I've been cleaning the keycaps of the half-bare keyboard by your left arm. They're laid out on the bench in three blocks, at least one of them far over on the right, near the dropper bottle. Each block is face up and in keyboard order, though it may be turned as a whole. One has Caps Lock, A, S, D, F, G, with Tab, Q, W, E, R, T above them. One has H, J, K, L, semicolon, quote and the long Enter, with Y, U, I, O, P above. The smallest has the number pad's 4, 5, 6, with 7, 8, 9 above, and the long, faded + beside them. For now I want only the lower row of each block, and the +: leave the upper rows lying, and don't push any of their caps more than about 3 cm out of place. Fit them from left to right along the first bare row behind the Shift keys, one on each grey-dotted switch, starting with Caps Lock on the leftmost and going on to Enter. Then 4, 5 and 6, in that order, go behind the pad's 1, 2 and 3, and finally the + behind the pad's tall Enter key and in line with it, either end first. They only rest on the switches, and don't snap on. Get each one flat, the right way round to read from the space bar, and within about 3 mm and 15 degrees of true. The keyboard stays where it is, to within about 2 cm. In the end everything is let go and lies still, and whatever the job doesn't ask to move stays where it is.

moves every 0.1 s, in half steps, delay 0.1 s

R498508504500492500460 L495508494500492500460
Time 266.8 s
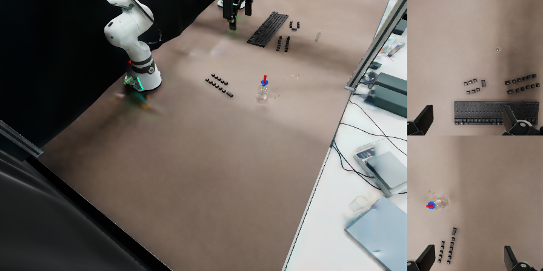C554 R530593424509600499440505420088e428546492 L675600624504600496446499416088e584549704

R498518507498484501460 L490516487500484500460
R490538520496456501460 L470532460500456503460
R483550533494428502460 L452542441498430504460
R474570542492414503461 L441550426498420504461
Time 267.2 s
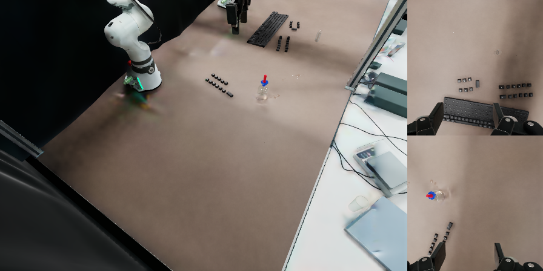C554 R528600428508600500469502405056e426546494 L670606617503600497476498403057e583549703

R485544524496448501471 L466534455498450501470
R487552523494446499480 L467534457500448500479
R491526512496458501490 L479522473500456500488
R483560528496446501500 L457542447501448502500
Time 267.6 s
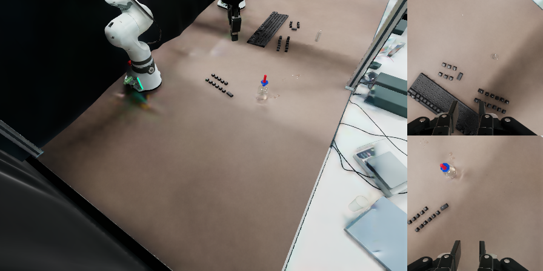C554 R525611434506600500510499401026e420545498 L662614608502600498515498401027e583550701

R489536516497460500500 L473530465501456502500
R483566528496448501500 L465540454500448503500
R491536514497458500500 L479524469498458501500
R485568529497446502500 L461538452500450500500
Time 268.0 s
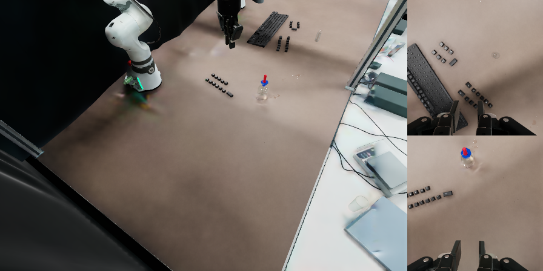C554 R523622439505600500545497411026e417544500 L655621599501600499549498413027e583551697

R491538512497458500500 L475526467500456500500
R486568528496446501500 L460538450501446502500
R491538514497458500500 L477524467500456500500
R482570529498446501500 L464532452501452502500
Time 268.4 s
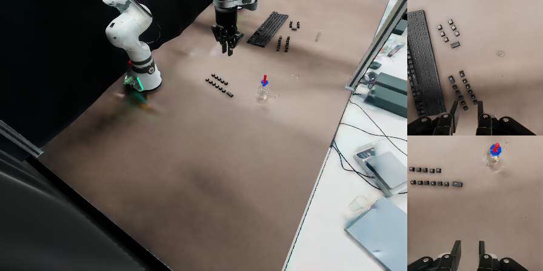C554 R520633444504600500575497434026e415544501 L648628591500600499577500437027e584552693

R481586532497416502500 L459536446501432502500
R475612547497404502500 L464534452501450502500
R477606543497404500500 L481524472502476499500
R476586538498404501500 L503502498500490497500
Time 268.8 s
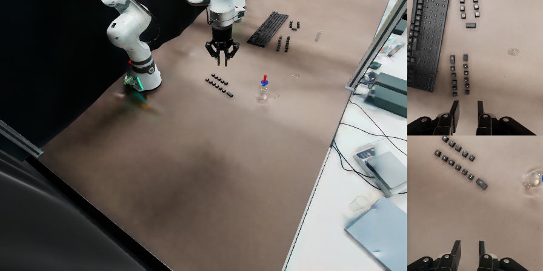C554 R516653452502600500600498496026e413544501 L641635582499600500595501467027e585554689

R476580541498404501500
R482570539498412501500
R483562533500418500500
R489540518500448500500
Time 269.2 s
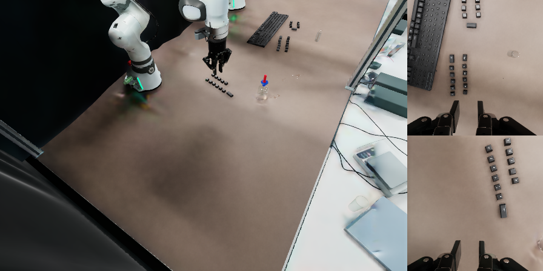C554 R511669460500600500579500561026e413544500 L642634583500600500595500468027e585554688

R494524509500476500500
R500508503500490500500
hold
hold
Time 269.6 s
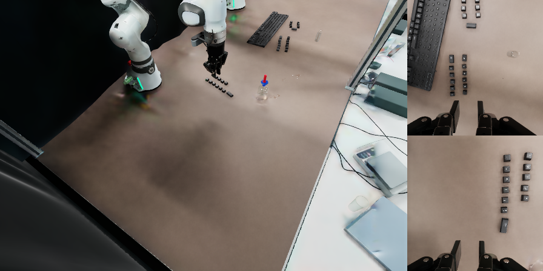C554 R511672462500600500573500569026e414544499 L642634583500600500595500468027e585554689

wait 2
R499510508 L497510502
R497520515 L495520504
R488544547500498500500 L490544510
R481560575 L485560517
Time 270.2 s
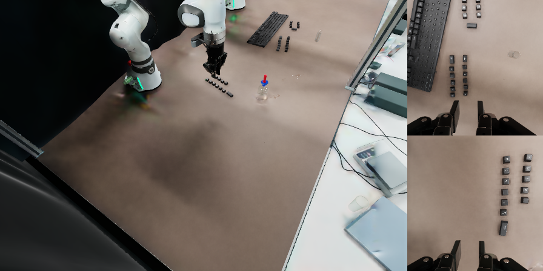C554 R509676465499600500572500569026e415544499 L641638583500600501595500468027e584554689

R477576598499496498500 L480580523
R475580599499494498500 L479588521
R474584601500494500500 L479600521
R476584601500496500500 L479606521
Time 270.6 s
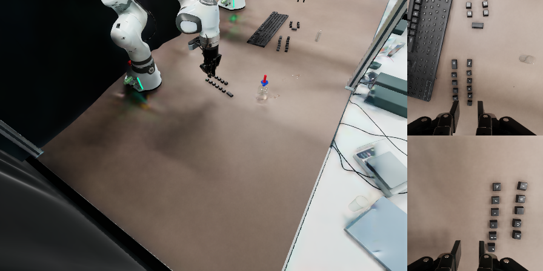C554 R503692486499600500569501573026e421545501 L636657588500600501595500468027e583553690

R478576593502496499500 L479612521
R480568586500496497500 L480614520
R487546553 L480612520
R495530529 L481610522
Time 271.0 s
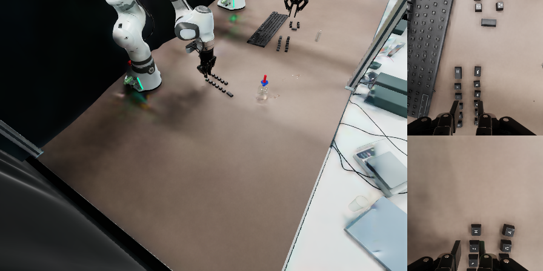C554 R499706504500600500567500575026e432546502 L631681593500600501595500468027e585555687

R501512504 L481600522
R503504500 L482594519
L483578518
L485568517
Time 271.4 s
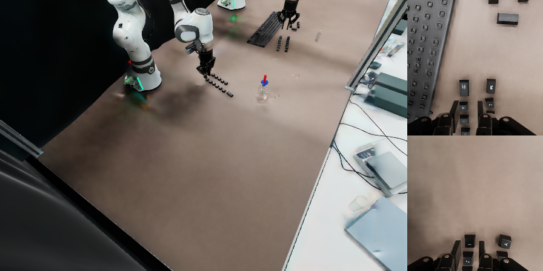C554 R499708505501600500567500574026e435547502 L626701598500600500595500468027e589559682

L493544510
L498528504
L502510499
L502504499
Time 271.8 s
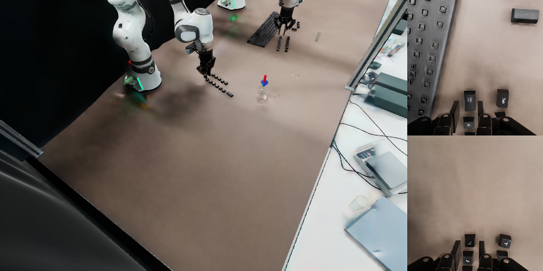C554 R499708504501600500567500574026e435547502 L625707600500600500595500468027e590561679

hold
hold
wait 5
R497510500 L500512500
R497522500 L500522500
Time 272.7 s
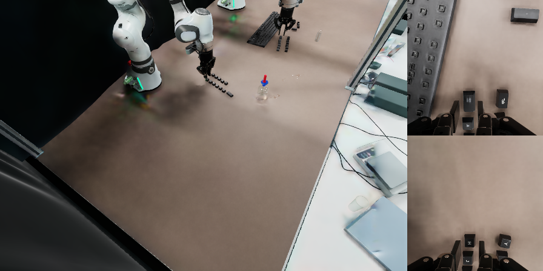C554 R499708504500600500567500574026e437548502 L625708600500600501595500468027e591562678

R500528500 L500528497
R502526499 L500524497
R502514499 L502512499
R500506500 L502506499
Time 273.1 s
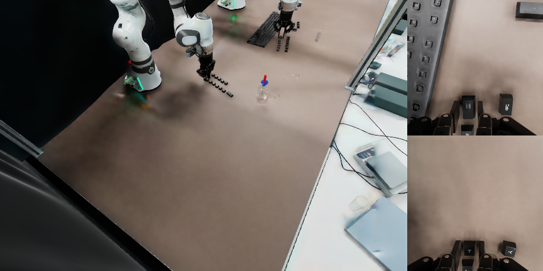C554 R498713504500600500567500574026e442549501 L625713599500600501595500468027e592564676

R501502502500498500473 L502500499498500501473
R502500499500498500473 L500500500498500501473
R502498499500500500476 L500500500500500500477
R499496498500500500484 L497498500500500500485
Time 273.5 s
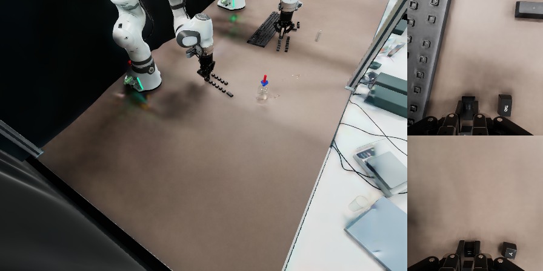C554 R499714504500600500566500575016e442549501 L626713599500600500595500469016e592564676

R499486498500500500484 L497488500500500500485
R500476500500500500484 L498478501500500500485
R503460508500506500490 L501462514501500502490
R508452517500512500490 L501454524502502503490
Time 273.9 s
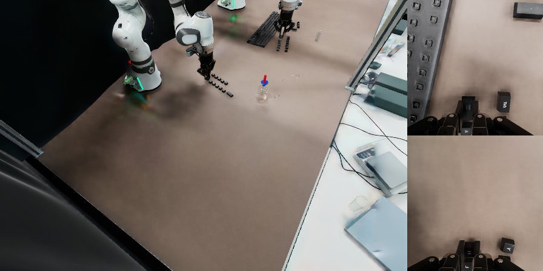C554 R499709505500600500568500573016e439548502 L625709600500600500595500468016e591562679

R534458547500538500490 L511458567503506508490
R555468576501560502490 L516470603506510511490
R575488601501570502490 L520486635505512514490
R578500602501578502490 L518494639505514514490
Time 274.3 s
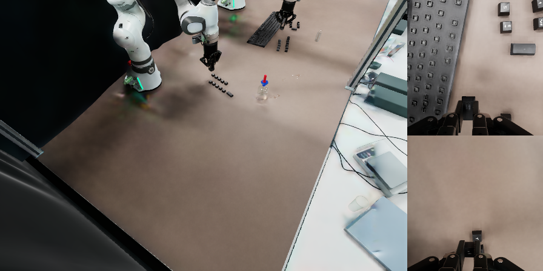C554 R509702518500600500591500542016e437548505 L629703619494600505592507462016e589556689

R579504601500582500490 L515498639505514514490
R583502605500584500490 L520498638505514514490
R553498570498552501490 L512496579503508508490
R554500567498554501490 L511498577503508508490
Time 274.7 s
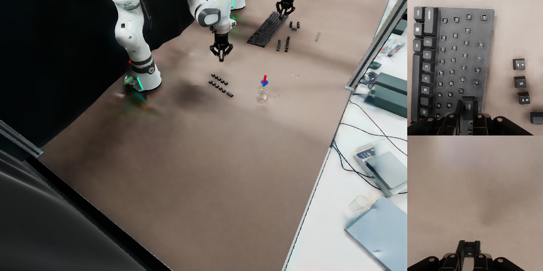C554 R524703537500600501600500493016e449553509 L633703646486599509588517455016e587551699

R565500579500574500490 L510502603506512511490
R584506607500578500490 L522504641505512514490
R581514607498578501490 L525504629504512512490
R575518589498574501490 L508504570503508508490
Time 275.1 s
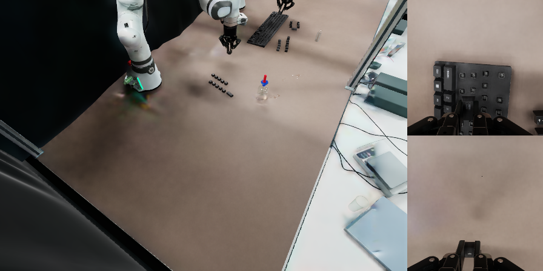C554 R539704556500600501579500439016e459560516 L636704669478597514582526449016e587550705

R567520582498566501490 L505504534
R544516554498542501490 L500502510
R525512529500520500490 L502500506
R506504505500508500490 L501500502
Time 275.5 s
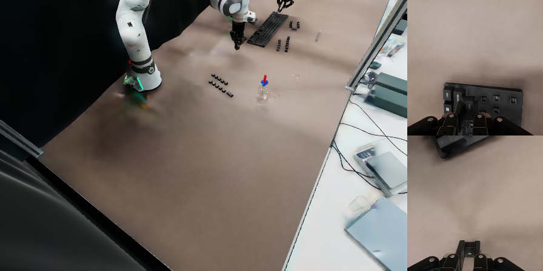C554 R548708568500600500555500416016e467568523 L637705673477596515581527448016e588550706

hold
hold
hold
hold
hold
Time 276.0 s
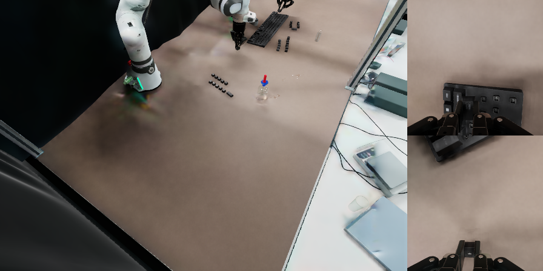C554 R549708568500600500554500416016e468568524 L637705673477596515581527448016e588550706

hold
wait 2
R498510501 L498508501
R498520501 L498518501
R500528500 L500524500
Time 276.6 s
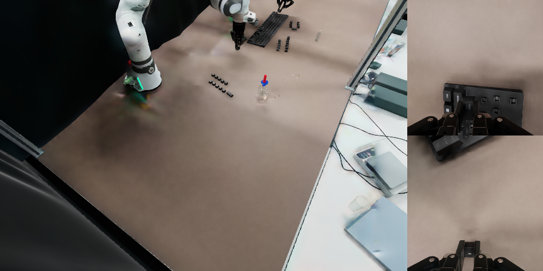C554 R548709568499600500554500416016e468569524 L636706673478596515581527448016e588550706

R503526500 L502522499
R503514500 L503512500
R503506500 L503506500
R503502500502500499514 L502504499
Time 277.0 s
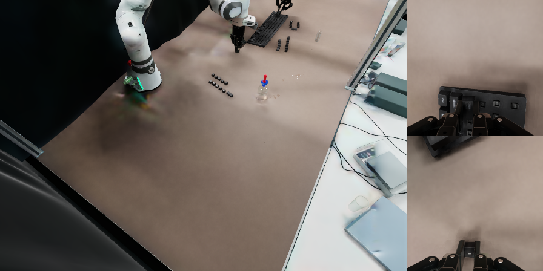C554 R548713568500600500554500416016e470571525 L636709674478596515581527448016e591551705

R502502499500500500511 L500504497
R500502500500500500511 L500504497500500500514
R500498500 L500502497500500500512
R501490502 L500502497501500502512
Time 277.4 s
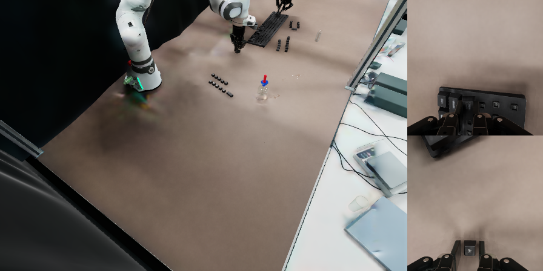C554 R548713568500600500554500416026e470570525 L637709673478596515581526448023e591551704

R500482500 L500500500
R493468490500492500500 L500494500
R487462483500486500500 L500490500
R463468448500464500500 L497482490
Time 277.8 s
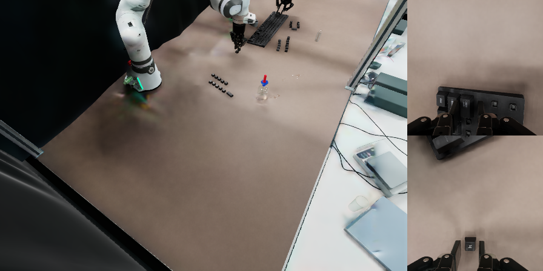C554 R548707567500600500558500419026e467567522 L637709673477596515581527448028e591551704

R445476418500440500500 L495476481499498498500
R429490393502428499500 L486480438498494494500
R429496391502422499500 L480484405496490491500
R425502391502420499500 L474494374496488491500
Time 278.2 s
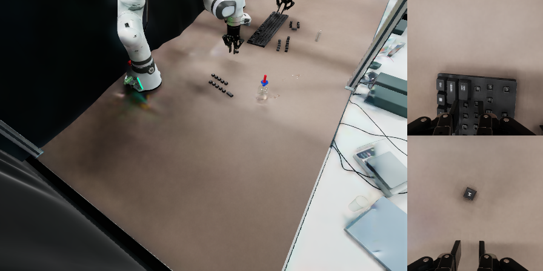C554 R535704547500600499591500459026e458558513 L635705662481597513584523451028e588551703

R427500395502420499500 L477500371496488491500
R426498390502420499500 L479504370494488489500
R430498395500422500500 L475502368494486489500
R458498439502456499500 L487500427498492494500
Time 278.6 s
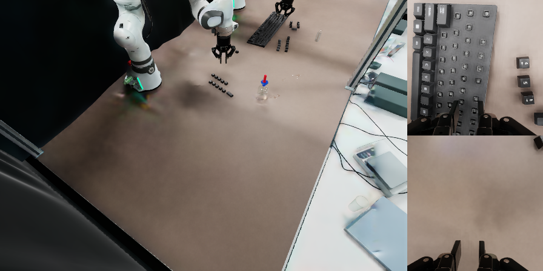C554 R520705524499600499598501519026e448552505 L629705634488599507590514458028e588553695

R457502437502454499500 L493500428498492494500
R442506421500428500500 L490500404496488491500
R425512389500424500500 L473504359496488488500
R433512395502428499500 L472510361497486490500
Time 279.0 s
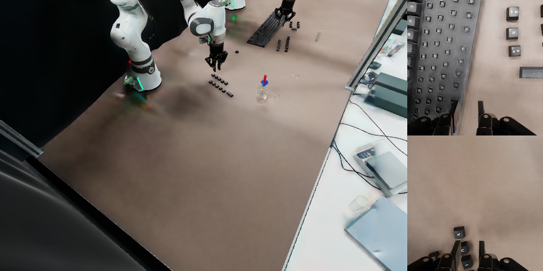C554 R509706507499600499581501558026e441549502 L624704613493600504593507465028e589557687

R458512442502454499500 L490514384496488491500
R479508466502476499500 L490514394496490491500
R494504492500490500500 L489512430497492492500
L495508461499496496500
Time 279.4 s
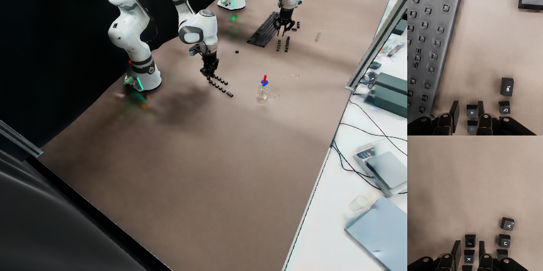C554 R503708499500600500566500575026e438548500 L621708591499600500596501472028e589563676

L508502494
L507498500
hold
hold
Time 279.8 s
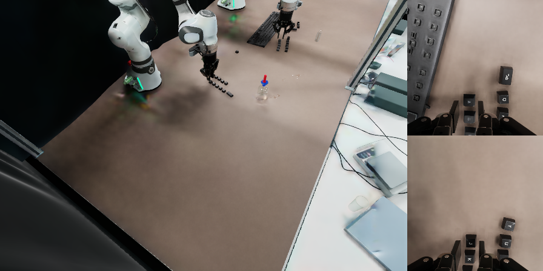C554 R503708499500600500566500575026e438548500 L622708590500600500596500473028e589565674

L500510500
L500520500500504500500
L502526499
L503522498
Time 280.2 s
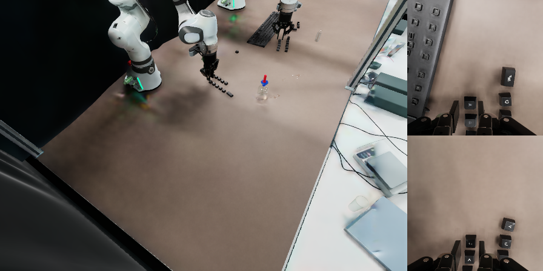C554 R503708499499600500566500575026e438548500 L621711591500600500596500471028e590566673

L503512498
L502506499
L502502499500500500473
L502500499500500500473
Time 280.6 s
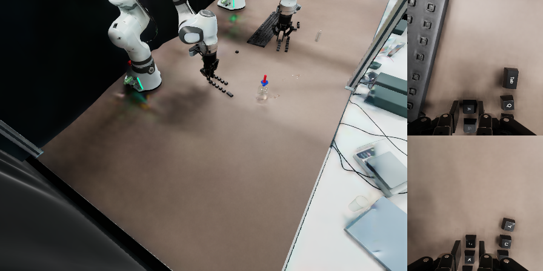C554 R503708499499600500566500575026e438548500 L621713591500600500596500471024e591567672

L502498499500500500476
L502496499500500500485
L502488499500500500485
L500478500500500500485
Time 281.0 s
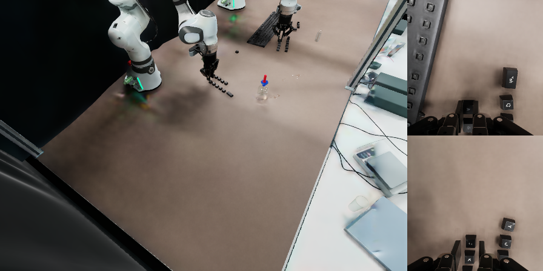C554 R503708499499600500566500575026e438548500 L622713590500600500596500471016e590566673

L501462512
L501454522501502502490
L506460561502506506490
L511470590504510509490
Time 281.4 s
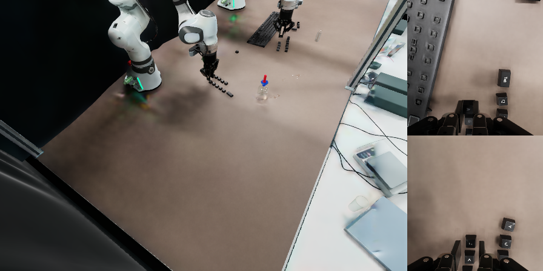C554 R503708499499600500566500575026e438548500 L622704595499600502595501469016e589562678

L516488616504512512490
L515494619504512512490
L512498622505512514490
L514498620504512512490
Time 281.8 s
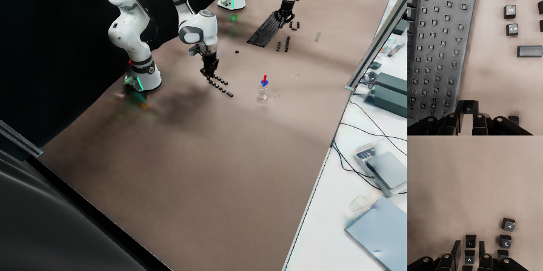C554 R503708499499600500566500575026e438548500 L626703620491599506591510461016e588555689

L514496617504512512490
L514496620504512512490
L515498622504512512490
L517500621504512512490
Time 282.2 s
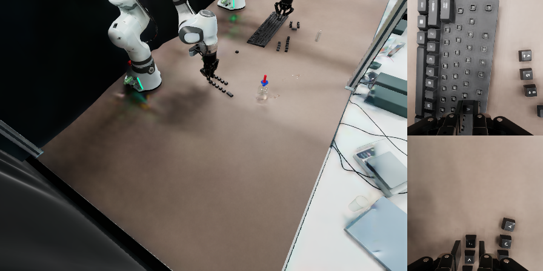C554 R503708499499600500566500575026e438548500 L630703646484598511586520453016e587551698

L514504610503510510490
L514506600503510510490
L509504564502508506490
L505502534
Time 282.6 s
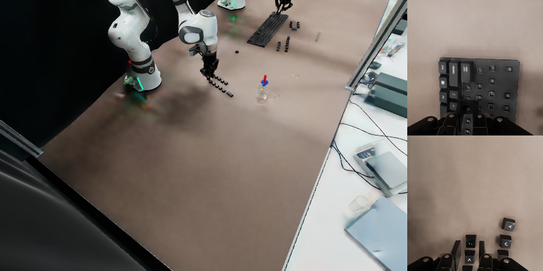C554 R503708499499600500566500575026e438548500 L633705667478596515581527448016e586550704

L499500506
hold
hold
hold
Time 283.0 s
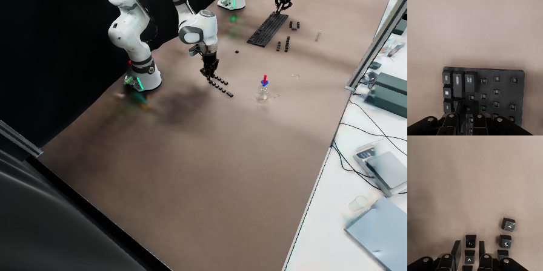C554 R503708499499600500566500575026e438548500 L633705667478596515581527448016e587550704

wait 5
L501508502
L501518502
L500524500
L500522500
L502512499
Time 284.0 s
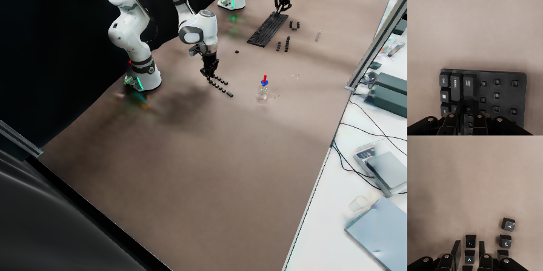C554 R503708499499600500566500575026e438548500 L632708668478596515581526448016e589551703

L502506499
L502504499
L502504499
L502504499501500502514
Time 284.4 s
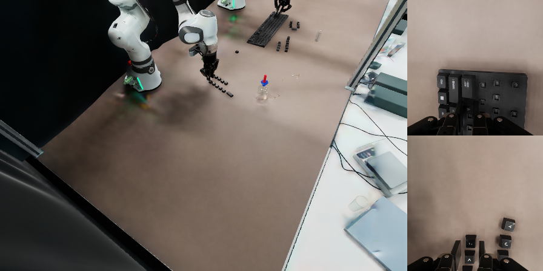C554 R503708499499600500566500575026e438548500 L633709668478596515581526447016e590551703

L502502499501500502512
L500500500501500502512
L497498502
L500492500
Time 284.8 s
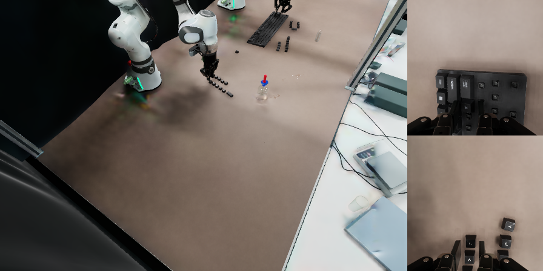C554 R503708499499600500566500575026e438548500 L633709668477596515581527448028e590551702

L500488500
L497482490
L495480481499498498500
L489482436496494495500
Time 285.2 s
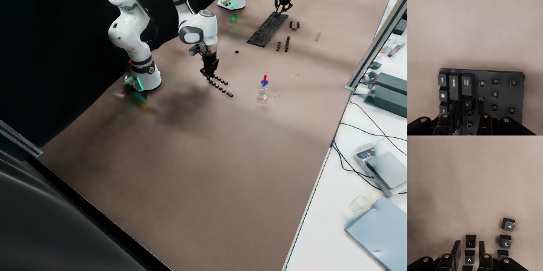C554 R503708499499600500566500575026e438548500 L633706666478596515581526448028e588551702

L482486401497492492500
L477496371496492491500
L479502367496490491500
L482504368494488489500
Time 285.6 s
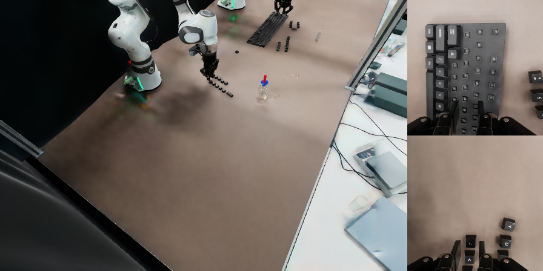C554 R503708499499600500566500575026e438548500 L629704642484598510586519452028e587552697

L481502366494488489500
L479502367494490489500
L483504369496490491500
L485506368494490489500
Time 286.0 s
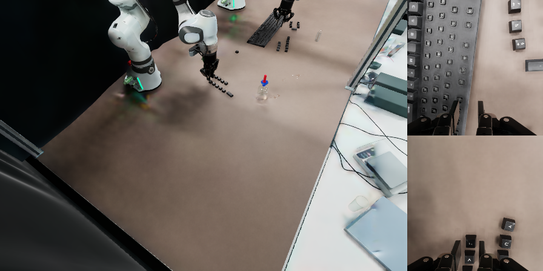C554 R503708499499600500566500575026e438548500 L624704615491599505591510459028e588557686

L483508365496490488500
L482514378496490491500
L488516388496490491500
L495514431498494494500
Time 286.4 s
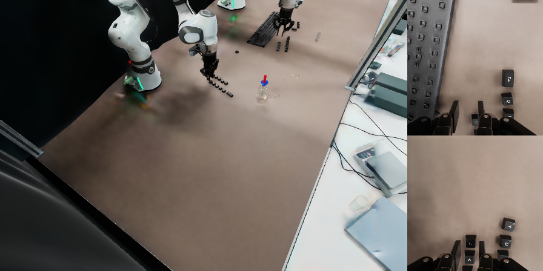C554 R503708499499600500566500575026e438548500 L620706589498600500594502465028e589564675

L499508463
L501502492
L503500498
hold
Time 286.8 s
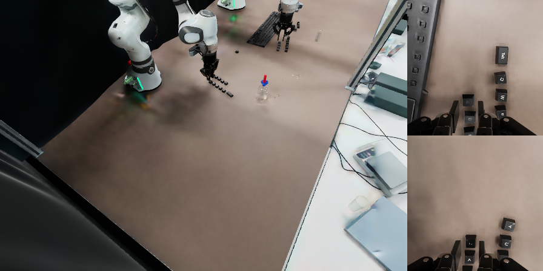C554 R503708499499600500566500575026e438548500 L620707584500600501594500466028e588567671

hold
hold
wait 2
L499512498
L499522498500498500500
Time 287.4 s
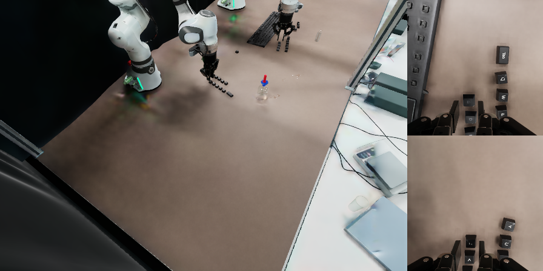C554 R503708499499600500566500575026e438548500 L620708584500600501594501466028e589568670

L500526497
L502522499
L502510499
L502506499
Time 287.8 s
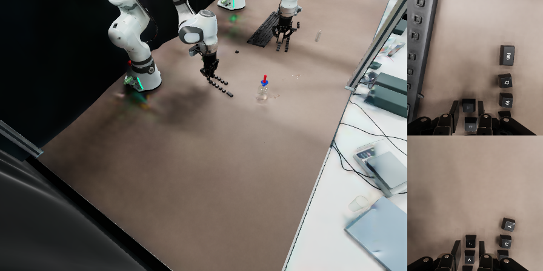C554 R503708499499600500566500575026e438548500 L620713584499600501594501467028e590570669

L502502499499500498473
L502502499499500498473
L500500500499500498476
L501498502500500500485
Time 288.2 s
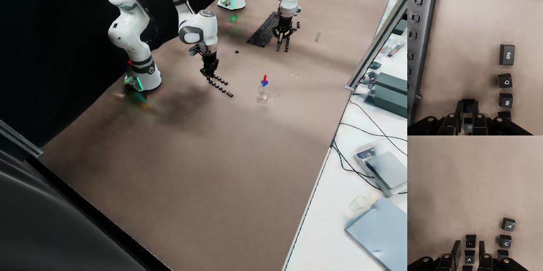C554 R503708499499600500566500575026e438548500 L620713584500600500594500466015e590570668

L501488502500498500485
L501478502500498500485
L501462512
L500456523501502502490
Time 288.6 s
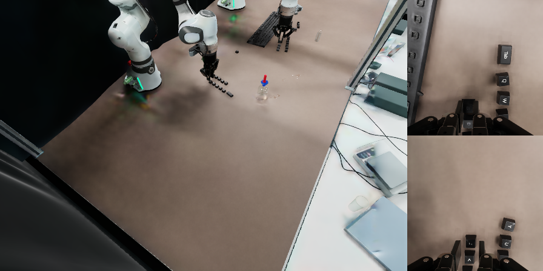C554 R503708499499600500566500575026e438548500 L620709584500600500594500467015e589567671

L504462562504506505490
L509470594504508509490
L514486620504510512490
L515494625504510512490
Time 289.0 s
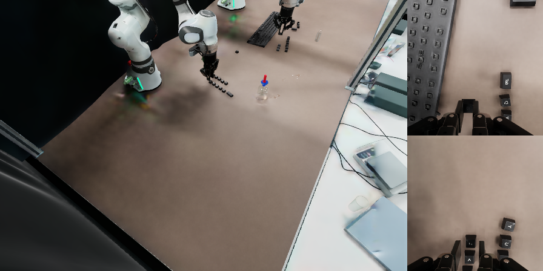C554 R503708499499600500566500575026e438548500 L623703601495600504592506462015e588560680

L513500626504510512490
L512498624504510512490
L510496626504510512490
L512496624504510509490
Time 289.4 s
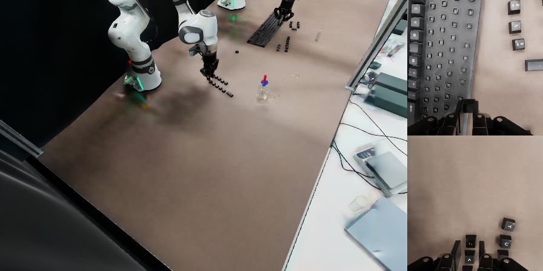C554 R503708499499600500566500575026e438548500 L626703628487599509588516455015e587554692

L513500623503510510490
L515502625504510512490
L514504617504510512490
L513506606503510510490
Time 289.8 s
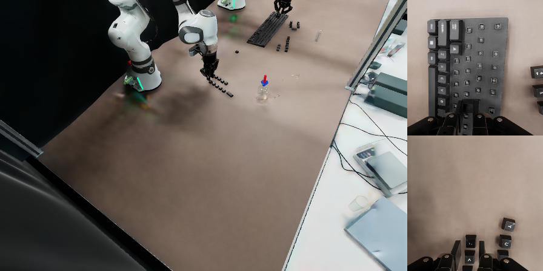C554 R503708499499600500566500575026e438548500 L629704654479597513583525450015e586551700

L505504566501506504490
L504504535501502502490
L500500507
hold
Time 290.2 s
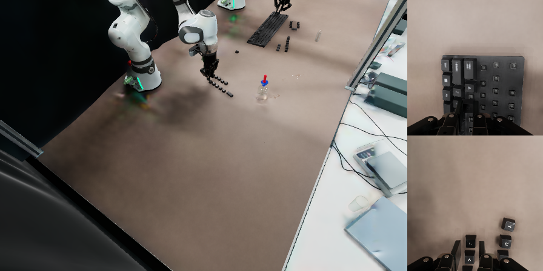C554 R503708499499600500566500575026e438548500 L630704663477596515581527447015e586550703

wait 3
L498510501
L498520501
L498524501
L500520500
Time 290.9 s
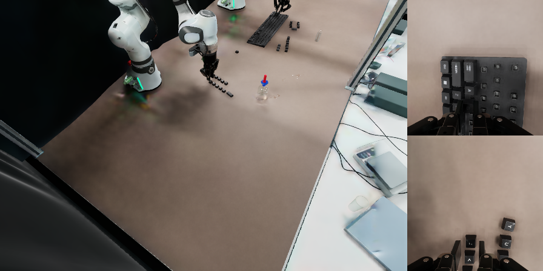C554 R503708499499600500566500575026e438548500 L630708664477596515581528448015e588551702

L500510500
L500506500
L500504500
L502504499
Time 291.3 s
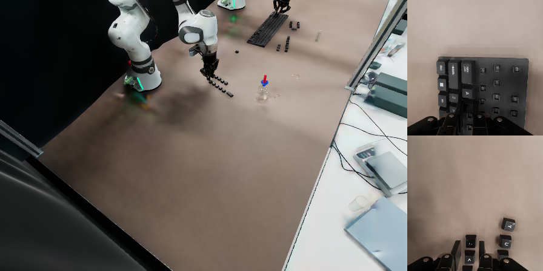C554 R503708499499600500566500575026e438548500 L630709664477596515581527448015e589551701

L502502499500500500514
L500502500500500500512
L500500500500500500512
L498498501
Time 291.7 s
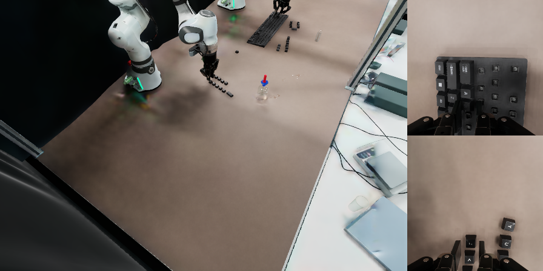C554 R503708499499600500566500575026e438548500 L630709664477596515581528448028e589551701

L500492500
L499488498
L497482490
L497480480499498498500
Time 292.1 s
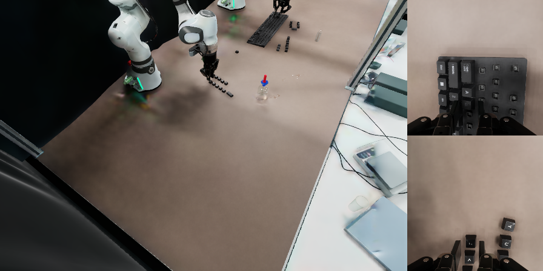C554 R503708499499600500566500575026e438548500 L630707663477596515581527448028e588551701

L490482434496496495500
L484486399496494491500
L478494369496492491500
L480502365496490491500
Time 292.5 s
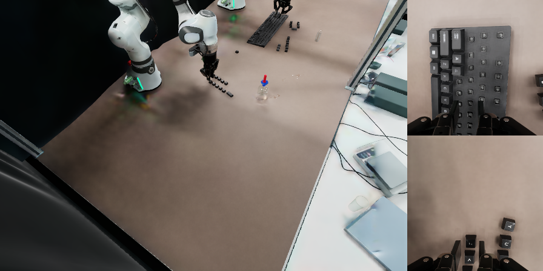C554 R503708499499600500566500575026e438548500 L627704644483598512584521450028e586552697

L485504365494490489500
L483502365494490489500
L483502365494492489500
L487502364494492489500
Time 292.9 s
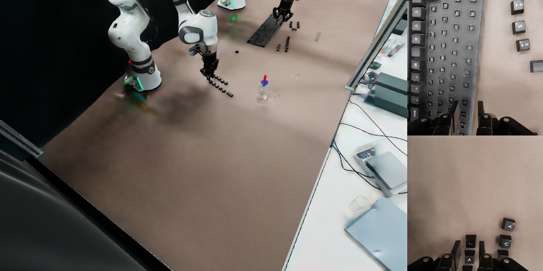C554 R503708499499600500566500575026e438548500 L623704616490599506589512455028e588557686

L486506363494490489500
L484508364494490489500
L487512374496492491500
L488516386496492491500
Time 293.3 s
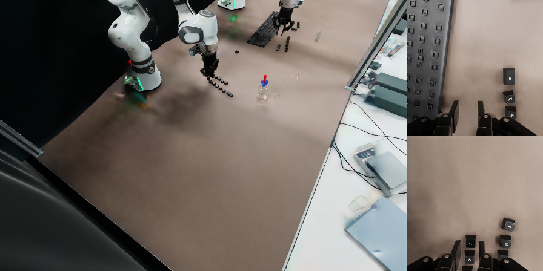C554 R503708499499600500566500575026e438548500 L619706587497600501592503461028e588564674

L495512428498494494500
L499508463
L505502494
hold
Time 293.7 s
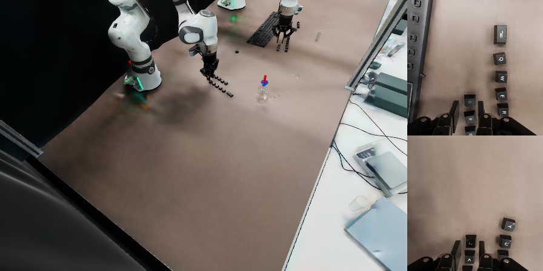C554 R503708499499600500566500575026e438548500 L619707577500600500593500463028e587570667

hold
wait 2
L497510500
L497520500
L499526498
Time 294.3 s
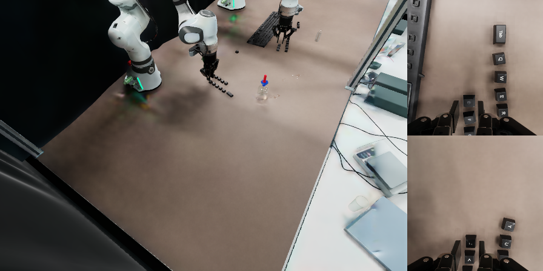C554 R503708499499600500566500575026e438548500 L618709578499600501593501463028e588571667

L500524497
L502512496
L503506498
L502502499499498498473
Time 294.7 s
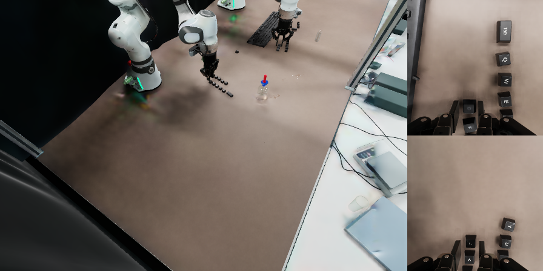C554 R503708499499600500566500575026e438548500 L618713577499600501593501463028e589573665

L500502500499498498473
L500500500499500498476
L500496500500500500485
L501486502500500500485
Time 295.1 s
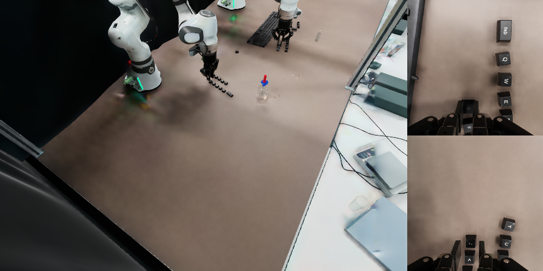C554 R503708499499600500566500575026e438548500 L618713577500600500593500463016e588572665

L501476502500500500485
L501462512
L501456522501502502490
L506462564504504505490
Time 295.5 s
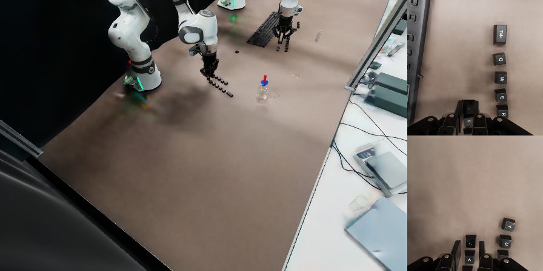C554 R503708499499600500566500575026e438548500 L619706579500600500593500463016e588568670

L508472597504506509490
L512488624504508512490
L511494627504508512490
L510500628504508512490
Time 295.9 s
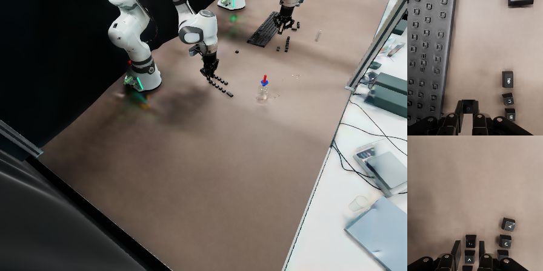C554 R503708499499600500566500575026e438548500 L621703603493600506590509458016e587560681

L510498626504508512490
L511496627504508512490
L513496629504508512490
L513500629503508510490
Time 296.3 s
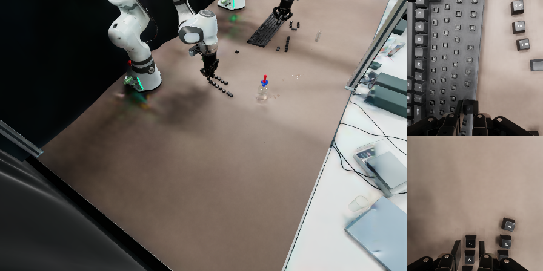C554 R503708499499600500566500575026e438548500 L624703630485598510586518453016e586554692

L513502629503508510490
L511504617503508510490
L511504607503508510490
L507504568502504506490
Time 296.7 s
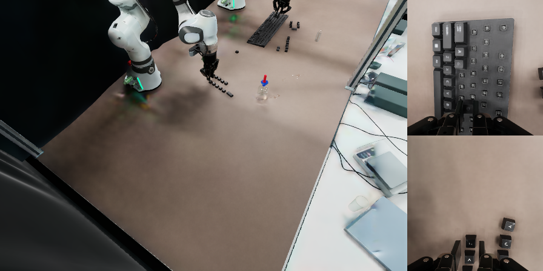C554 R503708499499600500566500575026e438548500 L627704655478597514582526448016e585550700

L502504536501502504490
L499500506
hold
hold
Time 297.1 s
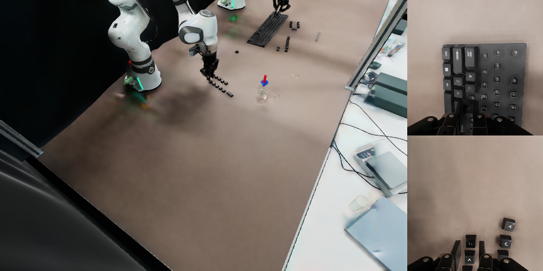C554 R503708499499600500566500575026e438548500 L627704660477596515581527447016e585550702

hold
hold
L499510498
L497520500
L500524500
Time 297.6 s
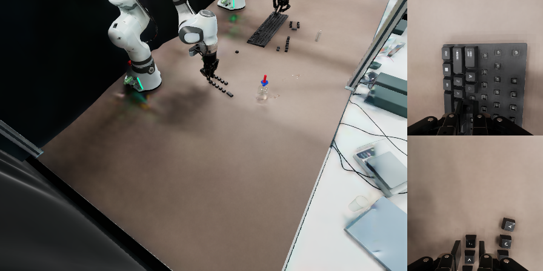C554 R503708499499600500566500575026e438548500 L627706660477596515580528448016e586550701

L500518500
L502508499
L502506499
L502506499
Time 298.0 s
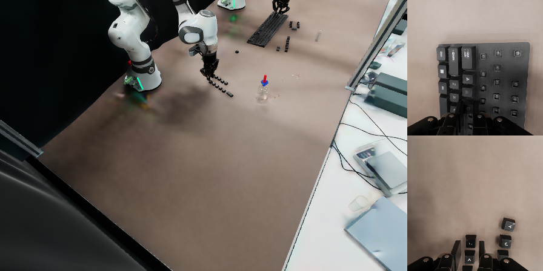C554 R503708499499600500566500575026e438548500 L627708660477596515580528448016e588551700

L499504498
L499502498499500498514
L500500497499500498512
L500498500500500500512
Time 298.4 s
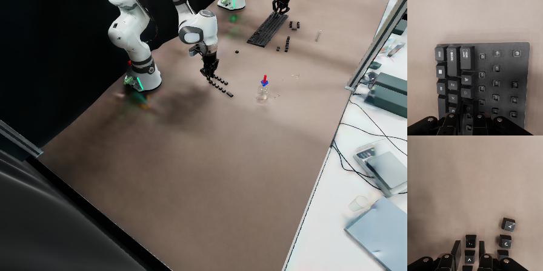C554 R503708499499600500566500575026e438548500 L627709660477596514581527447023e588552699

hold
L500492500
L500488500
L499482488500498497500
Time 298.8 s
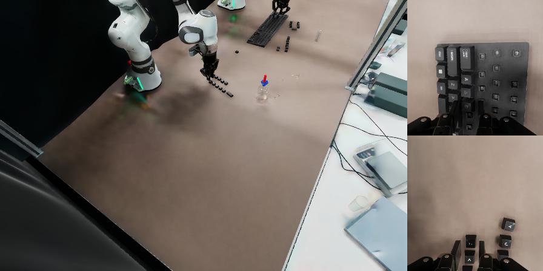C554 R503708499499600500566500575026e438548500 L627708660477596515580528447028e588551700

L496478478
L489482433498494494500
L486486400498488491500
L481496369497484490500
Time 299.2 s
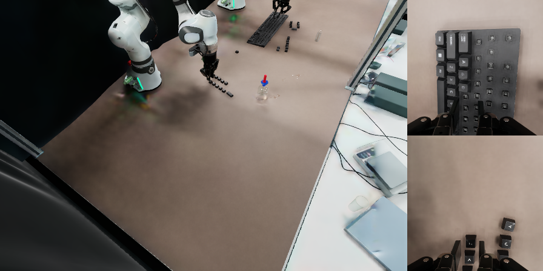C554 R503708499499600500566500575026e438548500 L626704647480597512584523451028e586551698

L482504361497484487500
L486504360496484488500
L485502361496484488500
L487500361496484488500
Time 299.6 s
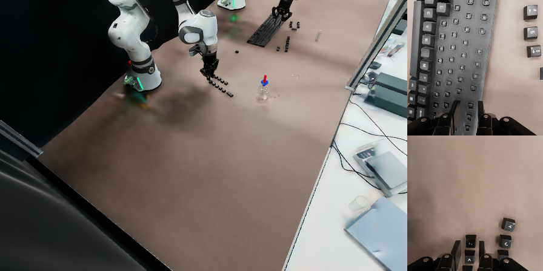C554 R503708499499600500566500575026e438548500 L621704618487599507591515462028e587556687

L487502361497484487500
L486506360496482488500
L487510361496482488500
L490512374496486488500
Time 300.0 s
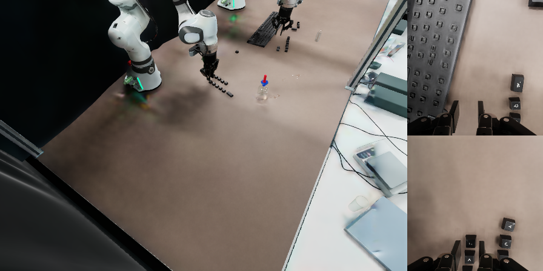C554 R503708499499600500566500575026e438548500 L617705588494600502596506473028e587564674

L490514382497486490500
L496510425498490494500
L502508460499496496500
L507502492
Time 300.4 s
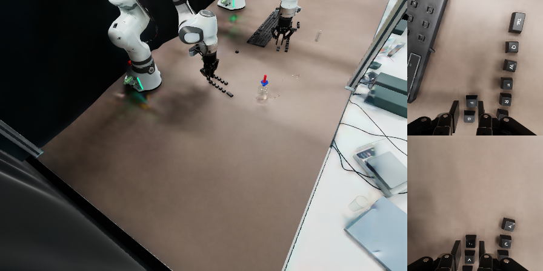C554 R503708499499600500566500575026e438548500 L616708571499600500598501480028e585572664

L502500496e489500496
Le489500496
hold
hold
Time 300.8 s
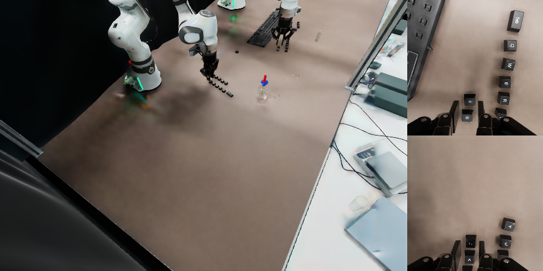C554 R503708499499600500566500575026e438548500 L615707571500600500598500480028e584573663

hold
hold
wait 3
L500510500
L500522500
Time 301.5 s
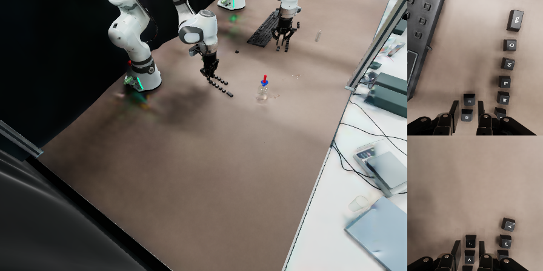C554 R503708499499600500566500575026e438548500 L616708571500600500598500480028e584573663

L502526499
L500522497
L502510499
L502506499e483504491
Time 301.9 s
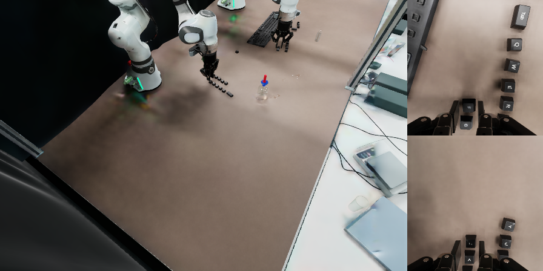C554 R503708499499600500566500575026e438548500 L616713571500600500598500480028e584575661

L502502499500500500473e481502492
L498500497500500500473
L499498498500500500476
L506498501500500500485
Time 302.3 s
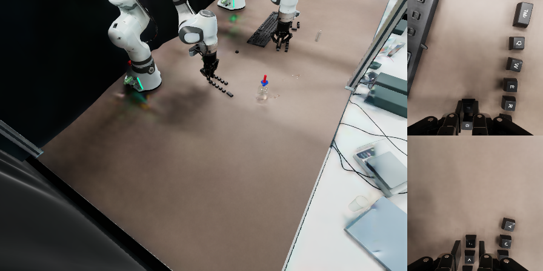C554 R503708499499600500566500575026e438548500 L616713571500600500598500480015e582575660

L500488500500500500485
L500478500500500500485
L500462513
L501454524501502502490
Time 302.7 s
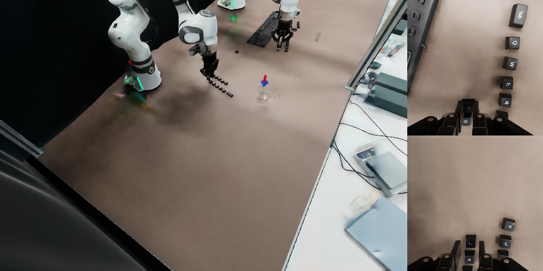C554 R503708499499600500566500575026e438548500 L616709571500600500598500480015e582572663

L507460568504508505490
L511470600506512508490e497448555
L513488629506514511490e500448563
L509494631504516512490
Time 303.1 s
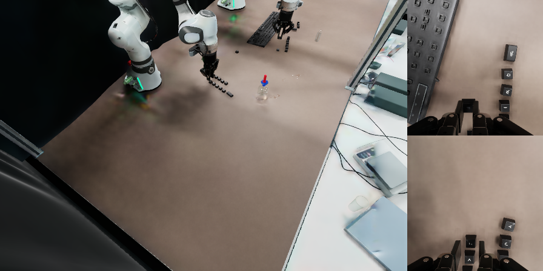C554 R503708499499600500566500575026e438548500 L618703589495600504596506472015e582564672

L512500634504516512490
L515498635504516512490
L511498633503516513490
L508498632503516513490
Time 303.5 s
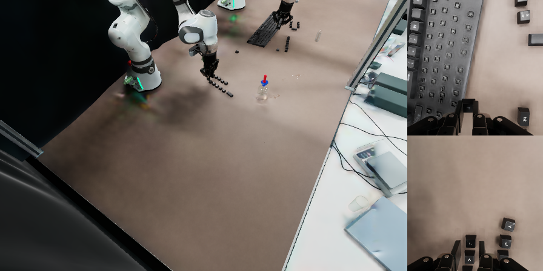C554 R503708499499600500566500575026e438548500 L621703618487599509591515461015e583556685

L511500633503516513490
L513500633504516512490
L511502623503516510490
L510504613502514509490
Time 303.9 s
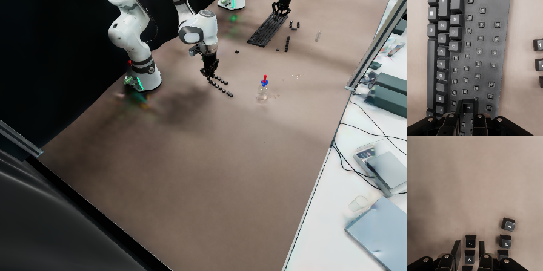C554 R503708499499600500566500575026e438548500 L624703645480597513584524451015e583551695

L505504572500508507490
L503504538501504504490
L500502507
hold
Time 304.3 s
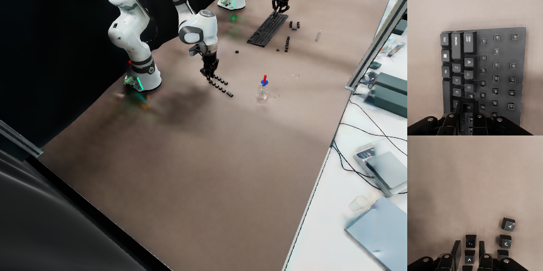C554 R503708499499600500566500575026e438548500 L625704655477596514581527448015e583550699

hold
hold
L498508501
L497518500
L497522500
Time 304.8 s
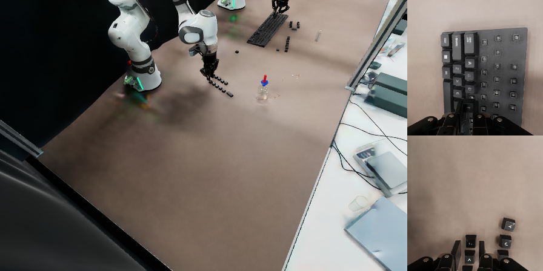C554 R503708499499600500566500575026e438548500 L625706656477596515581527448015e584550698

L499520498
L498510497
L499506496
L500506497
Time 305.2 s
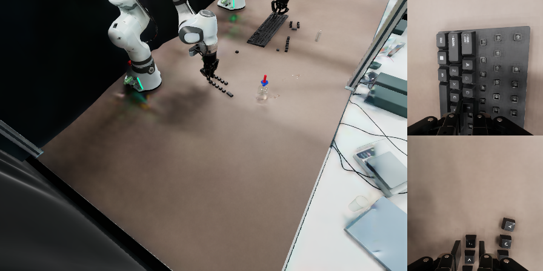C554 R503708499499600500566500575026e438548500 L625708656477596515581527448015e585551696

L500508497
L499504498500500500514
L498500497500500500512
L498498497500500500512
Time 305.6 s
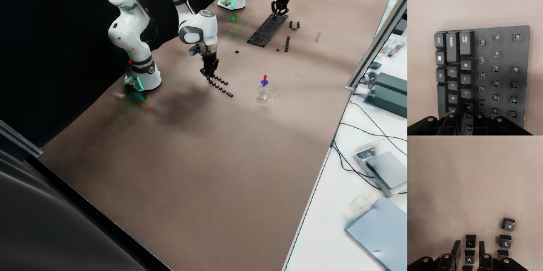C554 R503708499499600500566500575026e438548500 L625709656477596515581527447023e586552696

L499496498
L500492500
L498488501
L498482491
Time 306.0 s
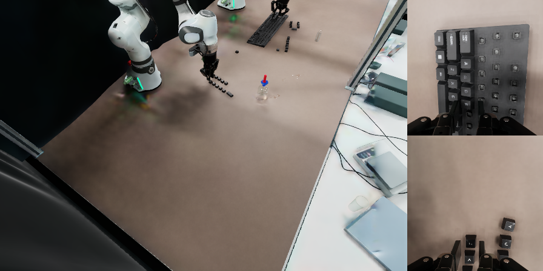C554 R503708499499600500566500575026e438548500 L625708655477596515581527447028e585551696

L497480482499498498500
L492482443498494494500
L486486413497492492500
L481494383498490491500
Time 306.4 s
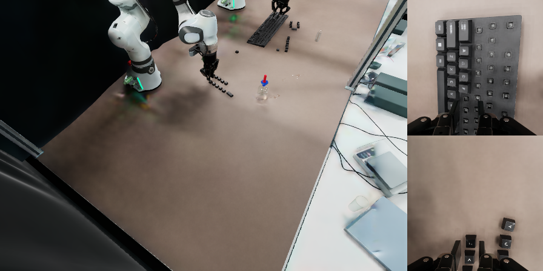C554 R503708499499600500566500575026e438548500 L623704645480597513583523450028e583552695

L485502378498488491500
L487506377497488490500
L487502377496488491500
L485502378496490491500
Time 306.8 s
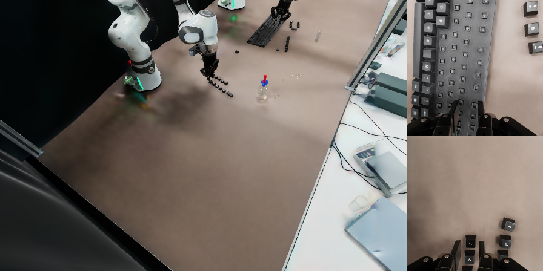C554 R503708499499600500566500575026e438548500 L620704619486599509589516457028e583556685

L488502378496490491500
L488504378497488490500
L488502378497488490500
L488504378497488490500
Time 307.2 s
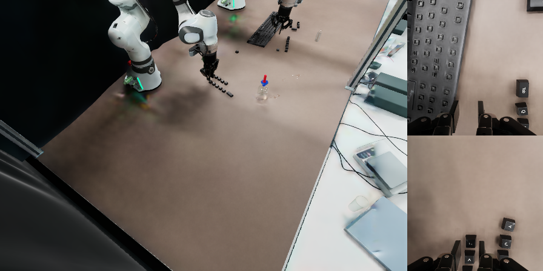C554 R503708499499600500566500575026e438548500 L617704593493600504593508464028e582563674

L488506378496488491500
L490512387496490491500
L492514398497492492500
L496512435499494496500
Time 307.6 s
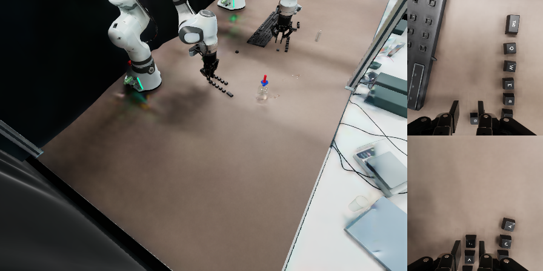C554 R503708499499600500566500575026e438548500 L614706569499600500596501471028e581571663

L501506464500496497500
L504500492
hold
hold
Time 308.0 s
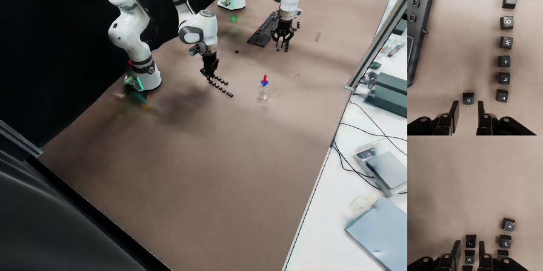C554 R503708499499600500566500575026e438548500 L614707565499600500596501473028e580576659

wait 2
L498512501
L498522501
L500528500
L500524497499498498500
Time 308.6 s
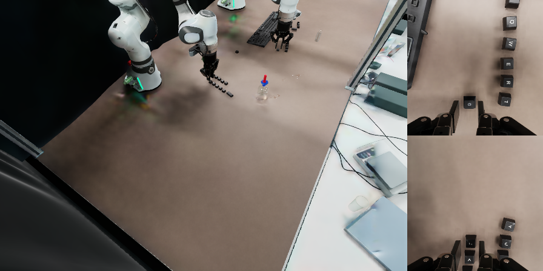C554 R503708499499600500566500575026e438548500 L613711565500600501596500473028e580577658

L500512497
L500506497
L502500499500500500473
L502500499500500500473
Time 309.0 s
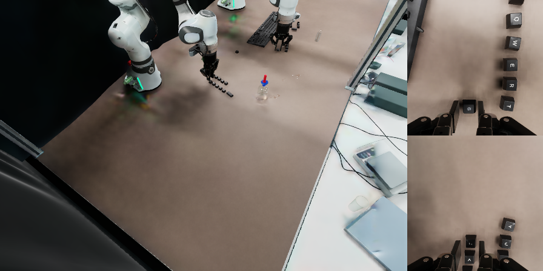C554 R503708499499600500566500575026e438548500 L613713565500600500596500474024e580578657

L499500498498500501476
L499498498498500501485
L499488498498500501485
L500478500500500500485
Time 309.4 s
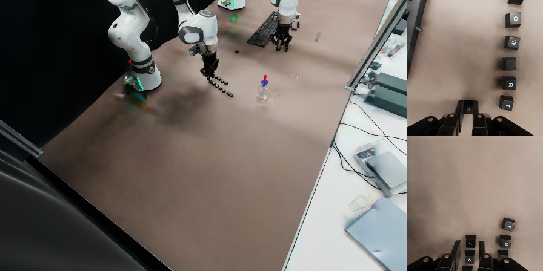C554 R503708499499600500566500575026e438548500 L614712565500600500596500474015e580577658

L500462513501502502490
L501454524
L507460568504506505490
L510472603504510509490
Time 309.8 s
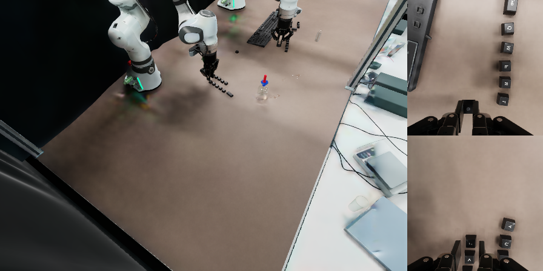C554 R503708499499600500566500575026e438548500 L614704570499600502596501471015e580571664

L514488630504512512490
L512494634504514512490
L509500637504514512490
L509498634503512510490
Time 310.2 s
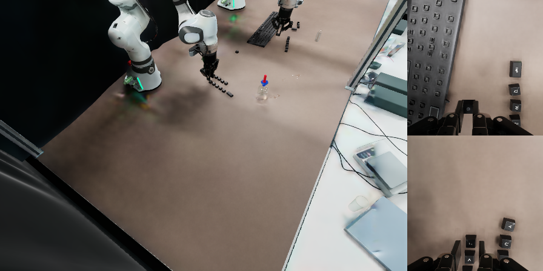C554 R503708499499600500566500575026e438548500 L617703598491599507592511462015e582561676

L511498637501512512490
L510498638503514513490
L510500636503514513490
L512502634504514512490
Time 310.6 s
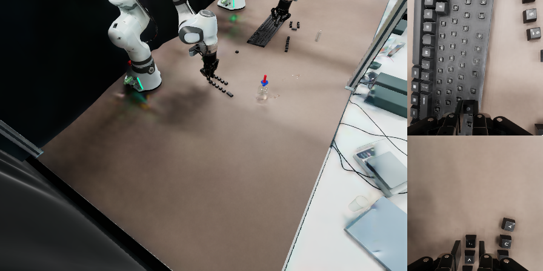C554 R503708499499600500566500575026e438548500 L620703628483598511586520454015e583554689

L511504623503512510490
L510504616502510509490
L506504574502508506490
L502502539
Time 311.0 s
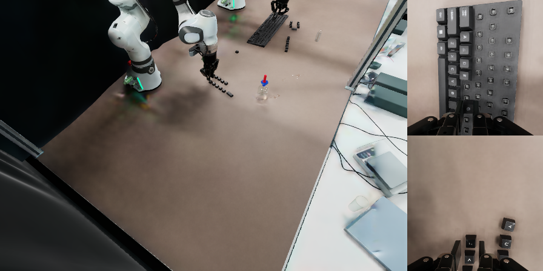C554 R503708499499600500566500575026e438548500 L622704651477596514581527448015e583551697

L499502506
hold
hold
hold
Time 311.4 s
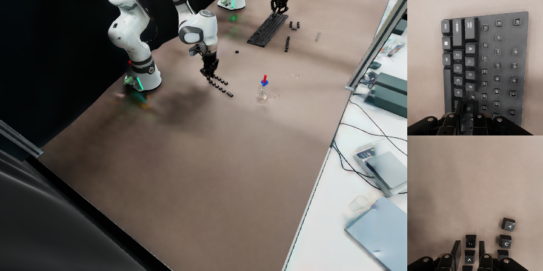C554 R503708499499600500566500575026e438548500 L622704651477596515581527448015e583551698

hold
L501510502
L501520502
L498522501
L499518498
L498508497
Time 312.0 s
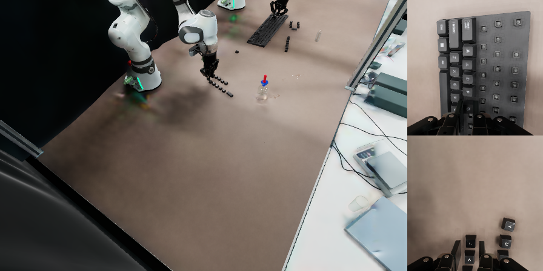C554 R503708499499600500566500575026e438548500 L622708652478596515581527448015e584551696

L498506497
L498504497
L499502498
L499502498498500501514
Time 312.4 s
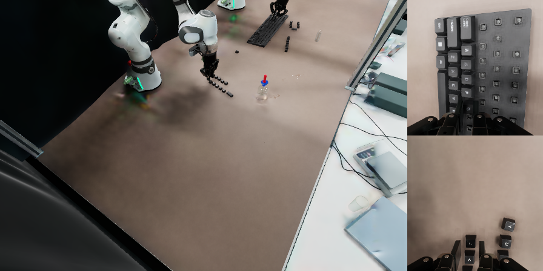C554 R503708499499600500566500575026e438548500 L622709652478596515581527448015e585552695

L499502498498500501512
L499500498498500501512
L500498497
L499492498
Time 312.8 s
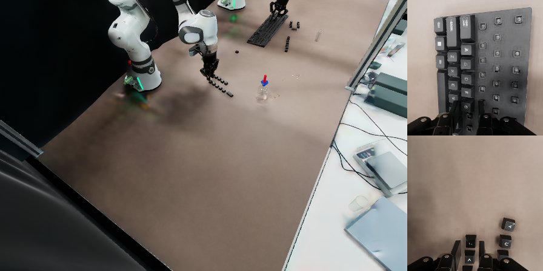C554 R503708499499600500566500575026e438548500 L622709652477596515581527448028e585552695

L500488500
L491482494
L485478487500502500500
L456480456496508498500
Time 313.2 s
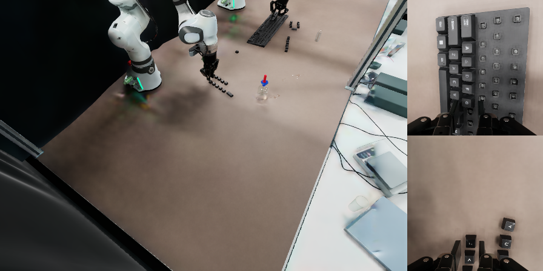C554 R503708499499600500566500575026e438548500 L621706650477596514580527447028e583551696

L433484428494510495500
L412494408492510493500
L412500404494512495500
L415502401494514495500
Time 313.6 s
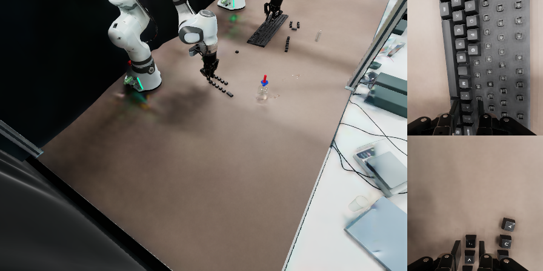C554 R503708499499600500566500575026e438548500 L605704633483598511576521438028e578551694

L415502399494512495500
L412502401492512493500
L413502403494514492500
L416502403494514492500
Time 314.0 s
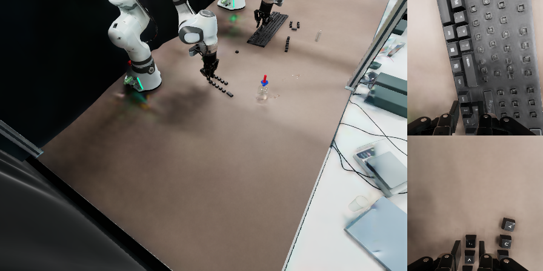C554 R503708499499600500566500575026e438548500 L586704612488599507570514430028e574553686

L416502400495512494500
L418502402495512494500
L416502400496514491500
L416504400496514491500
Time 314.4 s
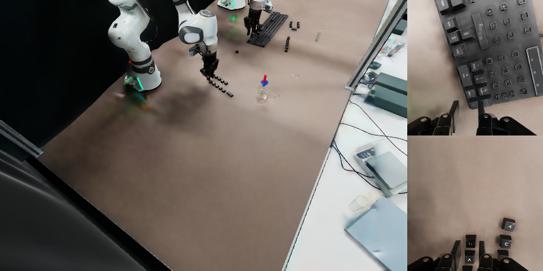C554 R503708499499600500566500575026e438548500 L568704591494600504563507422028e569559676

L416506400497512492500
L425510409497512492500
L430512415497512492500
L457510447498506494500
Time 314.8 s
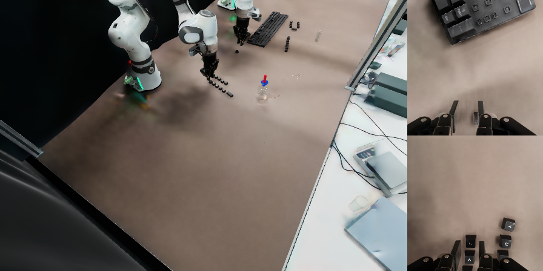C554 R503708499499600500566500575026e438548500 L550706571499600500555501416028e564566666

L481508472
L502502493
hold
hold
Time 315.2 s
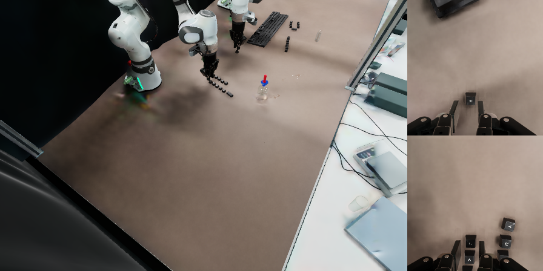C554 R503708499499600500566500575026e438548499 L548707568500600500555500416028e562570662

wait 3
R500510500 L502510499500504500500
R500522500 L505522496
R500528500 L504528495
R502524499499498498500 L504524495
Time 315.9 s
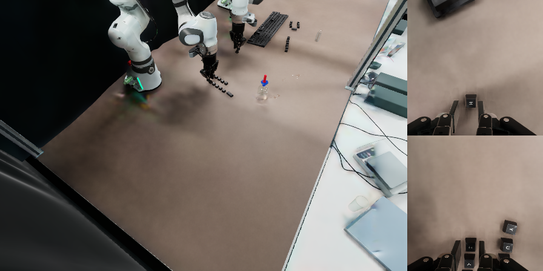C554 R503711499499600500566500575026e441549498 L548711568500600501553501415028e562571661

R503512498 L502512499
R502506499 L502506499
R502502499500500500473 L502502499500502500473
R501502502500500500473 L502502499500502500473
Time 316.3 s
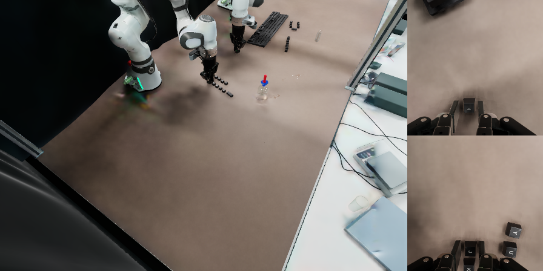C554 R503713499500600500565500576023e444550497 L548712568500600501553501415024e562572659

R501500502500500500477 L502500499500502500476
R501498502500500500484 L502498499500500500485
R501486502500500500484 L502488499500500500486
R500476500500500500484 L500478500500500500486
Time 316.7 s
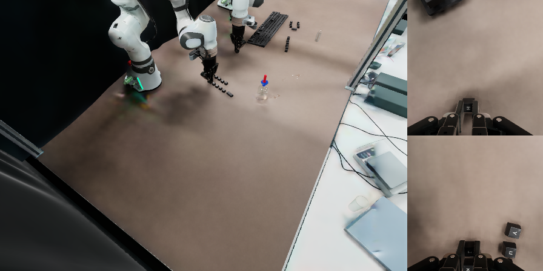C554 R503713499500600500565500576015e442550498 L548712567500600501553500415014e562572660

R504460505500506500490 L507464510
R507454515500514500490 L512456519500498503490
R530458553500538503490 L539462548502492506490
R549468581500560503490 L560472572505490506490
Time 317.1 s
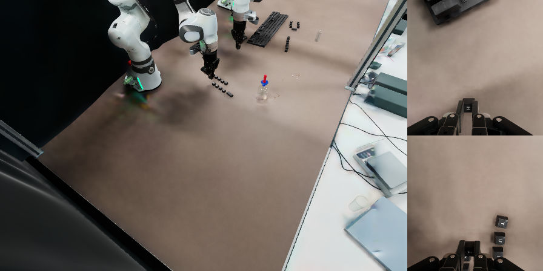C554 R506704503501600500576499565015e438548501 L552704571499600501555501417014e564567665

R570486608501572502490 L579488593506488508490
R565500599500574500490 L577494595503486508490
R542506561498548501490 L544500557500492507490
R545500569498550501490 L544498557502494506490
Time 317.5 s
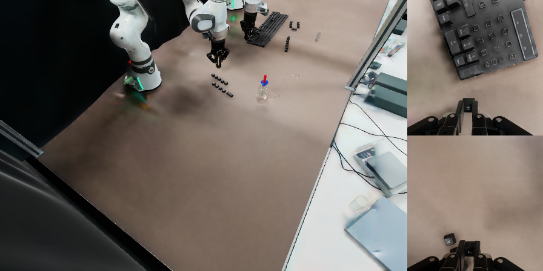C554 R518703522500600501597499525015e443550503 L568702588495600504562507422014e569559675

R532496546498540501490 L520500533501496504490
R545500566498546501490 L552498561502492506490
R528502537498536501490 L531498537501494504490
R547502568498546501490 L552498561504492505490
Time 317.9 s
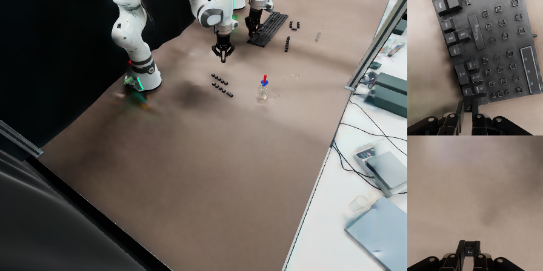C554 R526703535500600501600500494015e451553506 L576703598491599506565511425014e572556680

R558500586498572501490 L564498574504488505490
R577504615498580501490 L586498603506486508490
R576512613497580502490 L586496600506486508490
R569516591497574500490 L578498592506486508490
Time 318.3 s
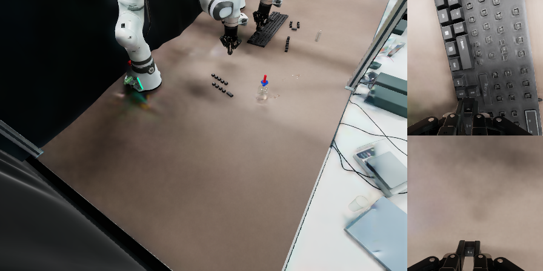C554 R539704555500600501580501440015e461560512 L592702616486599510572517433014e575552688

R565518586497568500490 L578498592505486506490
R540516555498544501490 L581500597505486506490
R523512527498520501490 L580500595508488507490
R508502501498508501490 L573506585508488507490
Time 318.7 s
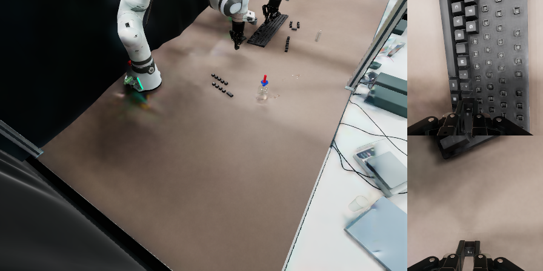C554 R548707568500600501555501416015e469568519 L609703636480597512578523442014e579550695

L571508579506490505490
L544508552504494502490
L522506526
hold
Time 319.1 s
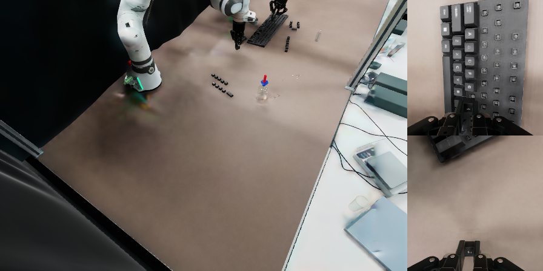C554 R548707568500600500554500416015e469568520 L620704647478596515581527447014e582550697

hold
hold
hold
hold
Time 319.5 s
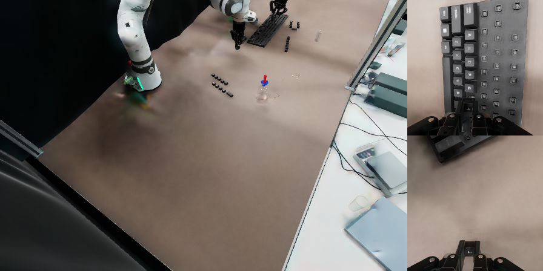C554 R548707568500600500554500416015e470569520 L620704648478596515581527447014e583551696

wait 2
R500512500 L498510501
R499524498 L498518501
R500530500 L499522498
R503524500 L499518496
R504512502 L499508496
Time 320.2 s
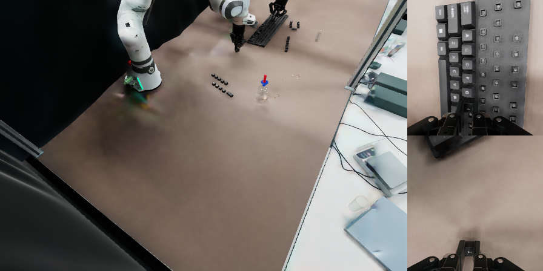C554 R548712568499600500554500416015e471570520 L620708648478596515581527447014e584552694

R501506502 L499504498
R501504502502500499514 L499502498
R500502500502500499511
R500500500502500499511 L499502498498498501514
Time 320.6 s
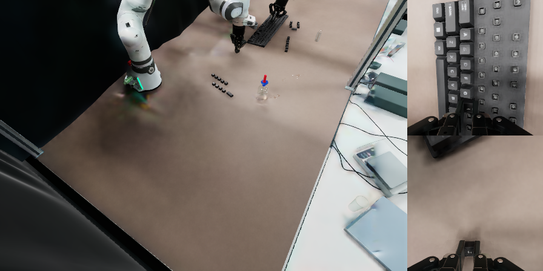C554 R548713568500600500554500416023e472571521 L620709648478596515580527447014e584552694

R500496500 L499500498498498501513
R500488500 L499498498500500503513
R500480500 L499498498501500502505
R493470490500494500500 L499492498
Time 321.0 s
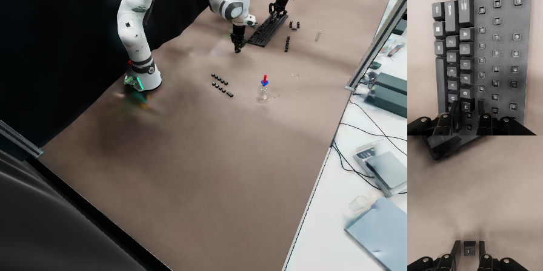C554 R549711568500600500554500416027e471570520 L620709648477596515580527447027e584552694

R487462483501488502500 L500490500
R465466444501462502500 L492482493500500500500
R447474414501440502500 L487478487499502498500
R435490389502428499500 L458480459498506497500
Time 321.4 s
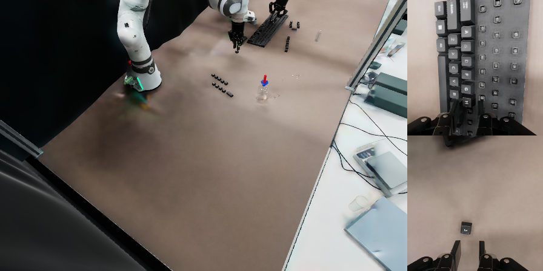C554 R543705558499600499575500434027e465563514 L618706646477596514580527447027e583551694

R434496387502420499500 L436486436495510496500
R431502387503418500500 L418494412494512495500
R434498387503420500500 L417498407492512493500
R436498386502420499500 L418502406492512493500
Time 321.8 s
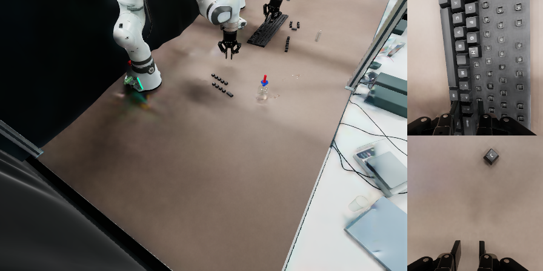C554 R530704533499600499599501489027e455555505 L603704629482598511576521438027e578551692

R438498392502424499500 L417502405492514493500
R460498435502454499500 L455502444498508497500
R458502432503452500500 L456500446498506497500
R446506413503428500500 L444500430495510494500
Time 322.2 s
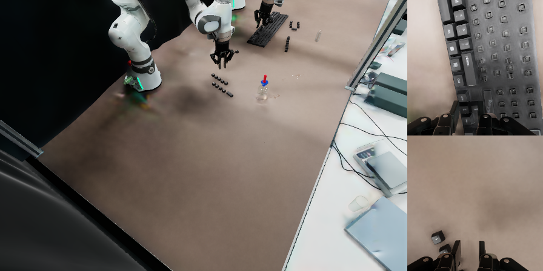C554 R520704517499600499594501534027e445551499 L591704615486599509572516432027e574553686

R433510383502424499500 L411500399494514492500
R437512384502424499500 L409504401494514492500
R457512430502448499500 L428502406495514494500
R478510461502472499500 L427500407497512492500
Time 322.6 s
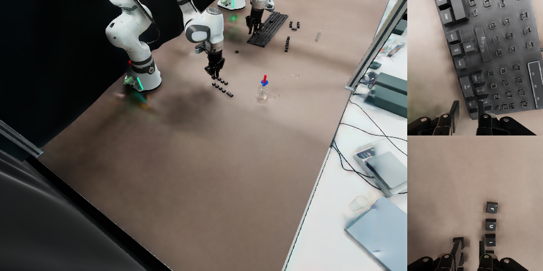C554 R508707496499600500568501573027e440549497 L572704594492600504565509424027e570558677

R493504490502490499500 L416502403496512491500
L419506403496514491500
L429512413497512492500
L438514419497510492500
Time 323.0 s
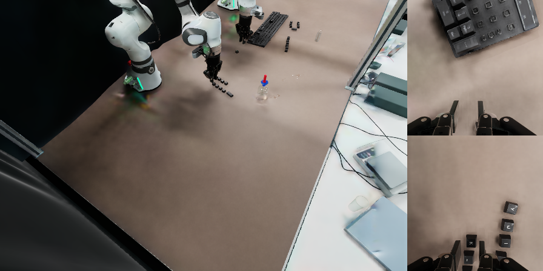C554 R508707494500600500565500576027e440549496 L554705575497600501557503418027e565565667

L462512446498508494500
L482508473
L502500493
L504498499
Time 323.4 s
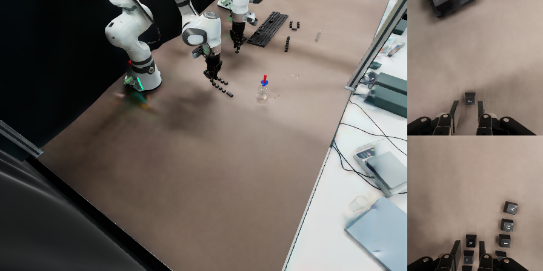C554 R508707494500600500565500576027e440549496 L548707567499600500554500416027e562570662

hold
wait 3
R500512500 L500508500
R500524500 L500520500
R502530499 L500526500
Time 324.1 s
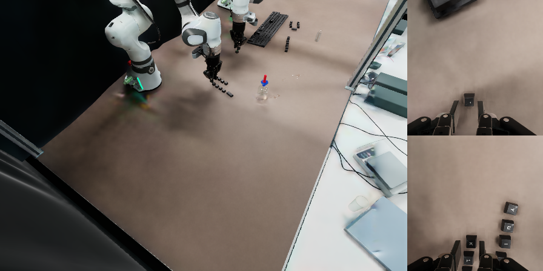C554 R507709495500600500565500576027e441549495 L548709568499600501554501416027e562571661

R504526499 L500526497
R504514499 L502514496
R501508502 L500506497
R503504500500500500473 L500502497499502498473
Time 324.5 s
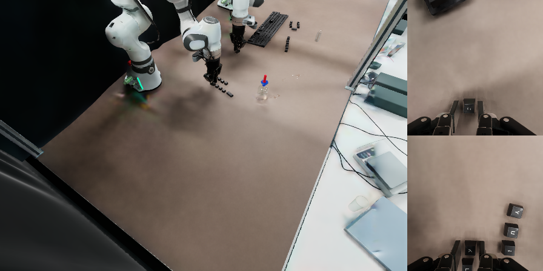C554 R507713495500600500565500576027e445551492 L548712568499600501554501416027e562572659

R502502499500500500473 L500502497499502498473
R502502499500500500476 L502500499500500500476
R500500500500500500485 L502500499500500500486
R500490500500500500486 L500488500500500500486
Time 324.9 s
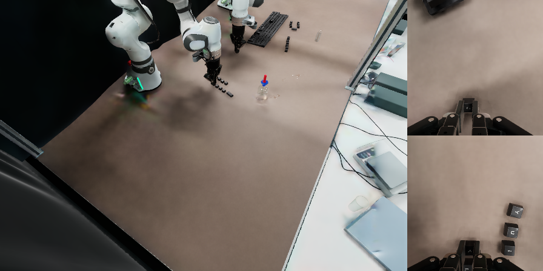C554 R508713494500600501565500576014e445551493 L548712567500600500554500416014e562572660

R500478500500500500486 L499478498500500500486
R503462508498508501490 L507464510
R506454518498514501490 L515456519501498502490
R528460557498538501490 L543462553504492505490
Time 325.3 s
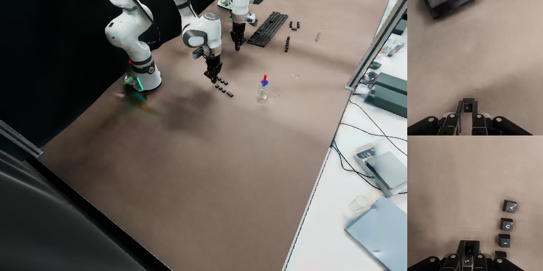C554 R509706496500600500569500572014e441549496 L550706568500600500554500416014e563568664

R544470587501560502490 L567470577506488508490
R560488615501572502490 L586488600504486509490
R560498605501572502490 L589496603504484509490
R542504568498550501490 L548502564502492506490
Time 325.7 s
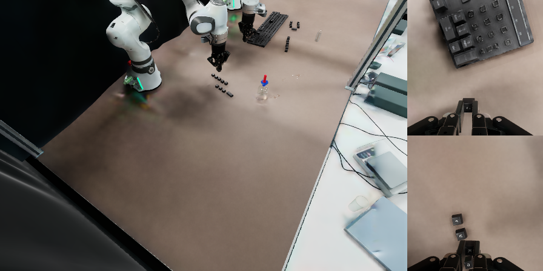C554 R519702515501600501594499533014e442549501 L567703587495600505563507423014e568560673

R544504574498552501490 L549498558502492506490
R529500548498540501490 L523498533502494503490
R539502571498546501490 L559498571505490506490
R527502542498538501490 L535496539501494504490
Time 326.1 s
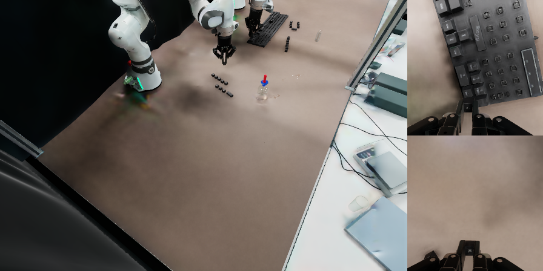C554 R526702528500600501600500498014e450553502 L576703597491599506567510427014e572556680

R543502576498548501490 L555498566505492506490
R553500593498572501490 L569498581505486506490
R571506622498580501490 L596498610507484510490
R569512621497582502490 L598496609506484508490
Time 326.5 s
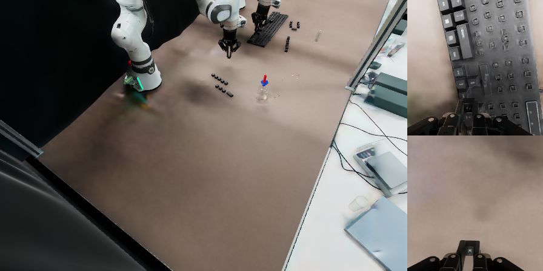C554 R537702549500600501588500453014e459558506 L592703615486599509573517434014e575553687

R565520599498574501490 L586500600508486507490
R559522591497566500490 L585502599508486507490
R536518561498544501490 L584504597508486507490
R519514531498522501490 L577504587508488507490
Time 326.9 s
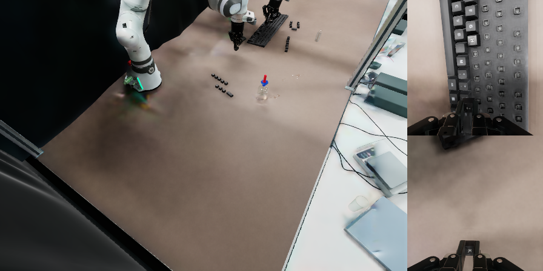C554 R548707568500600501557501418014e469566515 L610703636480597513579524444014e579551694

R507504502498510501490 L544506552505494504490
R503502498 L523506527502498503490
L504504505
hold
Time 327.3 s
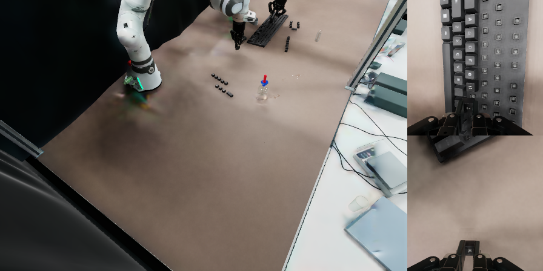C554 R548707568500600501554501416014e471569517 L617704644477596515581527447014e582551695

hold
hold
hold
hold
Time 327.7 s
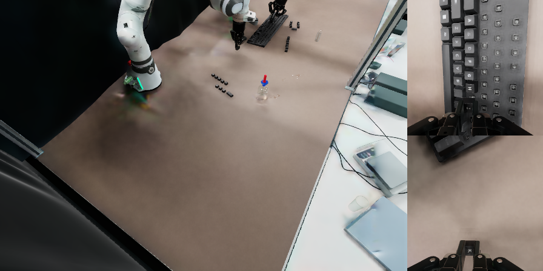C554 R548707568500600500554500416014e471569517 L617704643477596515580527447014e582551695

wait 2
R500510500 L500508500
R500522500 L500518500
R501526502 L500522500
R503524500 L502520499
R503512500 L502510499
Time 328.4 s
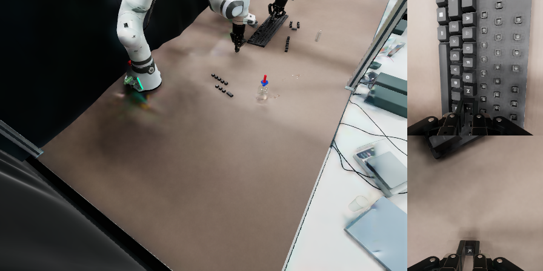C554 R548712568499600500554500416014e473571518 L617708644477596515580528447014e584552693

R503506500 L502508499
R501502502502500499514 L502504499
R500500500502500499513 L502504499
R500500500500500500513 L502502499499500498514
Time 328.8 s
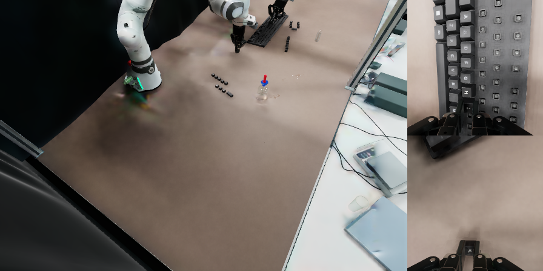C554 R548713568500600500554500416022e473571518 L617709644477596515580528447014e584553692

R500496500500500500505 L500502500499500498513
R500488500 L500500500500500500513
R498482501 L500498500500500500505
R493470490500492500500 L500492500
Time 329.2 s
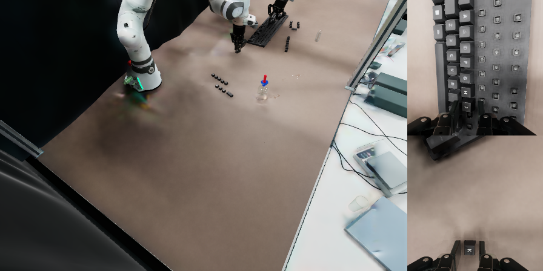C554 R549711568500600500554500416027e472570517 L617709643477596515580527447027e584553692

R485464481500486500500 L498490501
R468468439501462502500 L492482493
R452476408501440502500 L486478485499502498500
R443490380503428500500 L456480453496508495500
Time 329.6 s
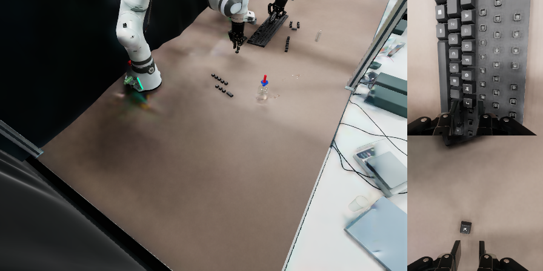C554 R544705557499600499575500434027e466564512 L616706642477596514580527446027e582552693

R442496378503422498500 L430486428495512494500
R438500379503420500500 L410496405494512492500
R438498379502418499500 L411502399492514493500
R442496381502422499500 L412504398492514493500
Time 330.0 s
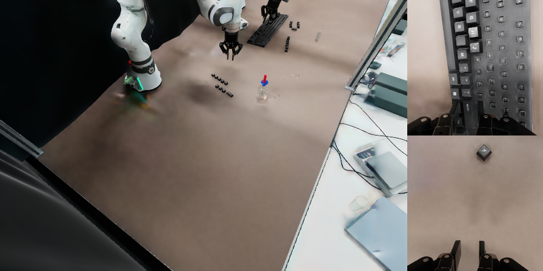C554 R532704531499600499599500489027e457556501 L599704624483598511575520437027e577552691

R464498429502454499500 L450504440495508496500
R465500434503456500500 L450500440495508494500
R479500463501464502500 L480500467496506495500
R461502419500456500500 L439500433496510495500
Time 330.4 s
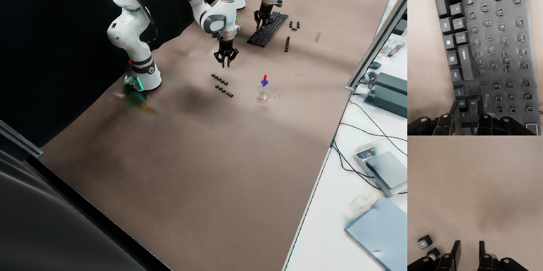C554 R524705515499600500597501523027e449552497 L587704610487599508571515432027e575554685

R475500451502462499500 L465504461498506497500
R458504422502452499500 L446502433495508494500
R456508410502434499500 L431502419494514492500
R446514386502430499500 L405500392493516490500
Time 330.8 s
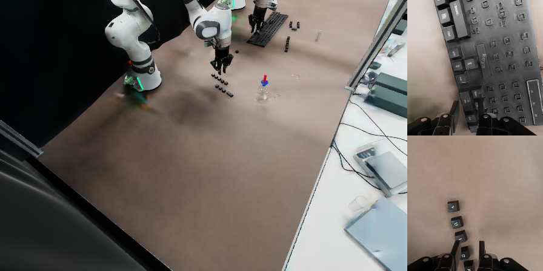C554 R517705500499600499581501559027e445551494 L575704597491599505566510425027e571557679

R463514425502454499500 L403506393496514491500
R484508469502478499500 L418508399496514491500
R499502498500492500500 L424512404496514491500
L426514410496514491500
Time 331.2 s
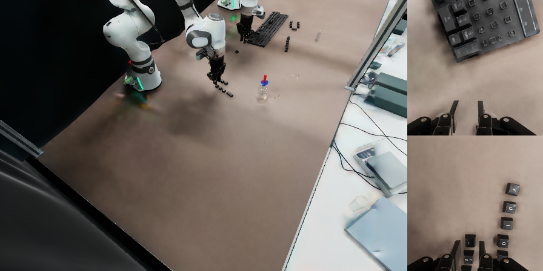C554 R512707489500600500565500576027e442550491 L555705575496600501557503418027e566564668

L456512443498508491500
L481508469501502494500
L502502493
L503500498
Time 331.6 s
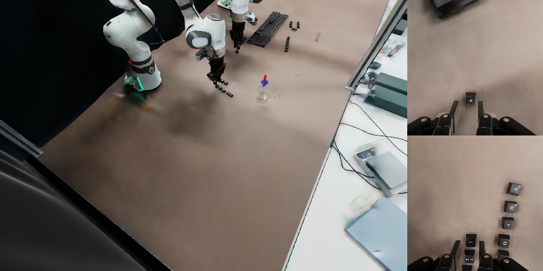C554 R512707489500600500565500576027e442550491 L548707567500600501555501416027e562570662

hold
hold
R500512500 L502512499
R498522501 L502522499500502500500
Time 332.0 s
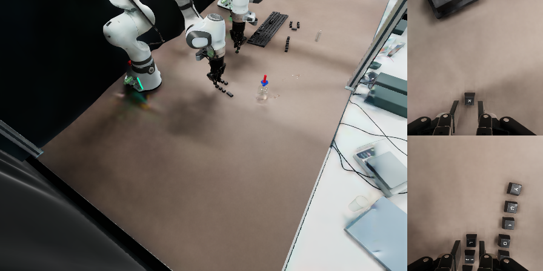C554 R512708489500600500565500576027e443551490 L548708568500600501554501416027e562570661

R501528502 L500528497
R503524500 L500524497
R503512500 L500512497
R502506499 L500504497
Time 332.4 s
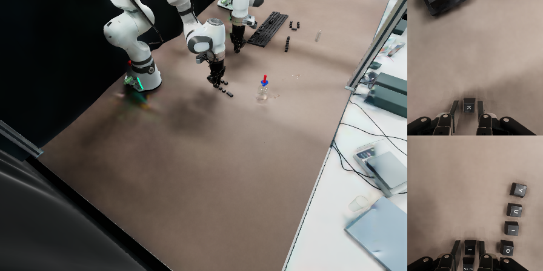C554 R512713490500600500565500576027e447553487 L548712568500600501554501416027e562572659

R502500499499498498473 L500500497499500498473
R502500499500498500473 L502502499499500498473
R498500501500500500476 L502500499499500498476
R500498500500500500485 L500498500500500500486
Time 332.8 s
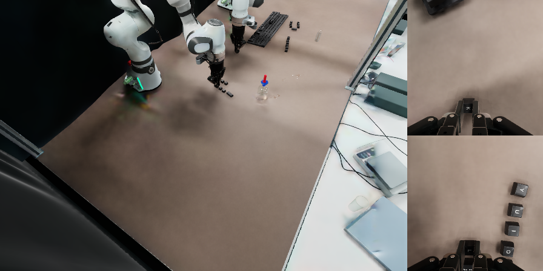C554 R512713489500600500565500576015e447553487 L548712567500600500554500416014e562572659

R500488500500500500485 L500488500500500500486
R500476500500500500485 L500478500500500500486
R502460509500506500490 L507462510
R505452519500512500490 L512456519501498502490
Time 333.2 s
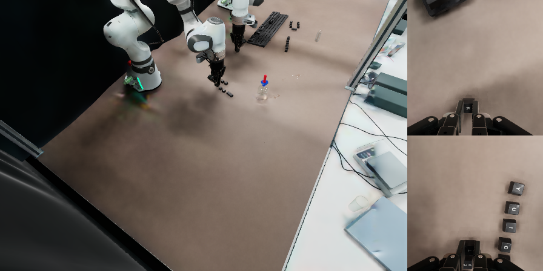C554 R513709490500600500567500574015e444551490 L549709567501600500554500416014e563570662

R523460560500536500490 L540460550502492506490
R538470589500560503490 L564470574504488509490
R548488609500566503490 L584488597506486511490
R534496567498544501490 L545496556502492506490
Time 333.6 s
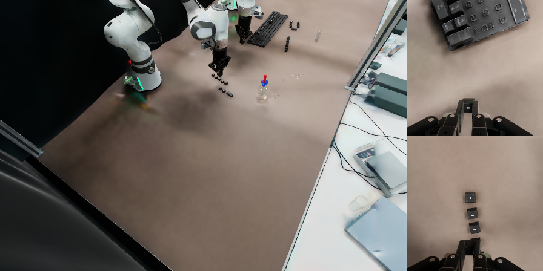C554 R520702507500600500589500545015e442550496 L562702581496600503561505421014e566563670

R533504563500544500490 L544500557502492506490
R524504545500538500490 L520500533502494503490
R539500578500544500490 L560498565505490506490
R525498549498538501490 L533496537502494503490
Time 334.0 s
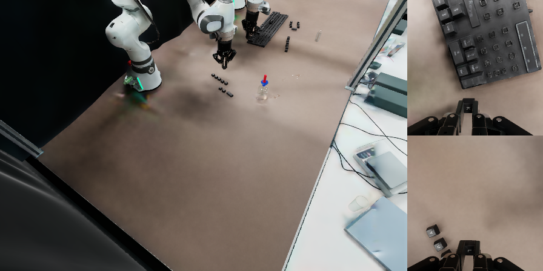C554 R526702519500600501599500514015e449552497 L570702590493600505565508425014e570558676

R536500573498546501490 L551498564505492506490
R522502546498536501490 L528498537501494504490
R538502579497546500490 L556498563505490506490
R547500595499570498490 L569498578505486506490
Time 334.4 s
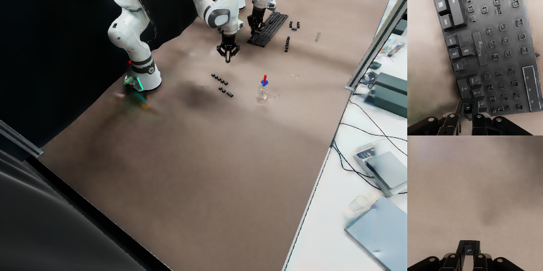C554 R531703532500600501599500483015e455555500 L580703601490599507569513429014e573555682

R541500577499548498490 L552498561504492505490
R539506581498548501490 L554496562502492506490
R550510585498572501490 L557498572506488508490
R558518622498574501490 L592502604509484508490
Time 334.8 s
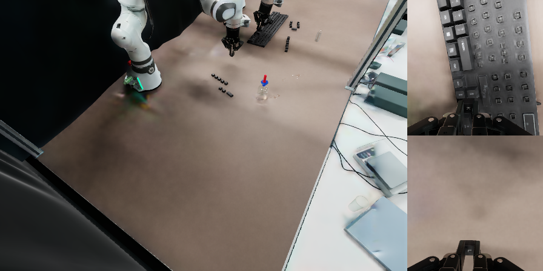C554 R541703551501600501580500440015e463561506 L593703616484598511574519436014e576553688

R552522614498568501490 L596498603508484507490
R536516558499544498490 L573502585508486507490
R521512524498520501490 L568506579508488507490
R505504506498508501490 L546506553504494505490
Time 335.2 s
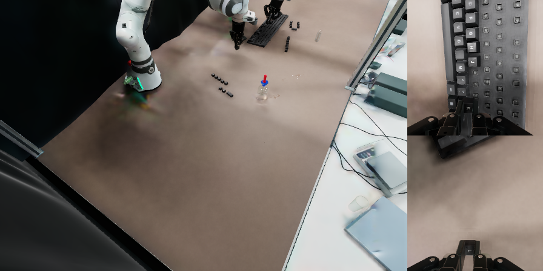C554 R548707568500600500555500416015e471568514 L611704636478597514580526446014e580551693

R504500502 L523504527501498502490
L501502504
hold
hold
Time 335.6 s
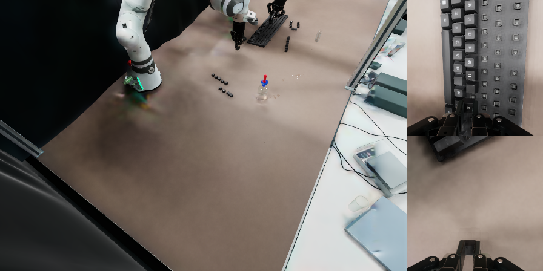C554 R548707568500600500554500416015e472570515 L614704640477596514581527447014e582552694

hold
R500510500 L500510500
R500522500 L500520500
R501528502 L500524500
R504526502 L499518498
R506514501 L498508497
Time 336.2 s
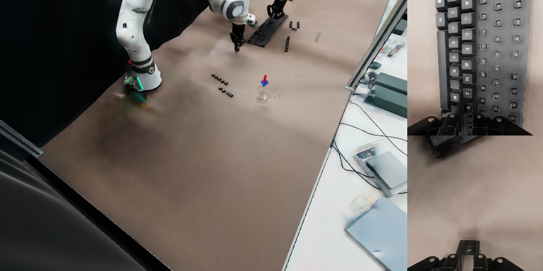C554 R548712568499600500554500416015e473571515 L614708640478596515581527447014e583553692

R503508500 L498506497
R503502500502500499514 L499504498
R503502500502500499512 L500504497
R502500499500500500512 L500502497501500502514
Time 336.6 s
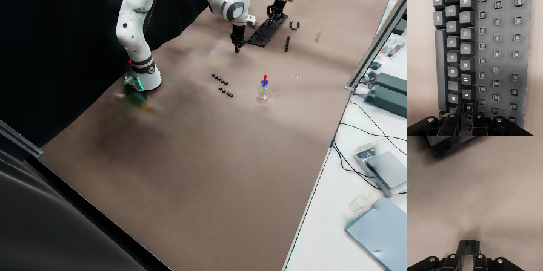C554 R548713568500600500554500416022e474572516 L614709640478596515581527447014e584553691

R500498500 L499502498501500502513
R500490500 L499498498500500500513
R500482500 L499496498500500500505
R496470488500494500500 L497492500
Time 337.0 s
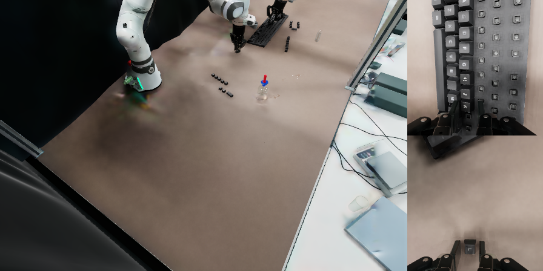C554 R549711568500600500554500416027e473570515 L614709639478596515581527447027e584553691

R490464480500488500500 L498490501
R474468437500462500500 L492482493
R460476405501440502500 L486478485499502498500
R450490372503428500500 L458482454496508498500
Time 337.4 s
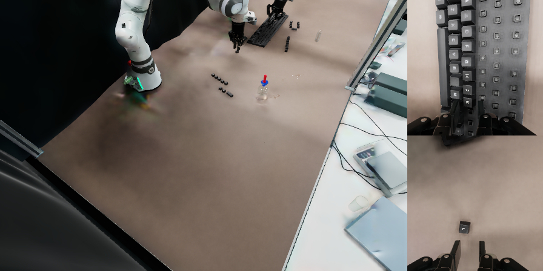C554 R544705557499600499575500434027e467564509 L613706638478597514580526447027e581552692

R451496369502420499500 L433488433494512495500
R446500370502420499500 L414496410492512493500
R447498372502420499500 L412500404492514493500
R451498374502422499500 L414502400494514495500
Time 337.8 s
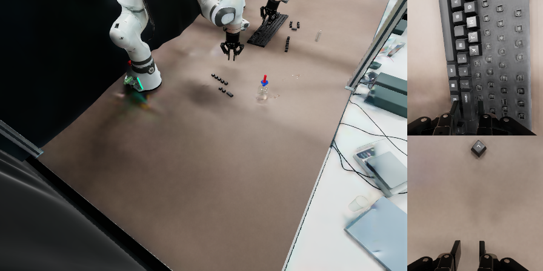C554 R534704529500600499599500488027e458557499 L597703621484598511575520437027e577552689

R469500426502454499500 L452504441495508496500
R471498429503456500500 L453504445496508495500
R481498459501462502500 L478502471498506497500
R467500414500454500500 L442500436496510495500
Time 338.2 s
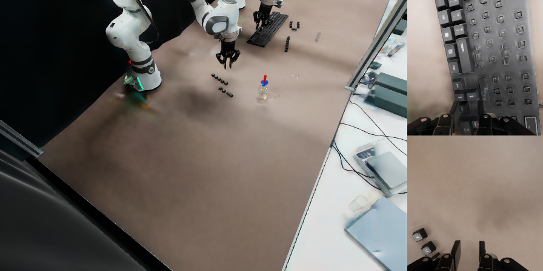C554 R527704512499600500597501523027e451553493 L585704608487599508571515432027e574554684

R479502446502462499500 L467502460498506497500
R469504423502456499500 L447502437496508495500
R482502451500464500500 L471504465498506497500
R470508425500460500500 L444502437496508495500
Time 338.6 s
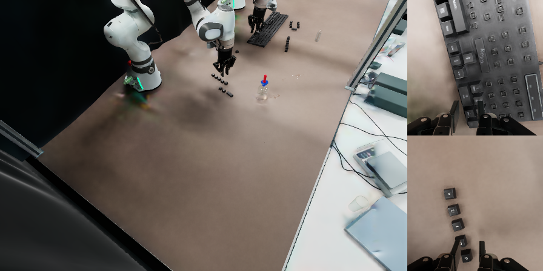C554 R522705497499600500586501551027e446552490 L576704598490599506568511427027e571557679

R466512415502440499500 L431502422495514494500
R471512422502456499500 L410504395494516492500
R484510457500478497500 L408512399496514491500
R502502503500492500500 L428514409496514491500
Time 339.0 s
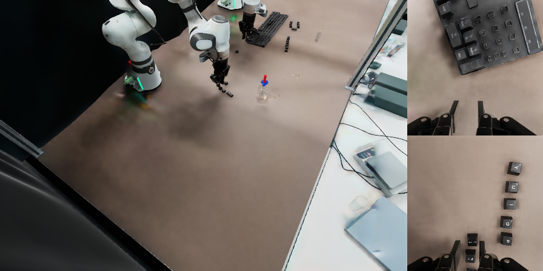C554 R517707484500600500566500575027e443551486 L558705580495600502559504420027e567563670

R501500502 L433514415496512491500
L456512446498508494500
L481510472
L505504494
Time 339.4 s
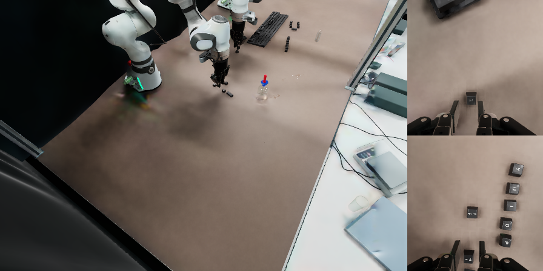C554 R517707484500600500566500575027e444552486 L548707568500600500554500416027e562569662

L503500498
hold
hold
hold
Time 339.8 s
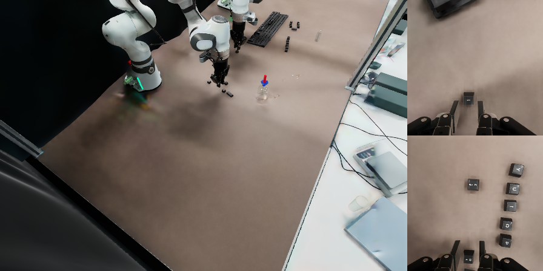C554 R517707484500600500566500575027e444552486 L548707567500600500554500416027e562570662

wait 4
R495496506 L500510500
R488492511 L501522502
R464490532 L500528500
R445490550 L500524500
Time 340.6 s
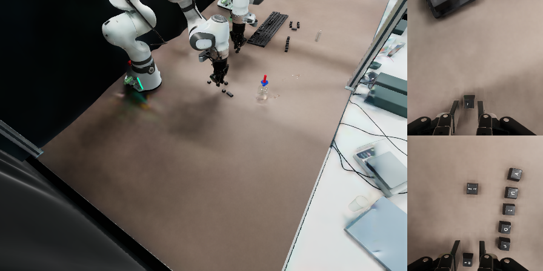C554 R514707487499600501566500575027e442550489 L548711568500600501554501416027e562571661

R434498563 L500512497
R438502557 L502504499
R461506538 L502502499499502498473
R481506517 L500502500499502498473
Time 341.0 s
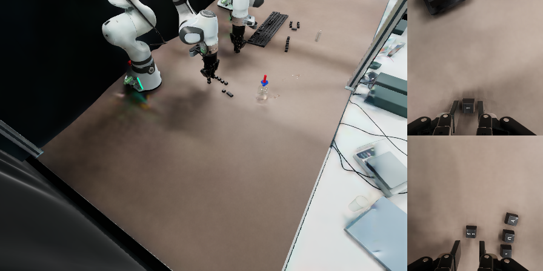C554 R502707499499600500566500576027e437548498 L549713568500600500554500416024e562572659

R497502502 L500500500500500500476
L500498500500500500485
L500488500500500500485
L498478501500500500486
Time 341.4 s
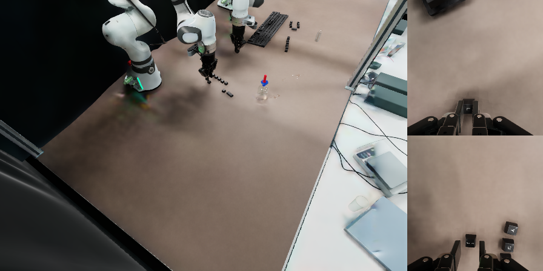C554 R501707499499600500566500575027e436547499 L549712567500600500554500416015e562571660

L506462508
L513454517501498502490
L541460547504492505490
L562470571506488508490
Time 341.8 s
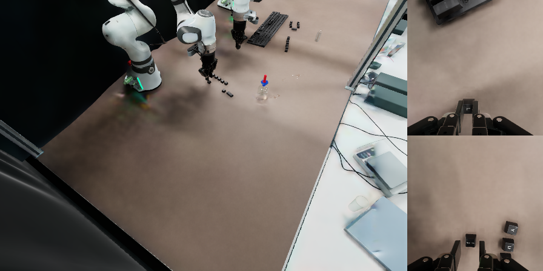C554 R501707499500600500566500575027e436547499 L552704571500600501556501417015e564566665

L579488591506486511490
L580496592504484509490
L579500593504484509490
L579498591504486509490
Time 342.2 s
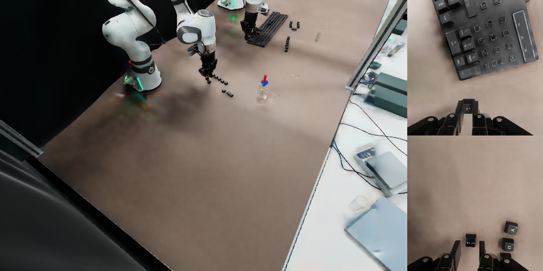C554 R501707499500600500566500575027e436547500 L570703590493600506565509425015e570559676

L582496591506486508490
L584498594506484508490
L580498592507484510490
L580498592507486510490
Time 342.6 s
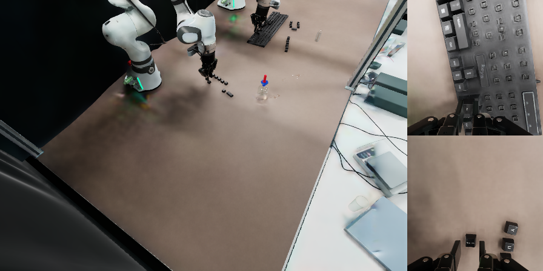C554 R501707499500600500566500575027e436547500 L588703609486599509573517434015e575554684

L582498591509486508490
L582500591508484507490
L577504585508486507490
L569506578506488505490
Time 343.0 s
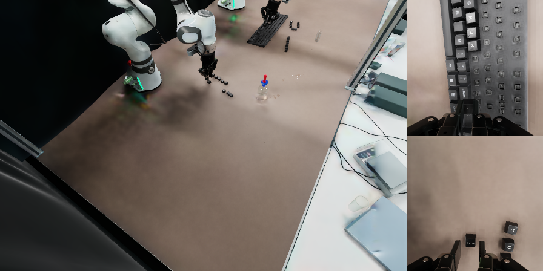C554 R501707499500600500566500575027e436547500 L606703629480597514579524444015e579552691

L541506547504492505490
L519504525
L501500504
hold
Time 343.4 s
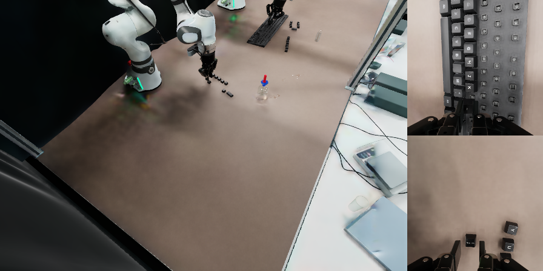C554 R501707499500600500566500575027e436548499 L612704636477596515581527447015e581552692

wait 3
R500512500500504500500 L498510501
R500524500500508500500 L498520501
R500530500 L498524501
R503526498 L500520500
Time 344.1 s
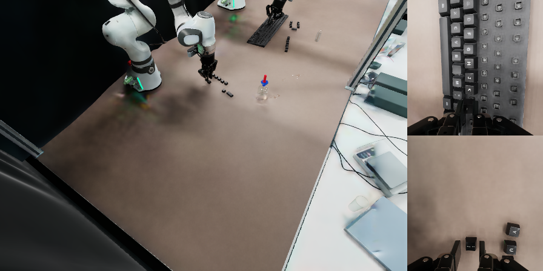C554 R501711499500600501569500573027e439549495 L612707636477596515581527447015e582553691

R504512499 L500510497
R502508503 L500508497
R501504502500502500473 L500506497
R502504499500502500473 L499504498
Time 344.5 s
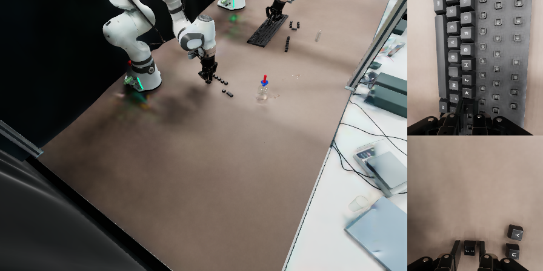C554 R501713499500600500569500572024e442550491 L612708636477596515581527447015e583553690

R503500500500500500476 L499502498500500500514
R503498500500500500485 L499502498500500500513
R500488500500500500485 L499500498500500500513
R499478498500498500485
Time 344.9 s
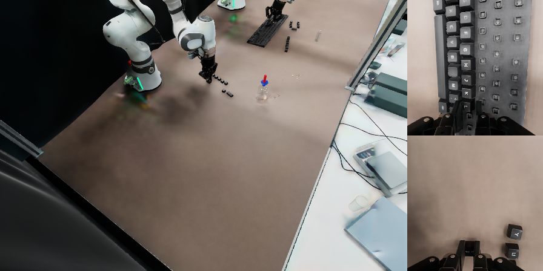C554 R502712499500600500569500572015e441550493 L612708636477596515581527447028e583553690

R502462506498504501490 L499490498
R509454518500512500490 L500482500
R533460553500536500490 L492466493499504498500
R551470580501558502490 L486458488498508497500
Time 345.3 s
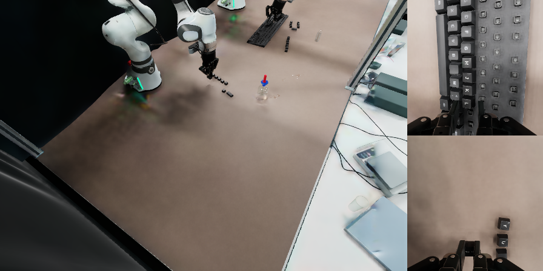C554 R504704503501600499578499563015e436547501 L611705635478596514580526446028e581552691

R571490607502572503490 L460464460489526488500
R580498608501580502490 L440476438480540480500
R579502611498584501490e586532445 L426492426477544477500
R565502591498568501490e570528467 L459500463487524487500
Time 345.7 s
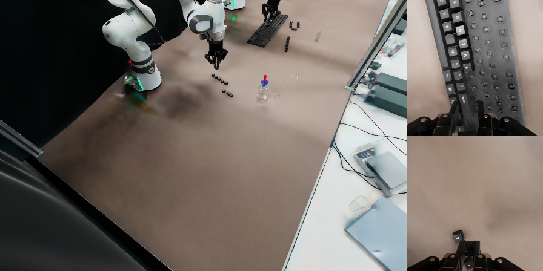C554 R515702521500600501597499525015e442549499 L599700623491599506565510425028e575550695

R572500601498576501490e577534482 L469502463489524486500
R552504568498552501490e557526492 L486500475493520490500
R557504578498558501490e561532504 L474502479495510494500
R568502589498574501490 L493502490499508496500
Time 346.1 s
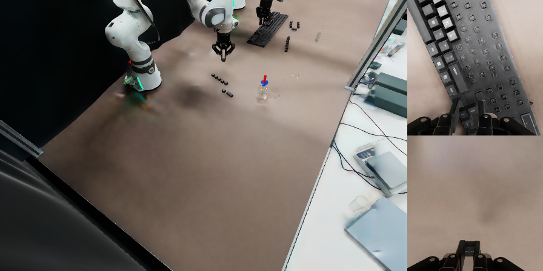C554 R527702537500600501598500480015e454555497 L594700617498600501556502417028e572549694

R580506612498578501490 L501500492498506494500
R581512609497578502490 L496500495
R575520591496572501490
R569522583497564500490 L504500502
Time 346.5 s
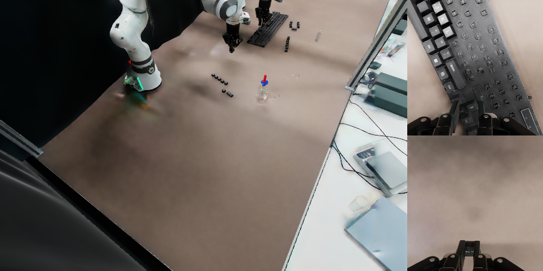C554 R542704560500600501570501429015e467564504 L594700616500600500554500416028e572549694

R546520553498542501490
R527516525498520501490
R510506500500508500490
hold
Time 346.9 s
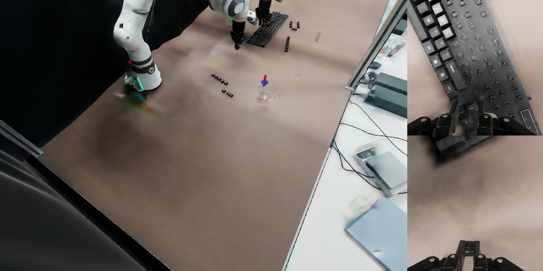C554 R548707568500600500554500416015e474570509 L594700616500600500554500416028e572549694

hold
hold
hold
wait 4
R500512500
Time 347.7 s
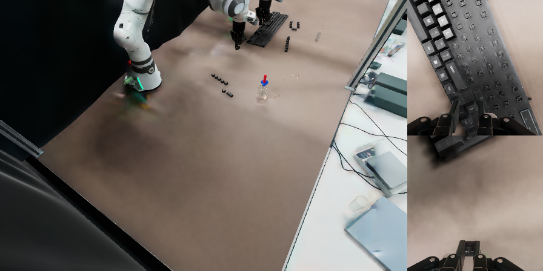C554 R548707568500600500554500416015e474571509 L594700616500600500554500416028e572549694

R500522500
R501528502
R504526502
R504514502
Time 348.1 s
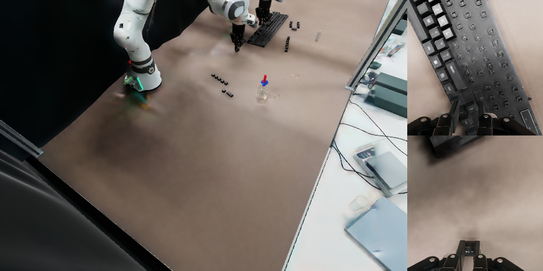C554 R548712568500600501554501416015e476572509 L594700616500600500554500416028e572549694

R503508500
R503502500500500500514
R500502500500500500512
R501500502500500500512
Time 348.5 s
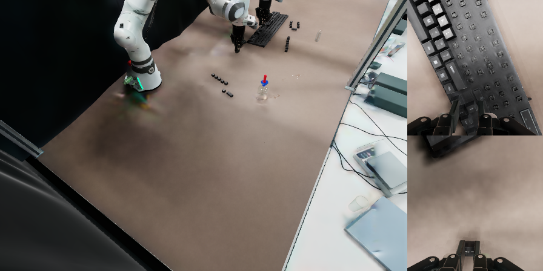C554 R548712568500600501554500416022e476573509 L594700616500600500554500416028e572549694

R500498500
R500490500
R500482500
R494470492498494501500 L492500493
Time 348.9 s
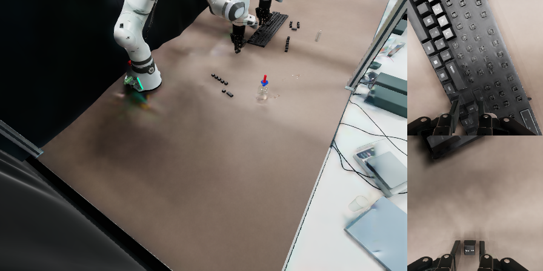C554 R549711568500600500554500416027e475572509 L594700616500600500554500416028e572550694

R491464482498490501500 L486500485
R479468443501470502500 L459500456
R471476412501450502500 L438502432
R460490385501438502500 L416504410
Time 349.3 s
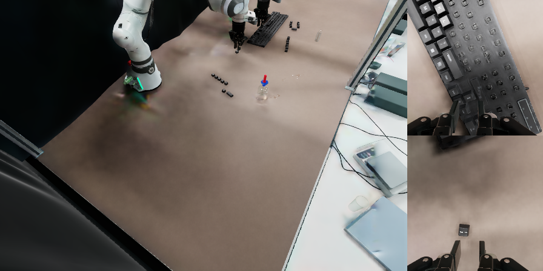C554 R545705557500600499572500430027e470566504 L586699608500600499554499416028e571551690

R460496385503432500500 L417504407
R457500384503432500500 L418502406
R462498381503432500500 L417502407
R462498381502432499500 L417510407
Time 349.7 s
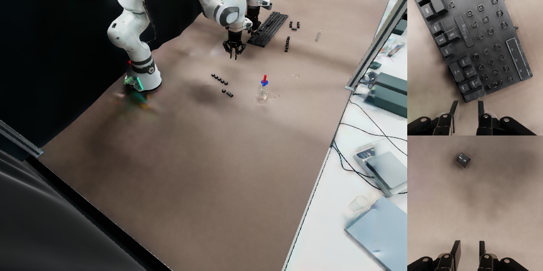C554 R538704532500600500597500475027e461560493 L568699589500600500554499416028e568557678

R460498385502432499500 L418518406
R460498385502432499500 L423530413
R461498383500432500500 L430534418
R463502382500432500500 L456528448
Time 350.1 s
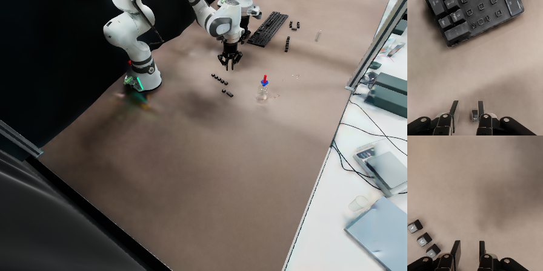C554 R530704506500600499596500527027e451555485 L551704571500600500554500416028e565565667

R463506382500432500500 L481520472
R465512391503438500500 L501508494
R469512400503444500500 L500502497
R482512441502464499500
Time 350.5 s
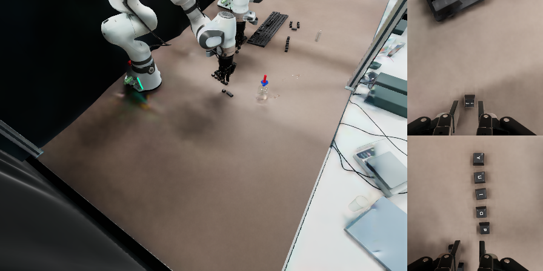C554 R522706483499600500573501568027e445554478 L549707568500600500554500416028e563569662

R491510472502482499500
R497504500500492500500
hold
hold
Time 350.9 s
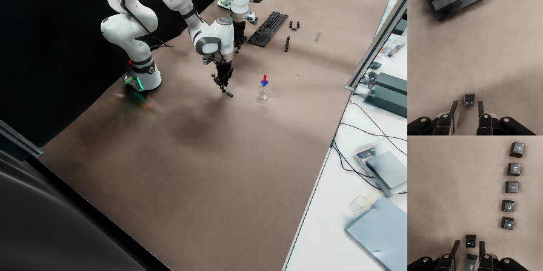C554 R521707479500600500568500574027e443555475 L549707568500600500554500416028e563569662

hold
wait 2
R500512500 L499512498
R500522500 L498524497500498500500
R503528500 L496528495
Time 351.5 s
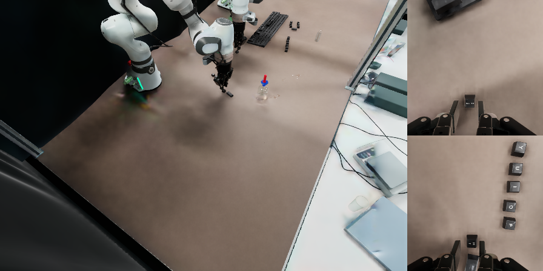C554 R520709479499600500568501573027e444556474 L548709568500600501555500416028e563571661

R504526499 L499524496
R503516500 L500512497
R502510503 L502506499
R503504500500500500473 L499502498498500501472
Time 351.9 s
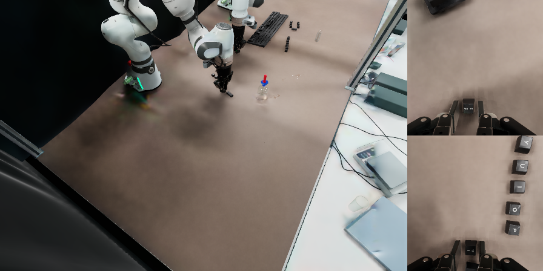C554 R521713479500600500568500573027e447558471 L548713567500600501555500416028e563573659

R502502499500500500473 L500500497498500501472
R503500500500500500476 L500500500500500500476
R501498502500500500485 L500498500500500500485
R500488500500500500485 L500488500500500500486
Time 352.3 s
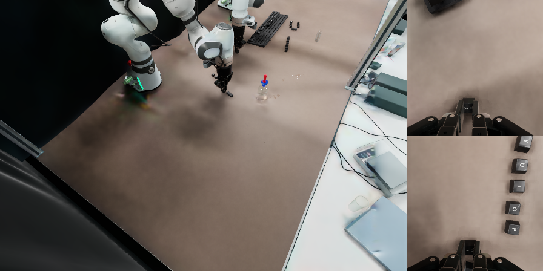C554 R521713479500600500568500573014e447557472 L548712567500600500555500416015e563572659

R500478500500500500485 L500478500500500500486
R500462507500506500490 L507462510501498502490
R503454520500512500490 L515454519
R514460557500530500490 L544460552503492508490
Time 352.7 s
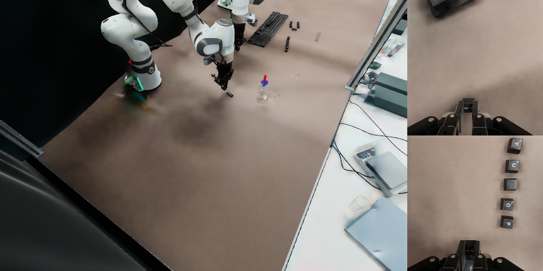C554 R522706481500600500571500570014e445555476 L550706568500600500556500417014e564569663

R522470589500550500490 L568470579504486509490
R531488617501562502490 L591486599506484511490
R537494618498566501490 L592494601506484511490
R539502617500566500490 L589500603508482511490
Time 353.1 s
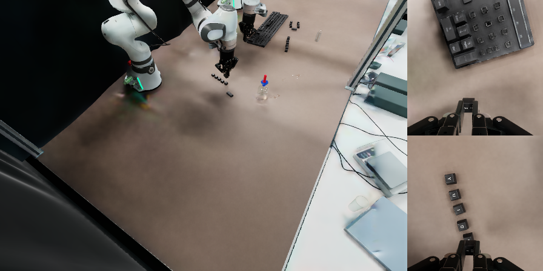C554 R528702503500600500594500533014e447553485 L567702587493600505565508424014e570560674

R539504617500568500490 L590500602507482510490
R539504614500568500490 L592496601507484510490
R540502615498568501490 L590496602507484510490
R540502618498568501490 L590498602507482510490
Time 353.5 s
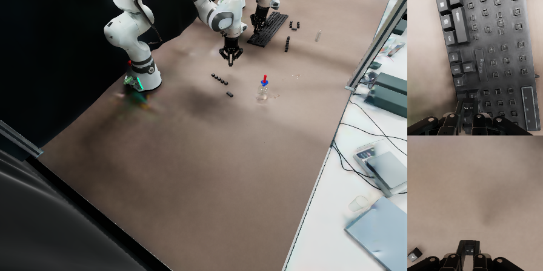C554 R536702528500600501598500481014e457557491 L588702608486598510574517435014e576555684

R540502615498568501490 L592502601509482508490
R542508614498566501490 L584504594509484508490
R540514615498568501490 L579504583509486508490
R538520609500562500490 L547504552505492506490
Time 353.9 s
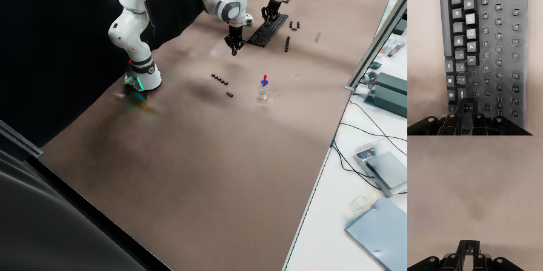C554 R543703553500600501576501435014e467564500 L606704628479597514580526446014e580553690

R535520599499556498490 L522502526
R523518560498536501490 L499500506
R514514532498518501490
R506506505500508500490
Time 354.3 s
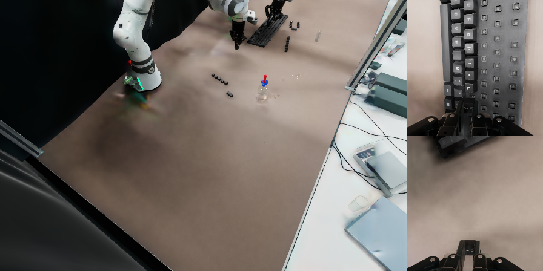C554 R548707568500600500555500416014e473570508 L609704632477596515580527447014e582552691

R502504499
hold
hold
hold
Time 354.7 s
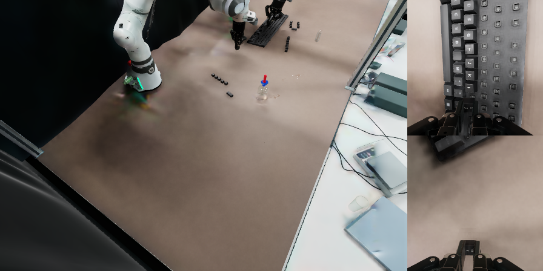C554 R548707568500600500554500416014e474571509 L609704632477596515580527447014e582552691

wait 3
R502510499 L500510500
R502522499 L500520500
R501528502 L499524498
R502524503 L500522497
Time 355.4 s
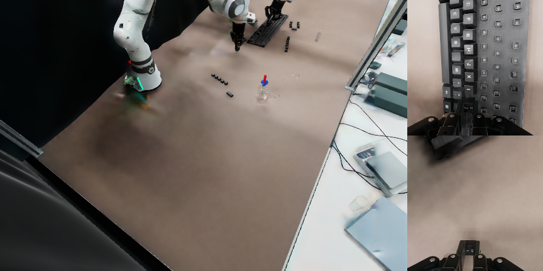C554 R548711568500600500554500416014e475572509 L609707632477596515580527447014e582553690

R504512502 L500510497
R503506500 L500508497
R500502500500500500514 L500504497
R500502500500500500513 L500504497
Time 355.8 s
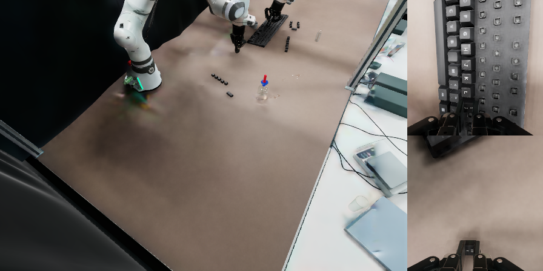C554 R548712568500600500554500416014e476573509 L609708632477596515580527447014e583554688

R501500502500500500513 L499502498500498500514
R501498502500500500505 L499502498500498500513
R500490500 L500502500500500500513
R500482500 L500500500502500499505
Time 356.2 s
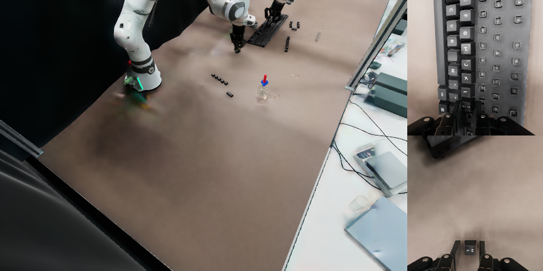C554 R549712568500600500554500416027e476573509 L609708632477596514581527447027e583554688

R497470490500496500500 L500494500
R491464479501492502500 L502490499
R483468438501472502500 L494482492500502500500
R476476403500454503500 L486478488
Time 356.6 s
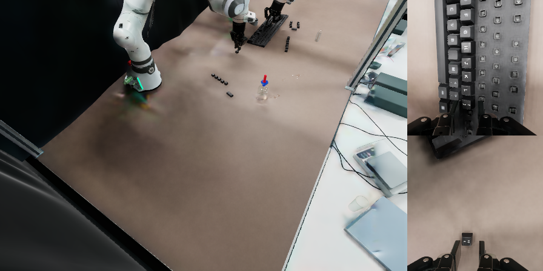C554 R548706563501600500563499422027e472568505 L609707631478596515581527447027e582554689

R470488375501446502500 L453480455496508498500
R471496373503440500500 L430486428494514495500
R469500373503440500500 L407494405491516492500
R471498373501440502500 L409502404491516492500
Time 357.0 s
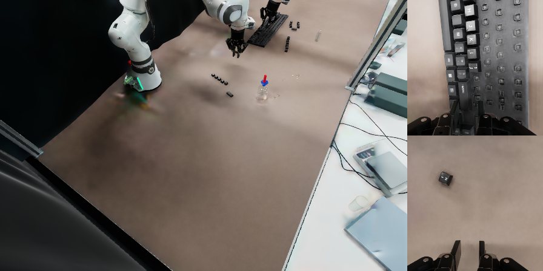C554 R542705536500600500590500456027e464562494 L595703617482598512576521439027e578554687

R470496372500438500500 L413504403491516492500
R469498373500440500500 L412504401491518492500
R469498373502440499500 L408502399492518489500
R473498372503438500500 L408502399492516489500
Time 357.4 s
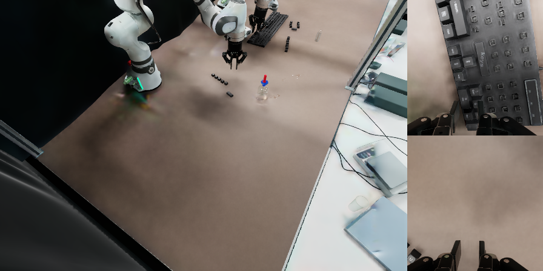C554 R536704508500600499600500501027e455558484 L575704596490599507568512427027e573558678

R473500372503438500500 L411504399493518490500
R471506373501440502500 L414508400493518490500
R474510384500444500500 L421512407496516491500
R477512394500450500500 L426514413496514491500
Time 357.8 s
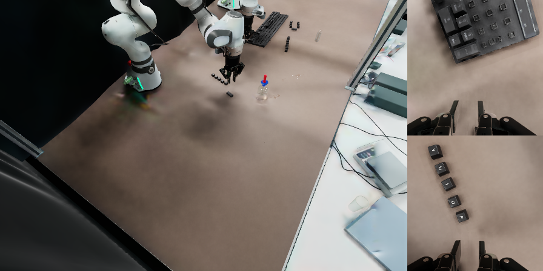C554 R530705481500600499590501544027e449557475 L555705576496600501558503418027e567564668

R487512437502468499500 L458510444497508492500
R493510468502484499500 L481508472499504496500
R502504496500492500500 L501502494
L505500496
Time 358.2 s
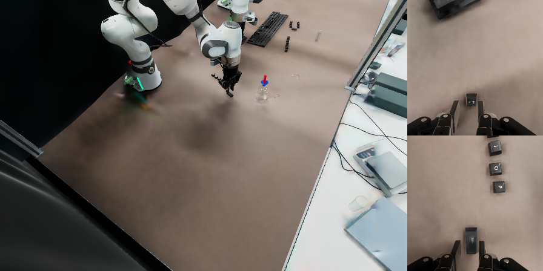C554 R529707472500600500581500558027e446558470 L548707568499600500554500416027e563569662

L504500499
hold
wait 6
R498512501 L499512498
R500522503 L498522497500498500500
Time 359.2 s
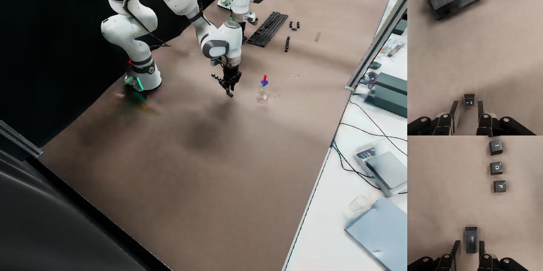C554 R528708471500600500581500559027e447559469 L549707568500600501554501416027e563570661

R501528502 L498528497
R504524499 L498524497
R502512499 L499512498
R503506500 L500506497
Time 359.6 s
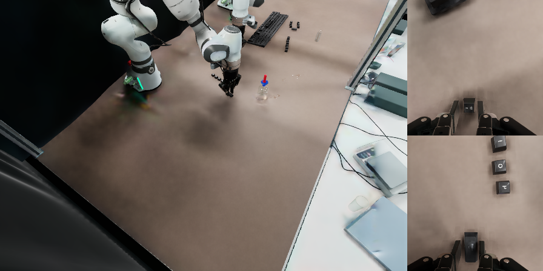C554 R528713472500600500581500559027e449561467 L548712567499600501554501416027e563572659

R502500499500502500473 L500502497499498498473
R502500499500502500473 L502502499499498498473
R501500502500502500476 L499500498499500498477
R500498503500500500484 L500498500500500500485
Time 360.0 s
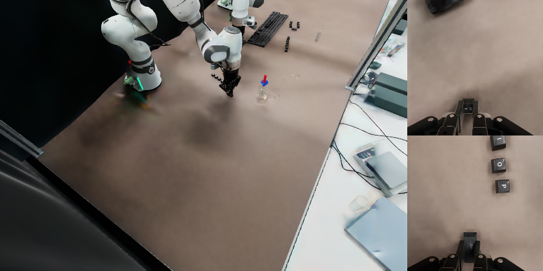C554 R529713471500600500582500558015e450561467 L548713567500600501555501416015e563573659

R498486501500500500484 L502488499500500500486
R499476498500500500484 L500478500500500500486
R499460508500506500490 L506462508500498500490
R501454522500510500490 L512454519501496502490
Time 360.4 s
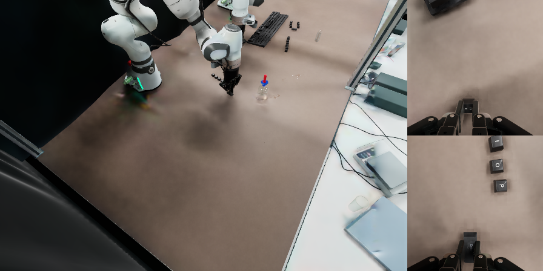C554 R529709472500600500583500557015e448559470 L549709567500600500555500417015e564570662

R509460564500528500490 L542460548504492505490
R516468596500546500490 L566470573504488509490
R523486626500554500490 L587488595507484512490
R526494626498558501490 L588496596507482512490
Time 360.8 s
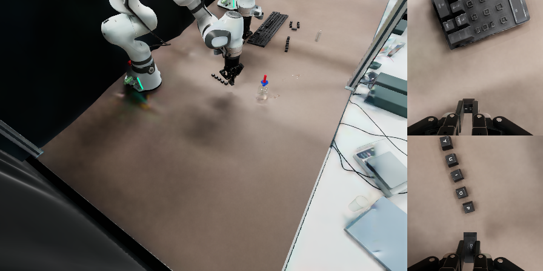C554 R533702491500600500595499530015e449556479 L562702580495600504563506422015e568562670

R527502625498560501490 L586500596506482511490
R527502625501562502490 L584498594506484511490
R527500625500562500490 L587496597507484510490
R527500625500560500490 L588498596507482510490
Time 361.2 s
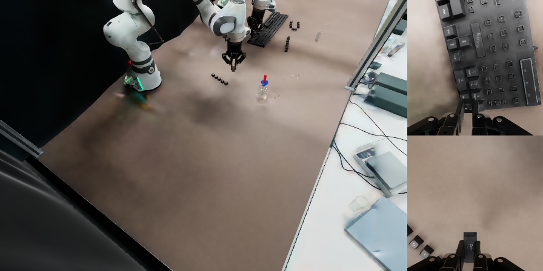C554 R538702518500600501599500484015e456558488 L581702601488599509572515432015e574556680

R528502629498560501490 L587500595509482508490
R530502625498560501490 L586502596509484508490
R532506624498560501490 L580502585509484508490
R530510625500560500490 L573504580507486510490
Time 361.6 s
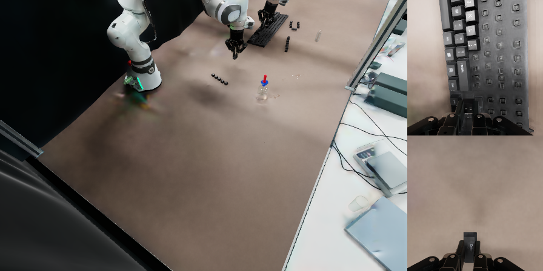C554 R544702545500600500582500442015e465563497 L600703620480597513579524444015e579553687

R527518618500556500490 L543504550505492506490
R526522606498552501490 L521504524
R520518565498534501490
R513512533500516500490
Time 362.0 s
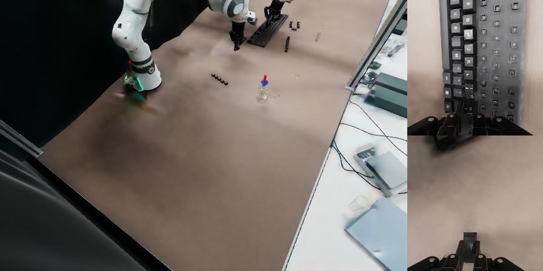C554 R548707568499600500556500417015e473569506 L606704627477596515580527447015e581553689

R505504504500506500490
hold
hold
hold
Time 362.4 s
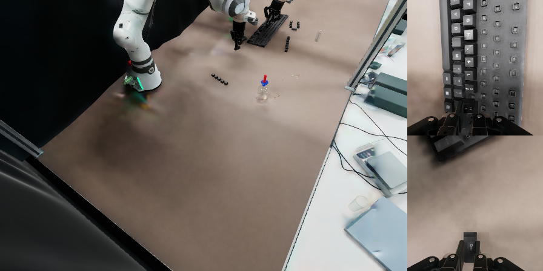C554 R548707568500600500554500416015e475571508 L607704627477596515580527447015e581553689

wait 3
R500510500 L500508500
R500522500 L500518503
R502528499 L500524500
R504524502 L500522500
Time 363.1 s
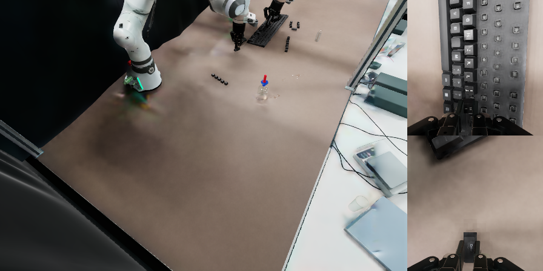C554 R548711568499600500554501416015e476572509 L606707628477596515580527447015e582554688

R503512500 L500512497
R503506500 L500506497
R503502500500500497514 L500504497
R501502502500500497511 L500504497
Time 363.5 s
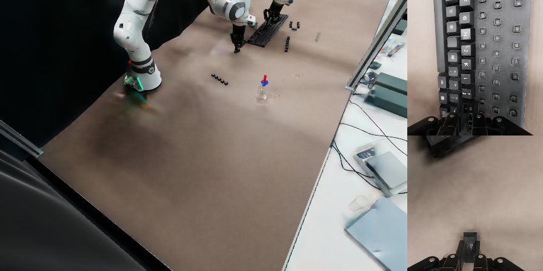C554 R549712568499600500554501416015e477574509 L606708628477596515580527447015e583555687

R500500500499500498511 L500504497500498500514
R500498500 L500502497500498500513
R502474499 L500500500500500500513
R499450498 L500498500500500500505
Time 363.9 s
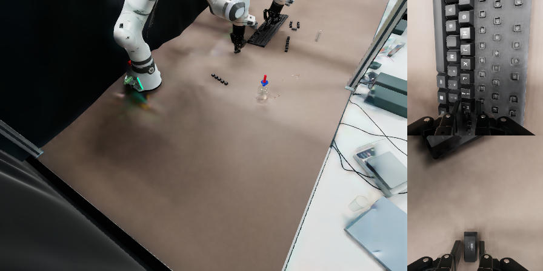C554 R549711568500600500554500416027e475572509 L606709628477596514581527447028e583555686

R491410492 L500494500
R484390482 L500488500
R464388447 L492482493
R448400419 L486478488500502500500
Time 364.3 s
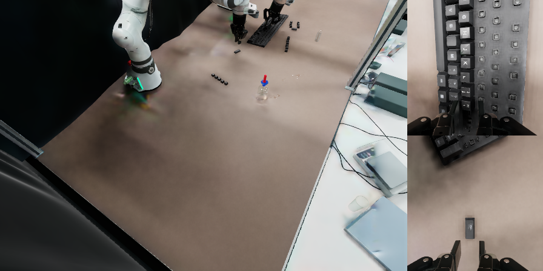C554 R547690564500600499554499416027e463562507 L606707627477596514581527447028e582554687

R434444394 L456482458496508495500
R430474392 L432486434492514493500
R430500395 L411494412491516492500
R433500393 L414500410491516492500
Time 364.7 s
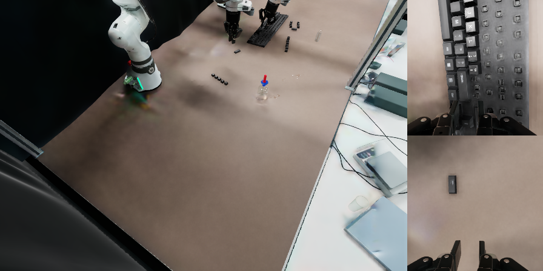C554 R533683540500600499554500416027e443550505 L593703614482598511576521438028e577554685

R436498393 L418504406493516490500
R434500394 L414504407493516490500
R439500400 L413502405493518490500
R445500408 L416502406492518489500
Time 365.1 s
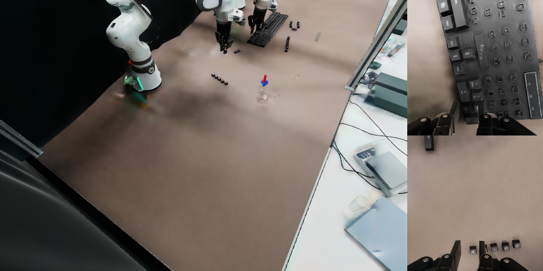C554 R520682518500600499554500416027e427546509 L574704594489599507568512427028e572558677

R466500443 L417504405492518489500
R483502471 L414508404493516490500
R496502495 L422512411494514492500
L431516419496514491500
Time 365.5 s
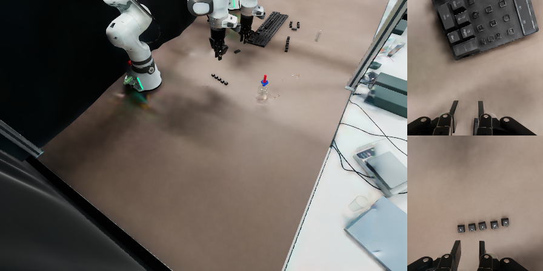C554 R515682509500600500554500416027e421545511 L555705575496600502558504419028e566565668

L458512449497510492500
L481508472499504496500
L502502493
L506498498
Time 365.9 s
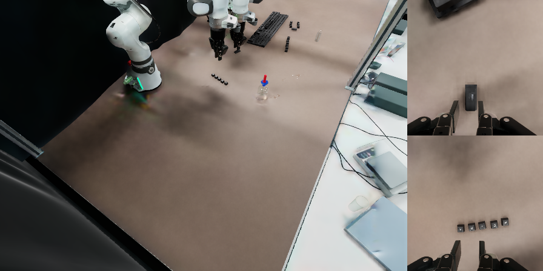C554 R515682509500600500554500416027e421545511 L548707567499600500554500416028e563570662

hold
hold
L504510502
L507522502499502498500
L506528501
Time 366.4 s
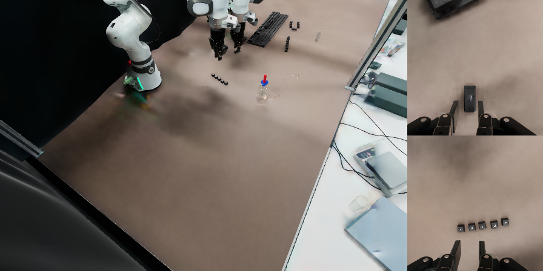C554 R515682509500600500554500416027e421545511 L549709568500600500554500416028e563570661

L504526499
L503512500
L502506499
L502502499500500500472
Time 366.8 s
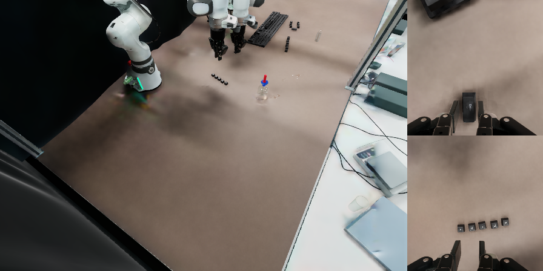C554 R515682509500600500554500416027e421545511 L549712568500600500553500415028e563572660

L502502499500500500472
L502500499500500500476
L502496499500500500484
L502486499500500500485
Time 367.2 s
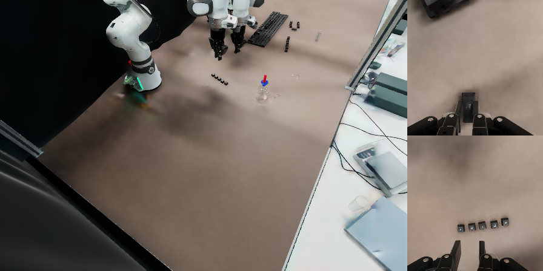C554 R515682509500600500554500416027e421545511 L549713568500600500553500415016e563572660

L502478499502500499485
L507462510503498500490
L512456516
L540460542502490506490
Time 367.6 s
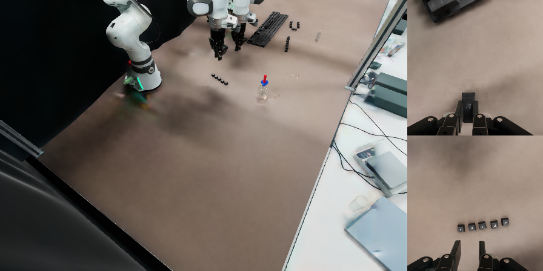C554 R515682509500600500554500416027e421545511 L551706569500600501554501416016e564568663

L560472565504486509490
L580488585506484511490
L580494585506482511490
L578500586508480511490
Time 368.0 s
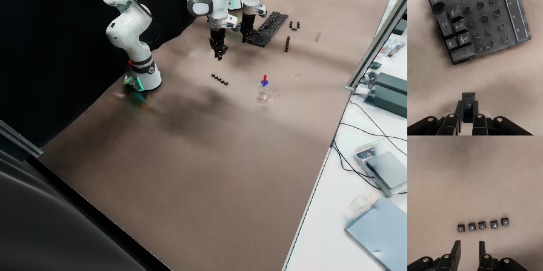C554 R515682509500600500554500416027e421545511 L566702584494600505564508423016e570561672

L580498585508482511490
L580498585507482510490
L580496585507482510490
L578500586509482508490
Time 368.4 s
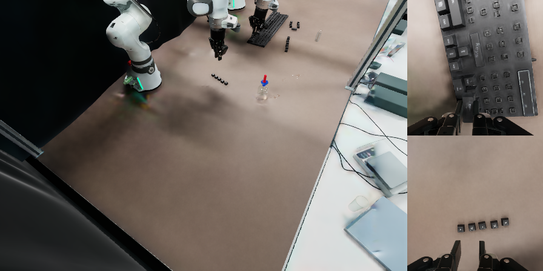C554 R515682509500600500554500416027e421545511 L584702602486599510573517434016e575556680

L581500584510482510490
L575504579509484508490
L567504572508486507490
L540504545505490504490
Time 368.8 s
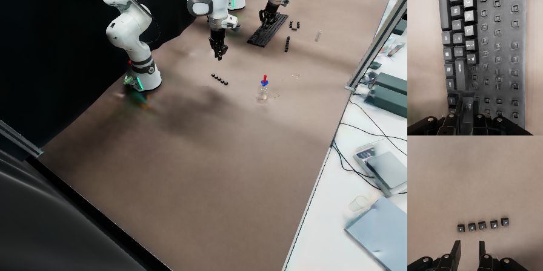C554 R515682509500600500554500416027e421545511 L600703619479597514580525445016e579554686

L517502522502494503490
L501500504
hold
hold
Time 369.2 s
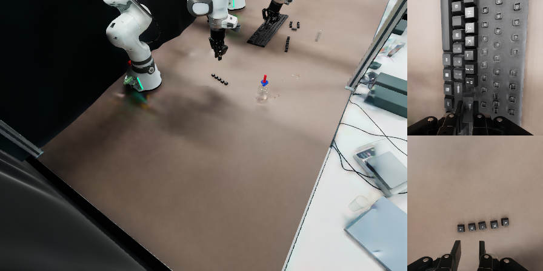C554 R515682509500600500554500416027e421545511 L603704621478596515581527448016e581554686

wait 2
L498510501
L498520501
L500524500
L500520497
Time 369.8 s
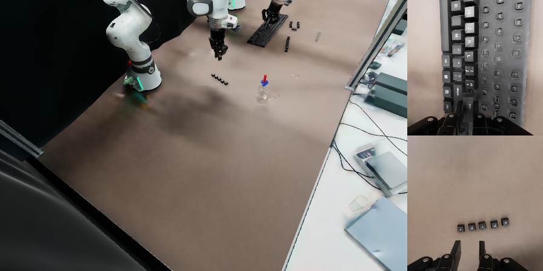C554 R515682509500600500554500416027e421545511 L602707622477596515581527448016e582555685

L500510497
L500506497
L500504497
L500502497
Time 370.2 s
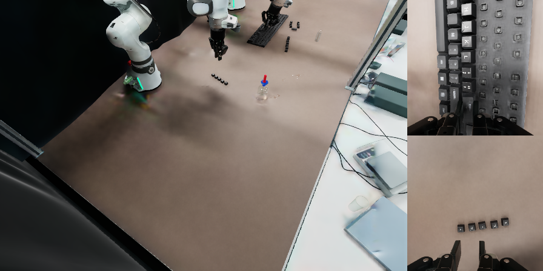C554 R515682509500600500554500416027e421545511 L602708622477596515581527448016e582556684

L500502497500500500514
L500502497500500500512
L500500497500500500512
L500498500
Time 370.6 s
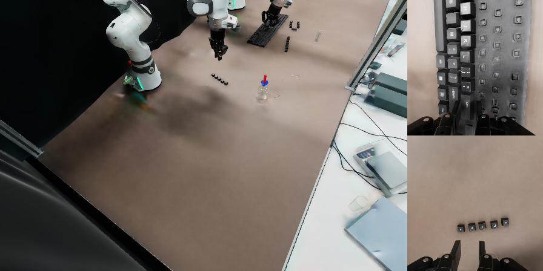C554 R515682509500600500554500416027e421545511 L603709622477596515581527448028e582556684

L500494500
L498488501
L509482506
L518478511500498497500
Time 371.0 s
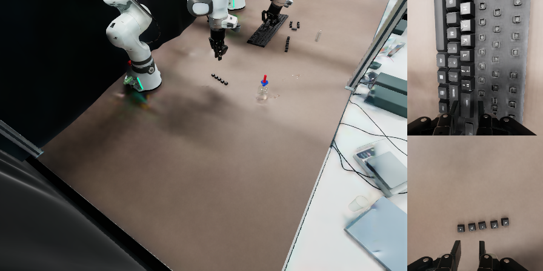C554 R515682509500600500554500416027e421545511 L603707621477596514581527448028e582555685

L559482531498494491500
L588486546495490486500
L615494558492486483500
L617500561492486483500
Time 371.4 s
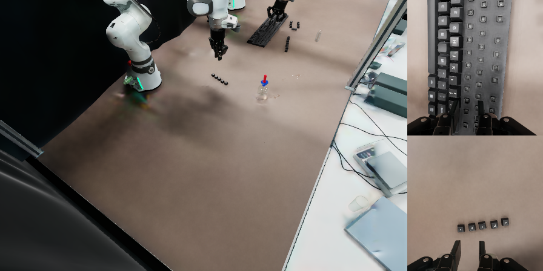C554 R515682509500600500554500416027e421545511 L620704629484598509587518454028e583553690

L618504559494486482500
L619506557492486483500
L611510554492488483500
L603516550493490485500
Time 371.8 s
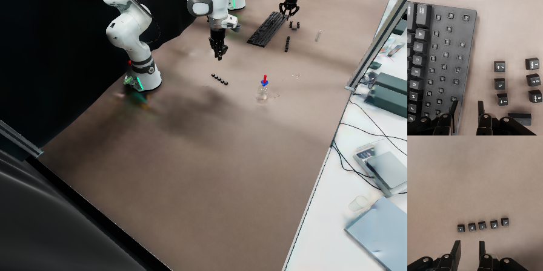C554 R515682509500600500554500416027e421545511 L645705642495600502593505463028e588553694

L563516530496494491500
L533510513
L507502500
hold
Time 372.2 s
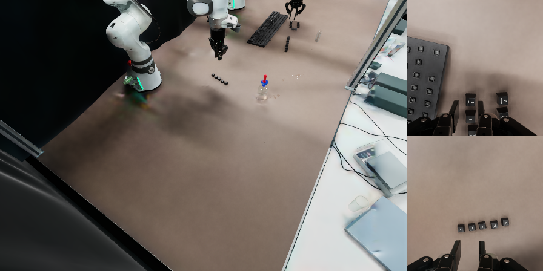C554 R515682509500600500554500416027e421545511 L654707646500600500594500466028e591555693

hold
hold
L500512500
L500522500500502500500
L503528498
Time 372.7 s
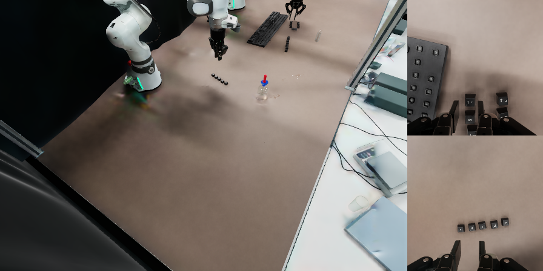C554 R515682509500600500554500416027e421545511 L654709646499600500594501465028e592555692

L503524498
L503512498
L502506499
L500500497499502498473
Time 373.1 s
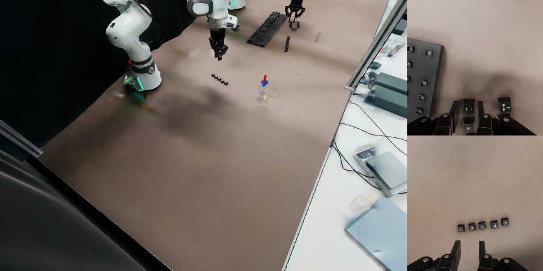C554 R515682509500600500554500416027e421545511 L654712646499600500594501465028e594557690

L500502497499502498473
L500500500500500500476
L501498502500500500485
L501488502500500500486
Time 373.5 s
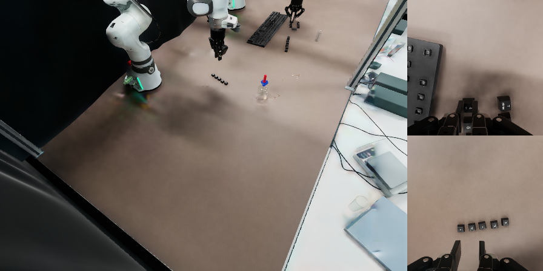C554 R515682509500600500554500416027e421545511 L654712646500600500593500464014e594557691

L500478500500500500486
L491462494
L483454491503502500490
L449460469505504504490
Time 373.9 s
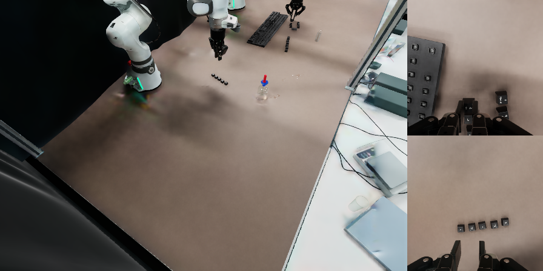C554 R515682509500600500554500416027e421545511 L652706644499600500593500463014e591555693

L425470451506506508490
L403488433507508510490
L401496430507508510490
L398500429506508511490
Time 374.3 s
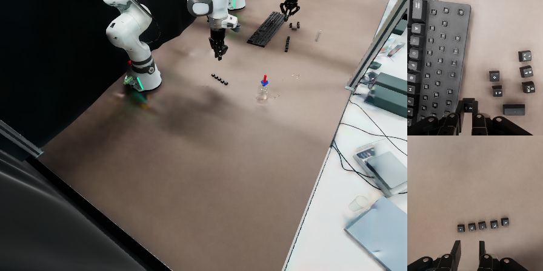C554 R515682509500600500554500416027e421545511 L634702632493600505590508458014e585553692

L400500428506508511490
L400500428506508511490
L400500425506508511490
L399502426506508511490
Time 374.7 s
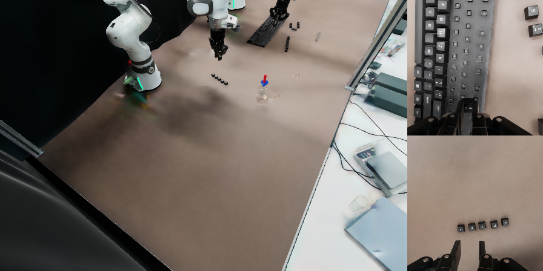C554 R515682509500600500554500416027e421545511 L611702616486599509586517452014e581555686

L403504428507508512490
L409506434506508511490
L417508437504506509490
L448508462504504505490
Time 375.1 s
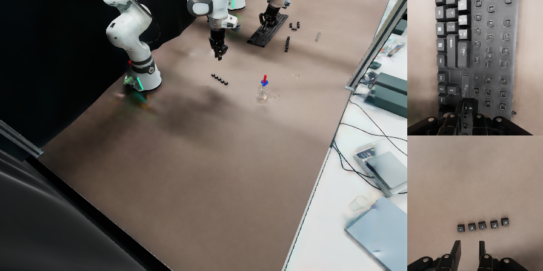C554 R515682509500600500554500416027e421545511 L592703602479597514582525448014e579558679

L474506479
L498502494
hold
hold
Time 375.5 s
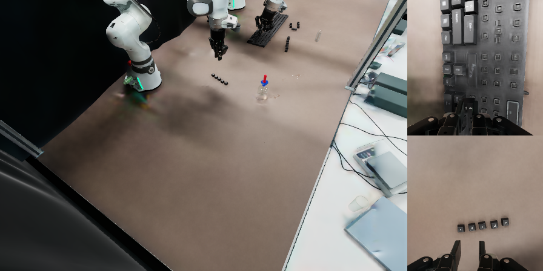C554 R515682509500600500554500416027e421545511 L588704600478596515581527448014e579560675

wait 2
L500508500
L501518502
L500522500
L502520499
L502510499
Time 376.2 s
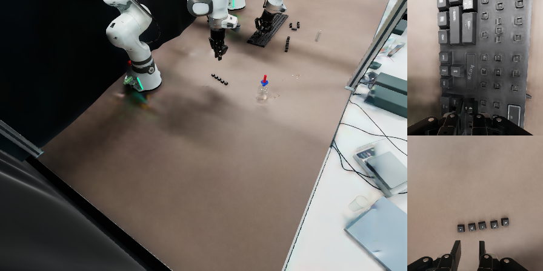C554 R515682509500600500554500416027e421545511 L588708600478596515581527448014e580561674

L502506499
L502504499
hold
L502502499498500501514
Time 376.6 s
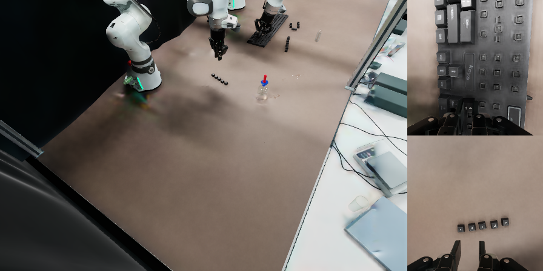C554 R515682509500600500554500416027e421545511 L588709600478596515581527448014e580562673

L502500499498500501513
L502500499500500500513
L500498500500500500505
L500494500
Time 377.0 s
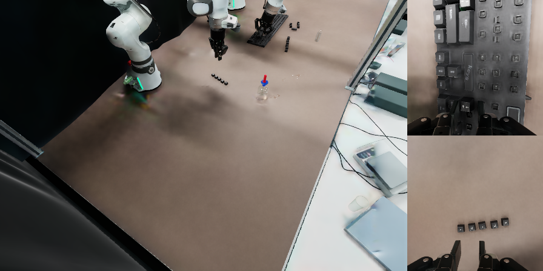C554 R515682509500600500554500416027e421545511 L588709600477596515581527448027e580562674

L501488502
L510480507
L518476514499498498500
L556482538498494494500
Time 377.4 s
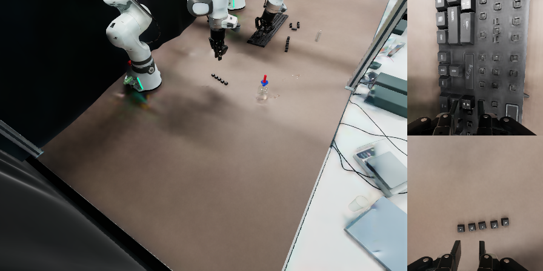C554 R515682509500600500554500416027e421545511 L590706600478596514581527448027e580560676

L588486559497492490500
L615494575495490486500
L617498577493490485500
L614502577492490486500
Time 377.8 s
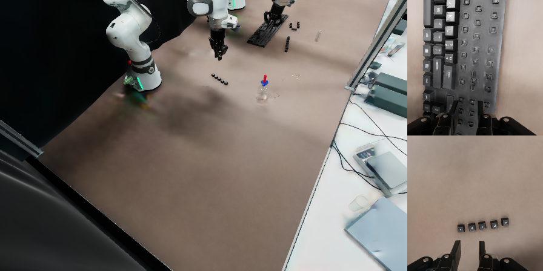C554 R515682509500600500554500416027e421545511 L612704614485598510587517454027e582556683

L615500575493490488500
L618500576493488488500
L618504576493488485500
L606510570493490488500
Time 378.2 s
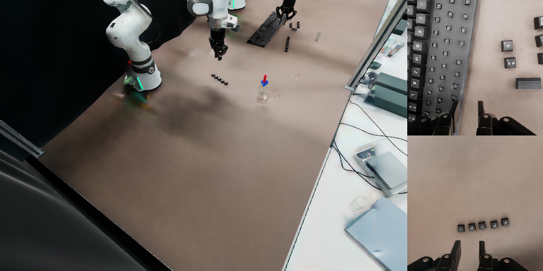C554 R515682509500600500554500416027e421545511 L637704630494600504592506462027e586555689

L597514564494492489500
L562512538495496494500
L531510517498498497500
L504504499
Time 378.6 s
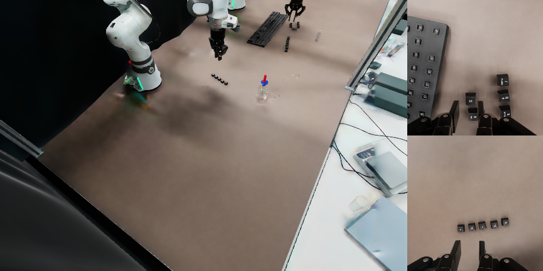C554 R515682509500600500554500416027e421545511 L651707639500600501594500465027e591555691

hold
hold
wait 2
L500510500
L500522500
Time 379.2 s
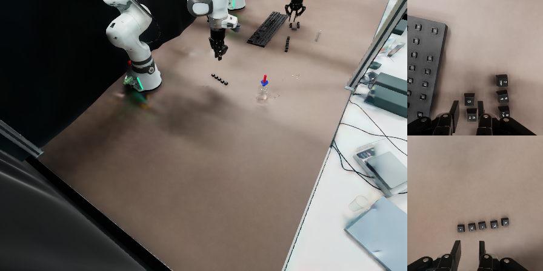C554 R515682509500600500554500416027e421545511 L651707639500600500594500466027e591556690

L502528499
L500524497
L500512497
L500506500
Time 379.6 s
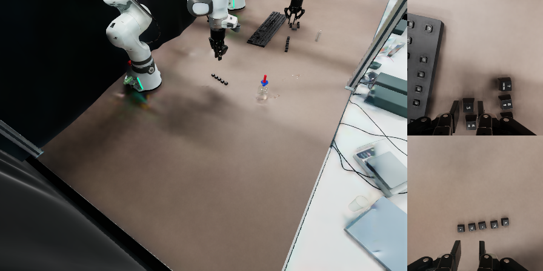C554 R515682509500600500554500416027e421545511 L651712639500600501594500466027e593558688

L500502500500502500473
L500500500500502500473
L500498500500500500476
L500496500500500500485
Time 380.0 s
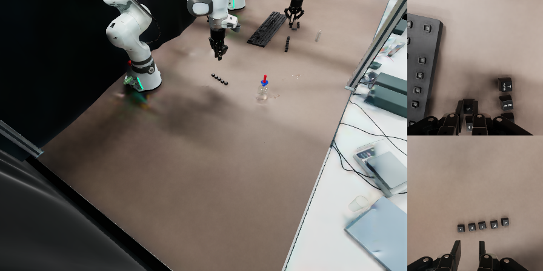C554 R515682509500600500554500416027e421545511 L651712639500600501594500465015e593558688

L500488500500500500486
L500478500500500500486
L490462497
L482454493
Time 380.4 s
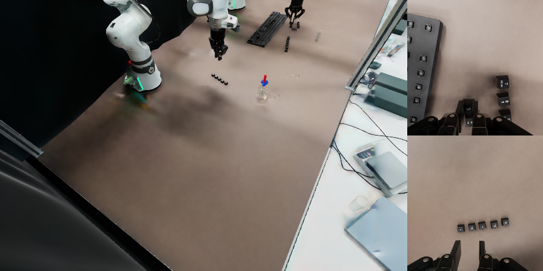C554 R515682509500600500554500416027e421545511 L651709639500600500594500465015e591556689

L447460470504504505490
L422472454506508508490
L402488437507510510490
L402496434507510510490
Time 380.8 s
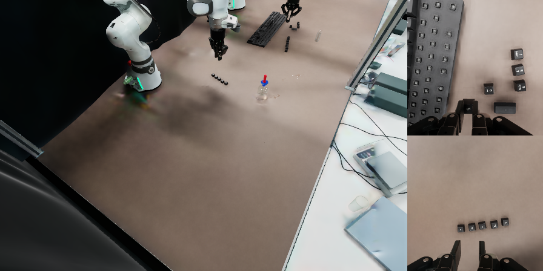C554 R515682509500600500554500416027e421545511 L637702629495600503592506460015e585554691

L399500434507508512490
L399500431507508512490
L398500432506510511490
L398498432506510511490
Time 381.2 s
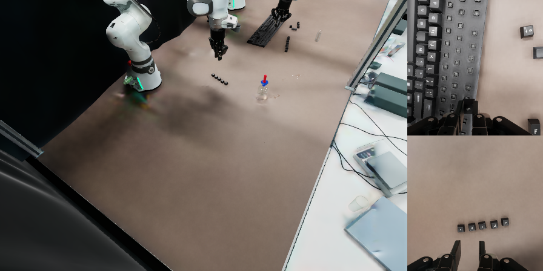C554 R515682509500600500554500416027e421545511 L615702615488599508588515454015e582555685

L399502434506508511490
L401504432507508512490
L409506436506508511490
L414506440504508512490
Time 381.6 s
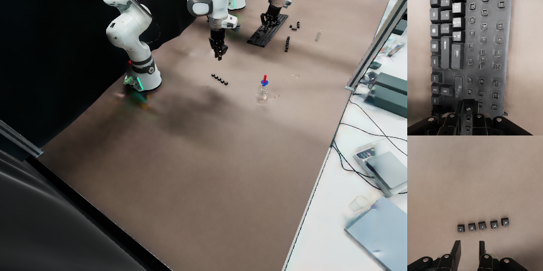C554 R515682509500600500554500416027e421545511 L593703601480597513583524449015e579558678

L447506463502504506490
L474504482502502503490
L496500498
hold
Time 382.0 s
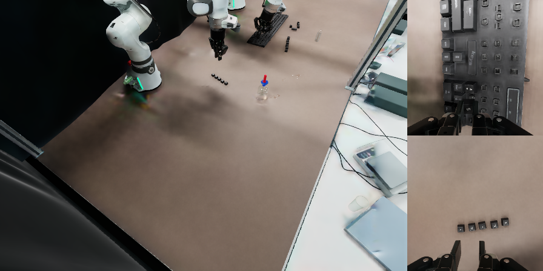C554 R515682509500600500554500416027e421545511 L586704596477596515581527447015e578561674

hold
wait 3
L500510500
L501520502
L500524500
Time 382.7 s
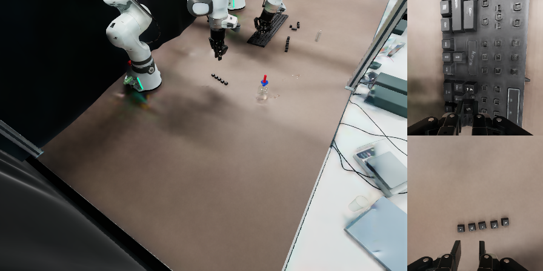C554 R515682509500600500554500416027e421545511 L586706596477596516581527447015e579562673

L502520499
L502510499
L502506499
L500504500
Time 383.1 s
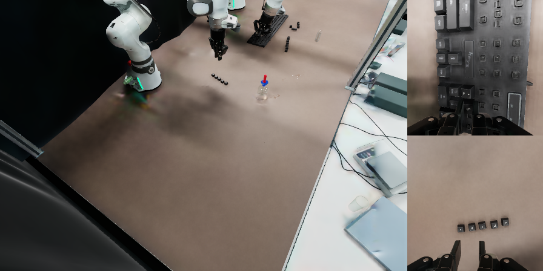C554 R515682509500600500554500416027e421545511 L586709596477596515581527447015e579563671

hold
L499502498500500500514
L500502497500500500513
L502500499500500500513
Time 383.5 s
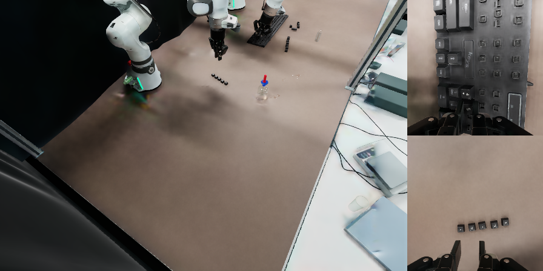C554 R515682509500600500554500416027e421545511 L586709596477596515581527447022e579563671

L500498500500500500505
L501492502
L501488502
L509482508499498498500
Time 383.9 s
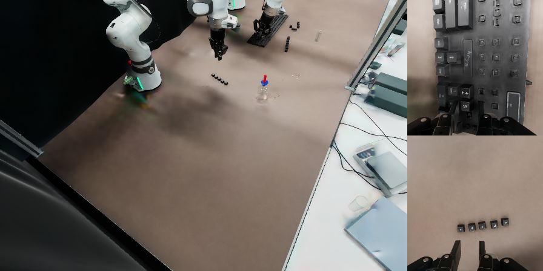C554 R515682509500600500554500416027e421545511 L586708596477596515581527447028e579563672

L518480514
L557482535498494494500
L590486552497490490500
L615494568495486486500
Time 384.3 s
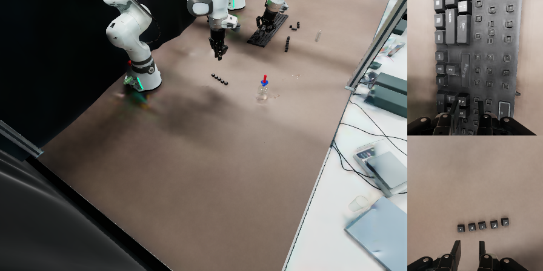C554 R515682509500600500554500416027e421545511 L597704602481597513584523451028e580560677

L616498573493486485500
L617500571493486485500
L617500571493486488500
L619502570493488488500
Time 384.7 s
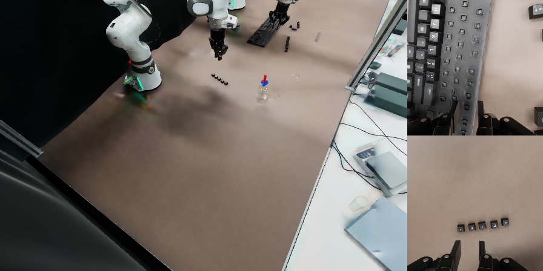C554 R515682509500600500554500416027e421545511 L622704617490599507591512460028e584556684

L619506570492488486500
L608510563493488488500
L599512558494488489500
L564512534497492492500
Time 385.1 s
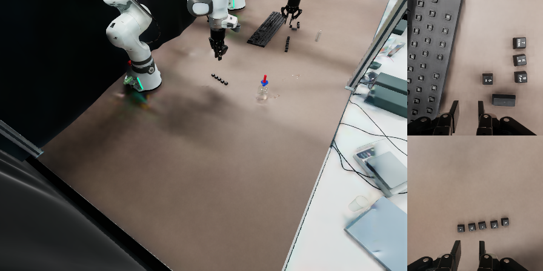C554 R515682509500600500554500416027e421545511 L646706631498600501595502469028e588556688

L532510516
L504504499
hold
hold
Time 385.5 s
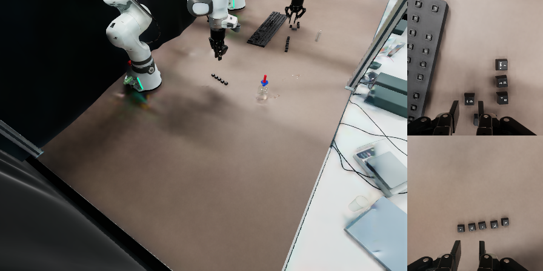C554 R515682509500600500554500416027e421545511 L650707633500600501595500470028e591557688

hold
L500512500
L500522500
L502528499
L500522497
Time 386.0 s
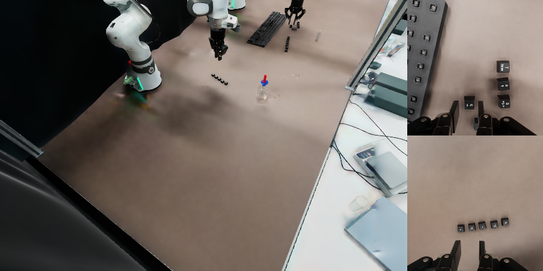C554 R515682509500600500554500416027e421545511 L650711633500600501595500470028e592558686

L500512497
L500506497
L500502497497500500472
L499500498497500500472
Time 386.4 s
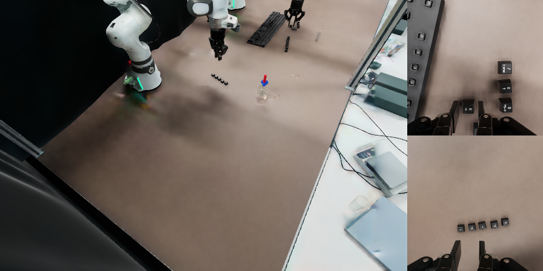C554 R515682509500600500554500416027e421545511 L650712633500600501595500470024e593559685

L498500501500500500476
L497496500500500500485
L497486500500500500486
L500476500500500500486
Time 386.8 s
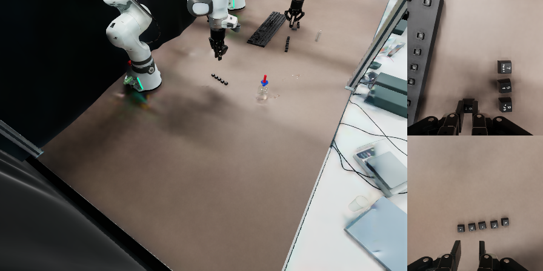C554 R515682509500600500554500416027e421545511 L650712632500600500595500470015e592559686

L490464497
L482456493501502502490
L448462472504506505490
L422470457506508508490
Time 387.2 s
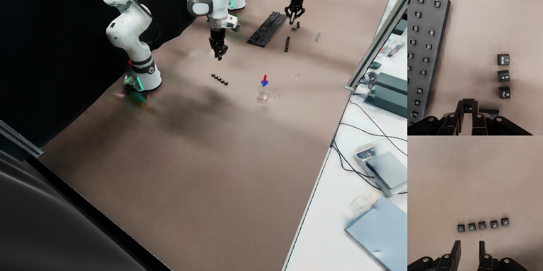C554 R515682509500600500554500416027e421545511 L646704630498600501595502468015e588556688

L400488438507510510490
L397496435507512510490
L399500436506510511490
L399502436506510511490
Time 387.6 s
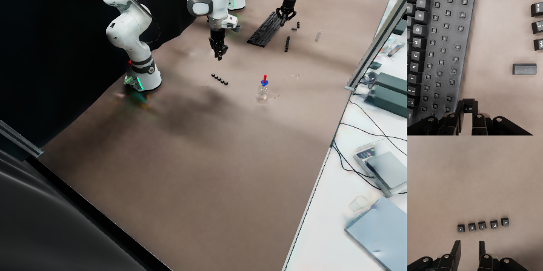C554 R515682509500600500554500416027e421545511 L624702617491599506591510460015e583555686

L396500436506510511490
L397500435506510511490
L396502433504510512490
L397504435504510512490
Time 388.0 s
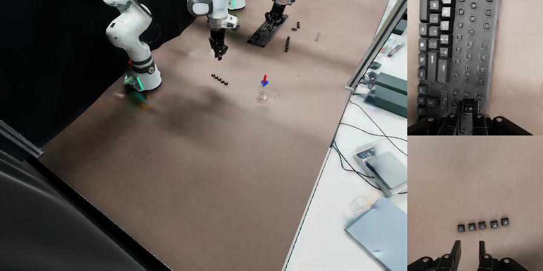C554 R515682509500600500554500416027e421545511 L601702603484598511586519453015e580558679

L406506439504510512490
L412506444504510512490
L447508463503506508490
L474506482
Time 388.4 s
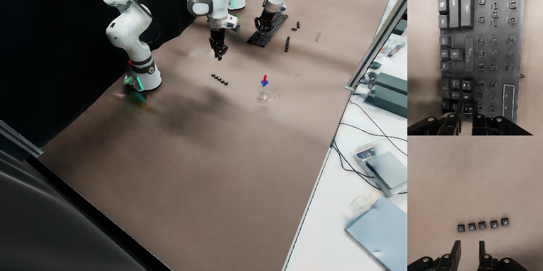C554 R515682509500600500554500416027e421545511 L584704592478596515581527447015e578562673

L495502496
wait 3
L500508500
L500518500
L500522500
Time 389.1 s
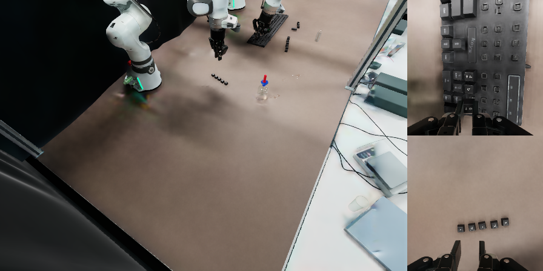C554 R515682509500600500554500416027e421545511 L583706592478596515581527448015e578563671

L499520498
L499510498
L499508498
L502506499
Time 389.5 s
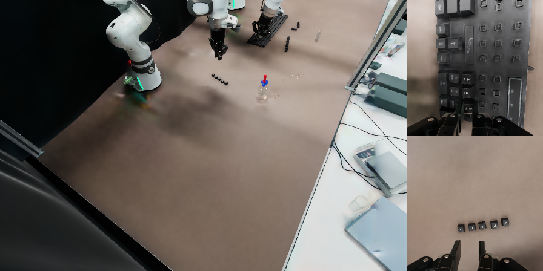C554 R515682509500600500554500416027e421545511 L583708592478596515581527448015e579565670

L502504499
L500502497500500500514
L500502497500500500513
L500500500500500500513
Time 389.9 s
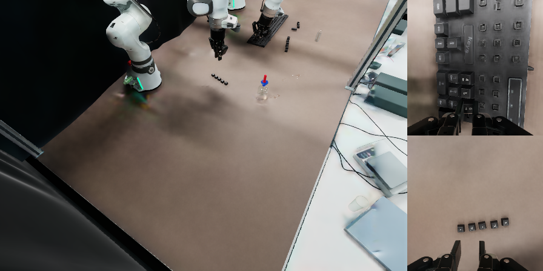C554 R515682509500600500554500416027e421545511 L583709592478596515581527448022e579565669

L500498500500500500505
L500492500500500500519
L500488500500500500519
L509482506500500500516
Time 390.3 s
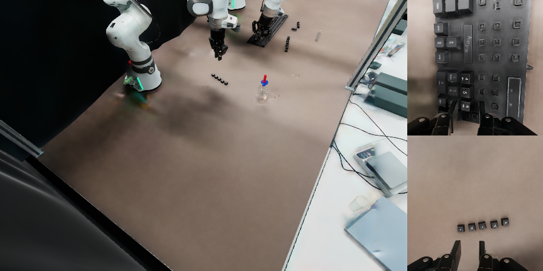C554 R515682509500600500554500416027e421545511 L583708591478596515581527448039e579564670

L517480509499498498508
L552482526499496496500
L578486539497494492500
L605494548494494489500
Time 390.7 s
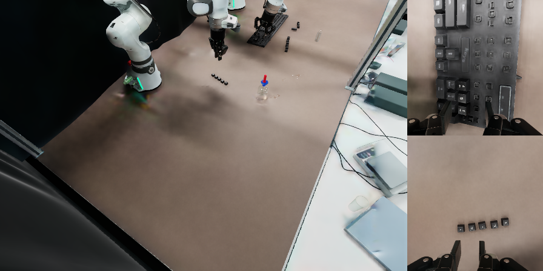C554 R515682509500600500554500416027e421545511 L593704596480597513583524450047e580562674

L607498552493494488500
L607502552496492488500
L608500549494492489500
L609500548494492489500
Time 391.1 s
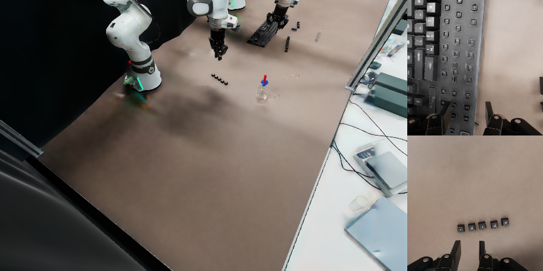C554 R515682509500600500554500416027e421545511 L616704606487599508588515454047e583559679

L609500550494492489500
L606504550494492489500
L608506549493492488500
L601510546494494489500
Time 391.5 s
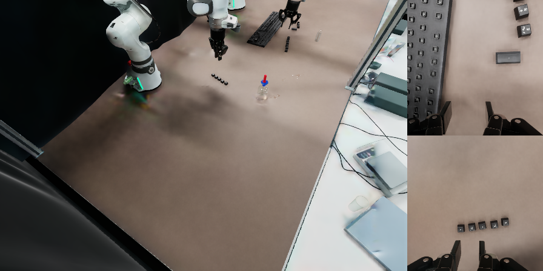C554 R515682509500600500554500416027e421545511 L640704617495600503592506460047e588559683

L592514541496494491500
L557514522496496495500
L528510511
L504504499
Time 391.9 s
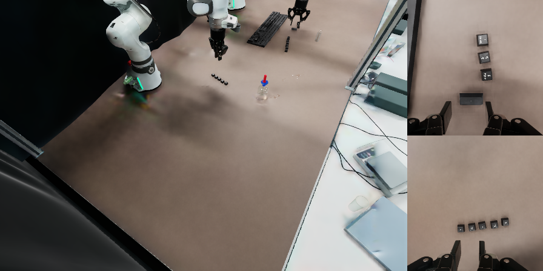C554 R515682509500600500554500416027e421545511 L653707623499600501593501463047e593560683

hold
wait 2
L500512497
L500522497
L502528499
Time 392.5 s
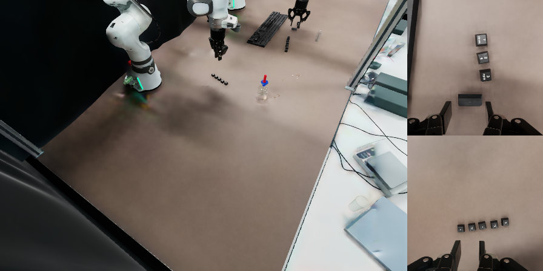C554 R515682509500600500554500416027e421545511 L653709623499600500593501463047e594561682

L502524499
L500512500
L499506498
L499500498499500498460
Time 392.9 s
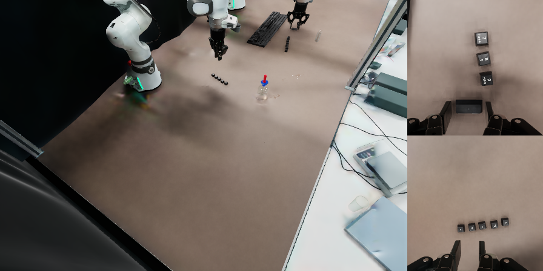C554 R515682509500600500554500416027e421545511 L653712623499600500593501463047e595563680

L500500500499500498460
L498500501500500500460
L498496501500500500465
L500486500500500500467
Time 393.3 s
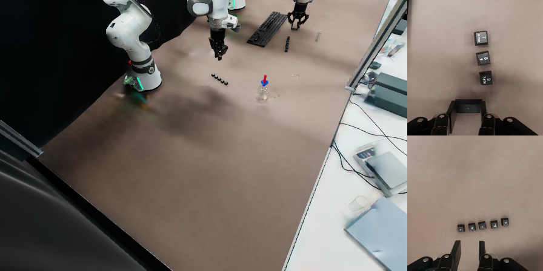C554 R515682509500600500554500416027e421545511 L653712623500600500593500463034e595562681

L500478500500500500467
L490464497502500499467
L481458495502502499490
L445462477503504500490
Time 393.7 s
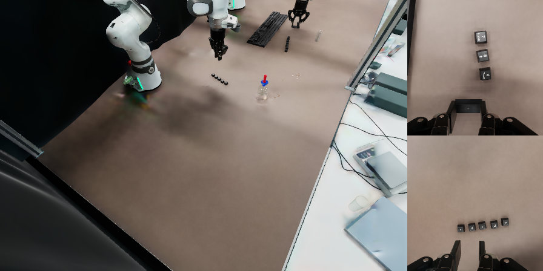C554 R515682509500600500554500416027e421545511 L651706621500600500593500462034e592560683

L419472463502506503490
L396488449504508505490
L392496447504508505490
L392500447504508505490
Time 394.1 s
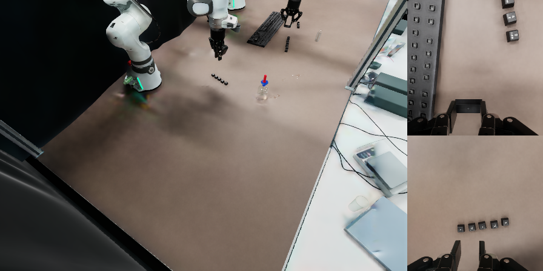C554 R515682509500600500554500416027e421545511 L631702611496600502590504457034e585557683

L393500446502508503490
L393498446502508503490
L393500446504508505490
L392502444504506505490
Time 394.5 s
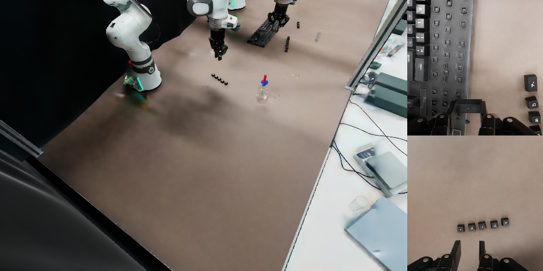C554 R515682509500600500554500416027e421545511 L607702600493600504587508451034e579558679

L392504441504506505490
L399506446502508503490
L408506452502506503490
L447506470
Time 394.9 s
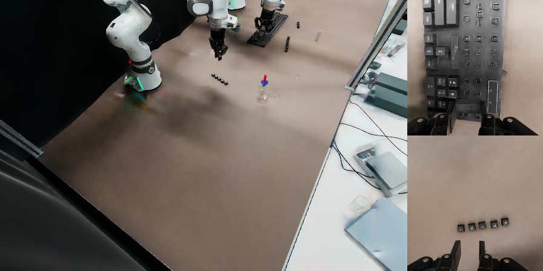C554 R515682509500600500554500416027e421545511 L585703589490599506584512446034e575560674

L473504485501502502490
L498502497
hold
hold
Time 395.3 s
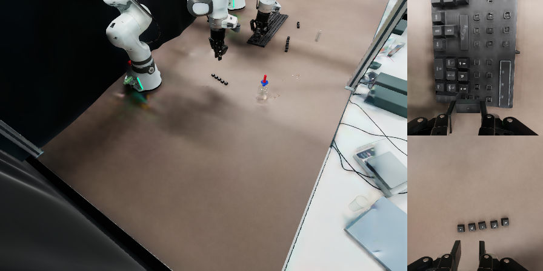C554 R515682509500600500554500416027e421545511 L582704587490599507583512446034e574561672

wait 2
L500510500
L500520500
L502524499
L500520497
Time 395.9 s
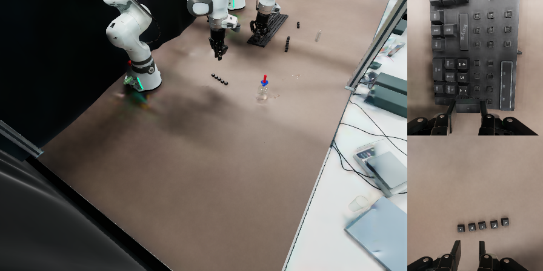C554 R515682509500600500554500416027e421545511 L582707587490599507583513446034e574562671

L500510497
L502506499
hold
L502502499
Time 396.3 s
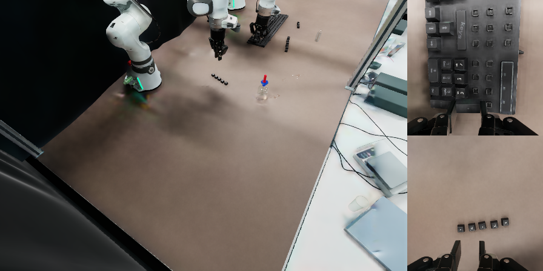C554 R515682509500600500554500416027e421545511 L582708587490599507583513446034e574564670

L499502498500500500514
L499502498500500500514
L500500500500500500514
L500496500500500500507
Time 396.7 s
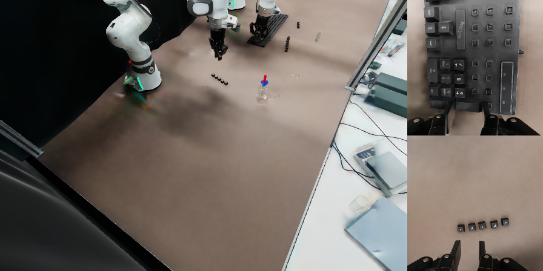C554 R515682509500600500554500416027e421545511 L582709587490599507583513446048e574563670

L500470500
L501446502
L500406503499500498500
L498388504
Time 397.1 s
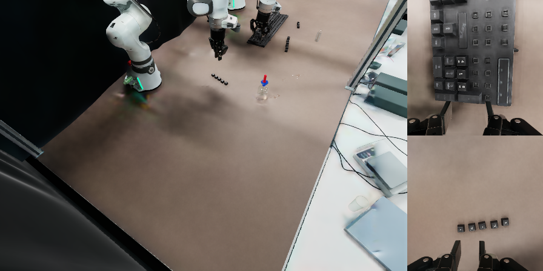C554 R515682509500600500554500416027e421545511 L582698586490599506583512446047e573560675

L494402499498500494500
L494426495494500489500
L492474489495500486500
L494496492493500488500
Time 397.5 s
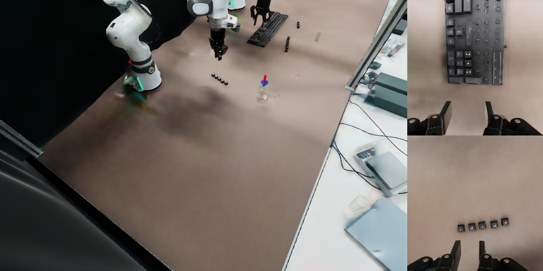C554 R515682509500600500554500416027e421545511 L581682584496600502584505445047e570554684

L500506493496500491500
L502504499498498494500
hold
hold
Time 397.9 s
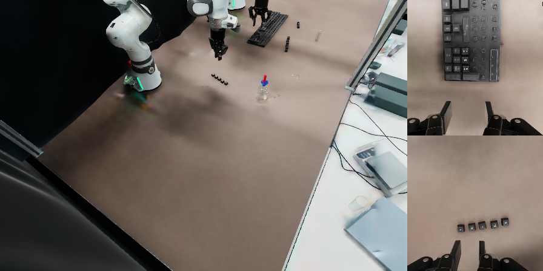C554 R515682509500600500554500416027e421545511 L580683583500600500584501446047e569553684

hold
hold
hold
hold
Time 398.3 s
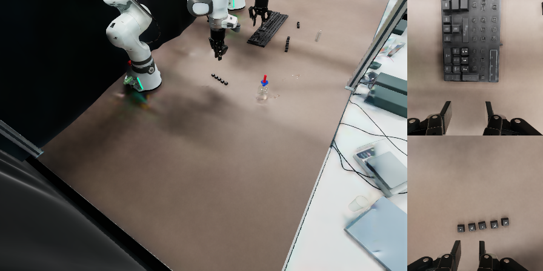C554 R515682509500600500554500416027e421545511 L580682583500600500584500446047e569553684

hold
hold
hold
hold
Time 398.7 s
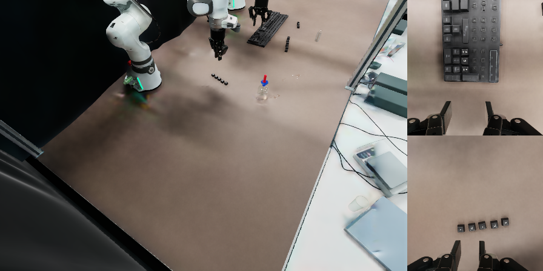C554 R515682509500600500554500416027e421545511 L580682583500600501584500446047e569553684

hold
hold
hold
hold
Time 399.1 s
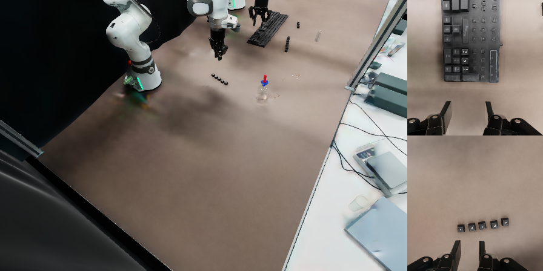C554 R515682509500600500554500416027e421545511 L580682583500600501584500446047e569553684

hold
hold
hold
hold
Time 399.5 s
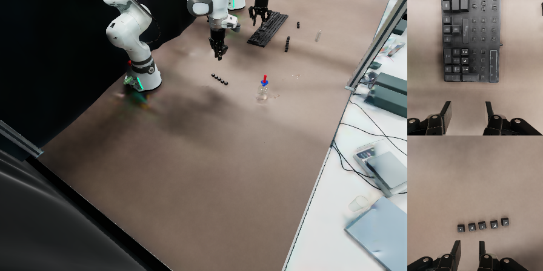C554 R515682509500600500554500416027e421545511 L580682583500600501584500446047e569553684

done
